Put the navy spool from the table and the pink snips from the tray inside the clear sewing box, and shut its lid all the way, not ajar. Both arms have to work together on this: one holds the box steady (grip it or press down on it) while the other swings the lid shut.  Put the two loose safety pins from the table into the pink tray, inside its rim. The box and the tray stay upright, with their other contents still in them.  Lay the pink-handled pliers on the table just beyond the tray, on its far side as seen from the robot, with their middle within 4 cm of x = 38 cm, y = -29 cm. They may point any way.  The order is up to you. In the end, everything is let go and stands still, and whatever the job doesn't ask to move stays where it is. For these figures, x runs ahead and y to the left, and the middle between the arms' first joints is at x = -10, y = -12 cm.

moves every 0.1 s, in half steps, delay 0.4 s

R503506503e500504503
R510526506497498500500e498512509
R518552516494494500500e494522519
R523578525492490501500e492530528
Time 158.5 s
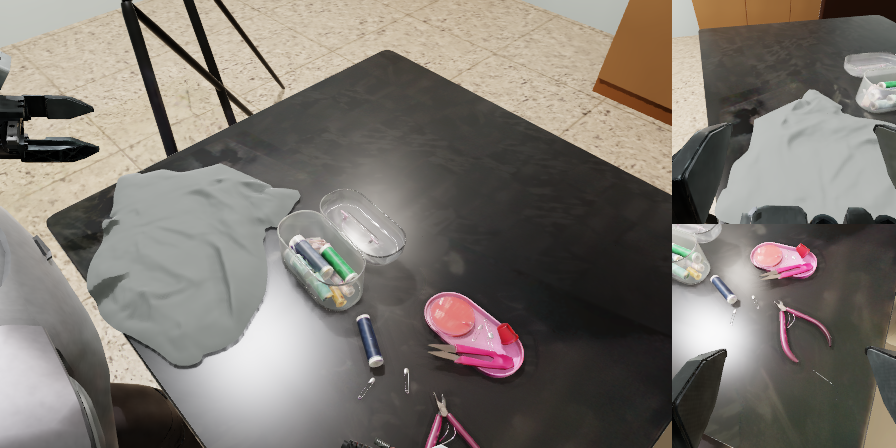C547 R518594278533561573590505456081e474591236 L429595378590527533536497407082e392605325

R519596540490484499500e491534535
R507604553487478497500e490536536
R496598563485474495500e490532536
R488582561488474495500e494524532
R488554545492480494500e495516522
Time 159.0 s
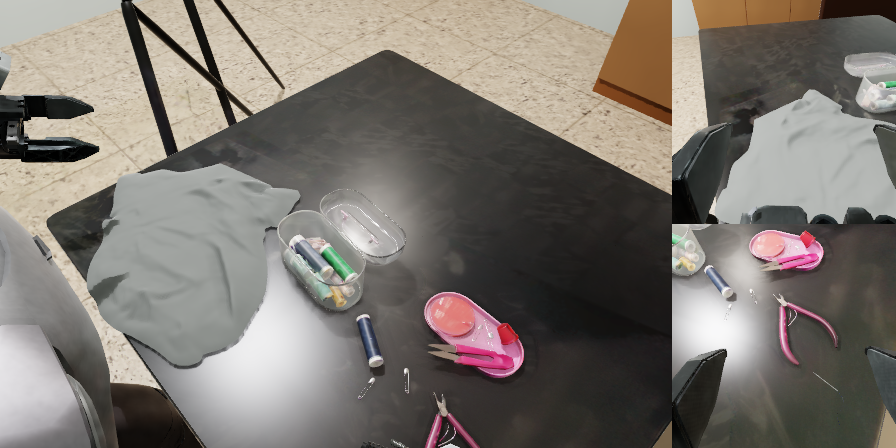C547 R521603281528562573591506459081e473595239 L429595378590527533536497407082e392605325

R491526526497488495500e497508510
R497506513498494496500
R500498506
R502496504
R503494503
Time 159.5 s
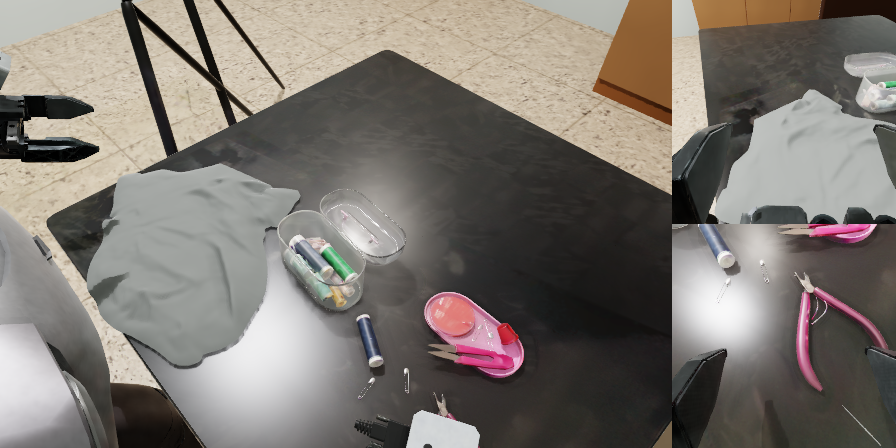C547 R520621292519567572596503472081e471601246 L429595378590527533536497407082e392605325

R502494504
R502496501
hold
hold
hold
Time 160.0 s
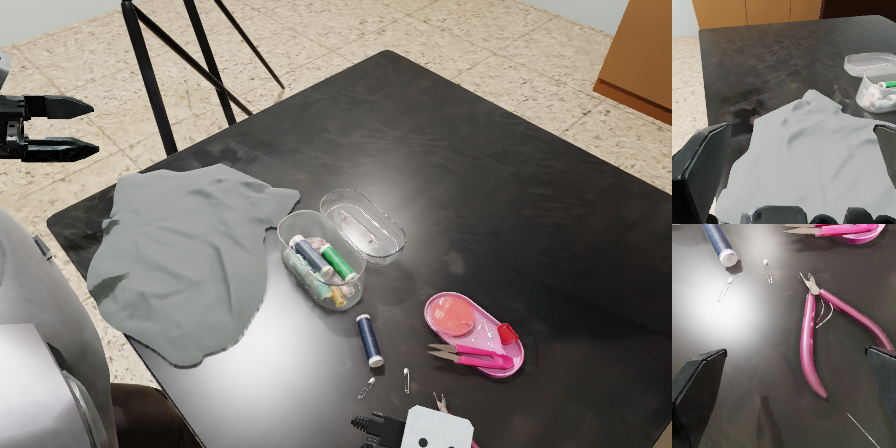C547 R519622293518567572596503474081e470601246 L429595378590527533536497407082e392605325

R502502501501498498460
R504506501500500500460
R506512500500500500460
R506516500500502500474
R507518501500502500486
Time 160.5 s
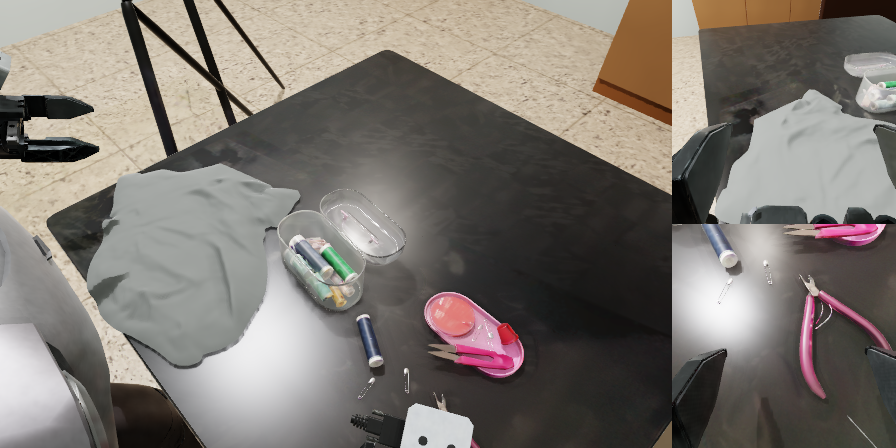C547 R520622293518567572597502474075e471601246 L429595378590527533536497407082e392605325

R506520502502502501495
R506520502
R504522501
R505522504
R505522507
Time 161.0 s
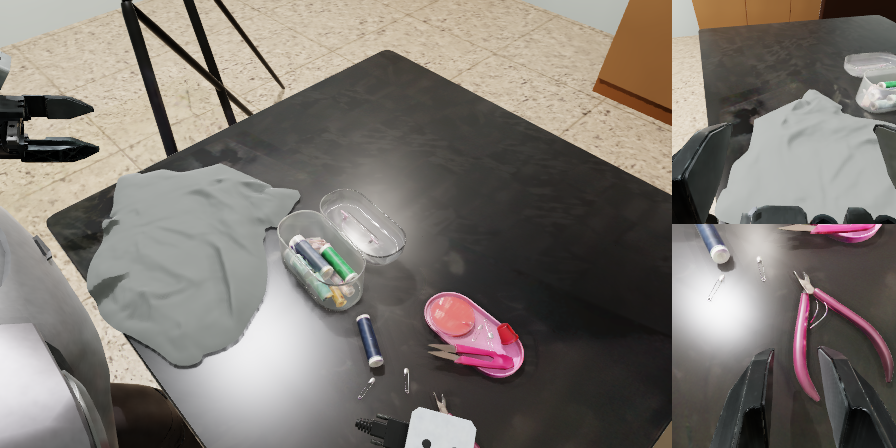C547 R521624293519567572597501474024e471601247 L429595378590527533536497407082e392605325

R504524511
R501524511
R499522510
R499518510
R499512507
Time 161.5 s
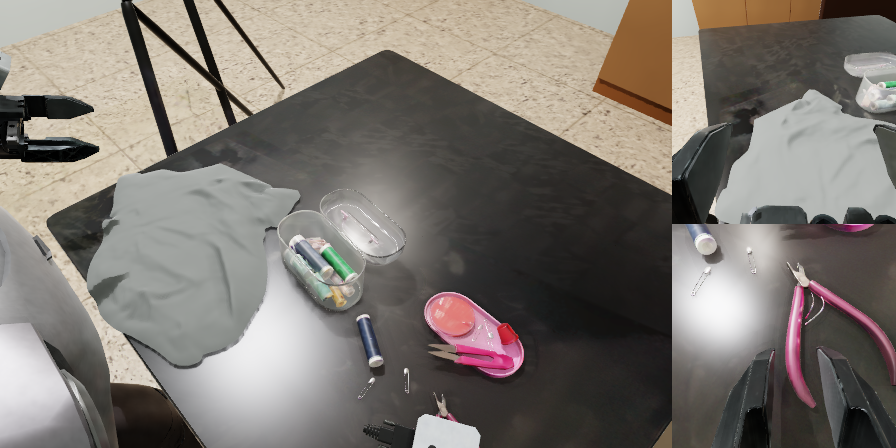C547 R523628294519567572596501474024e471602248 L429595378590527533536497407082e392605325

R498508506
R497504503
R497504503
R497502503500500503477
R497502503500500503477
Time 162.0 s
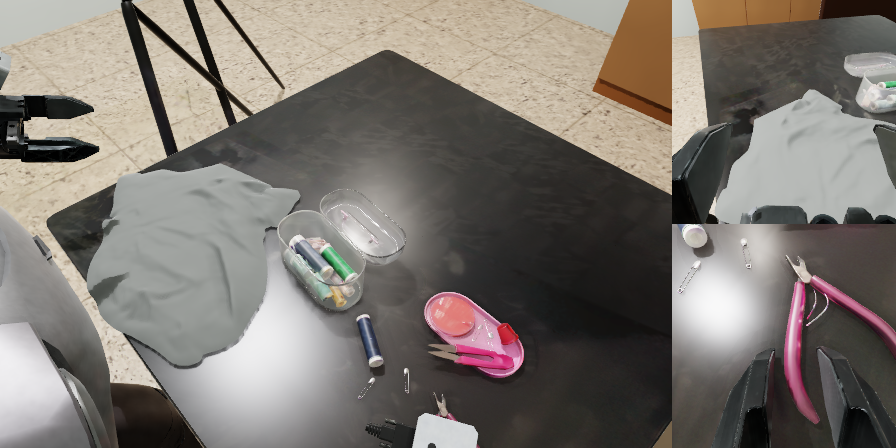C547 R523631295519567572596501474024e471603249 L429595378590527533536497407082e392605325

R497502503500500503489
R499502502500500500491
R499502502500500500491
R499502502500500500491
R500488503
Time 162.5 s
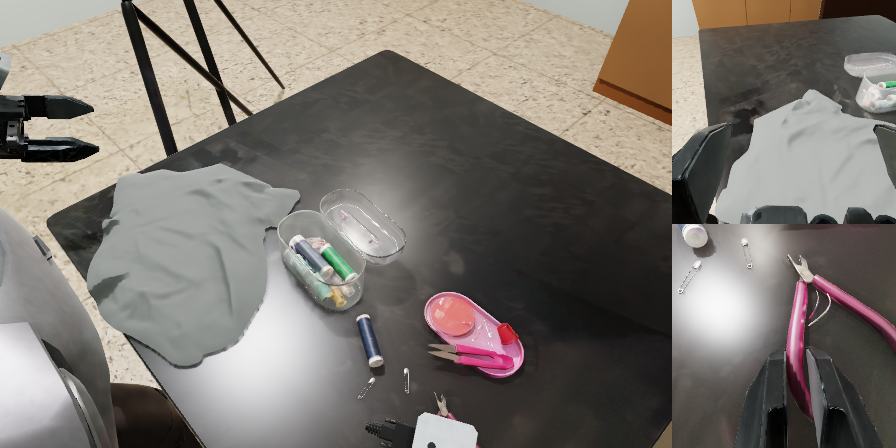C547 R523632295519567572596501474011e471603250 L429595378590527533536497407082e392605325

R502474504500502500491
R519448521503510500491
R538428538504518498491
R554420554507526498491
R559426561507530501491
R551442549506528502491
R540458534502522504491
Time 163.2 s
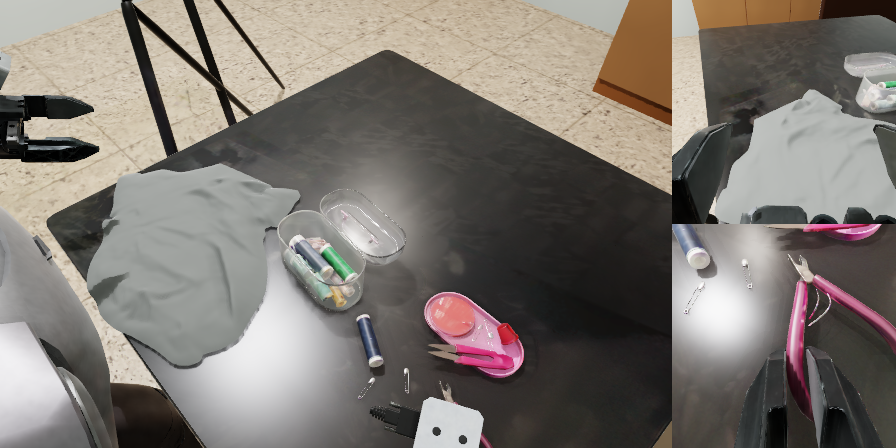C547 R525626298521566572595502470011e474603251 L429595378590527533536497407082e392605325

R521480513499512502491
R512492505497506500491
R504500498
R506496500
R506494500
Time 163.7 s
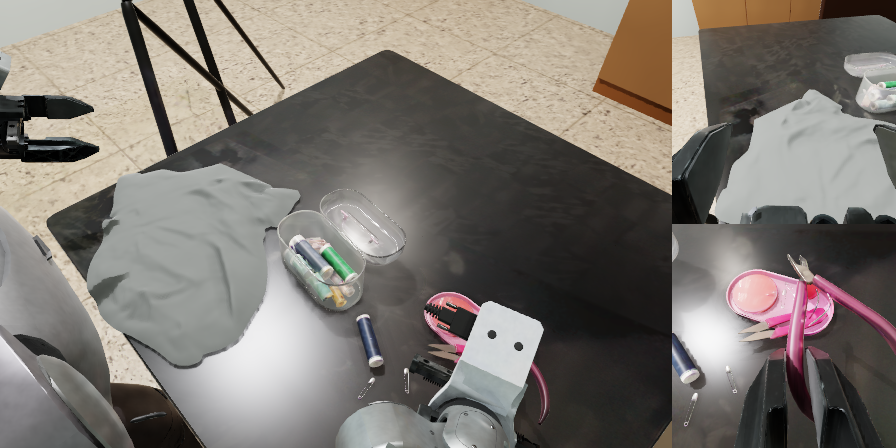C547 R535612310532562571589505455011e487602262 L429595378590527533536497407082e392605325

R506494500
R506496500
R503496500
R503496500
hold
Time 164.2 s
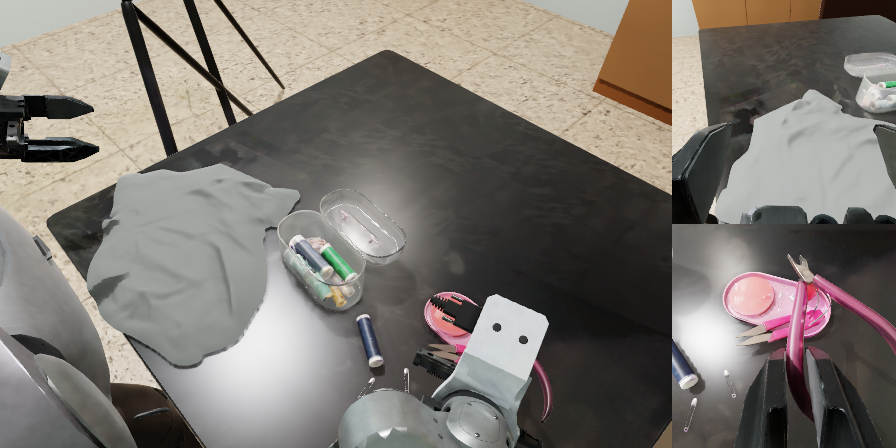C547 R535613310533564570589505454011e488601263 L429595378590527533536497407082e392605325

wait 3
R503500503e500500503
R509504511500502500491e502500510
R520512520502504501491e506500518
R527522533503506503491e509500526
R531528547502506504491e511498536
R533530560503508505491e515494544
R535532567503510505491e518492550
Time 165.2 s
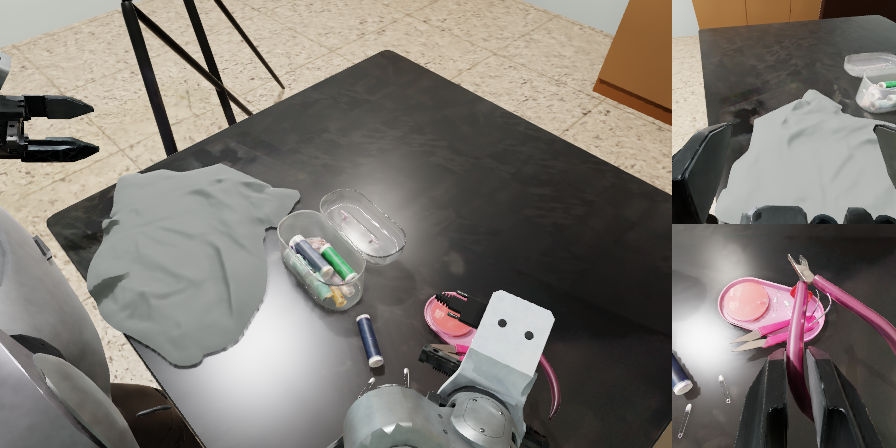C547 R537612311535563569588503452011e489601264 L429595378590527533536497407082e392605325

R533534575503510505491e517488554
R529534583502510504491e519484558
R524532586499512504491e517480560
R519530585499512504491e515476560
R511528583498514506491e513472559
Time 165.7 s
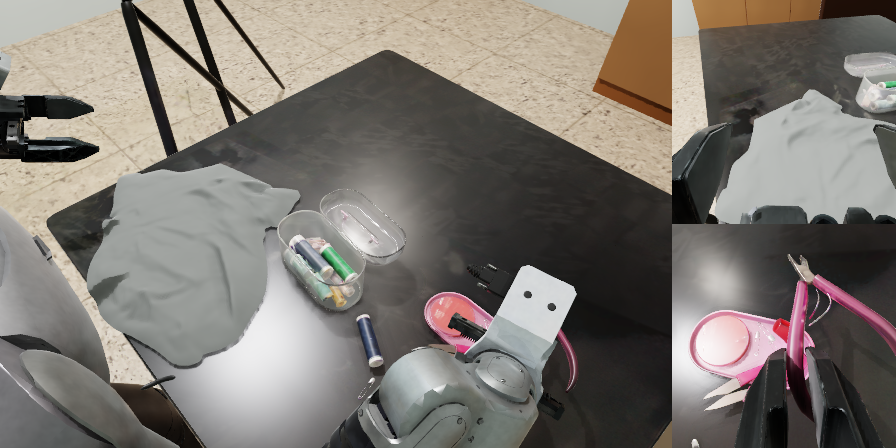C547 R546616321541562567584504445011e493599272 L429595378590527533536497407082e392605325

R506526576496514505491e510472556
R500522568495514503491e507470553
R496518560493514502491e504472548
R494512550493512502491e503472542
R492508540494510500491e501476535
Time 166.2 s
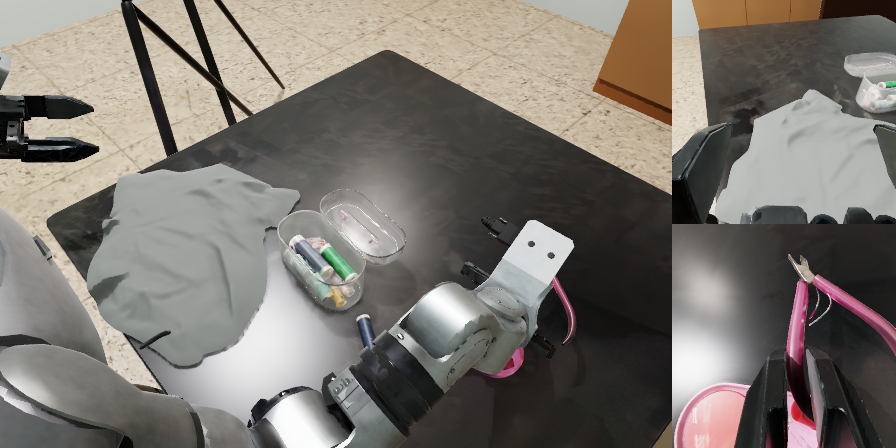C547 R553622338547564561577504436011e496595285 L429595378590527533536497407082e392605325

R490504531494508500491e499482526
R490500523e499488517
R492496519e501492511
R493494518
R493492518
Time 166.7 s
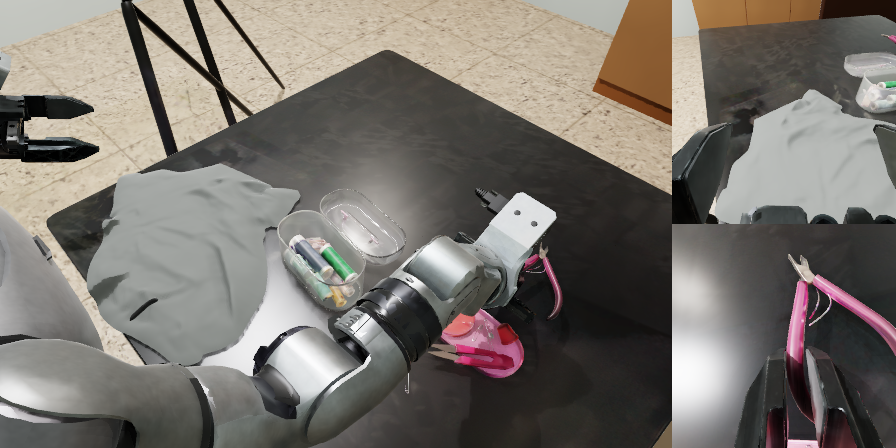C547 R553626347553568551569501427011e498589294 L429595378590527533536497407082e392605325

R494490516
R494488516
R495490515
R497494510
R499498504
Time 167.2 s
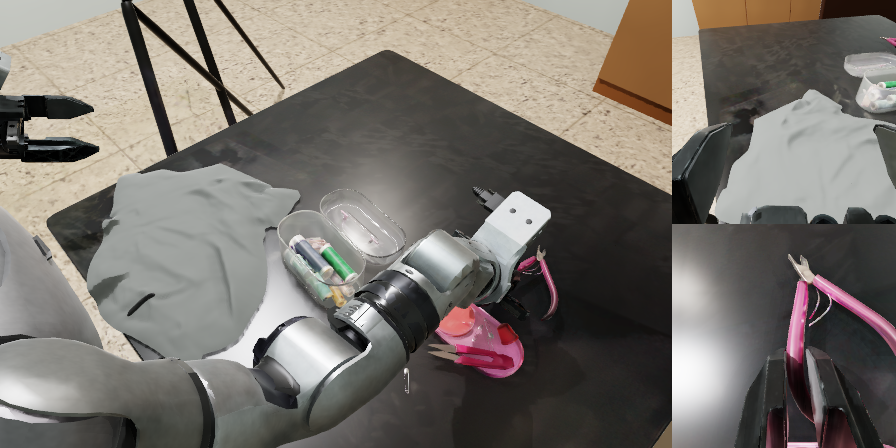C547 R553627348554569548567500426011e498588295 L429595378590527533536497407082e392605325

hold
hold
hold
hold
R500506500
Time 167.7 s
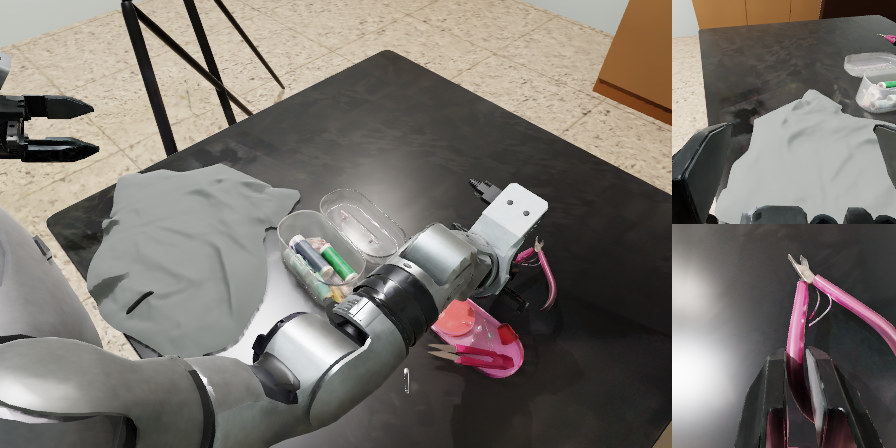C547 R552625349554568550568500427011e498588296 L429595378590527533536497407082e392605325

R500512500
R500520500
R500528500
R500526500
R501522498
R501510498498500499514
R501504498498500499513
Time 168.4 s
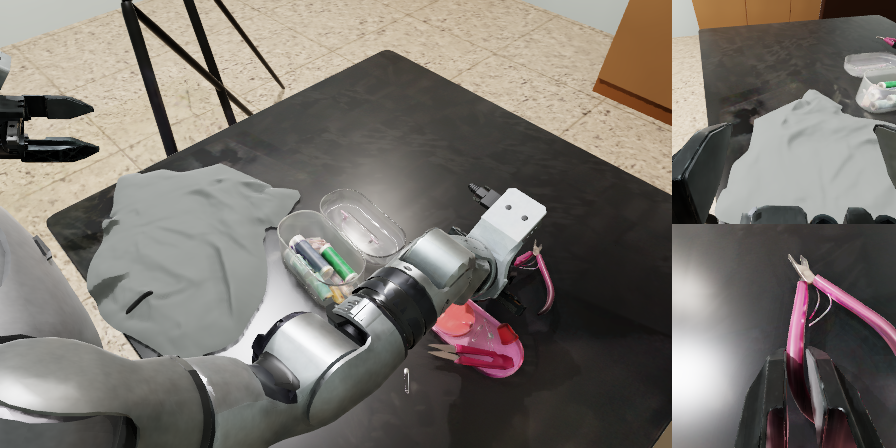C547 R552628350553568550568501426011e497588296 L429595378590527533536497407082e392605325

R500500500498500499510
hold
R500504497
hold
R500492497
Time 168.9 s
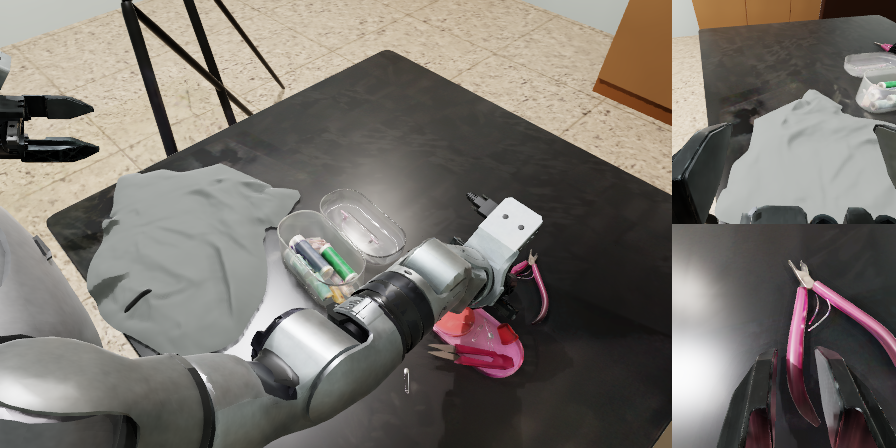C547 R552630350554568550568501426021e497587297 L429595378590527533536497407082e392605325

R498480496
R490468487498512506511
R485466474495522512511
R479466466497532519507
R476470461496536520500
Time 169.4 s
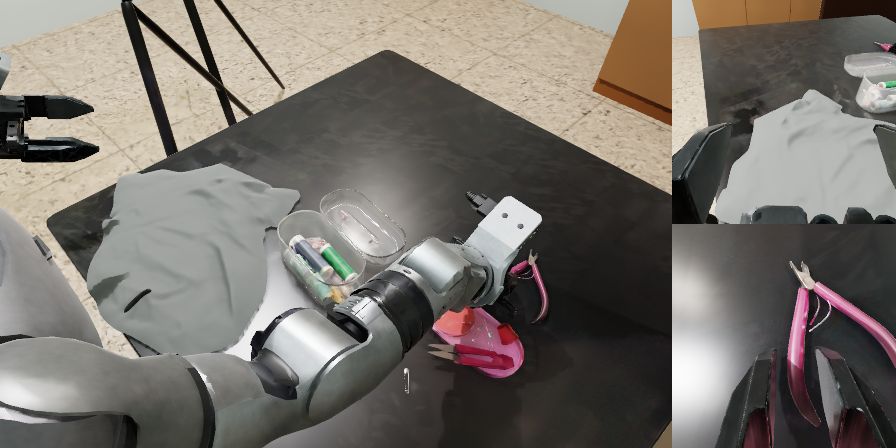C547 R552629350554568550568500427022e497587297 L429595378590527533536497407082e392605325

R474474457495538522500
R475474455495538522500
R477470456496538520500
R477472456496538520500
R479480463496530517500
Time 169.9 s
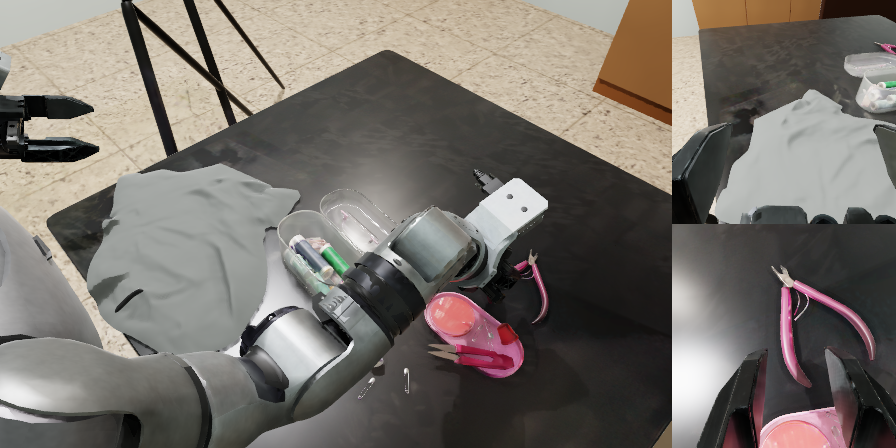C547 R549621345556573538553503415033e494589298 L429595378590527533536497407082e392605325

R483488470495522515500
R491496479496512507500
R495500490497504503500
R497502497
R497502500
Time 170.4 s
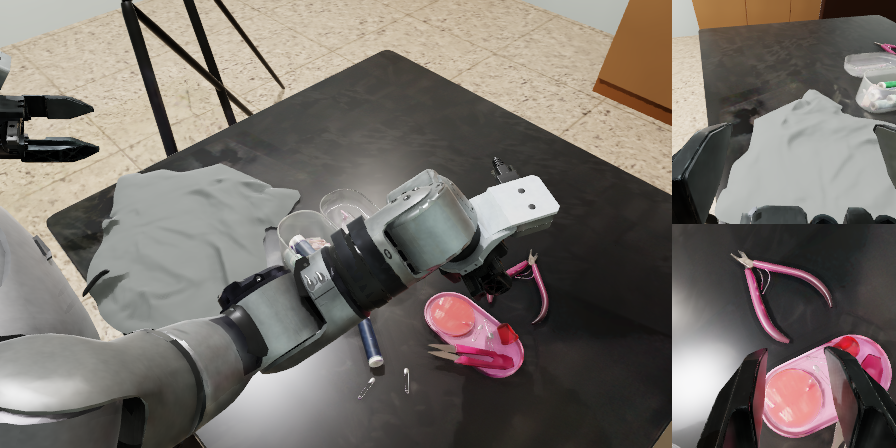C547 R545615338554582521528506404033e490587305 L429595378590527533536497407082e392605325

R496502502
hold
R498502496499504502500e496500502
R497508485500520506500e489498509
R490518465501540514500e480496517
R479528448497556521500e473492522
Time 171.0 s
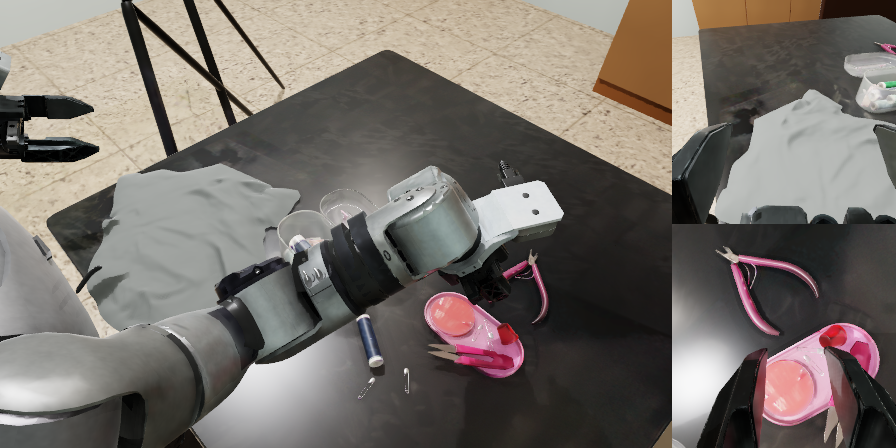C547 R544614336553583518524506403033e489586307 L429595378590527533536497407082e392605325

R465538436494562529500e471492522
R455542438490556531500e473492519
R461534453489540525500e481494513
R480518475494522513500e492498506
R495506490496508505500
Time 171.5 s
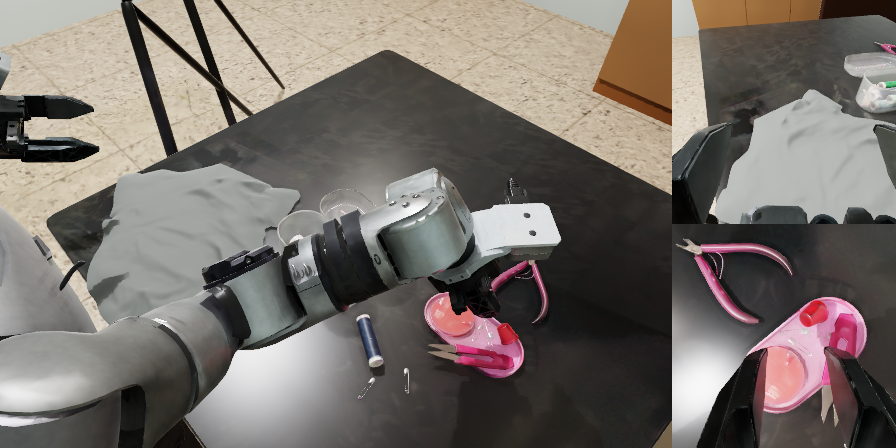C547 R541618330547588506501506400033e485585309 L429595378590527533536497407082e392605325

hold
hold
R502496504
R502496504
R502496501
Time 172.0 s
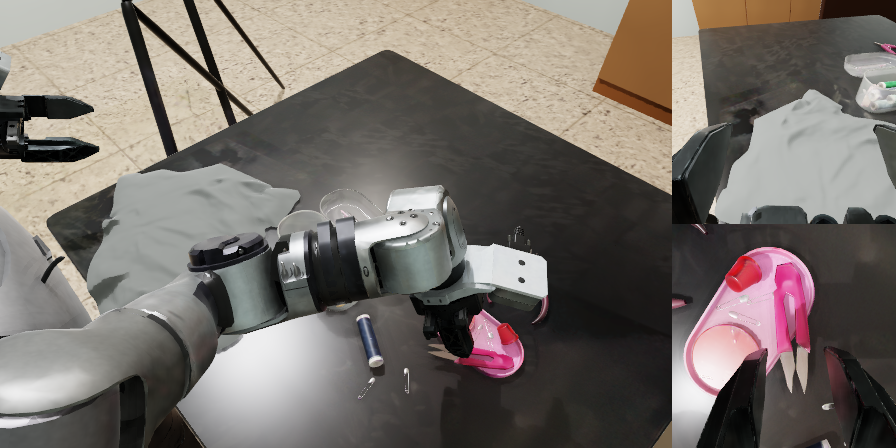C547 R535623323535593491478499402033e482584312 L429595378590527533536497407082e392605325

hold
hold
hold
hold
hold
R502504501
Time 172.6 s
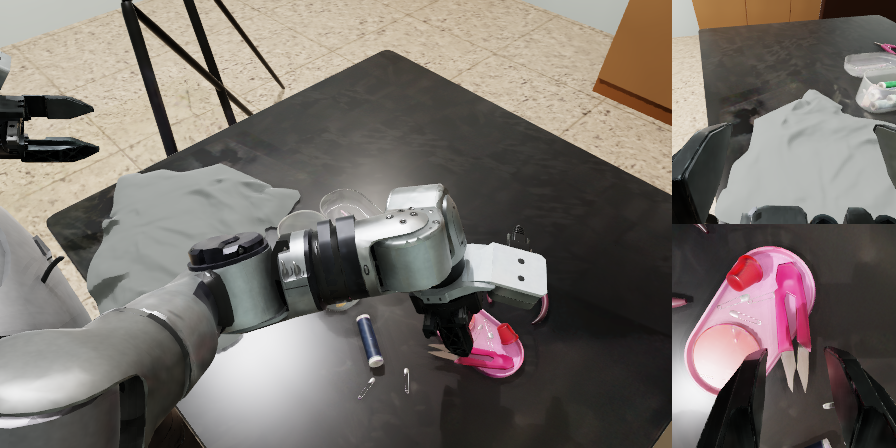C547 R535623323535593491478499402033e482584312 L429595378590527533536497407082e392605325

R503506500500498500500
R503508500
R500510497
R500512497500496500500
R500514497
R501514496
R503512497499498502500
R503512497
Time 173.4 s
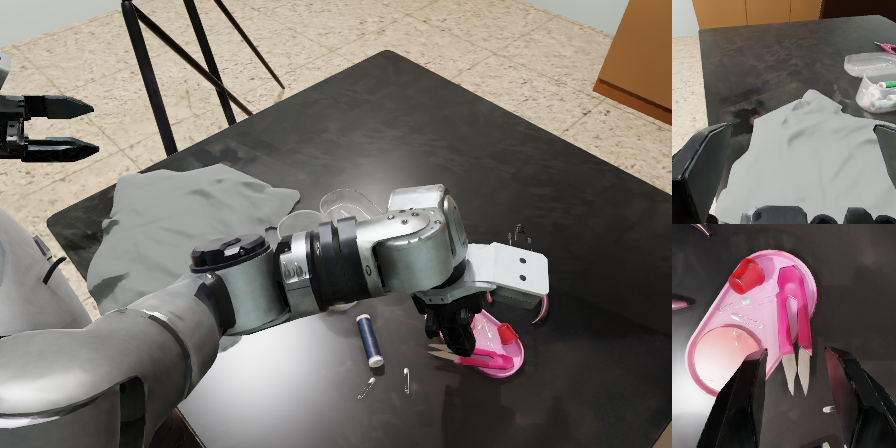C547 R536623323536593491479499402033e482585311 L429595378590527533536497407082e392605325

R500512497499498502500
R500514497
R501510496
R501510496500498500500
R501512496
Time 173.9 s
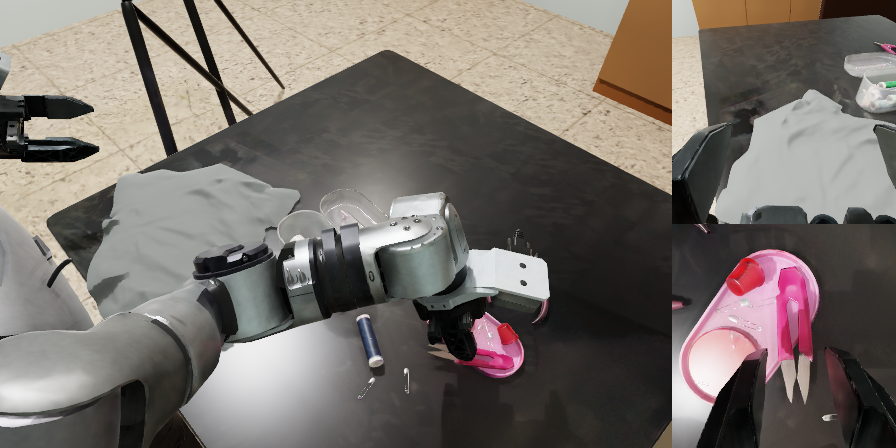C547 R537625323536593492482499402033e483586310 L429595378590527533536497407082e392605325

R501514496
R501512496
R501514496
R501514496
R501512496
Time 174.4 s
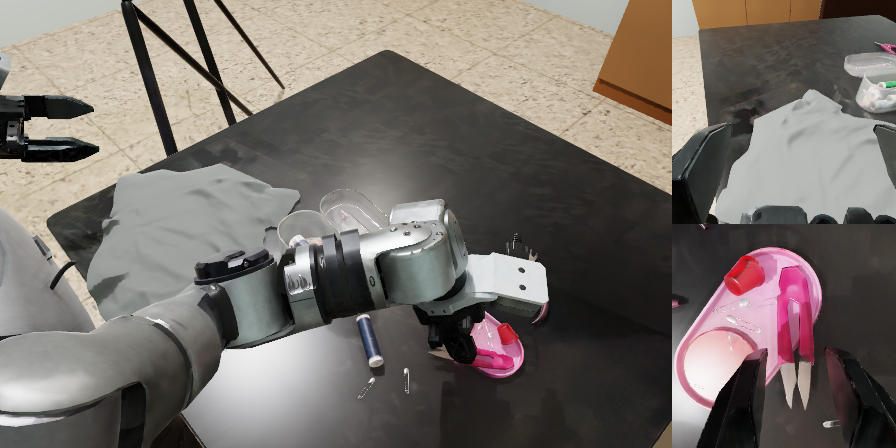C547 R537626323537593493483499401033e483587310 L429595378590527533536497407082e392605325

R500510494
R501512493
R501514493
R502514494
R502514494
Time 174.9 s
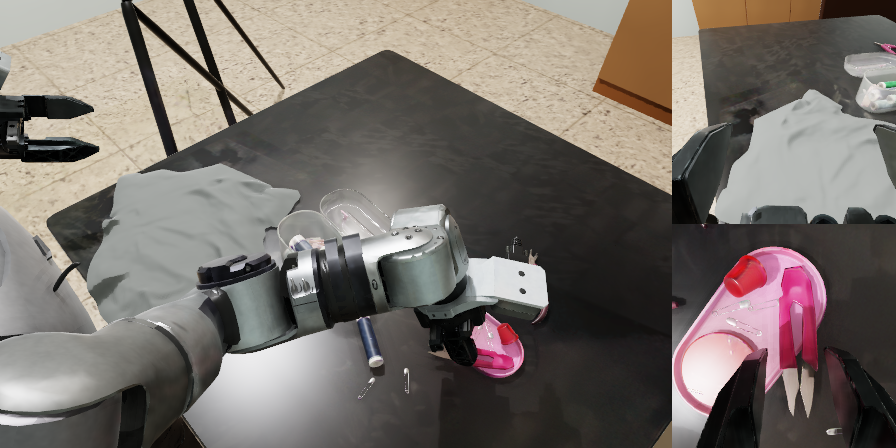C547 R537628323537593494483500401033e483587309 L429595378590527533536497407082e392605325

R501512493
R501512493
R501512493
R500514494
R500512494
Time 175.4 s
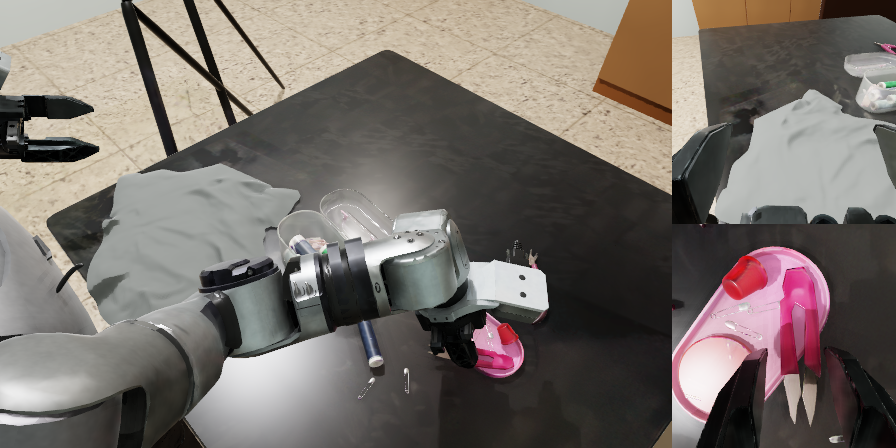C547 R538629323537593494484500401033e484588308 L429595378590527533536497407082e392605325

R500510494
R501508493
R499508492
R499508492
R498506493
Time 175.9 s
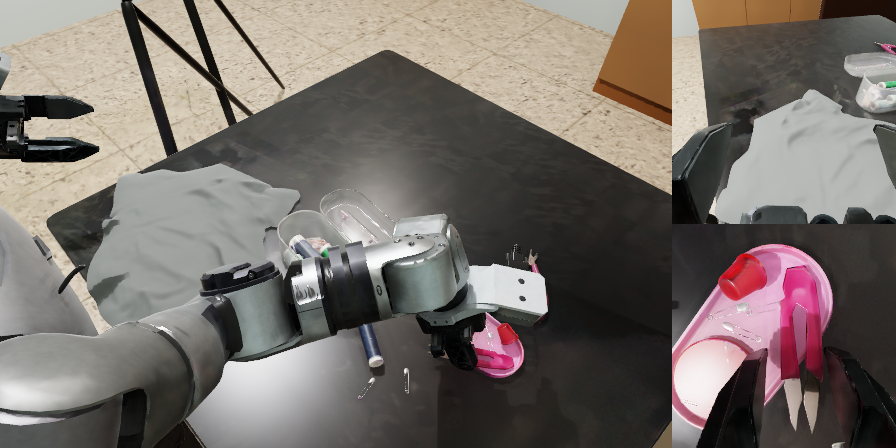C547 R538631323536593494484501401033e484588308 L429595378590527533536497407082e392605325

R498504496
hold
hold
hold
hold
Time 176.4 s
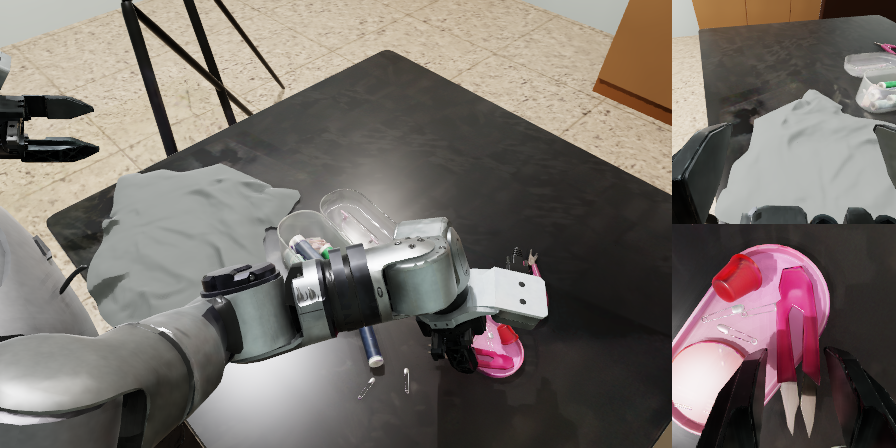C547 R538631322536593494483500401033e484588308 L429595378590527533536497407082e392605325

R500502500500500503468
R500500500499498502468
R499500502500498500478
R499500502500498500478
R499500502500500500478
R500486500
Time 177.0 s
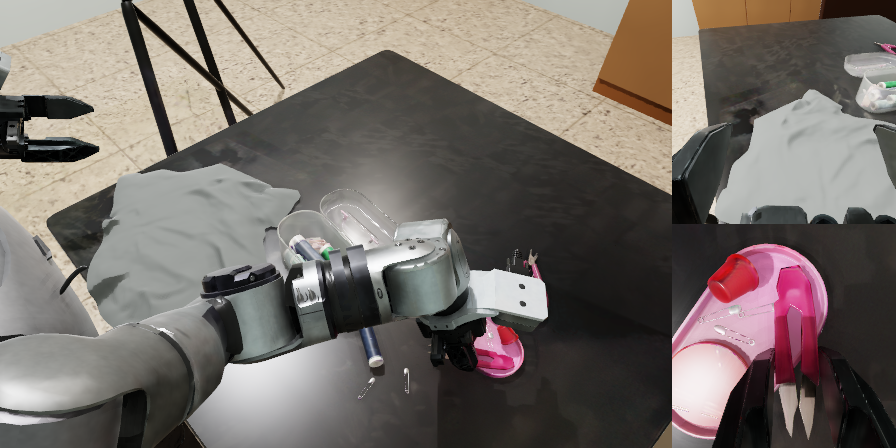C547 R538632322536593494483500401023e484588307 L429595378590527533536497407082e392605325

R500470500
R502456510504492493490
R504448520509486487490
R507452532511476478490
R509456539513472472490
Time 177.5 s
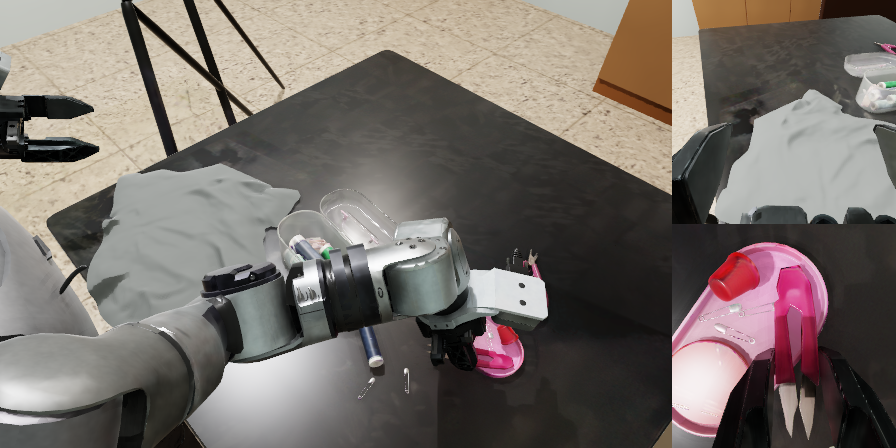C547 R538631322536593493483499401023e484588308 L429595378590527533536497407082e392605325

R508460546516468469490
R508458549517466467490
R508458552519466466490
R507456553519464466490
R510454550519466466490
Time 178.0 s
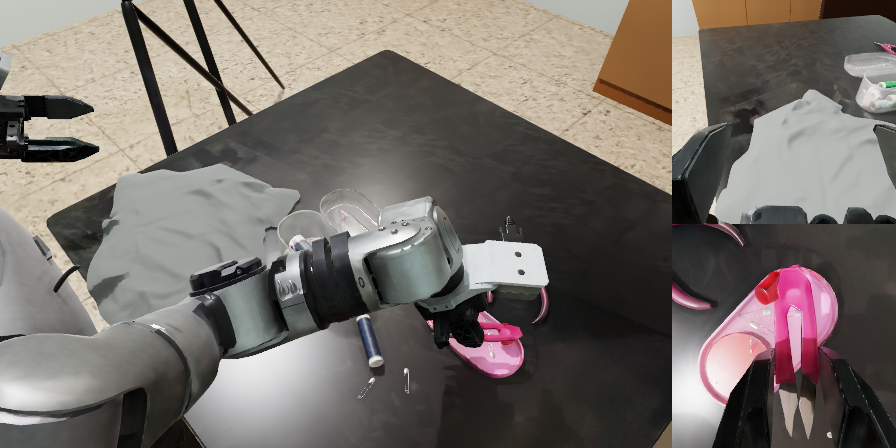C547 R539623326547588502496505400023e482589308 L429595378590527533536497407082e392605325

R510454550519466466490
R507456551519466469490
R505456552519466469490
R504456551519466469490
R504458548519468469490
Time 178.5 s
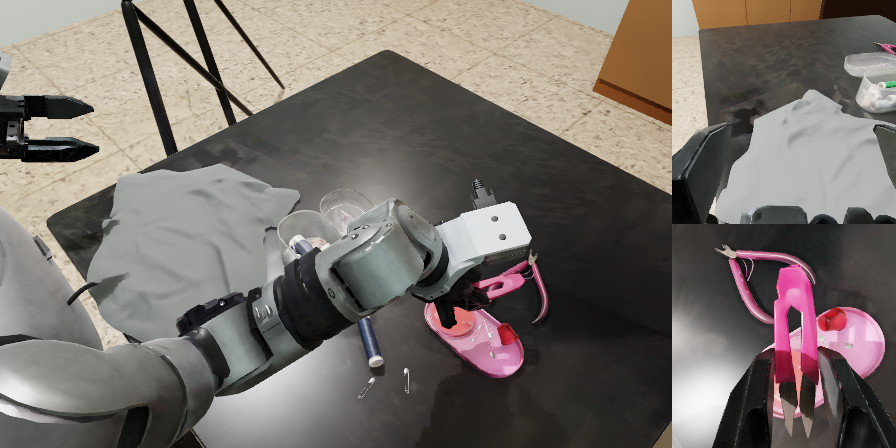C547 R540616335562574525523513403023e480595303 L429595378590527533536497407082e392605325

R504458548522468469490
R502458547520468470490
R504458545520468470490
R504460545519468469490
R504466535516474475490
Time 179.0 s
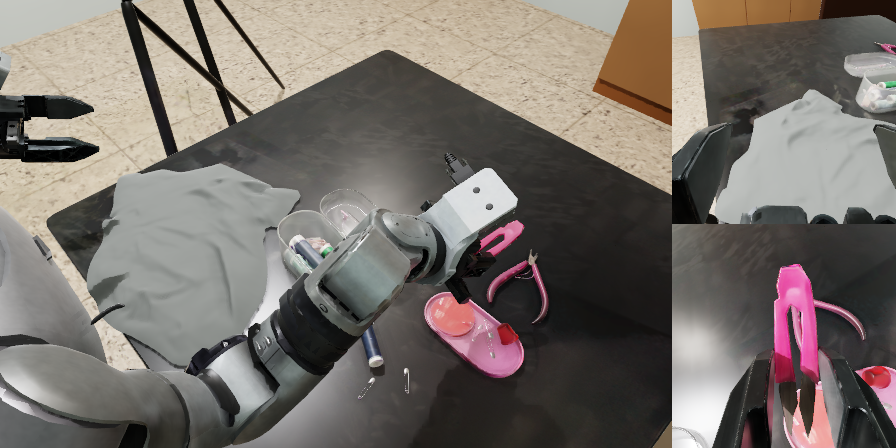C547 R542609344568556548549515414023e483598296 L429595378590527533536497407082e392605325

R505472525514480480490
R507480511509492489490
R510488501507498495490
R510490495
R511490493
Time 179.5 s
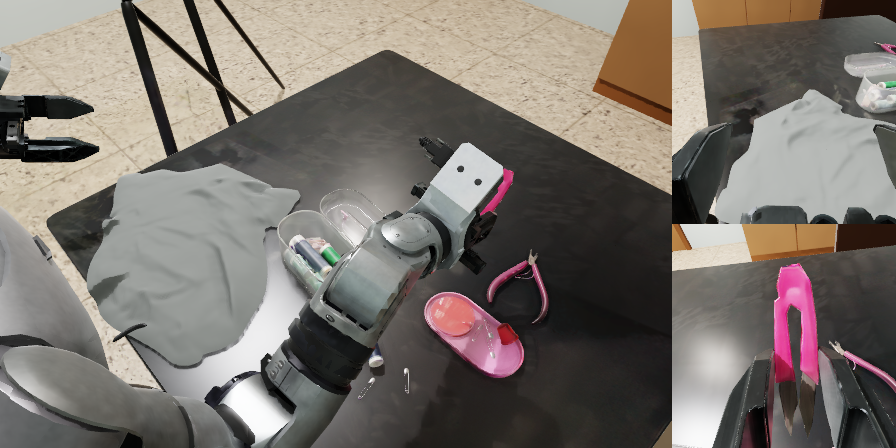C547 R541602354563536569571512430023e487600290 L429595378590527533536497407082e392605325

R509490492504504498490
R509490492504504498490
R509492492
R507496495
R505498497
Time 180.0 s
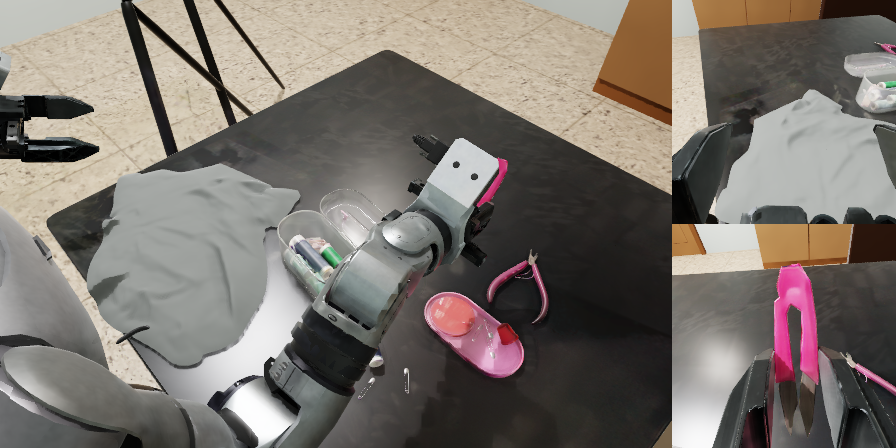C547 R541602355560533573574511434023e488599289 L429595378590527533536497407082e392605325

hold
hold
hold
hold
R494498508498496499490e502498501
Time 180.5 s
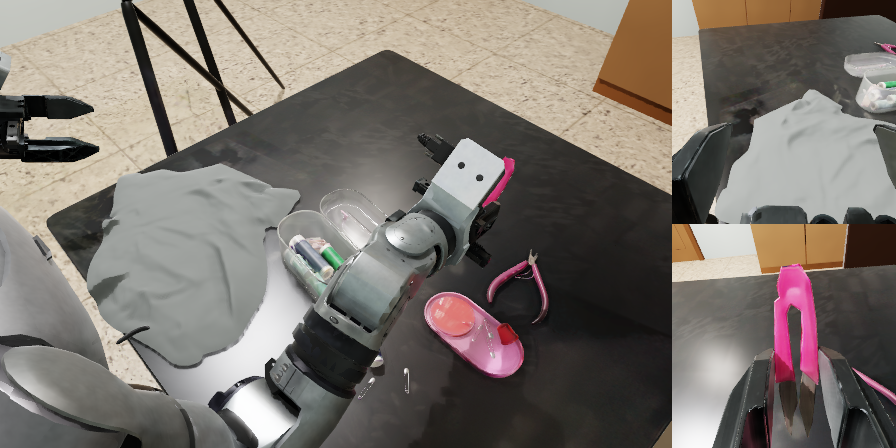C547 R542601354562531572573511433023e488599289 L429595378590527533536497407082e392605325

R478490526498484496490e507494504
R453478552495466490490e516486509
R424472574490448487490e524478512
R397476583483434483490e530470515
R377488579476424482490e534464516
R362506566467418483490e535458517
R359526542457416482490e537452518
R368546513448420484490e535448517
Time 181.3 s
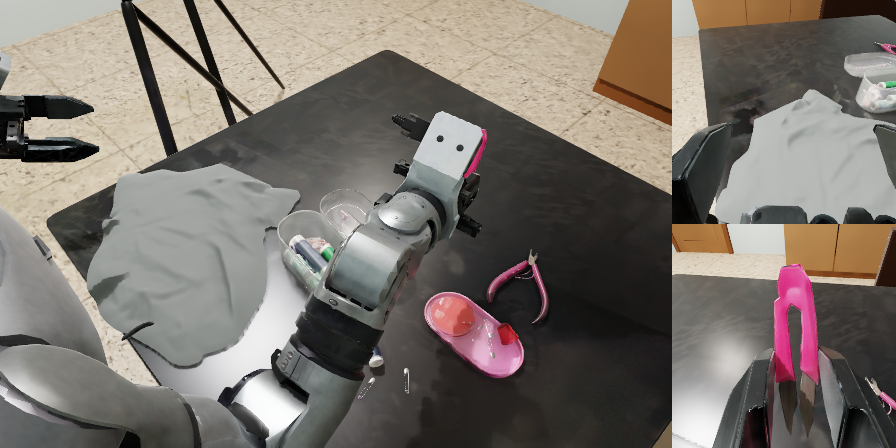C547 R534596363548529583586503449023e491597290 L429595378590527533536497407082e392605325

R387562485441428486490e534446516
R412570459435438489490e531444513
R441572437433450490490e528444508
R467566422433462492490e523446507
R486554417436472495490e520450504
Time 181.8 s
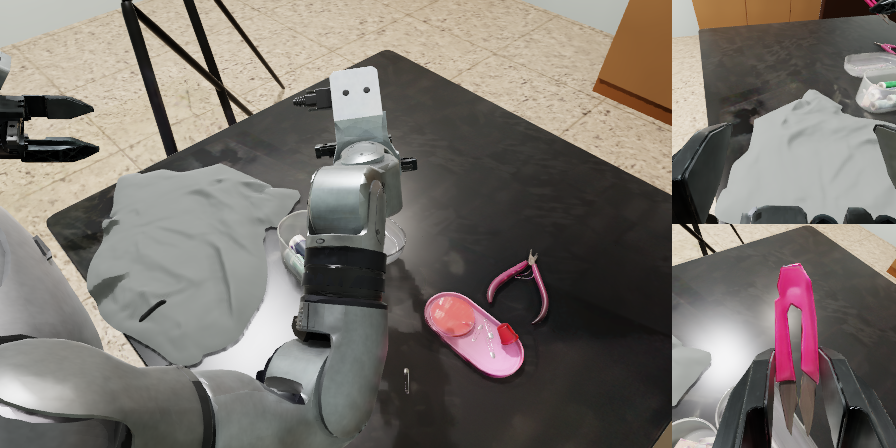C547 R506598373500550587598483510023e499587293 L429595378590527533536497407082e392605325

R501540419443484499490e516454503
R510528430453492499490e513462500
R513516445465498501490e508472499
R510506467477500502490e504482501
R509498487490504502490e502490501
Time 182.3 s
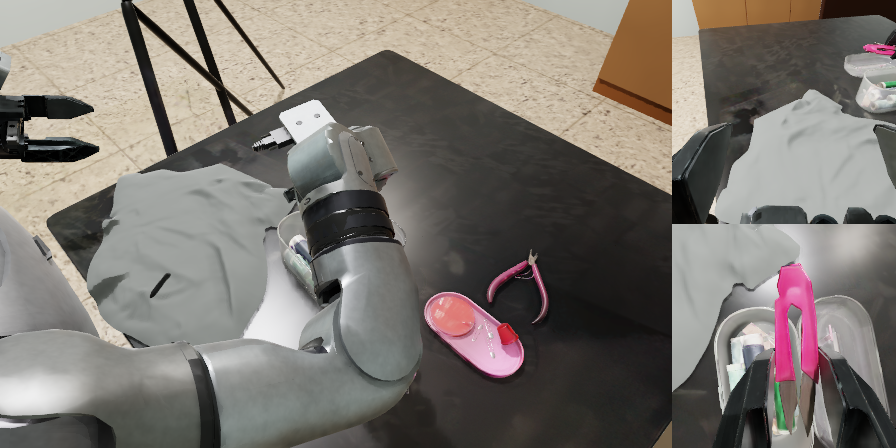C547 R496611359481584550586490550023e505575295 L429595378590527533536497407082e392605325

R507494498
R507490504
R506490505
R505490507
R505490507
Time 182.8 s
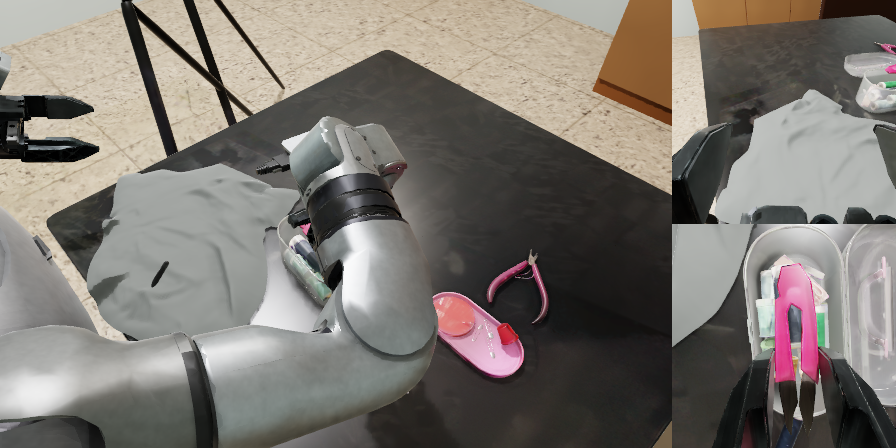C547 R497615349479593529584502555023e507570295 L429595378590527533536497407082e392605325

R505490507
R503492505
R503496503
hold
hold
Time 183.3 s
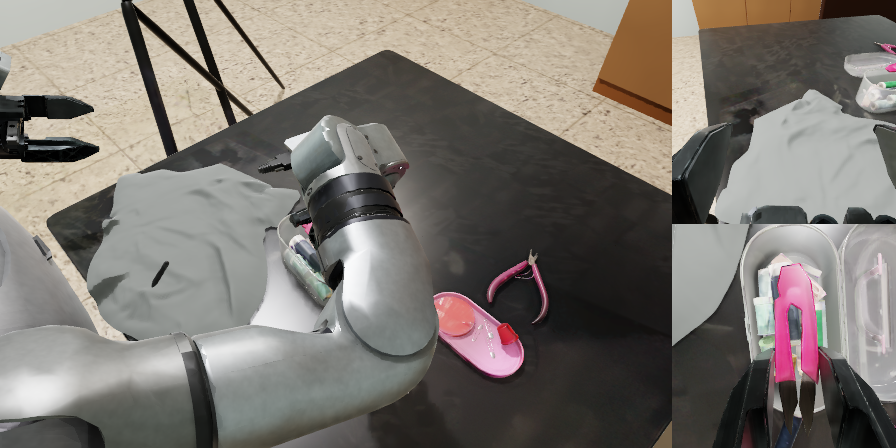C547 R497614350479593530584502553023e507570295 L429595378590527533536497407082e392605325

hold
R497504503
R496508505
R492516509500502500490
R488522514
R490526512
R494526510
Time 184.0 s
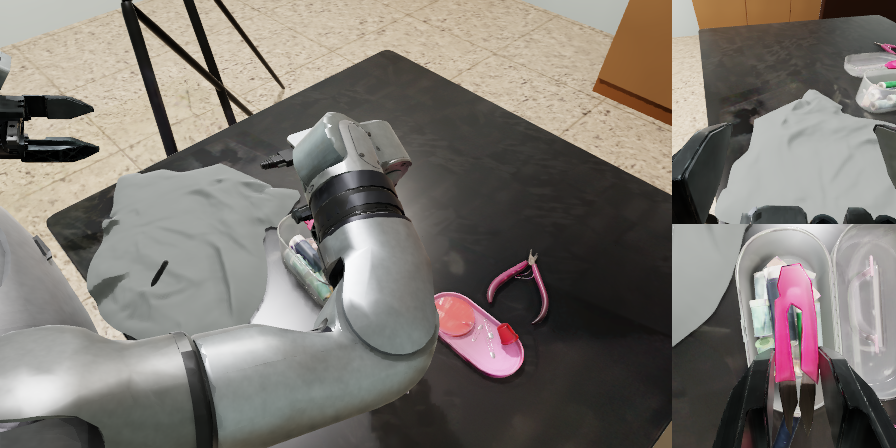C547 R498614350480593531585501552023e507570295 L429595378590527533536497407082e392605325

R497528503
R497528500
R498524499
R497520500
R497514500498500499514
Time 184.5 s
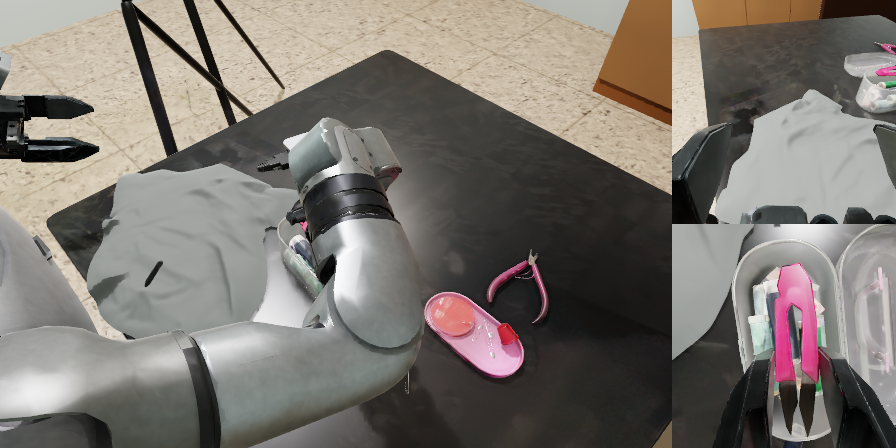C547 R496617353479593531586502552023e505572297 L429595378590527533536497407082e392605325

R497510500498500499509
R497508500498500499507
R498506499
R497506497
R497506497
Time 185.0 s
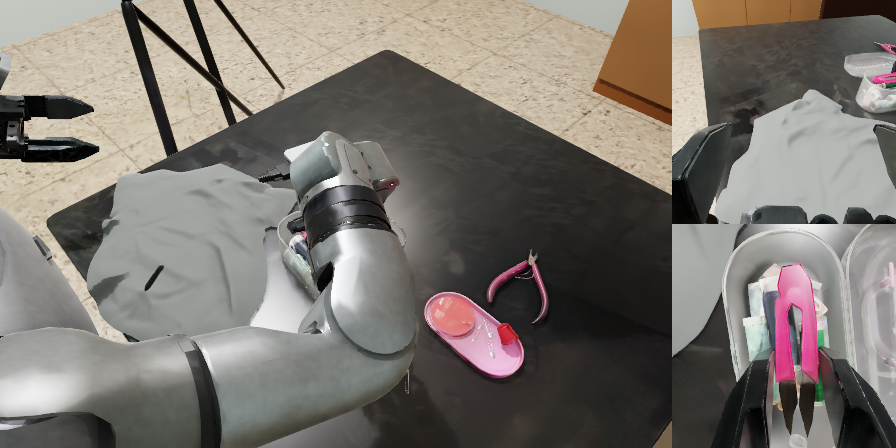C547 R496621353479593531586502551028e504574297 L429595378590527533536497407082e392605325

R497494497
R498482499
R504460493502500501500
R510442485506504502500
R519432466512510510500
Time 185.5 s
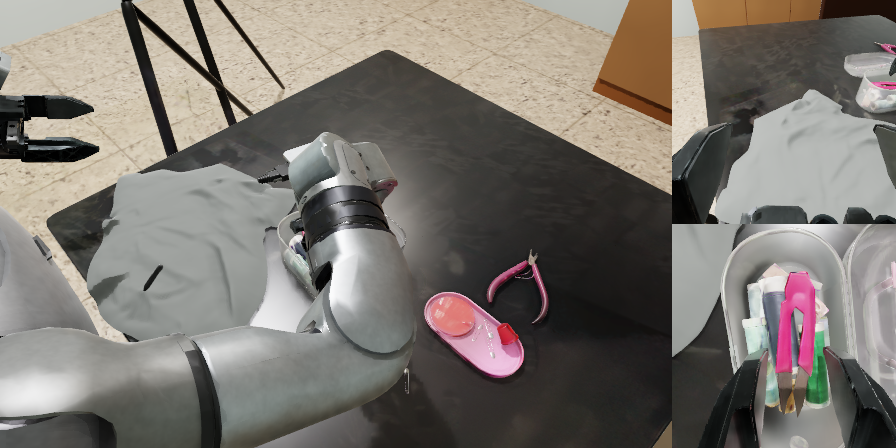C547 R496621353480593531586502551032e504574297 L429595378590527533536497407082e392605325

R522430453518514516500
R519442456517514514500
R512454468514510512500
R502474486509504508500
R501488493505502504500
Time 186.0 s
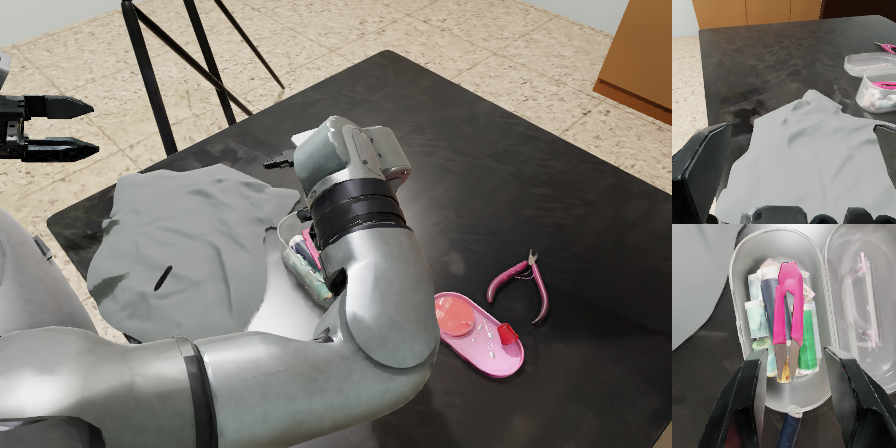C547 R500612349481591535588501547032e507571293 L429595378590527533536497407082e392605325

R496496499
hold
hold
hold
hold
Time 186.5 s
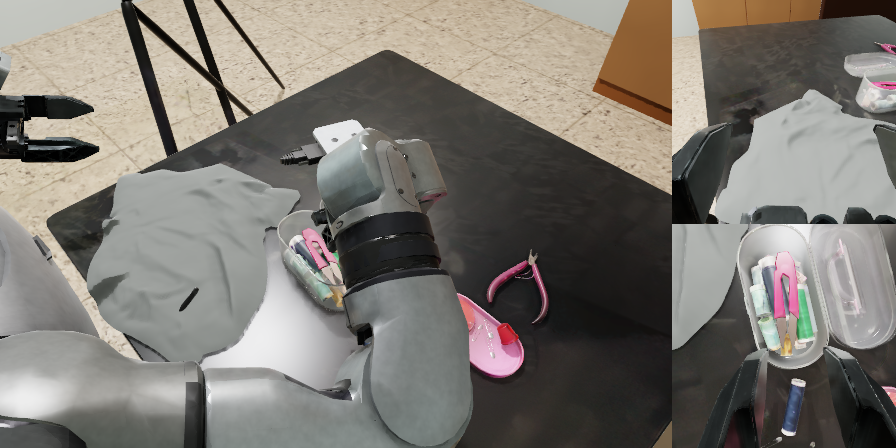C547 R502606343478587543591502542032e510571284 L429595378590527533536497407082e392605325

hold
R506508492500502500500e502504489
R523526473503508500500e504510461
R538548446503516500500e503518429
R542560426504522498500e500516405
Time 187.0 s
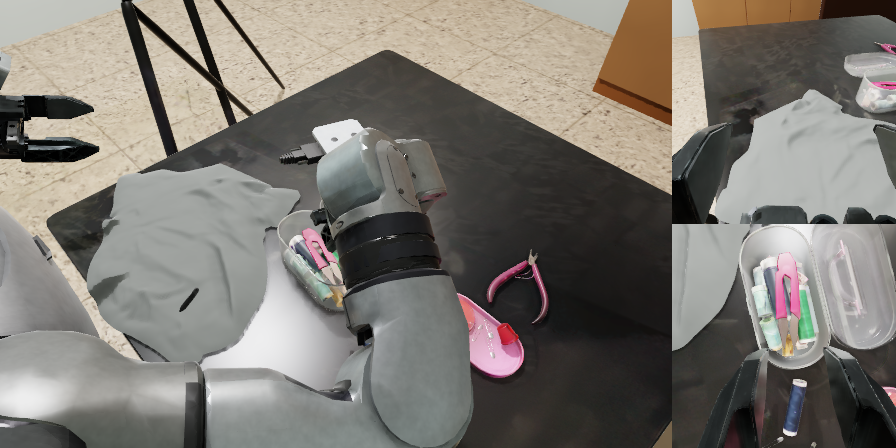C547 R502605343477587543591503542032e510571283 L429595378590527533536497407082e392605325

R535558422505522497500e491508403
R524544431505520497500e488498413
R511524457507514498500e490496444
R500508484506506500500e494496474
hold
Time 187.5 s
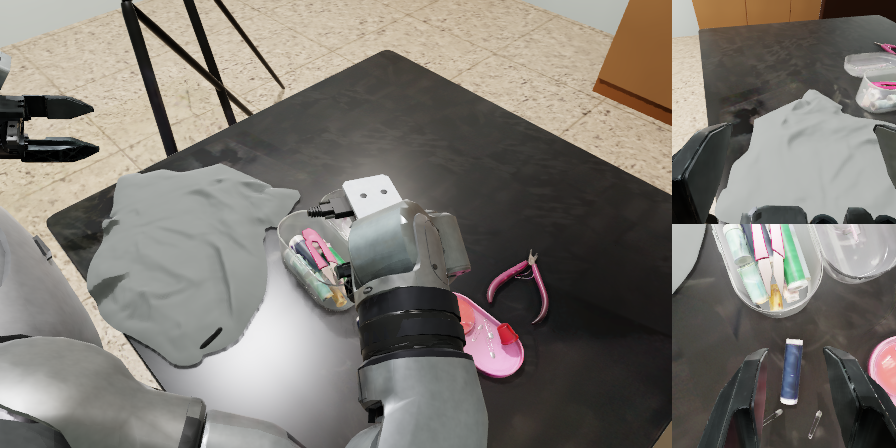C547 R509615331483588544595503530032e510574272 L429595378590527533536497407082e392605325

R499498504
hold
hold
hold
hold
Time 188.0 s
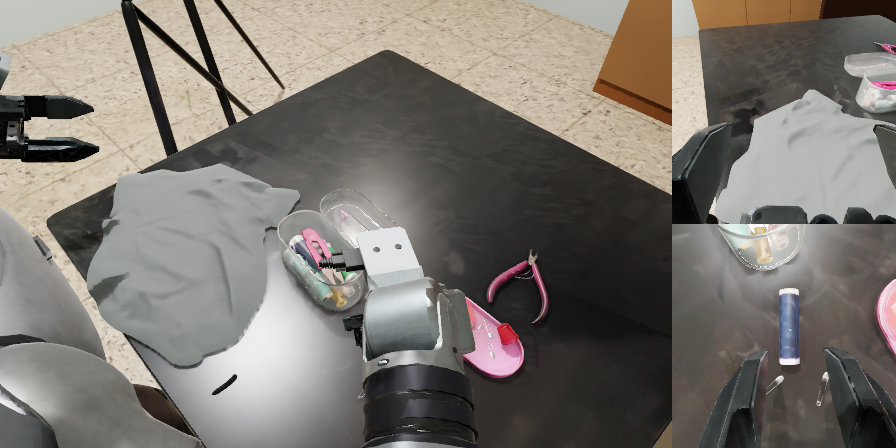C547 R512620324488587548597501522032e509573261 L429595378590527533536497407082e392605325

R499506502
R498510506
R497518510
R492526512
R494528513500502500500
R495530512
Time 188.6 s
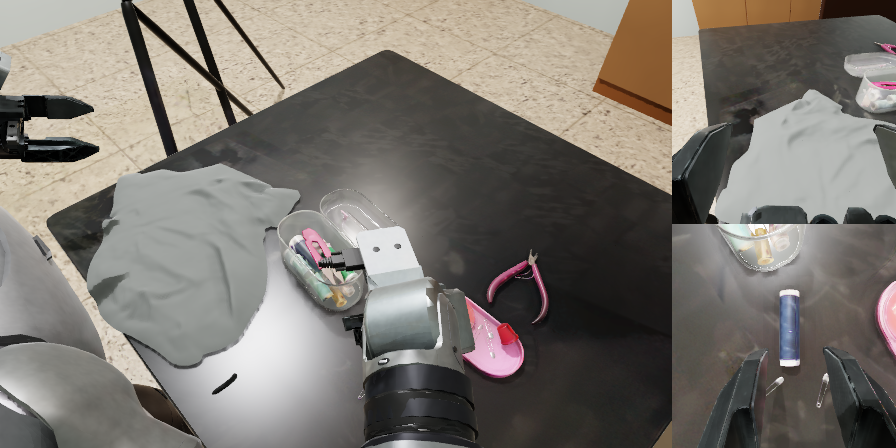C547 R511620324488587548597501522032e509574262 L429595378590527533536497407082e392605325

R497528510
R498528509
R498528506
R498528506
R497524503
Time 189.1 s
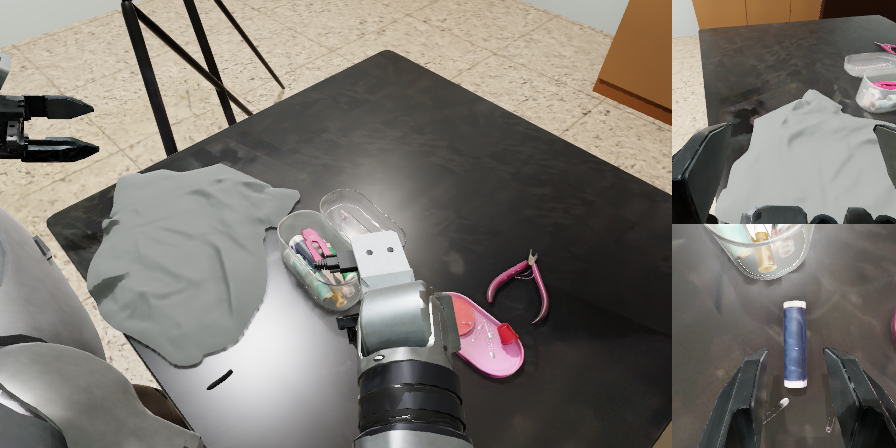C547 R510625327487587548598502522032e508577264 L429595378590527533536497407082e392605325

R497520503
R499514502
R497510503
R497506500
R494504500
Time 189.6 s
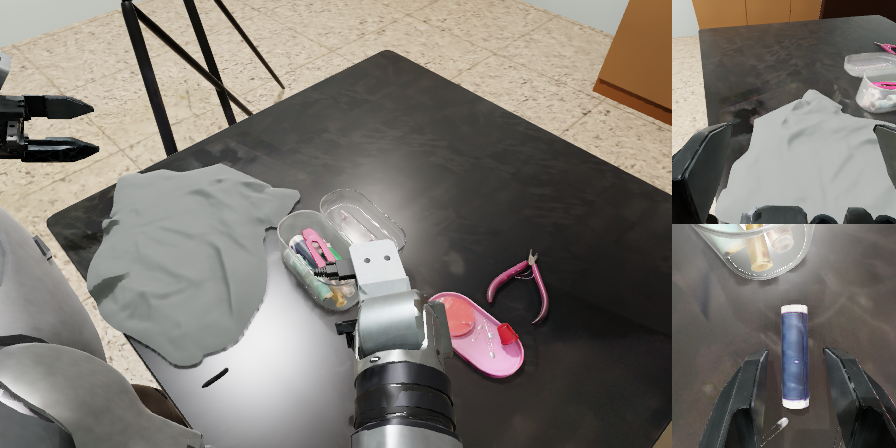C547 R510630328488587548598502521032e508579266 L429595378590527533536497407082e392605325

R497504500500500500469
R496504499500500500469
R497502500500500500482
R497500500500500500486
R497500500500500500486
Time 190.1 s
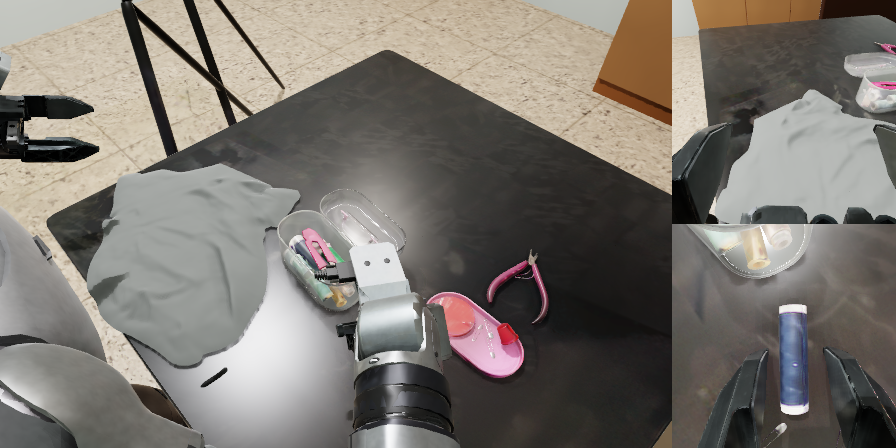C547 R510631328488587548598502521025e507580266 L429595378590527533536497407082e392605325

R497500500500500500486
R497488500
R499474502
R500448500
R503428500
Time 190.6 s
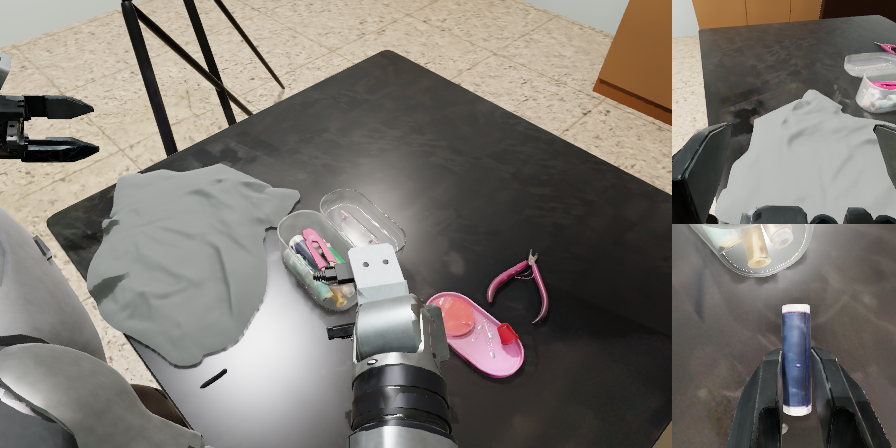C547 R510631328489587548598501521015e507580266 L429595378590527533536497407082e392605325

R497420510502496501490
R489420522502490504490
R486436532503486505490
R486454532503486505490
R490480521502492504490
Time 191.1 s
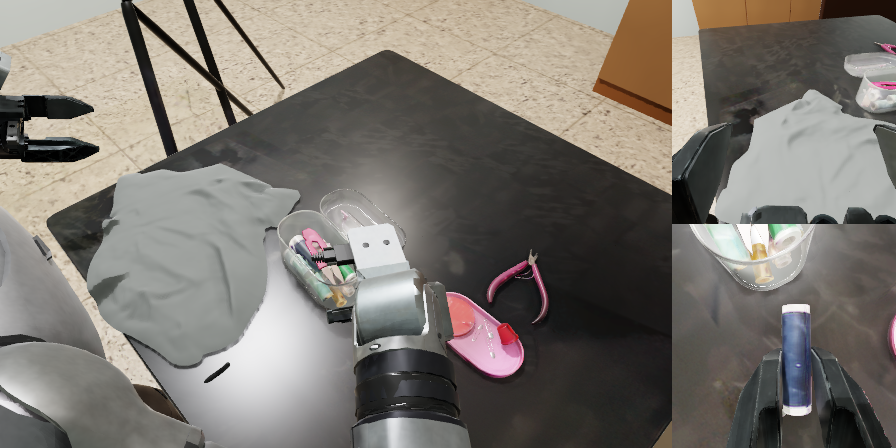C547 R510623329489587548598500522015e509577267 L429595378590527533536497407082e392605325

R498492509
R504498501
R504496501
R506496502
R506496502
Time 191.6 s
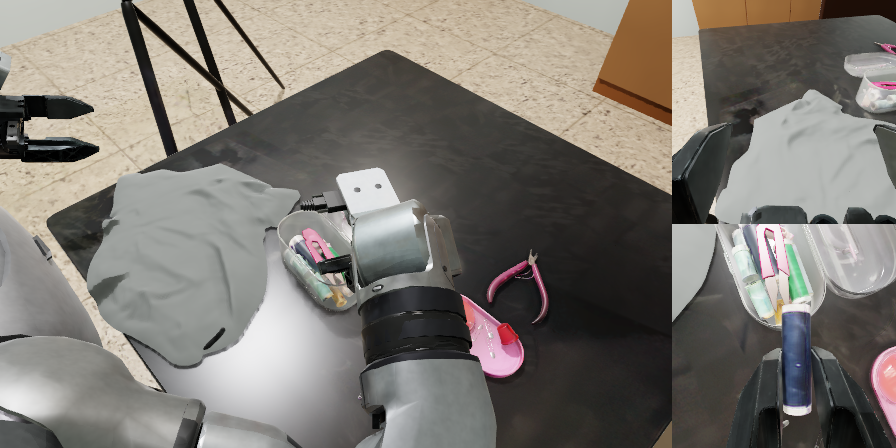C547 R506612335482585549595503530015e511572272 L429595378590527533536497407082e392605325

R504496501
R503498500
hold
hold
hold
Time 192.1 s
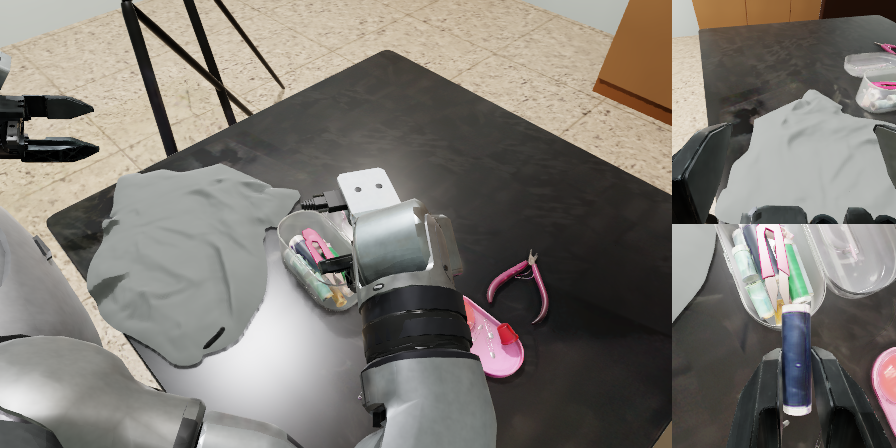C547 R507612335481585549595503530015e511572273 L429595378590527533536497407082e392605325

hold
R494500513502496501490e501500514
R476502543502482504490e500504543
R455506574500466503490e493506579
R440514586497454497490e486504599
R443520573492454491490e480498594
R462520544492464488490e481496568
R483514517492482491490e490498533
R497508503495494496490
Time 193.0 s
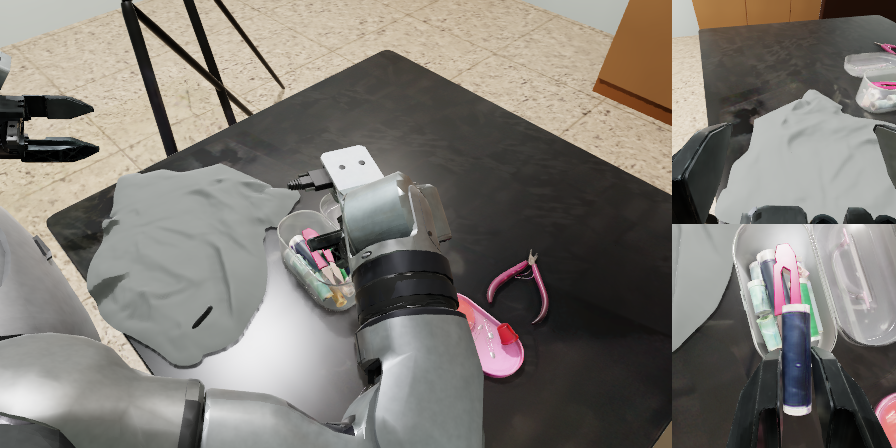C547 R501611344473584548590504543015e511572280 L429595378590527533536497407082e392605325

hold
hold
hold
hold
hold
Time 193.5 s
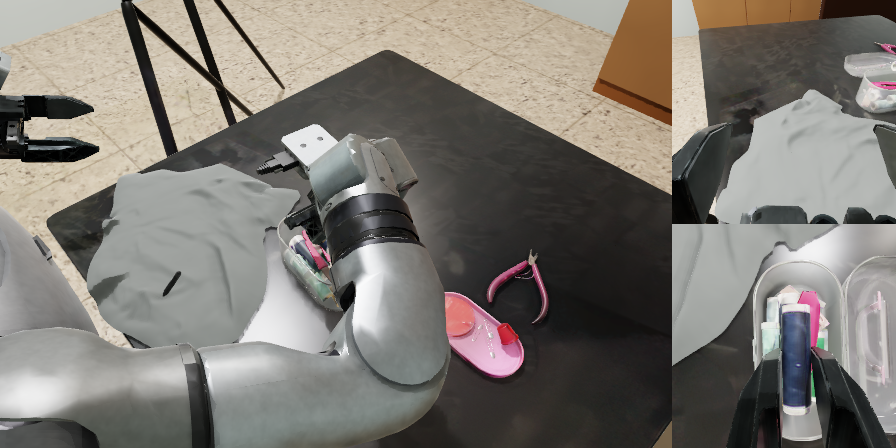C547 R495613352470587540580501559015e508571291 L429595378590527533536497407082e392605325

hold
hold
R500506500
R500512500500498500490
R501520498500496500490
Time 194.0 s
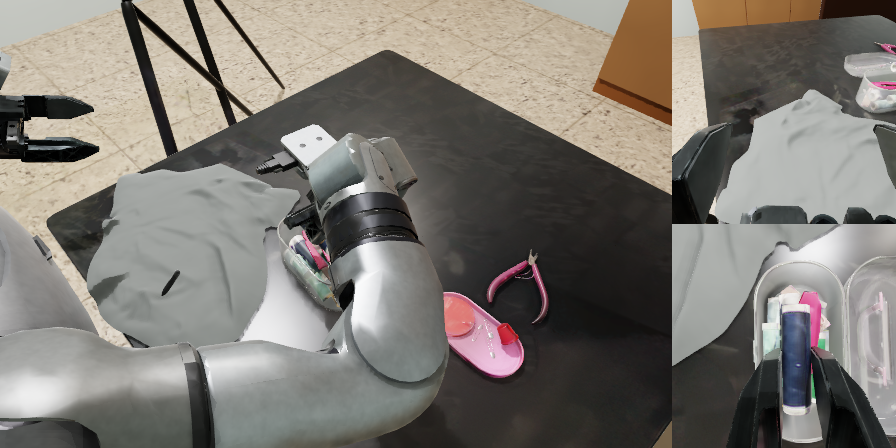C547 R494613352469587539580501560015e508572292 L429595378590527533536497407082e392605325

R501528498
R501532498500496500490
R498530499
R501524498
R500520497
R501514498500500500514
R500508497499500502511
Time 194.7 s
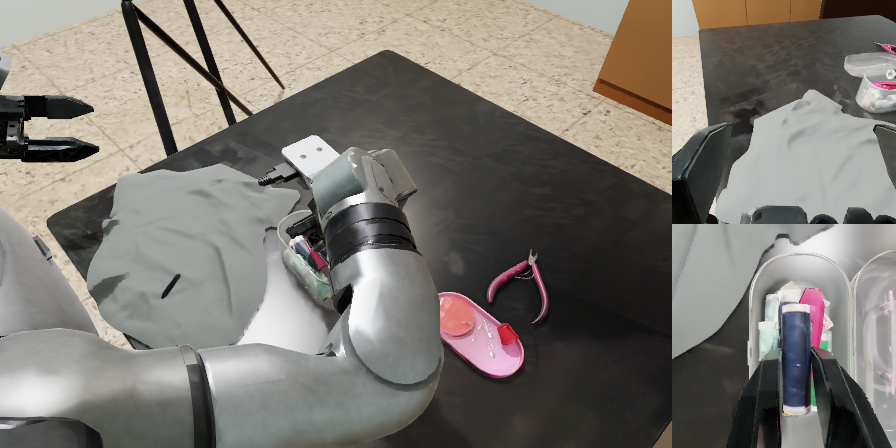C547 R495618352468587539579501562015e507573292 L429595378590527533536497407082e392605325

R498504499499500502508
R498504499
hold
hold
R498490499
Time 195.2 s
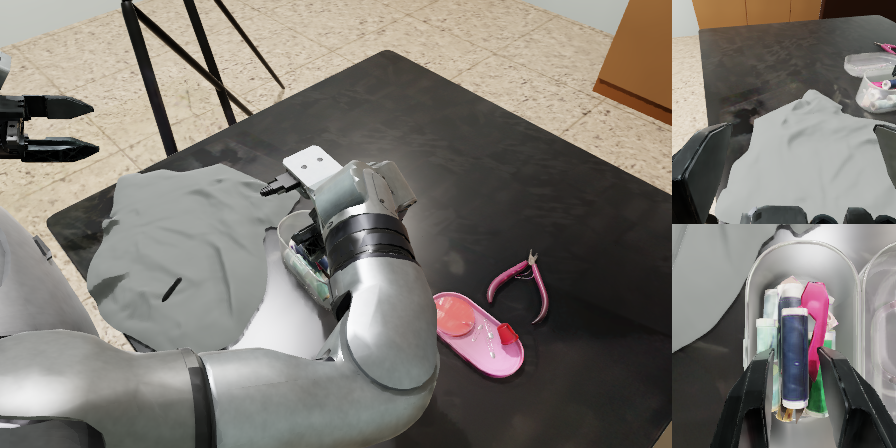C547 R495620352468587538578501562025e507575291 L429595378590527533536497407082e392605325

R498476499
R505452488497506500493
R515434479497512500493
R519440469496518502500
R516454466495518503500
R508474478495512503500
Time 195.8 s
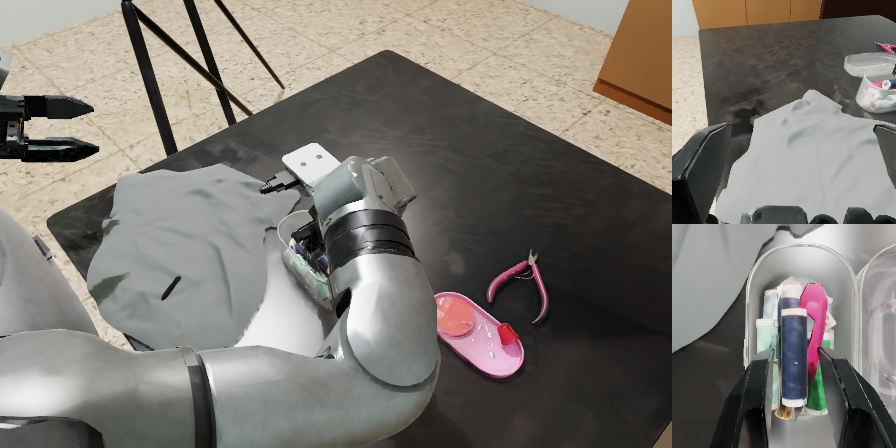C547 R495618352469587538578500562024e507574291 L429595378590527533536497407082e392605325

R503486490499506502500
R501494498
hold
hold
hold
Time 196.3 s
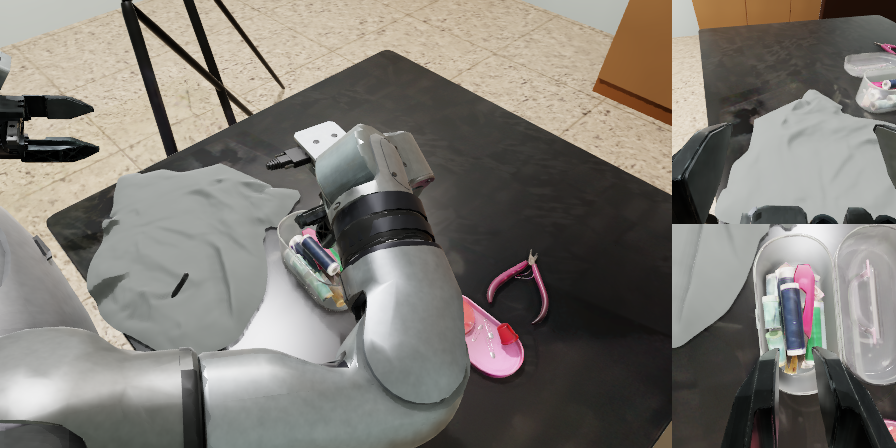C547 R498609347473588538584502554018e510568288 L429595378590527533536497407082e392605325

hold
hold
hold
hold
R512508489499510502500e502504489
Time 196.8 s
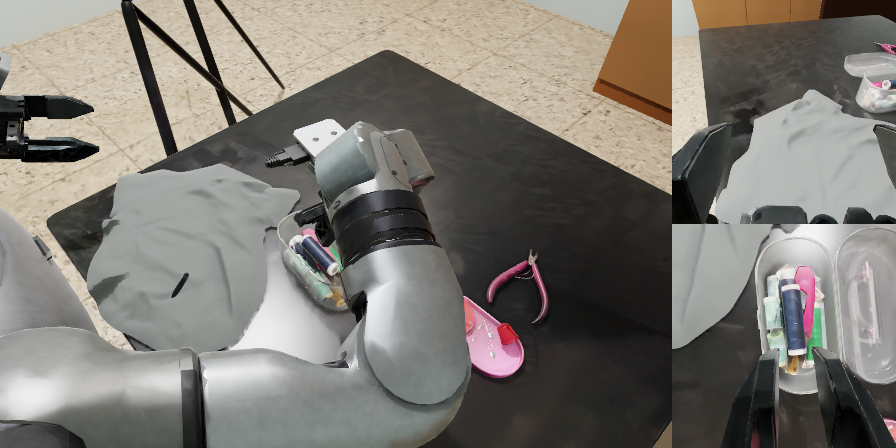C547 R498608347472588538584503554018e510568287 L429595378590527533536497407082e392605325

R542526463495532506500e506514463
R578550422489558509500e507522427
R598564379482576506500e504522400
R594562354476578500500e496514394
R572548357474566496500e490504410
R543526397480542496500e491498440
R518508452491518498500e495498472
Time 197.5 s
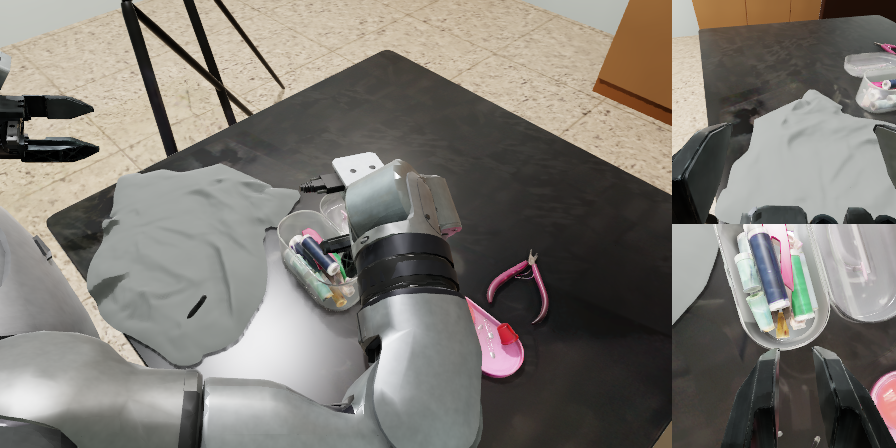C547 R508615337480590540595508531018e511571279 L429595378590527533536497407082e392605325

R505500488
hold
hold
hold
hold
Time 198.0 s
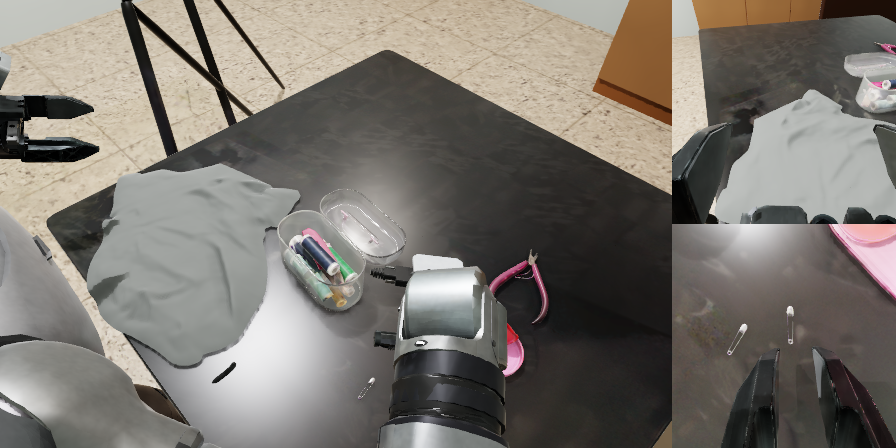C547 R521623314495595531600507494018e510572263 L429595378590527533536497407082e392605325

R499508502
R498514506
R497522510
R497526513
R497528513
R498528511
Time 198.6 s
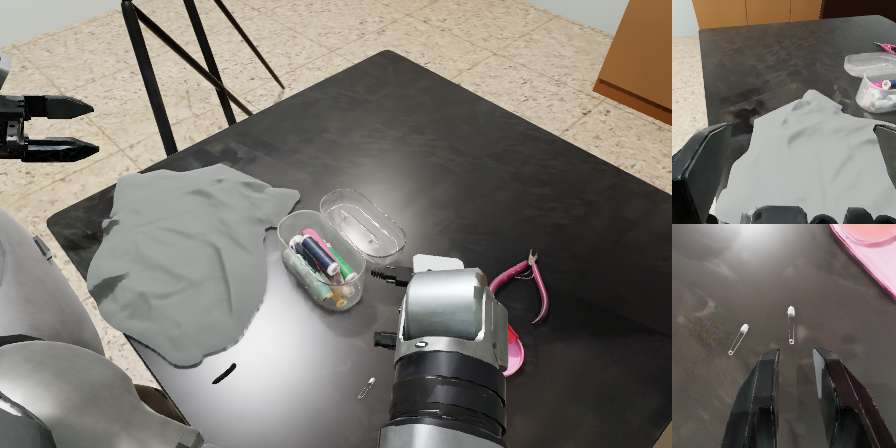C547 R520623314494595531599508494018e510572263 L429595378590527533536497407082e392605325

R499528507
R499526507
R499522504e502500507
R499518504e500498506
R497514500
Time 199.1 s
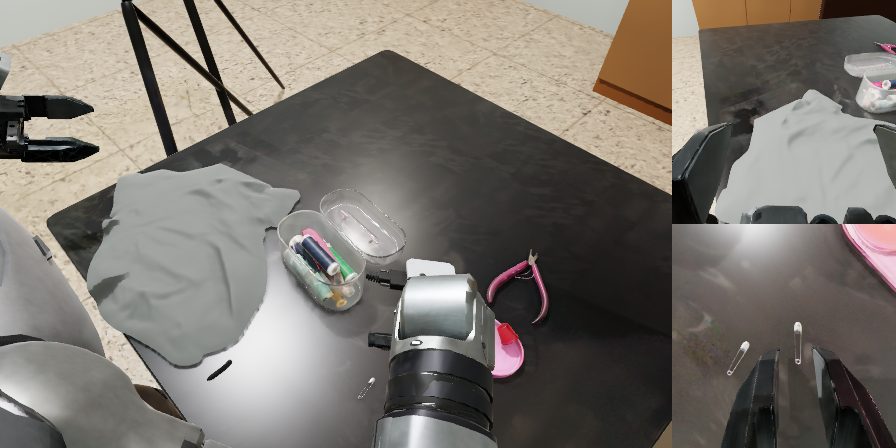C547 R519629316494595531599509493018e509575266 L429595378590527533536497407082e392605325

R497512503
R495512503
R494514500
R493512499
R491512498
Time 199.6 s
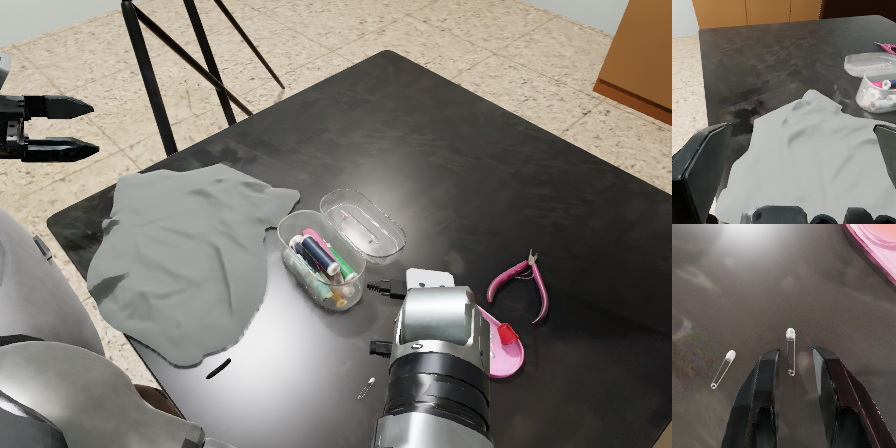C547 R520632317495595531599507493018e509576266 L429595378590527533536497407082e392605325

R490512497496498502483
R490512497496498502483
R487512497496498505493
R490512497
R490512497
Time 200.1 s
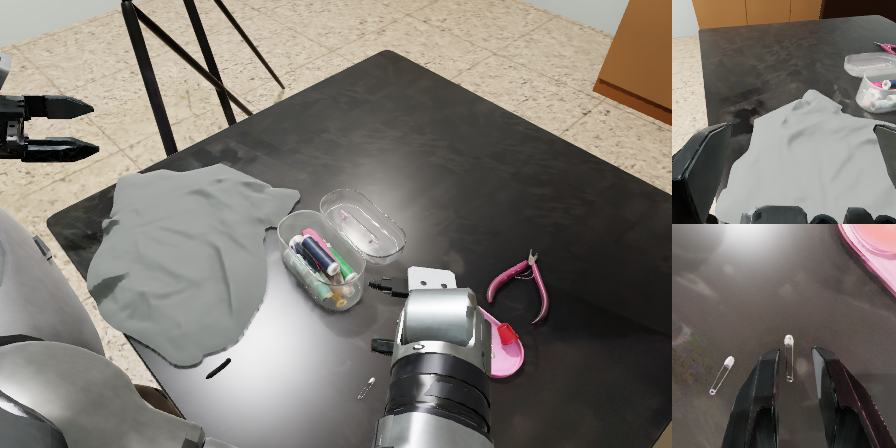C547 R521632318496594532600507493013e509576266 L429595378590527533536497407082e392605325

R488512495
R491496498
R494478498499500502498
R510462506501510498498
R533448517510520495498
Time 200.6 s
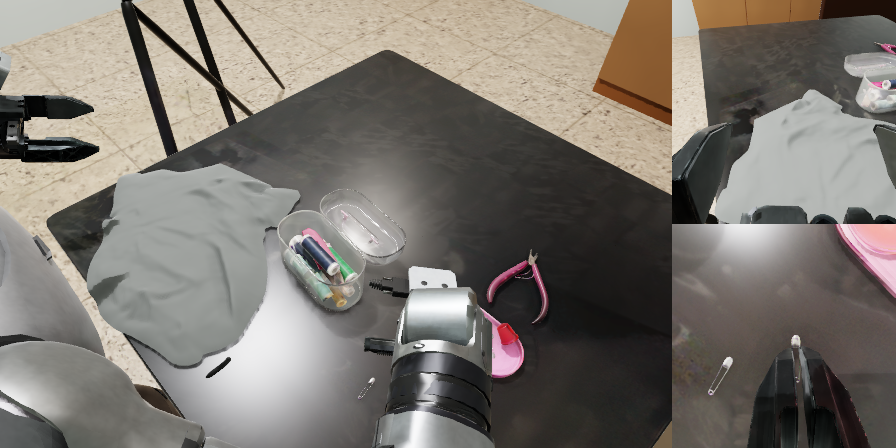C547 R521632318495595532599507493003e509576267 L429595378590527533536497407082e392605325

R536456520510522495498
R528468516508518497498
R515482510505510497498
R503490508
R498496506
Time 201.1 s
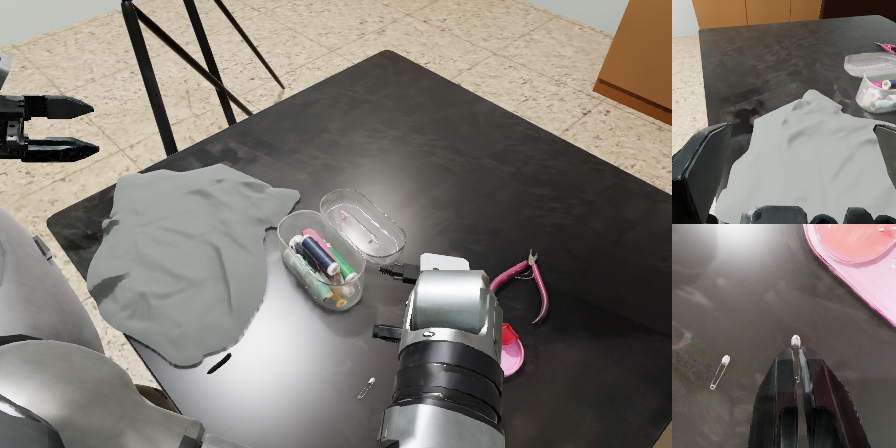C547 R524627318499594533599505486003e510574267 L429595378590527533536497407082e392605325

R496500505
R495500503
R496500502
R497500503
hold
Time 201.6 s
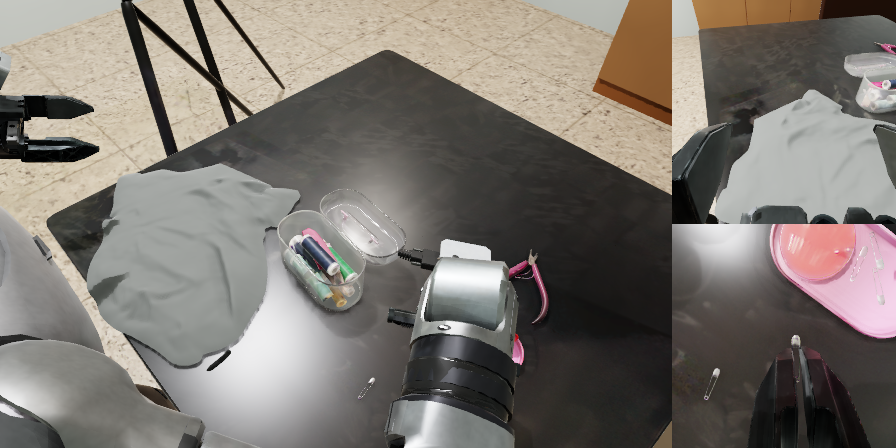C547 R527624319504593536598504480003e510574267 L429595378590527533536497407082e392605325

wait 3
R521498513505508497498e499506507
R564496533518530489498e495524522
R598498542526552482498e490538533
R594504525521552484498e488534529
R561502502511534491498e494518513
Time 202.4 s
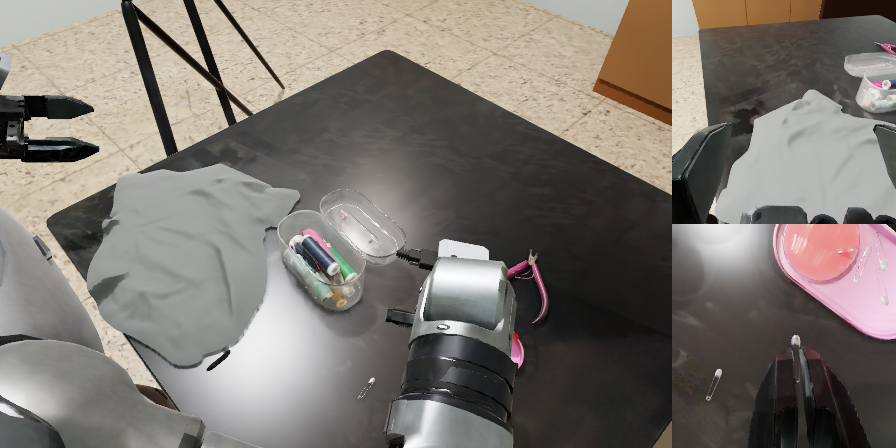C547 R527624320503593536598504480003e510575268 L429595378590527533536497407082e392605325

R528498495502514494498
R510498498
hold
hold
hold
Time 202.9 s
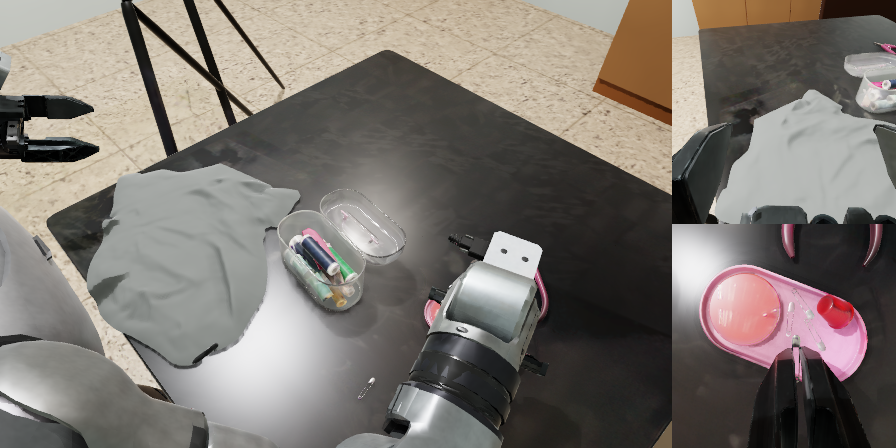C547 R540625326520587544589502455003e508580273 L429595378590527533536497407082e392605325

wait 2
R500506503
R500510503
R502520504
R502524501
R502524501
R500518500
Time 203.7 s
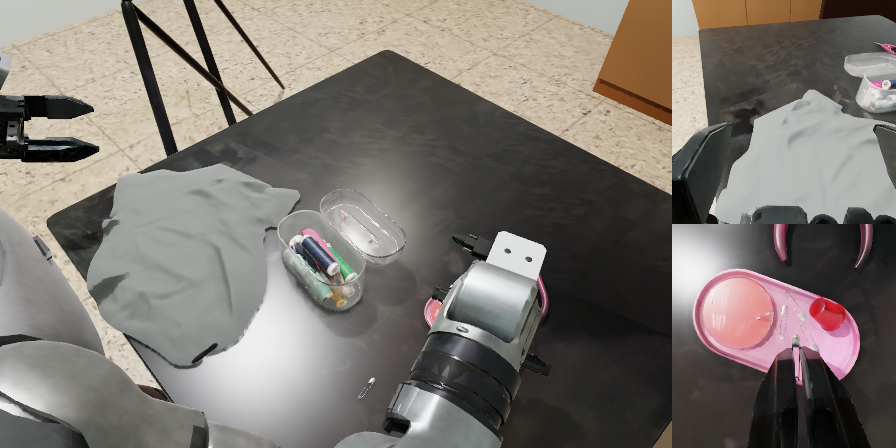C547 R541625326522587544589501454003e508580273 L429595378590527533536497407082e392605325

R500512500500500500514
R500506500500500500511
R500502500500500500507
hold
hold
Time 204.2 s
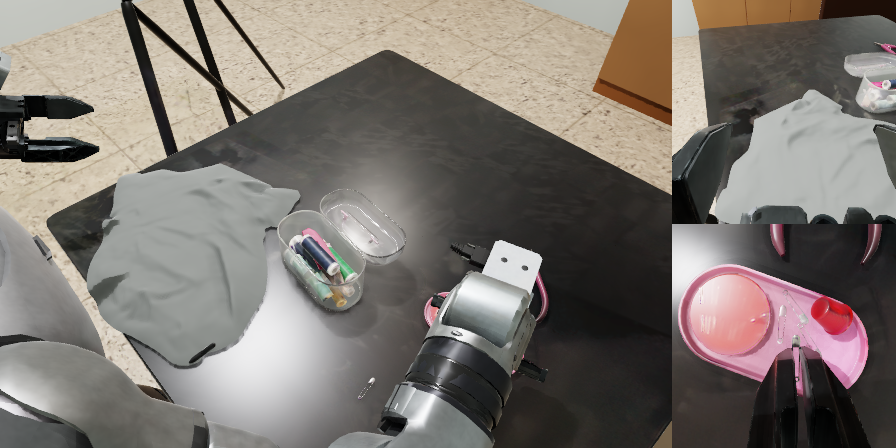C547 R541629326522587544589500454004e508582274 L429595378590527533536497407082e392605325

hold
R499492502500498500500
R497480503501494498500
R494474508502482491506
R494470513506472484506
R492474519508464478500
R492478519510462477500
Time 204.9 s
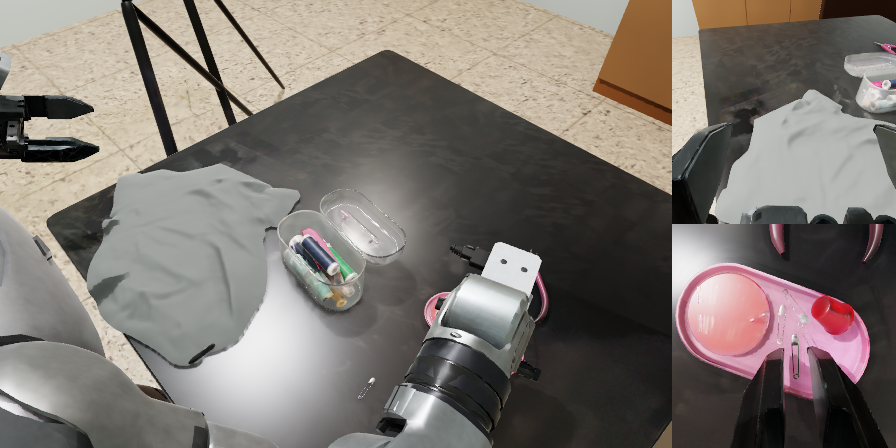C547 R541629326522587544589500454013e508582273 L429595378590527533536497407082e392605325

R489480519508460475500
R490480521508460475500
R490480521508460475500
R492482519510460477500
R492480519510460477500
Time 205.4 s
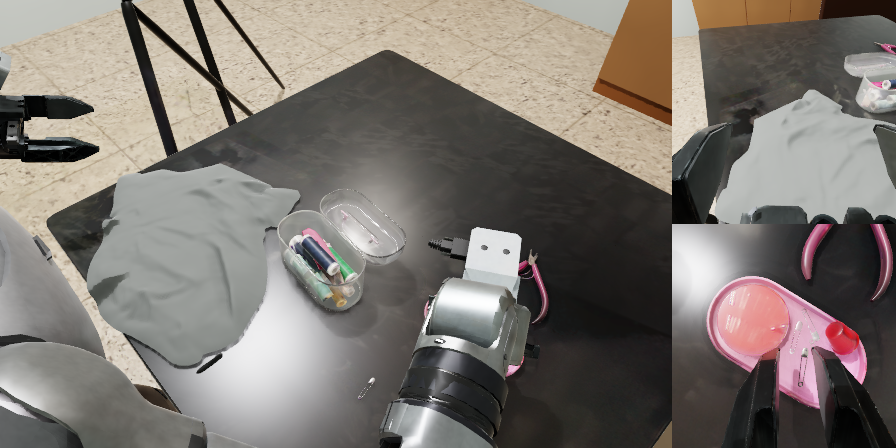C547 R539624329522582553596491475018e508580269 L429595378590527533536497407082e392605325

R492480519510462477500
R490480518508462475500
R491480516508462475500
R493480515508460475500
R494480516510460477500
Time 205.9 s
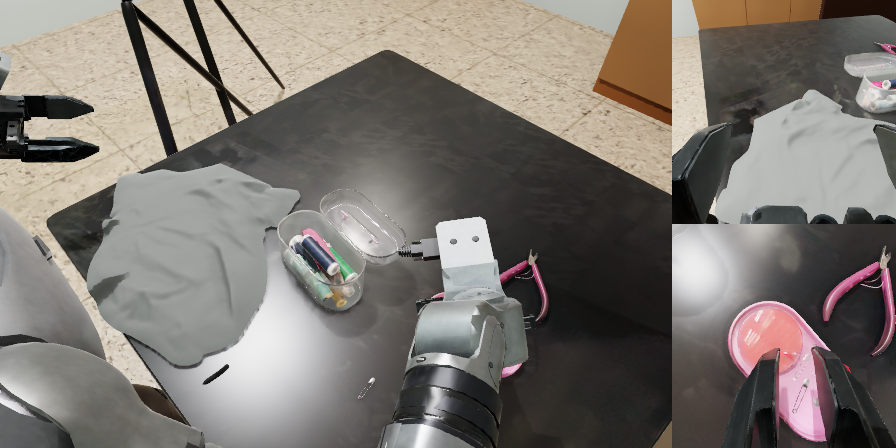C547 R536621334517575564597476503018e508578266 L429595378590527533536497407082e392605325

R495480515508462475500
R496478517509462474500
R493476518509462474500
R496476517511462475500
R493482515508468481500
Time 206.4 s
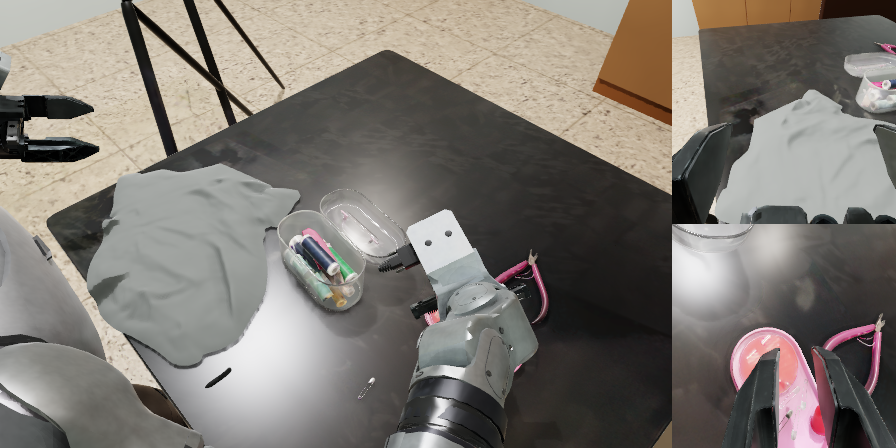C547 R533617337508569572587460529018e508577265 L429595378590527533536497407082e392605325

R495486512507474485500
R499490507504486493500
R502492504503494497500
R504494501
R504494501
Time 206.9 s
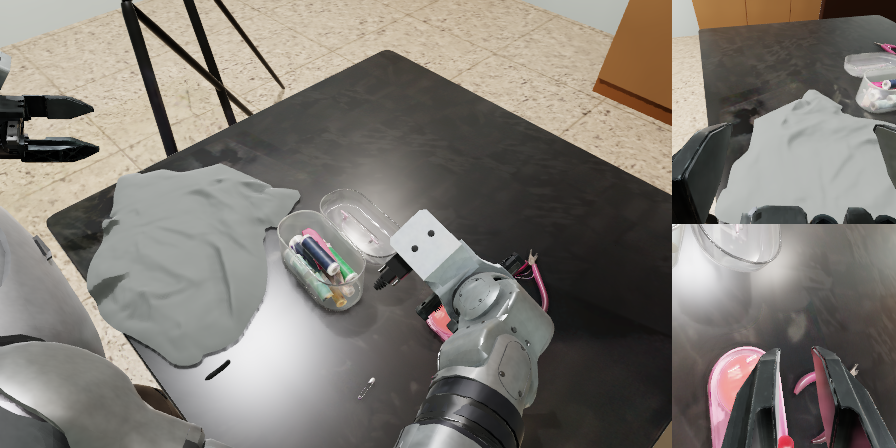C547 R532614341499563577569444547018e509577266 L429595378590527533536497407082e392605325

R504494501
R504492501
R503494503
R504494501
R504496501
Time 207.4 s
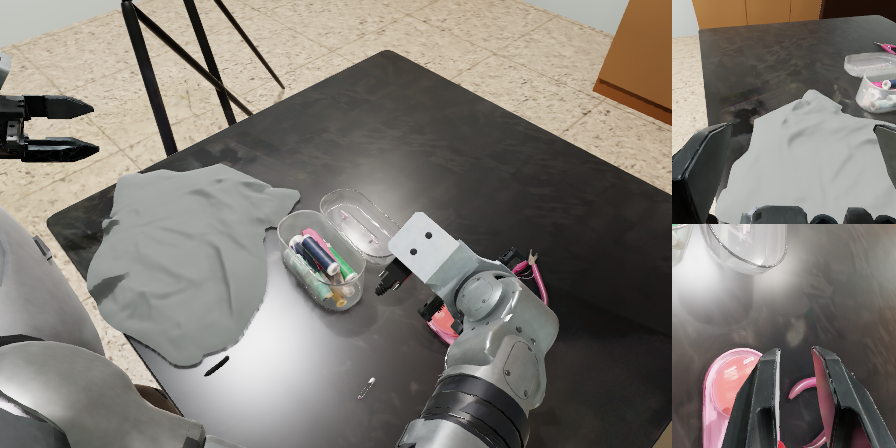C547 R531614341496563578565442550018e509577267 L429595378590527533536497407082e392605325

hold
hold
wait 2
R485500503498490496500e500498500
R449502504490464487500e502492504
R403512496475430474500e505486510
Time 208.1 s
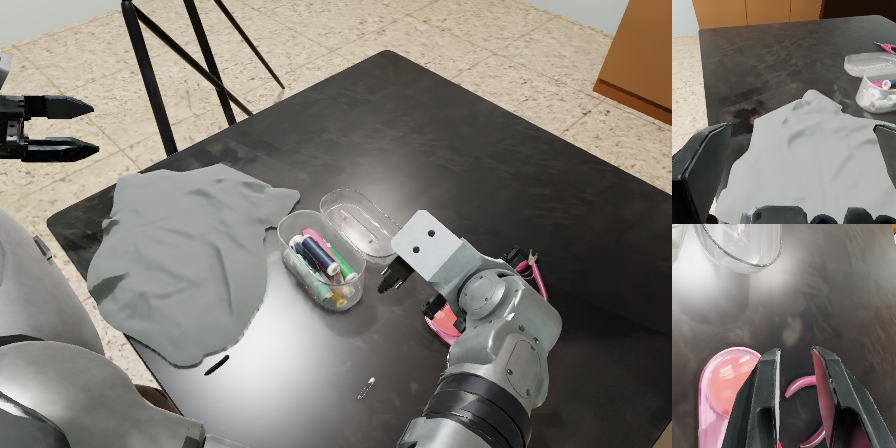C547 R532613341497562578565442549018e509577268 L429595378590527533536497407082e392605325

R373530470460398458500e508480515
R371548432445376445500e510476516
R397562393434368433500e508474518
R442562371429372426500e508474515
R488552369435388426500e505476512
R520534388445410435500e505480510
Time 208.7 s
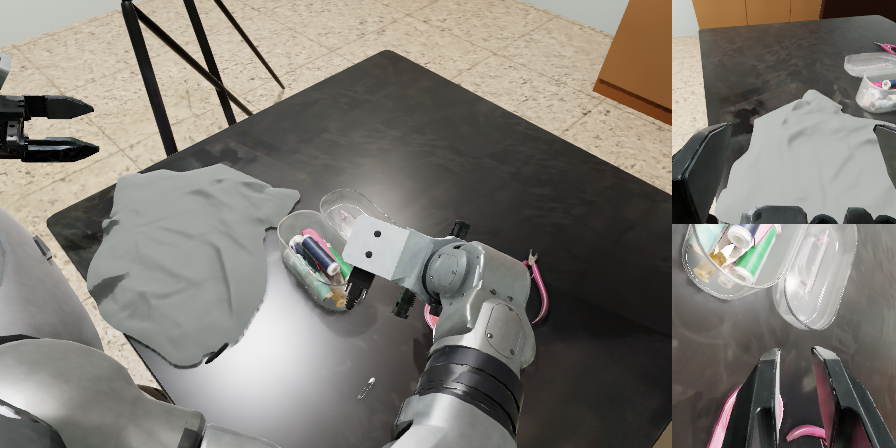C547 R516614340477574563527443578018e510574270 L429595378590527533536497407082e392605325

R527522423461440453500e503488505
R517512459478470476500e502494504
R508508481489490491500
R502506491
R502504494
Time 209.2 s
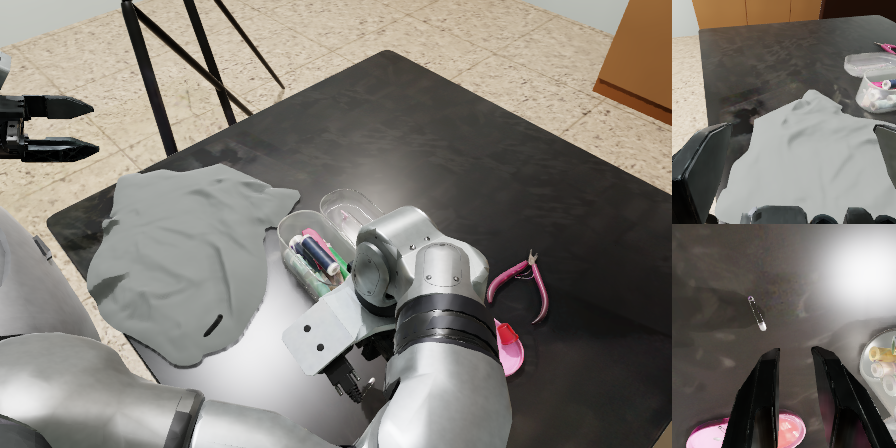C547 R508622318493600506437491577018e512569273 L429595378590527533536497407082e392605325

R504504495
R504504495
R503504497
hold
hold
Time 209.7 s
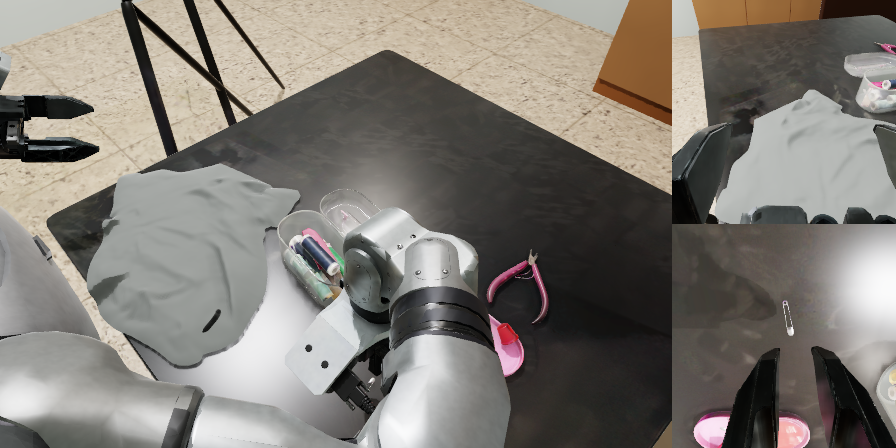C547 R509623315499600500430499572018e512568274 L429595378590527533536497407082e392605325

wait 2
R498508499
R497518497
R497526495
R495530493500502500500
R498530496
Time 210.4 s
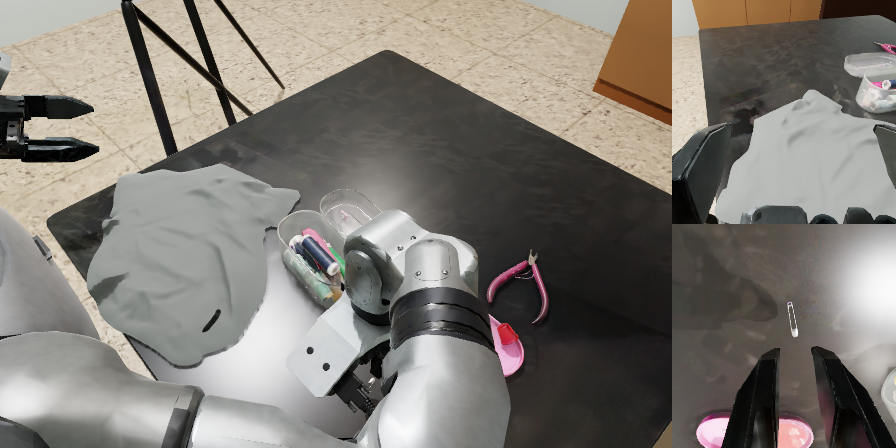C547 R509623314499600499430500572018e512568273 L429595378590527533536497407082e392605325

R498530499
R500526500
R500524497
R500518497
R498516499
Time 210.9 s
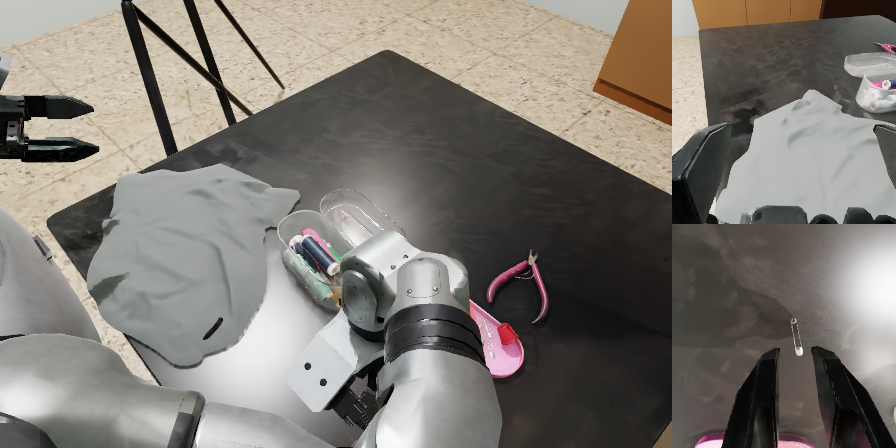C547 R509629313500600499431501572018e511571273 L429595378590527533536497407082e392605325

R498514499
R498512499
R496510499
R497510497
R497510497499502502482
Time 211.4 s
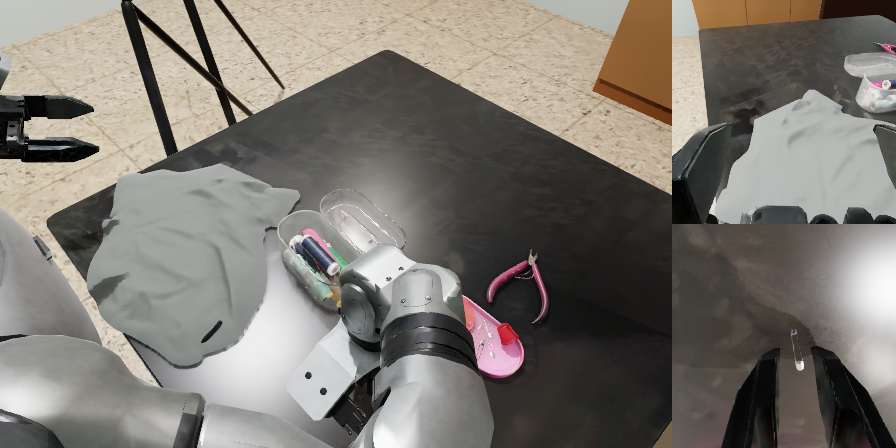C547 R509633313500600499431501572018e511573274 L429595378590527533536497407082e392605325

R495510496499502502482
R493506496500500503492
R491506498
R490506497
R491506495
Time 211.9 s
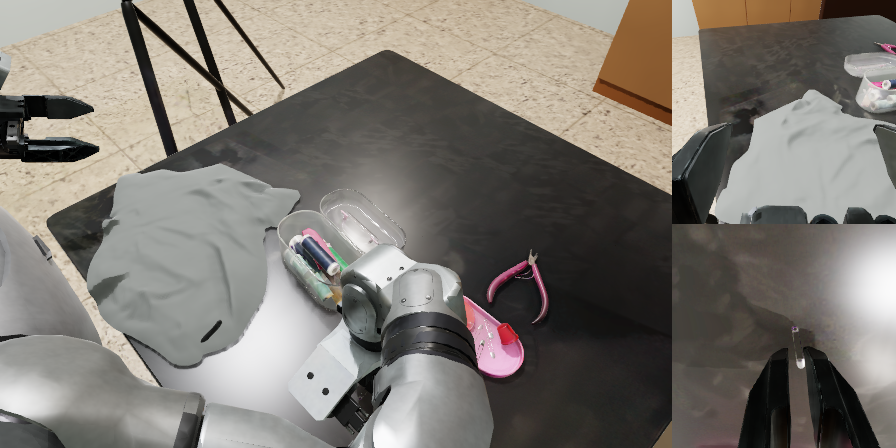C547 R510633313501600499430501572006e511573274 L429595378590527533536497407082e392605325

R493490496499502504498
R497476497497504503498
R509460505499516502498
R522450514501524498498
R524458515501526498498
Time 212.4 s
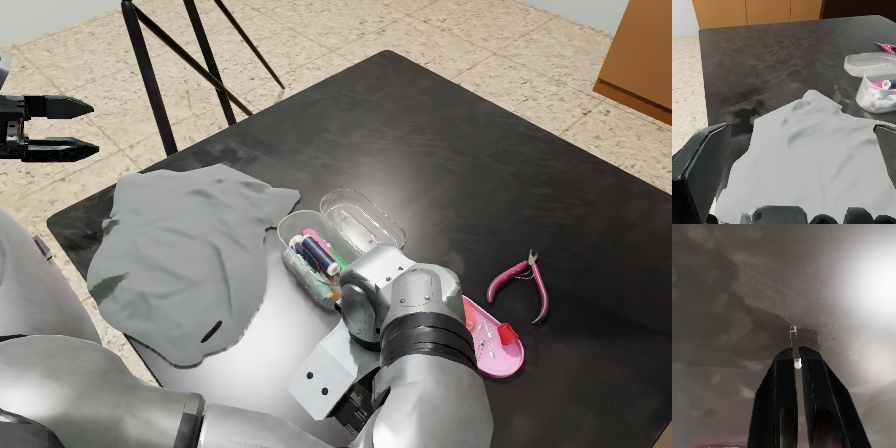C547 R509633314501600500430501572003e511573274 L429595378590527533536497407082e392605325

R520468514501522498498
R510484506500514500498
R503490505502508501498e502486501
R500496503e502488501
hold
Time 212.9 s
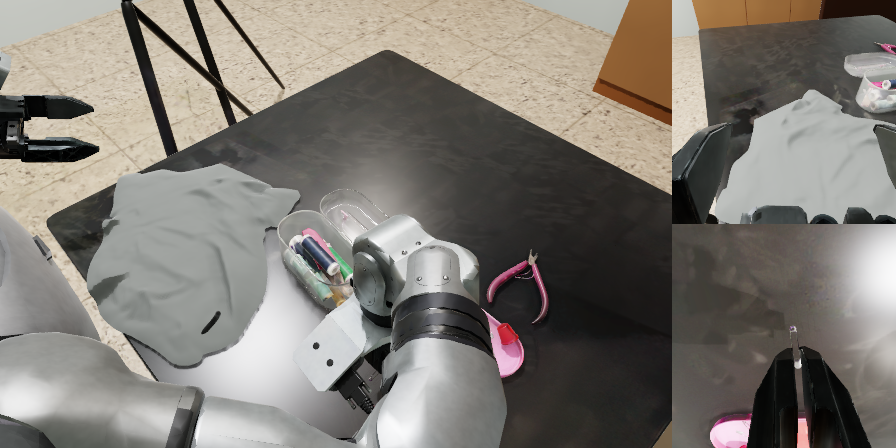C547 R512625315502600499439502579003e512569274 L429595378590527533536497407082e392605325

hold
hold
hold
hold
hold
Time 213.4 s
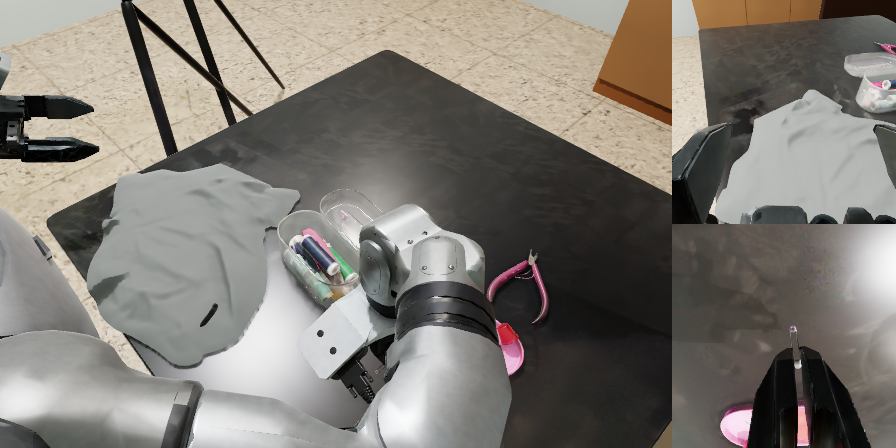C547 R513624316502600499443502582003e512567275 L429595378590527533536497407082e392605325

R507500504501506498498e500500503
R525502514501520496498e499500510
R550506524502544491498e499502523
R575510532503564487498e499506536
R592512531503580484498e496506541
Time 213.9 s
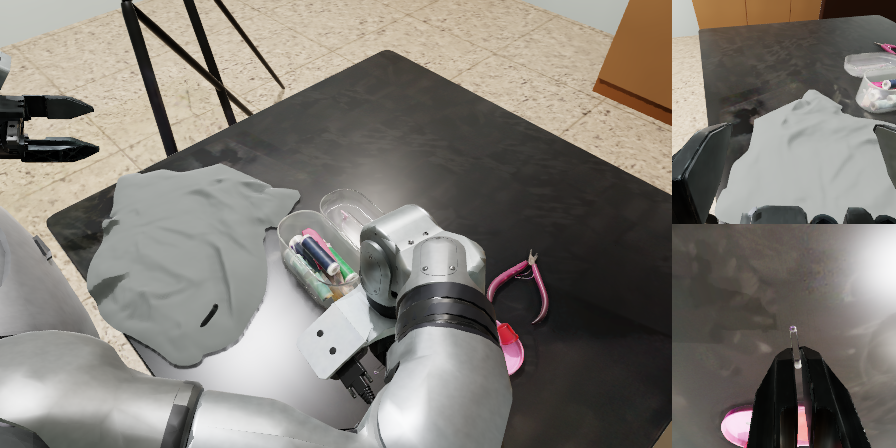C547 R513624316502600499444502583003e512567275 L429595378590527533536497407082e392605325

R604508523503586479498e494506547
R606504512501588477498e492504546
R598498499501580477498e492502540
R580496492501566480498e493500533
R556494487500544484498e496498520
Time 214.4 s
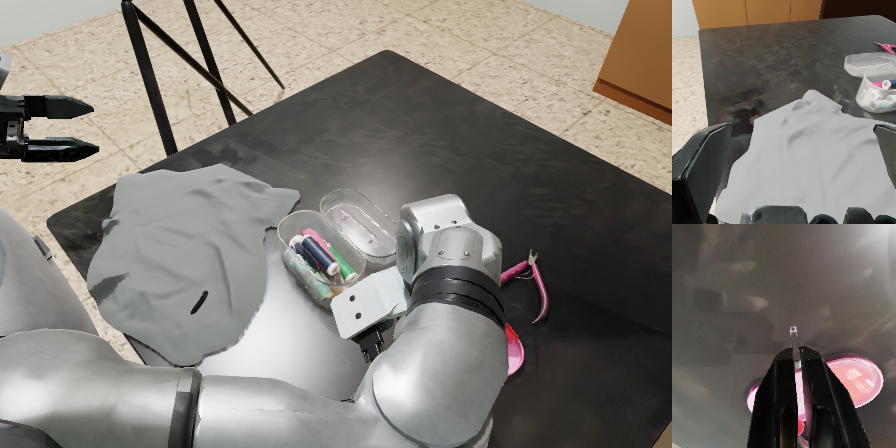C547 R526625322509600499479503598003e511568280 L429595378590527533536497407082e392605325

R529496491498522490498e498498509
R511498496500508494498
R504498501
R504498501
R504498498
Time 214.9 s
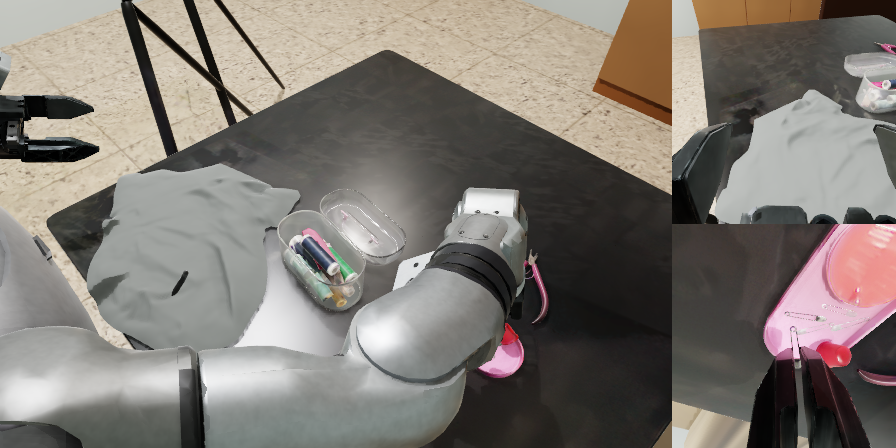C547 R542625322521598493527501596003e510569288 L429595378590527533536497407082e392605325

hold
R500504500
R499510502
R496518502
R493526502
R497524500
R500520500
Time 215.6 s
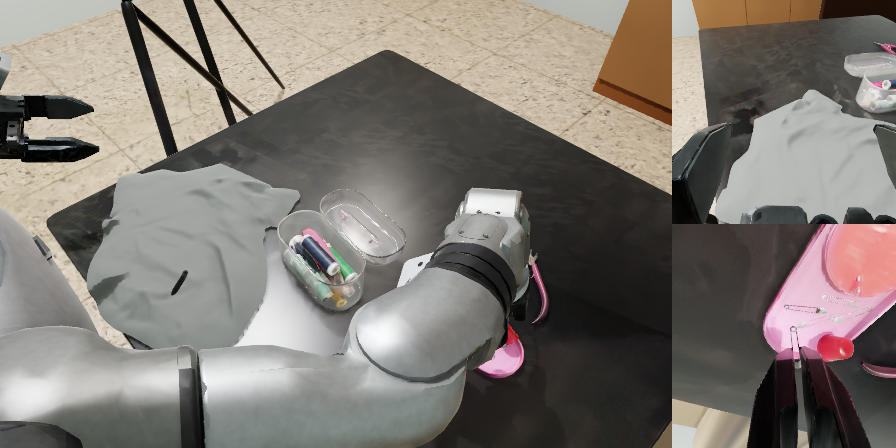C547 R543625322522597493530501595003e510569288 L429595378590527533536497407082e392605325

R501514498497500500514
R500508497497498500511
R500506497497498500507
hold
R501502496
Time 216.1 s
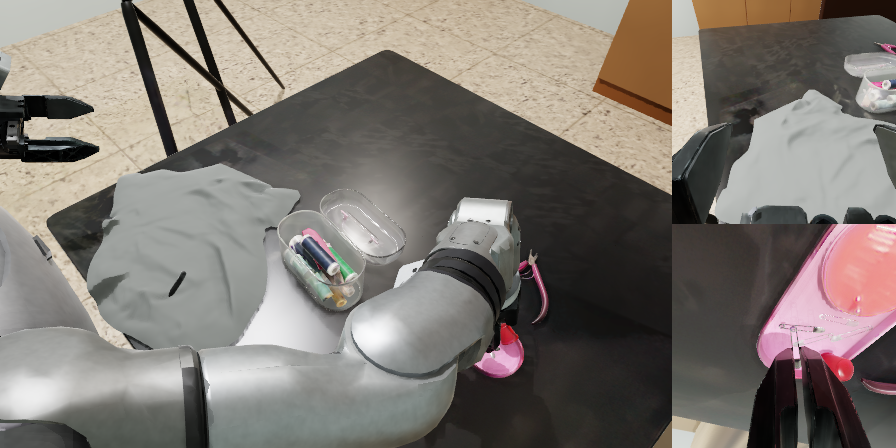C547 R542629323522597493530500595004e509571289 L429595378590527533536497407082e392605325

hold
R497494500
R498486499502502501500
R492474506508506506488
R484464515514510512488
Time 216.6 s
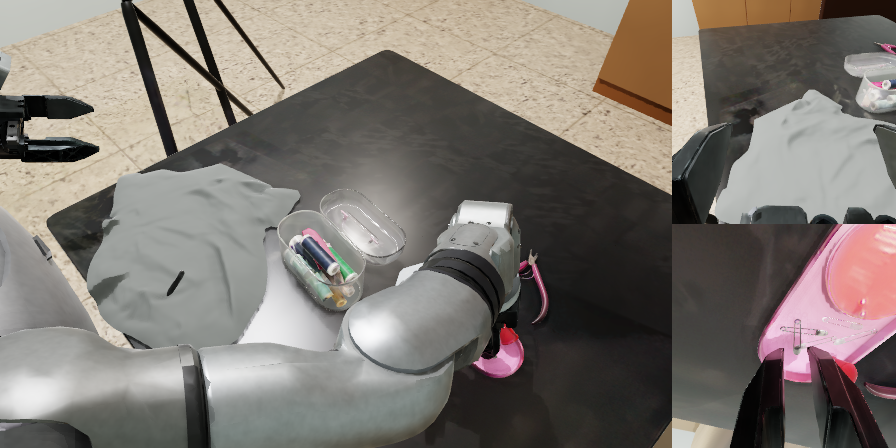C547 R542630323522597492529501596013e509571290 L429595378590527533536497407082e392605325

R472462526521512518500
R467464530524512521500
R472470526523512517500
R477478520517508514500
R487488512511506509500
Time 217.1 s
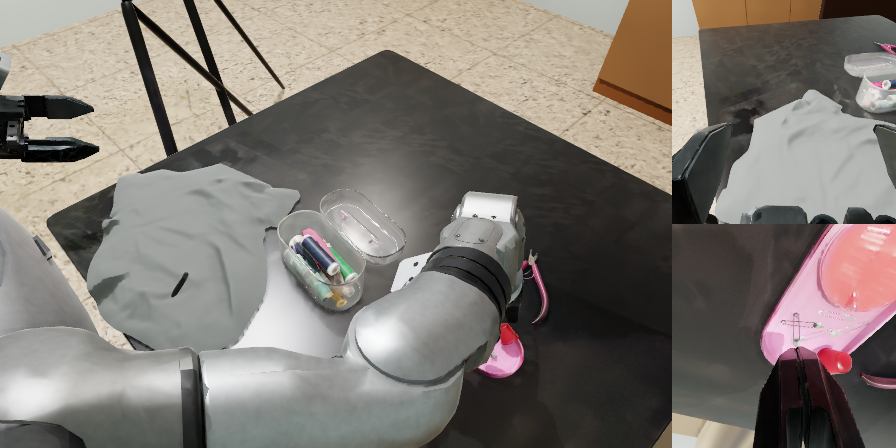C547 R540626324518598495532499595000e510569288 L429595378590527533536497407082e392605325

R492494506506504505500
R496498502
R497498503
R497498503
hold
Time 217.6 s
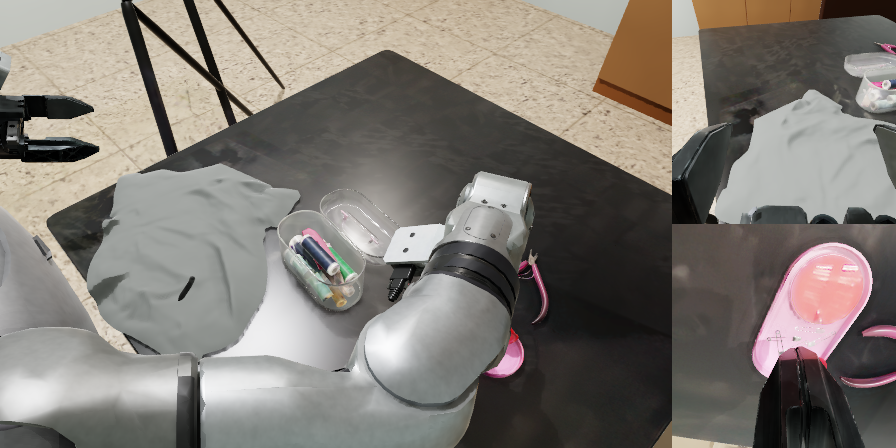C547 R536621328509599506538491592000e511568285 L429595378590527533536497407082e392605325

hold
hold
hold
hold
R492504506505502507500e500504500
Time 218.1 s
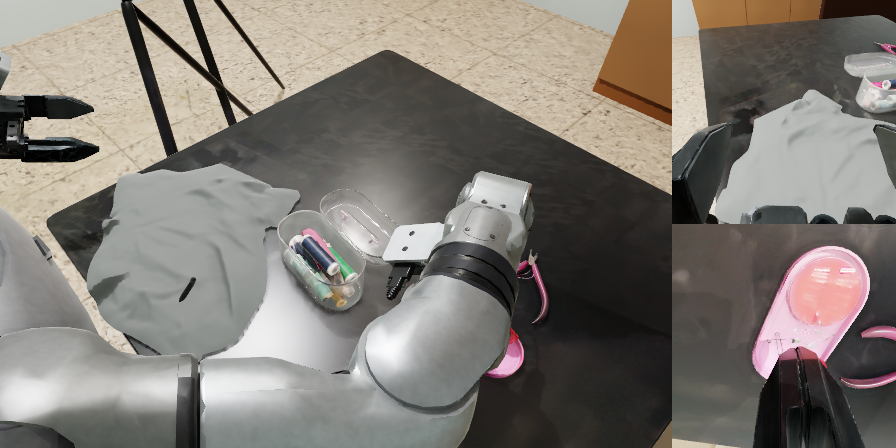C547 R536621328509599506539491592000e511568285 L429595378590527533536497407082e392605325

R472512523520510520500e498516496
R448518548540524539500e496530489
R430514569557540557500e493544481
R430498579568554568500e488552477
R443482575568566574500e486554470
R467468564564570573500e483552467
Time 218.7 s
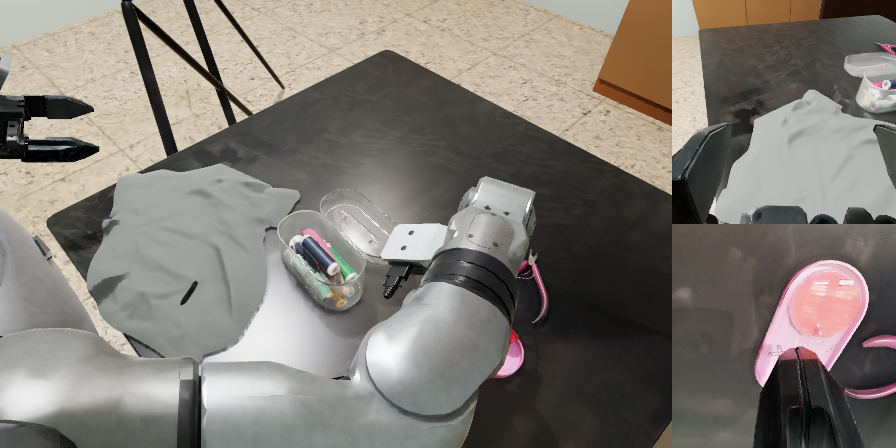C547 R533623329501599512544489589000e511570284 L429595378590527533536497407082e392605325

R487464546556568567500e482544469
R502466531544556553500e484536473
R504470520530538536500e489522482
R504480514516518519500e494510495
R498488509508506506500
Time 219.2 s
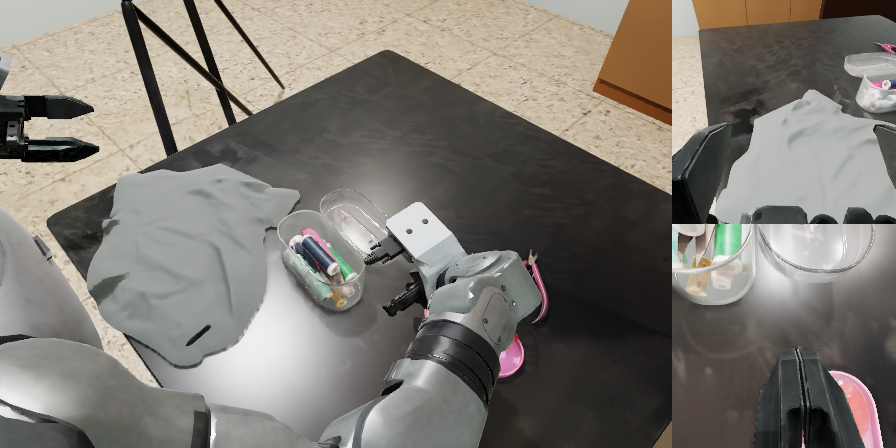C547 R521624341473576559584489553000e508581278 L429595378590527533536497407082e392605325

R498494506
R496496505
R495498503
R495498503
R495498503
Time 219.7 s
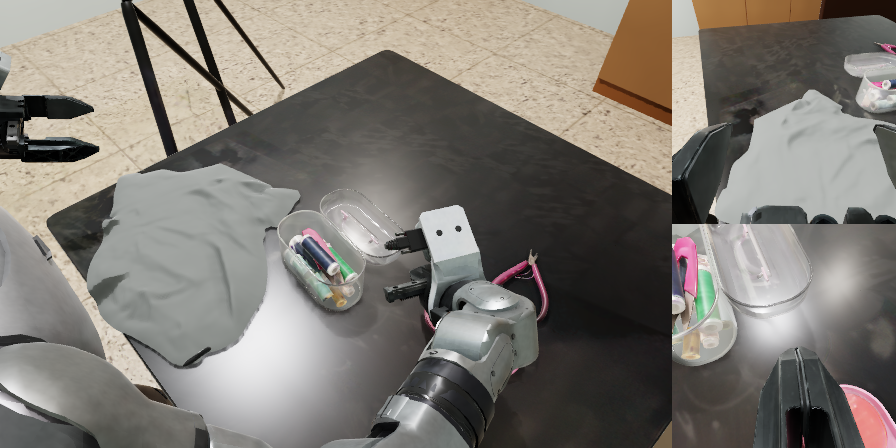C547 R523621344474560576595501531000e506585274 L429595378590527533536497407082e392605325

hold
hold
hold
hold
L504500501e502500501
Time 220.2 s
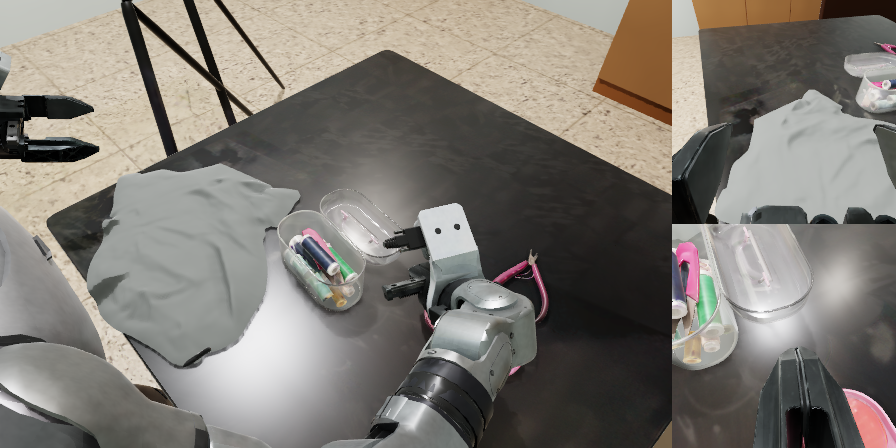C547 R522620345474559576595501531000e506585274 L429595378590527533536497407082e392605325

L513504503500506497500e505502507
L528508508500512494500e508504515
L542512509498520493500e513506524
L557516510497526492500e518506534
L572520509497530492500e523506538
L585526505497534495500e527504542
L596530498497540497500e531502547
L604536489499544502500e534500550
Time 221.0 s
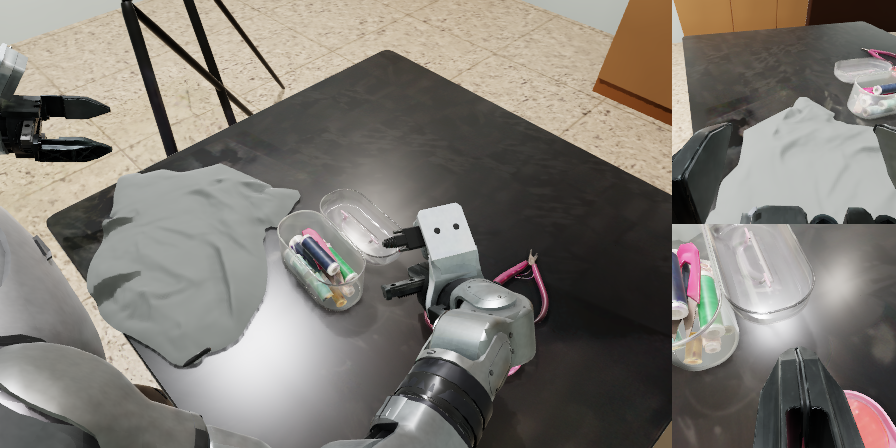C547 R522620345474559576595501532000e506585274 L434596379594523526528495404082e394605328

L608540482500546506500e537498550
L607544473503546508500e538494548
L601548465505546512500e538490548
L593552459508546518500e539488547
L582552457512546520500e539486544
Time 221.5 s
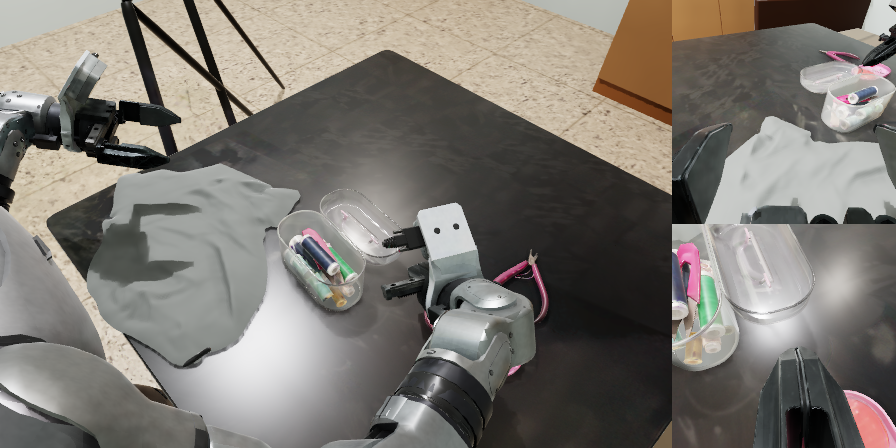C547 R522620345474559576595501532000e506585274 L453602380598520499500492400082e400606338

L569554456514544520500e539484541
L554554462516540521500e533482536
L543552465516534521500e529482530
L531546473517528520500e525484526
L521538478515524516500e522486521
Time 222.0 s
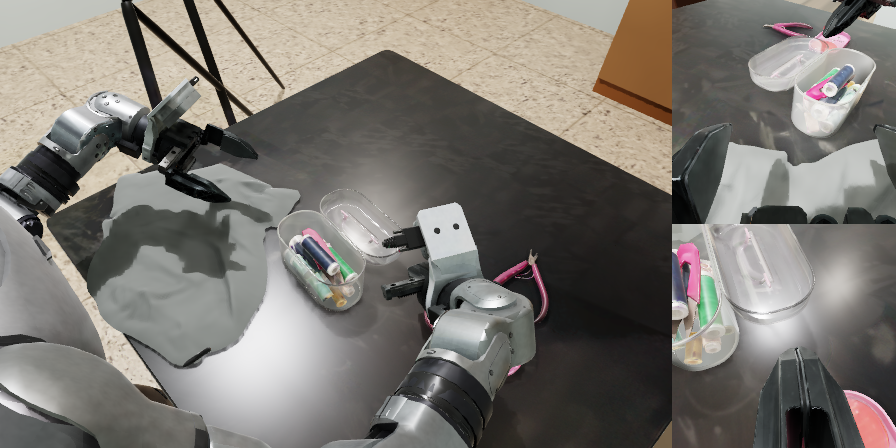C547 R522620345474559576595501532000e506585274 L473612372589531468468495406082e409604348

L513526488514518512500e517488517
L510512495510512506500e512490513
L507502501506506502500e509494508
L509494505
L509490505
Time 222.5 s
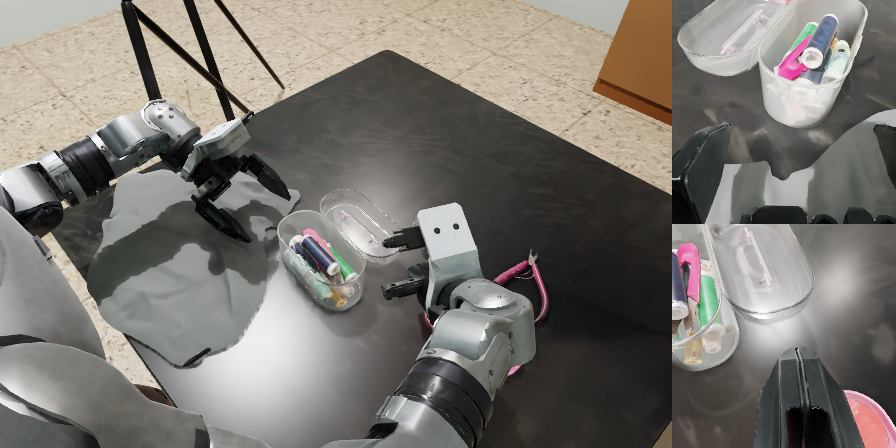C547 R522620345474559576595501532000e506585274 L480623365574548452447497415082e414601353

L509488505
L507488504
L507488504
L507490504
L506492502
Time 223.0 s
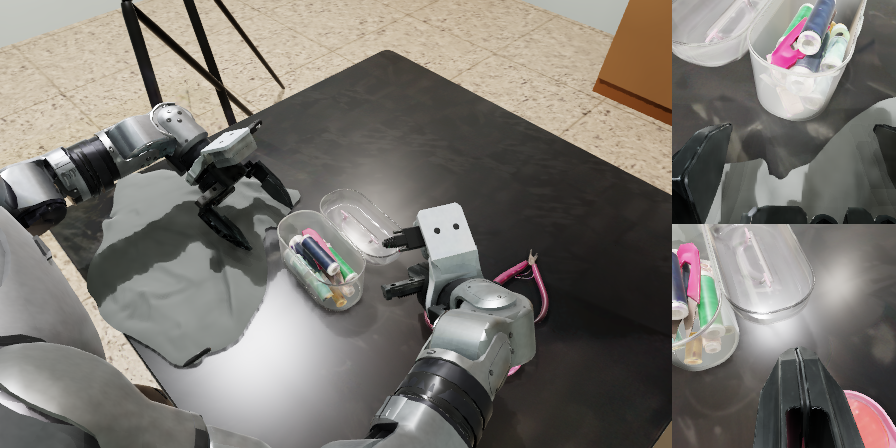C547 R522620345474559576595501532000e506585274 L480625365571551451445497417082e415600355

L503496503
L500498500
hold
hold
hold
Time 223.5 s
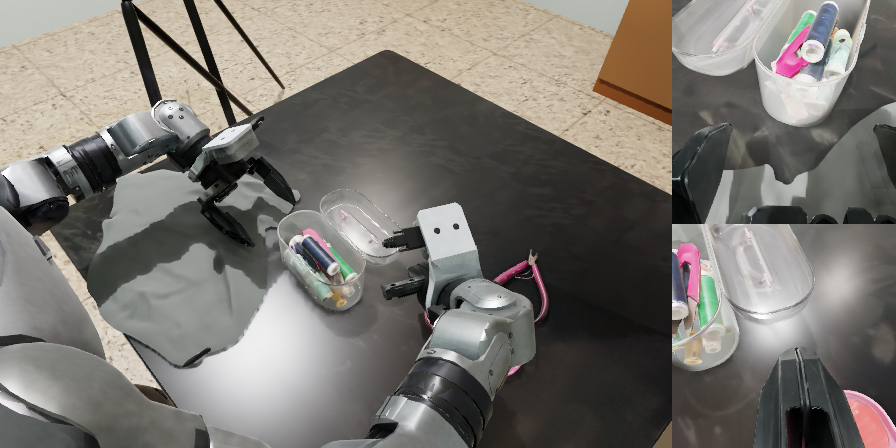C547 R522620345474559576595501532000e506585274 L481624365571551451444498417082e415600355

hold
R499506502500500500507 L504504495
R496512505 L509508492
R495520509 L516514487
R496522507 L520518483500502500500
R499518504 L515514489
R499516504 L515512489e506496505
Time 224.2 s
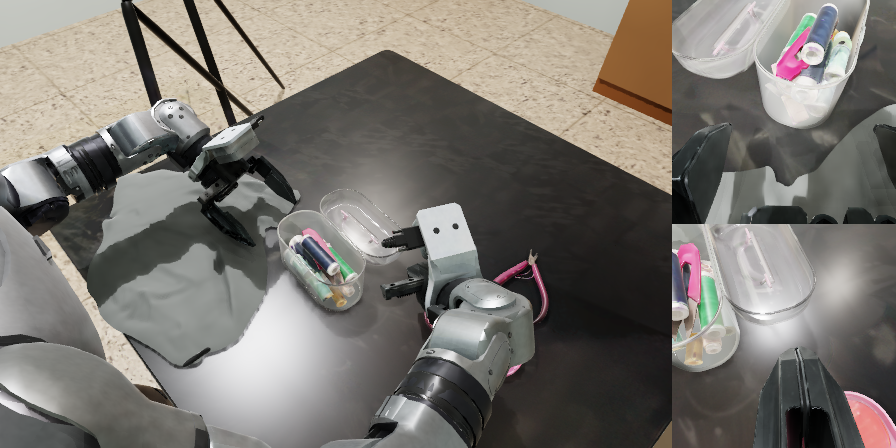C547 R522621345474559576595502532000e505585275 L481624365571550451444499417082e416600355

R498516506 L515512489e506496505
R498516506 L516510485
R498516506 L516508487
R498516506 L516506487
R496514507 L516506487
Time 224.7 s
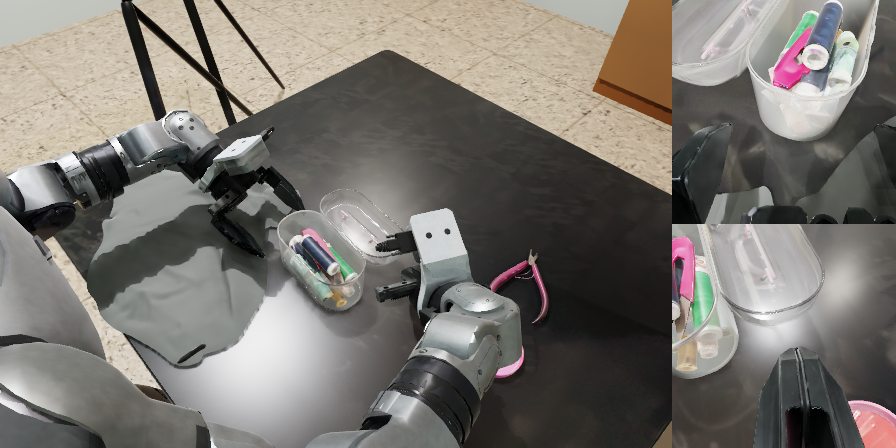C547 R520624347473559577595502531000e504587276 L485626363571551451444499417082e417601354

R499510504 L511504491
R498506506 L509504492
R498504509 L511506493
R497504510 L512506492
R497504510 L511506493
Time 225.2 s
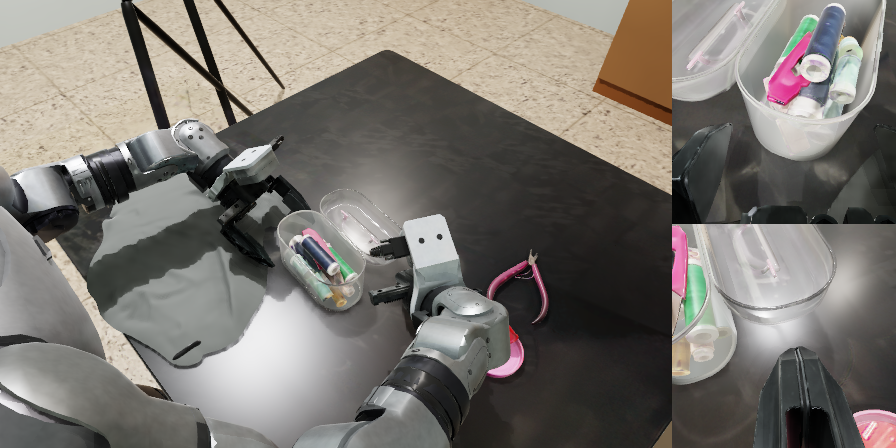C547 R519628348474559577595502531000e503588278 L488628360571550451444499417082e419601354

R496502507 L508504494
R496502507 L508504494
R496502507 L507504495
R495502509 L507504495
R498502509 L507502495
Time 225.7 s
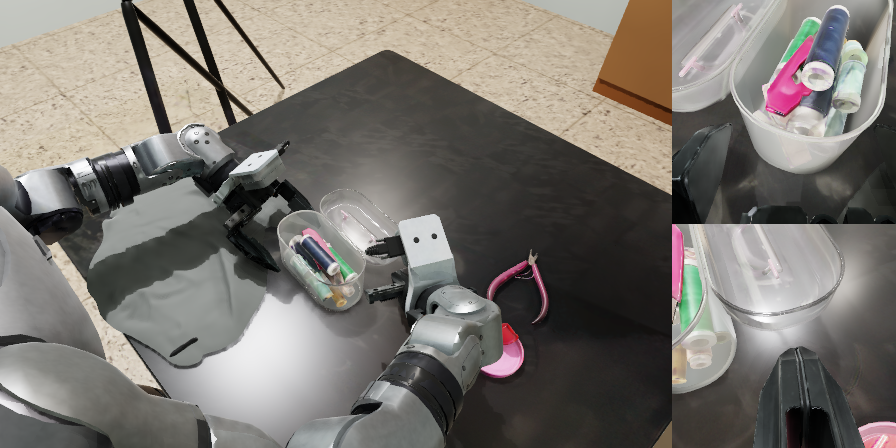C547 R518629349474559577595502531000e503589280 L489629359571550451444499417082e420601353

R498500509 L506502492
R498502509 L507502495
R496500507 L507502495
R496502507 L504502495502502501495
R496500507 L503502497502502501495
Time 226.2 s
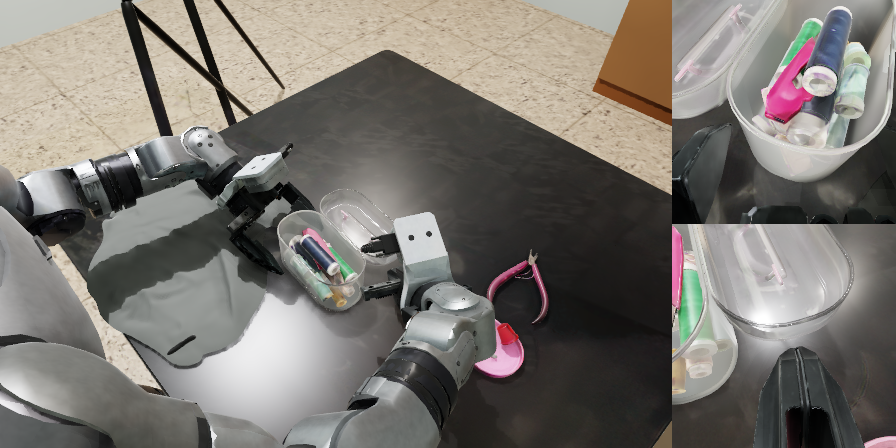C547 R517630351474559577595502531000e502589280 L490629359571550451444499417082e421601353

R496502507 L503502497500502500494
R496502507 L503500497500502500494
R498502506 L501500498500502500494
R498500506 L501500498500502500494
R500498506 L501500498500500500494
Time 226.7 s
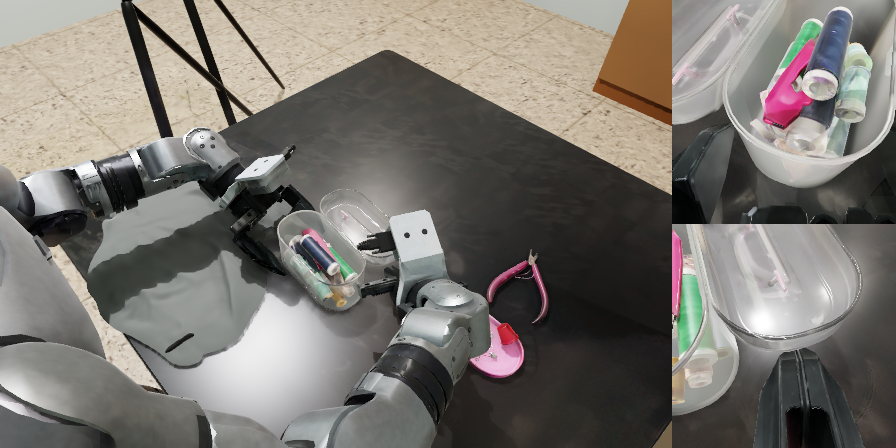C547 R516630352474559577595502531000e502589281 L491629358571551451444499417077e421601353

R500498503 L500500500500500500494
L498500499500500500494
L498500499500500500494
L498500499500500500495
L500500500500500500495
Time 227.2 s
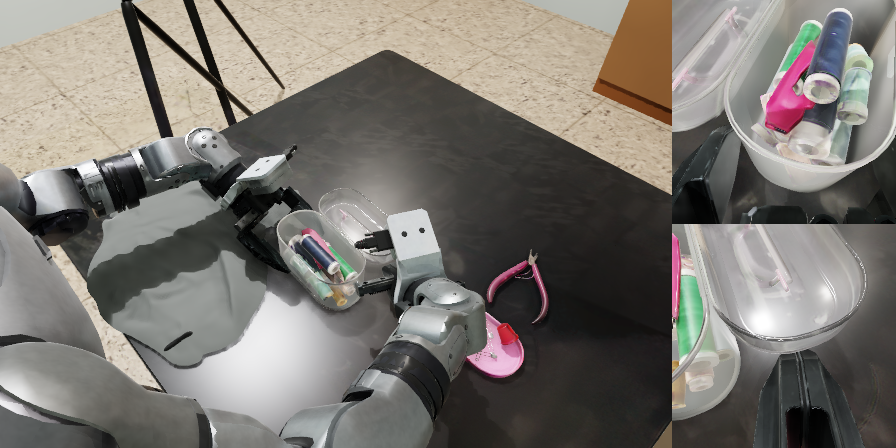C547 R516630353474559577595502531000e502590282 L491629358571551451443499418068e422601353

L500500500500500500507
hold
hold
hold
hold
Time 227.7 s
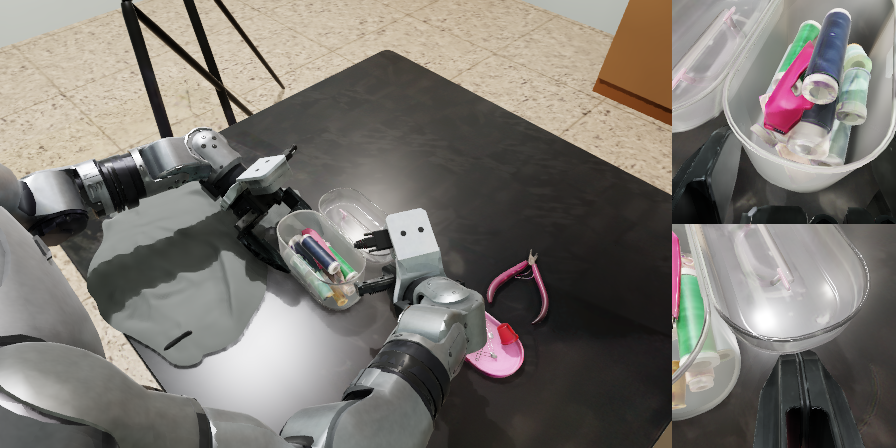C547 R516630353474559576595501531000e502589282 L491629358571551451443499418067e422601353

hold
R509490508500500500490
R514482515
R518472518
R514466515
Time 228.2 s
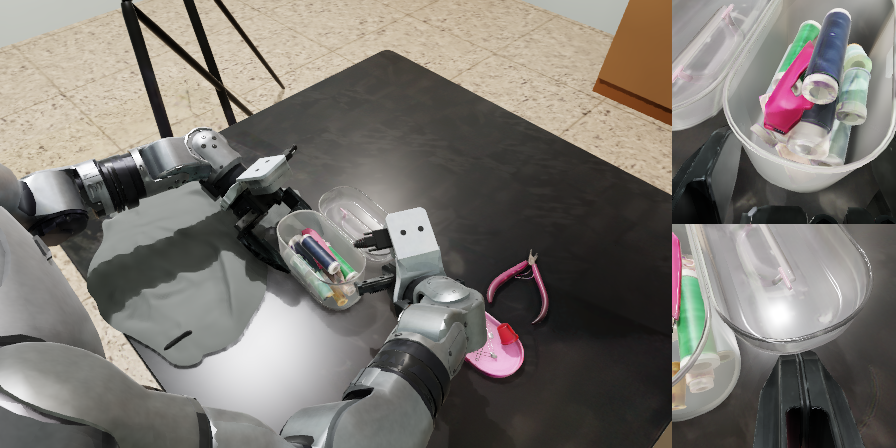C547 R516630353474559576595501532000e502589283 L491629358571551451443499418067e422601353

R509460511
R505456507
R497452503
R492448501
R483450496
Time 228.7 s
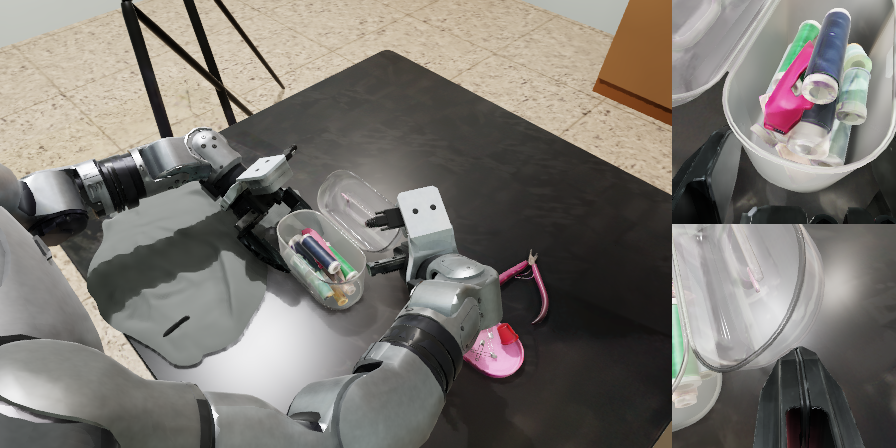C547 R519625356475559576595499531000e504586285 L491629358571551451443499418067e422601353

R478452492
R472458487
R469464481
R467472480
R469478481
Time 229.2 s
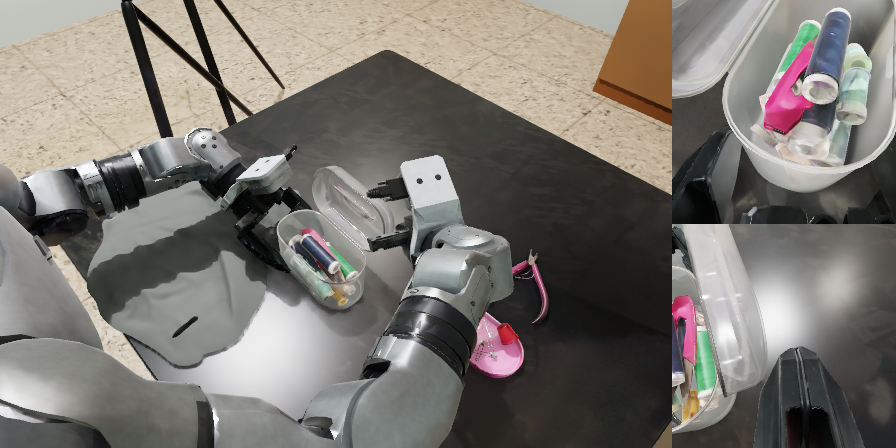C547 R518614356474560576595500532000e506583282 L491629358571551451443499418067e422601353

R472484484
R473488482
R474492481
R474494481
R474500481
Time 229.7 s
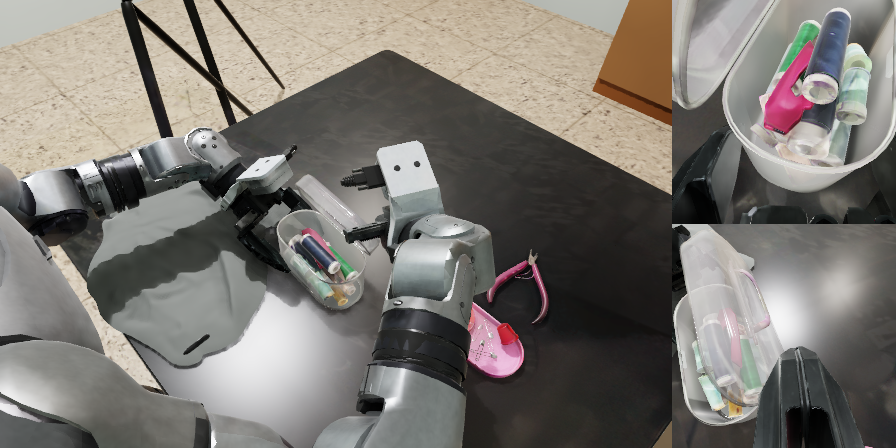C547 R512608352474560576595500532000e507583276 L491629358571551451443499418067e422601353

R474504481
R477508481
R479512482
R480516483
R488512487
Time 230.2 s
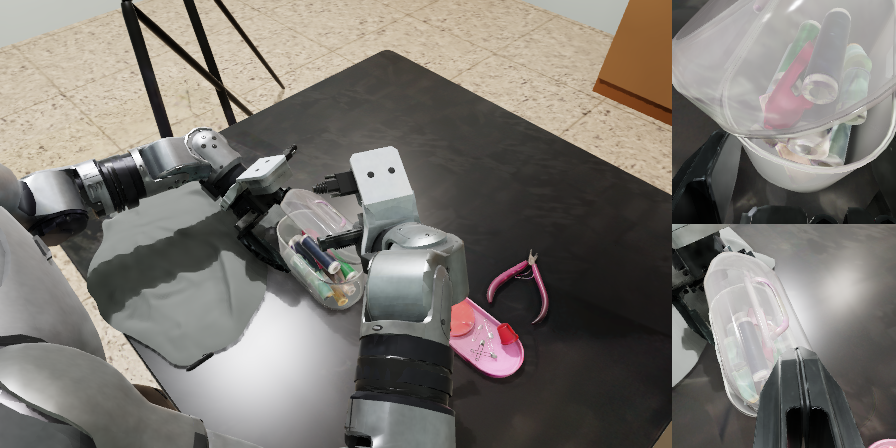C547 R506607348473559576595501533000e506584272 L491629358571551451443499418067e422601353

R492514491
R494520492
R494524492
R492522494
R495514496
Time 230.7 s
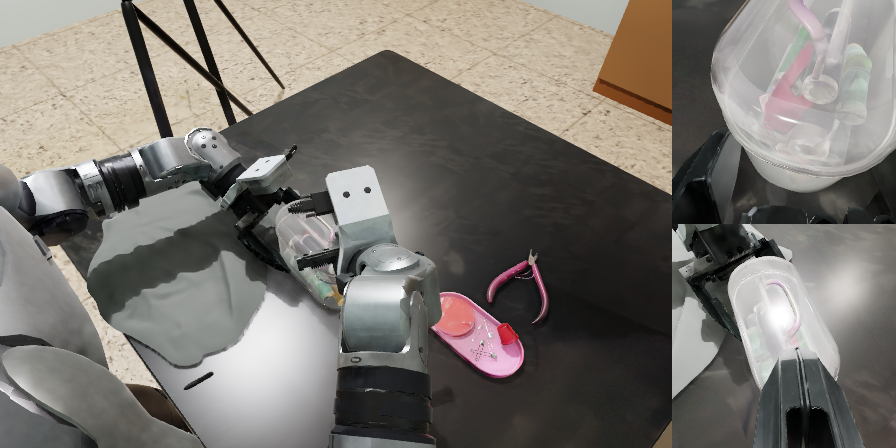C547 R501610345473559576594501533000e504587268 L491629358571551451443499418067e422601353

R497508497
R500496494499502502516
R501482493499502502516
R507464477499502502540
R514450465500502503536
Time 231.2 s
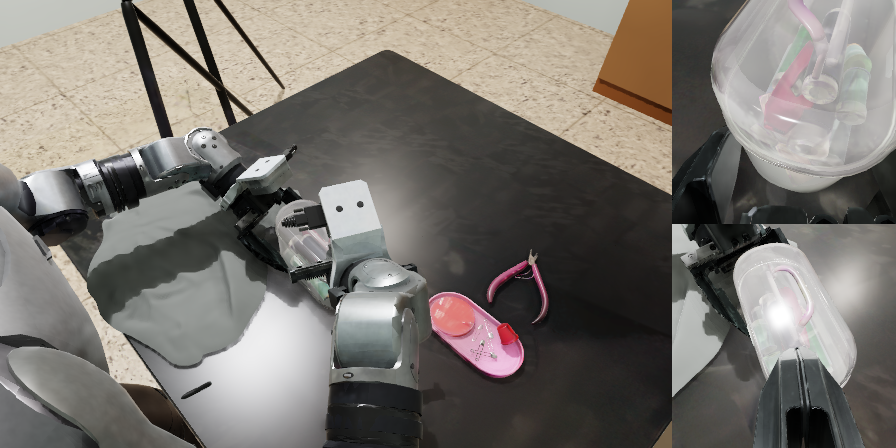C547 R499612344473559576595501532000e503588266 L491629358571551451443499418067e422601353

R519446450500502503540
R518446445499502504538
R515456452500502503526
R511464465502502504511
R506482481
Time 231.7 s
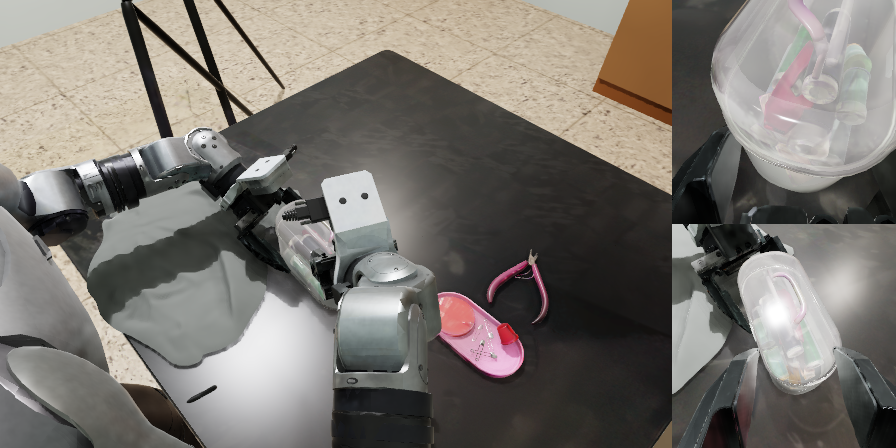C547 R501606340475560576595499532049e504585264 L491629358571551451443499418067e422601353

R506492490
R504500495
R504504495
R504504495
R504504495
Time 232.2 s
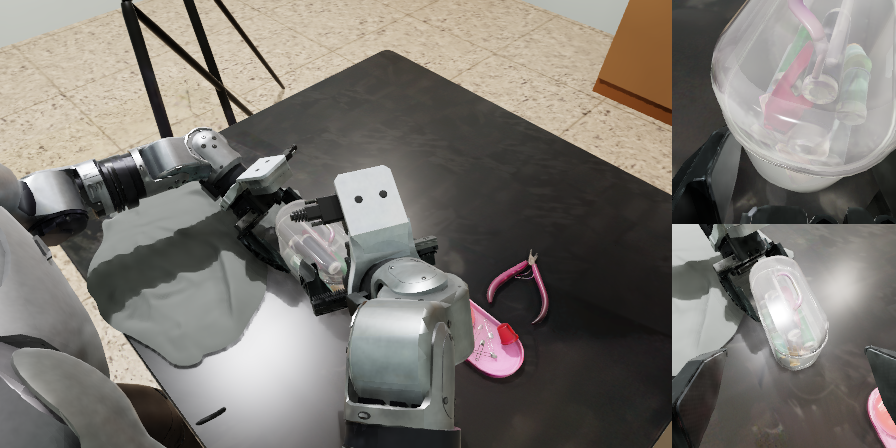C547 R503598333474559577595500532081e505580257 L491629358571551451443499418067e422601353

R505502497
R504502498
R504502498
hold
hold
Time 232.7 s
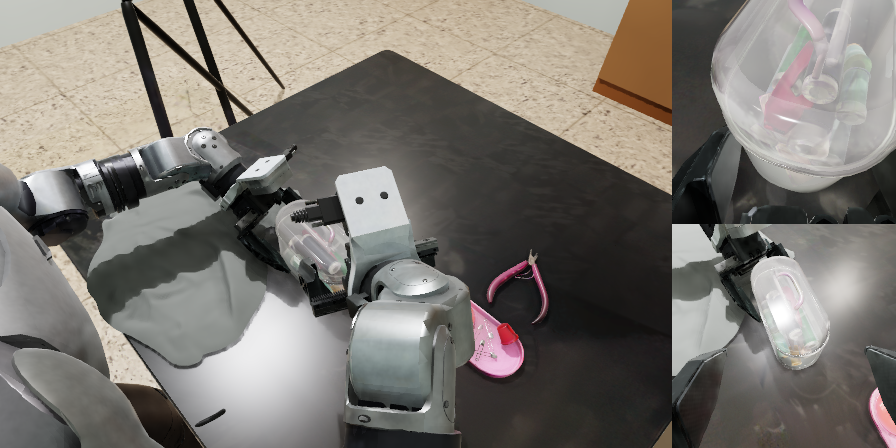C547 R503598332474559577595500532081e505581257 L491629358571551451443499418067e422601353

hold
hold
L500500500500500500515
L500500500500500500514
L500500500500500500510
hold
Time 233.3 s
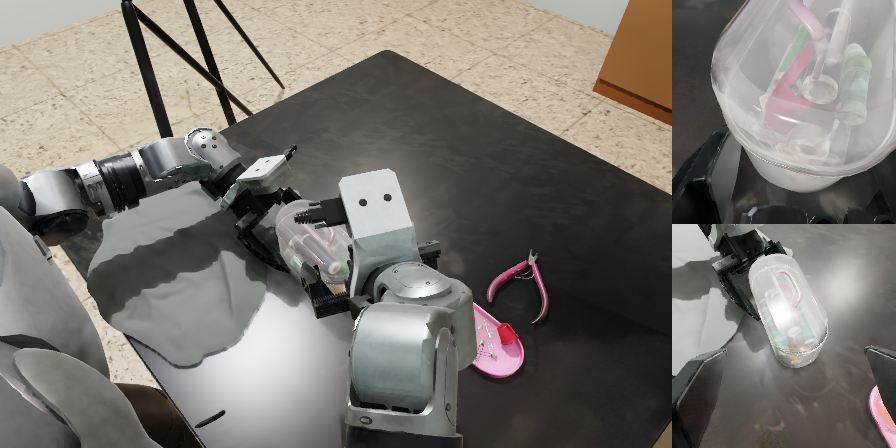C547 R504598332474559577595501531081e505581257 L491629358571551451443499418067e422601353

hold
hold
hold
L493494505
L488488508
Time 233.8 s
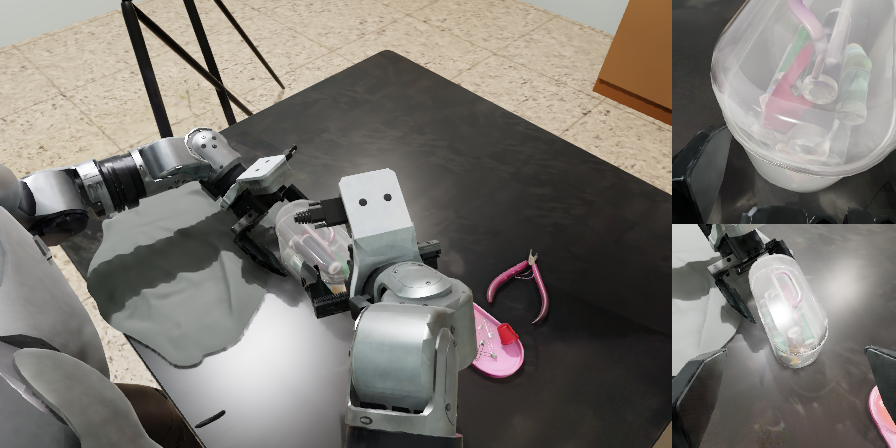C547 R504598332474559577595501531081e505581257 L491629358571551451443499418080e421601353

L473472519
L463458528
L453448533
L450442534
L452442535
L454444535
L464458527e469470521
L473468519e472472518
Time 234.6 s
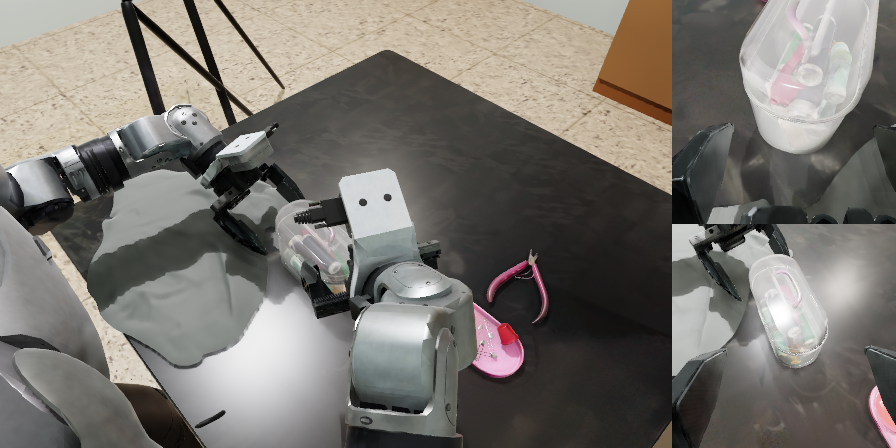C547 R504598332474559577595501531081e505581257 L484623363570552451443499418080e416599356

L485484508
L496492502
L497498503
L498498506
L498498506
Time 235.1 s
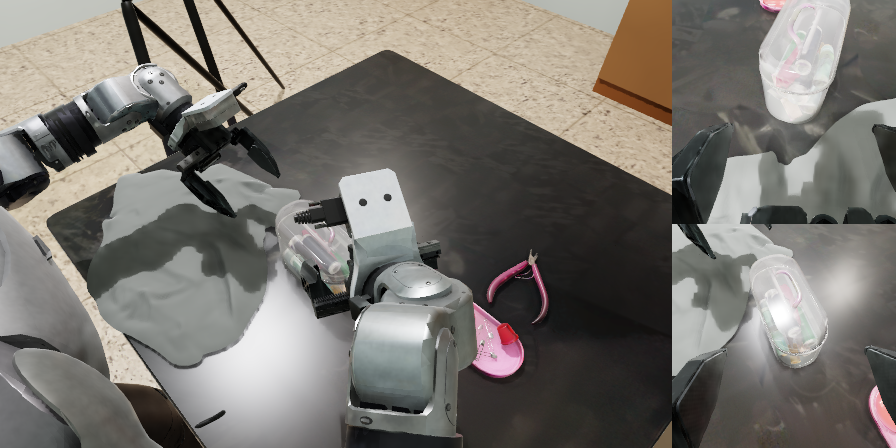C547 R504598332474559577595501531081e505581257 L476614368570551450443499418080e410594360

L498498506
L499498504
L499500504
hold
hold
hold
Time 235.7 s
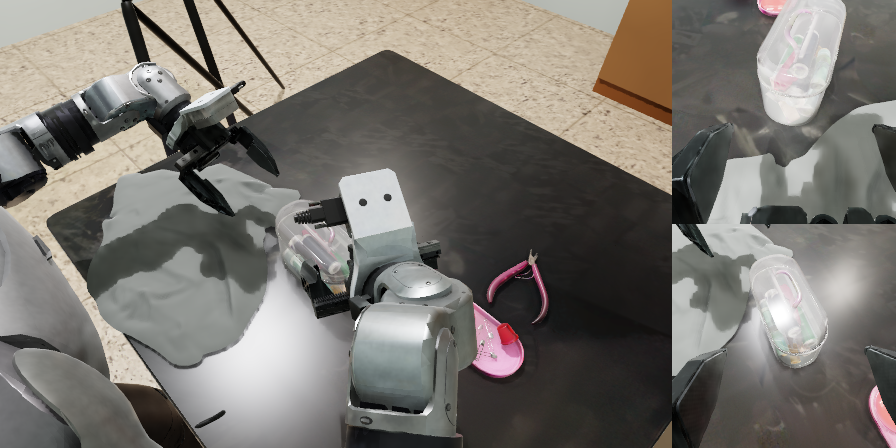C547 R504598332474559577595501531081e505581257 L476613368570551450443499418080e410593360

hold
hold
hold
hold
hold
hold
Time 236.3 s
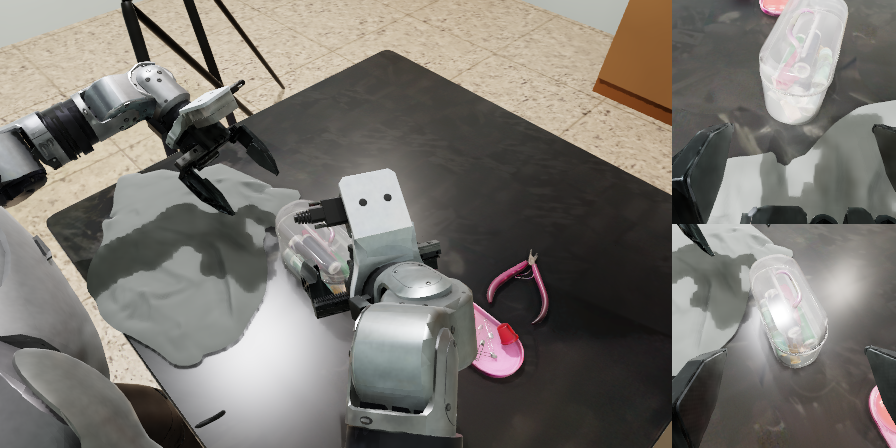C547 R504598332474559577595501531081e505581257 L476613369571551450443499418080e410593360

hold
hold
hold
hold
hold
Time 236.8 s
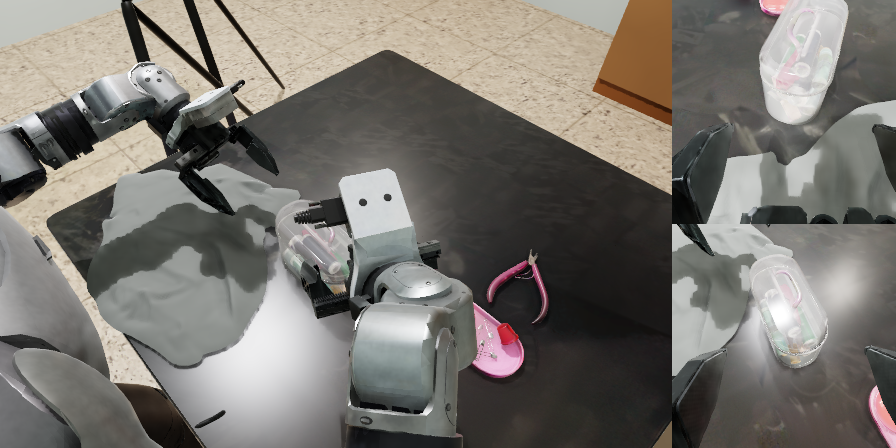C547 R504598332474559577595501531081e505581257 L476613369571551450443499418080e410593360

done
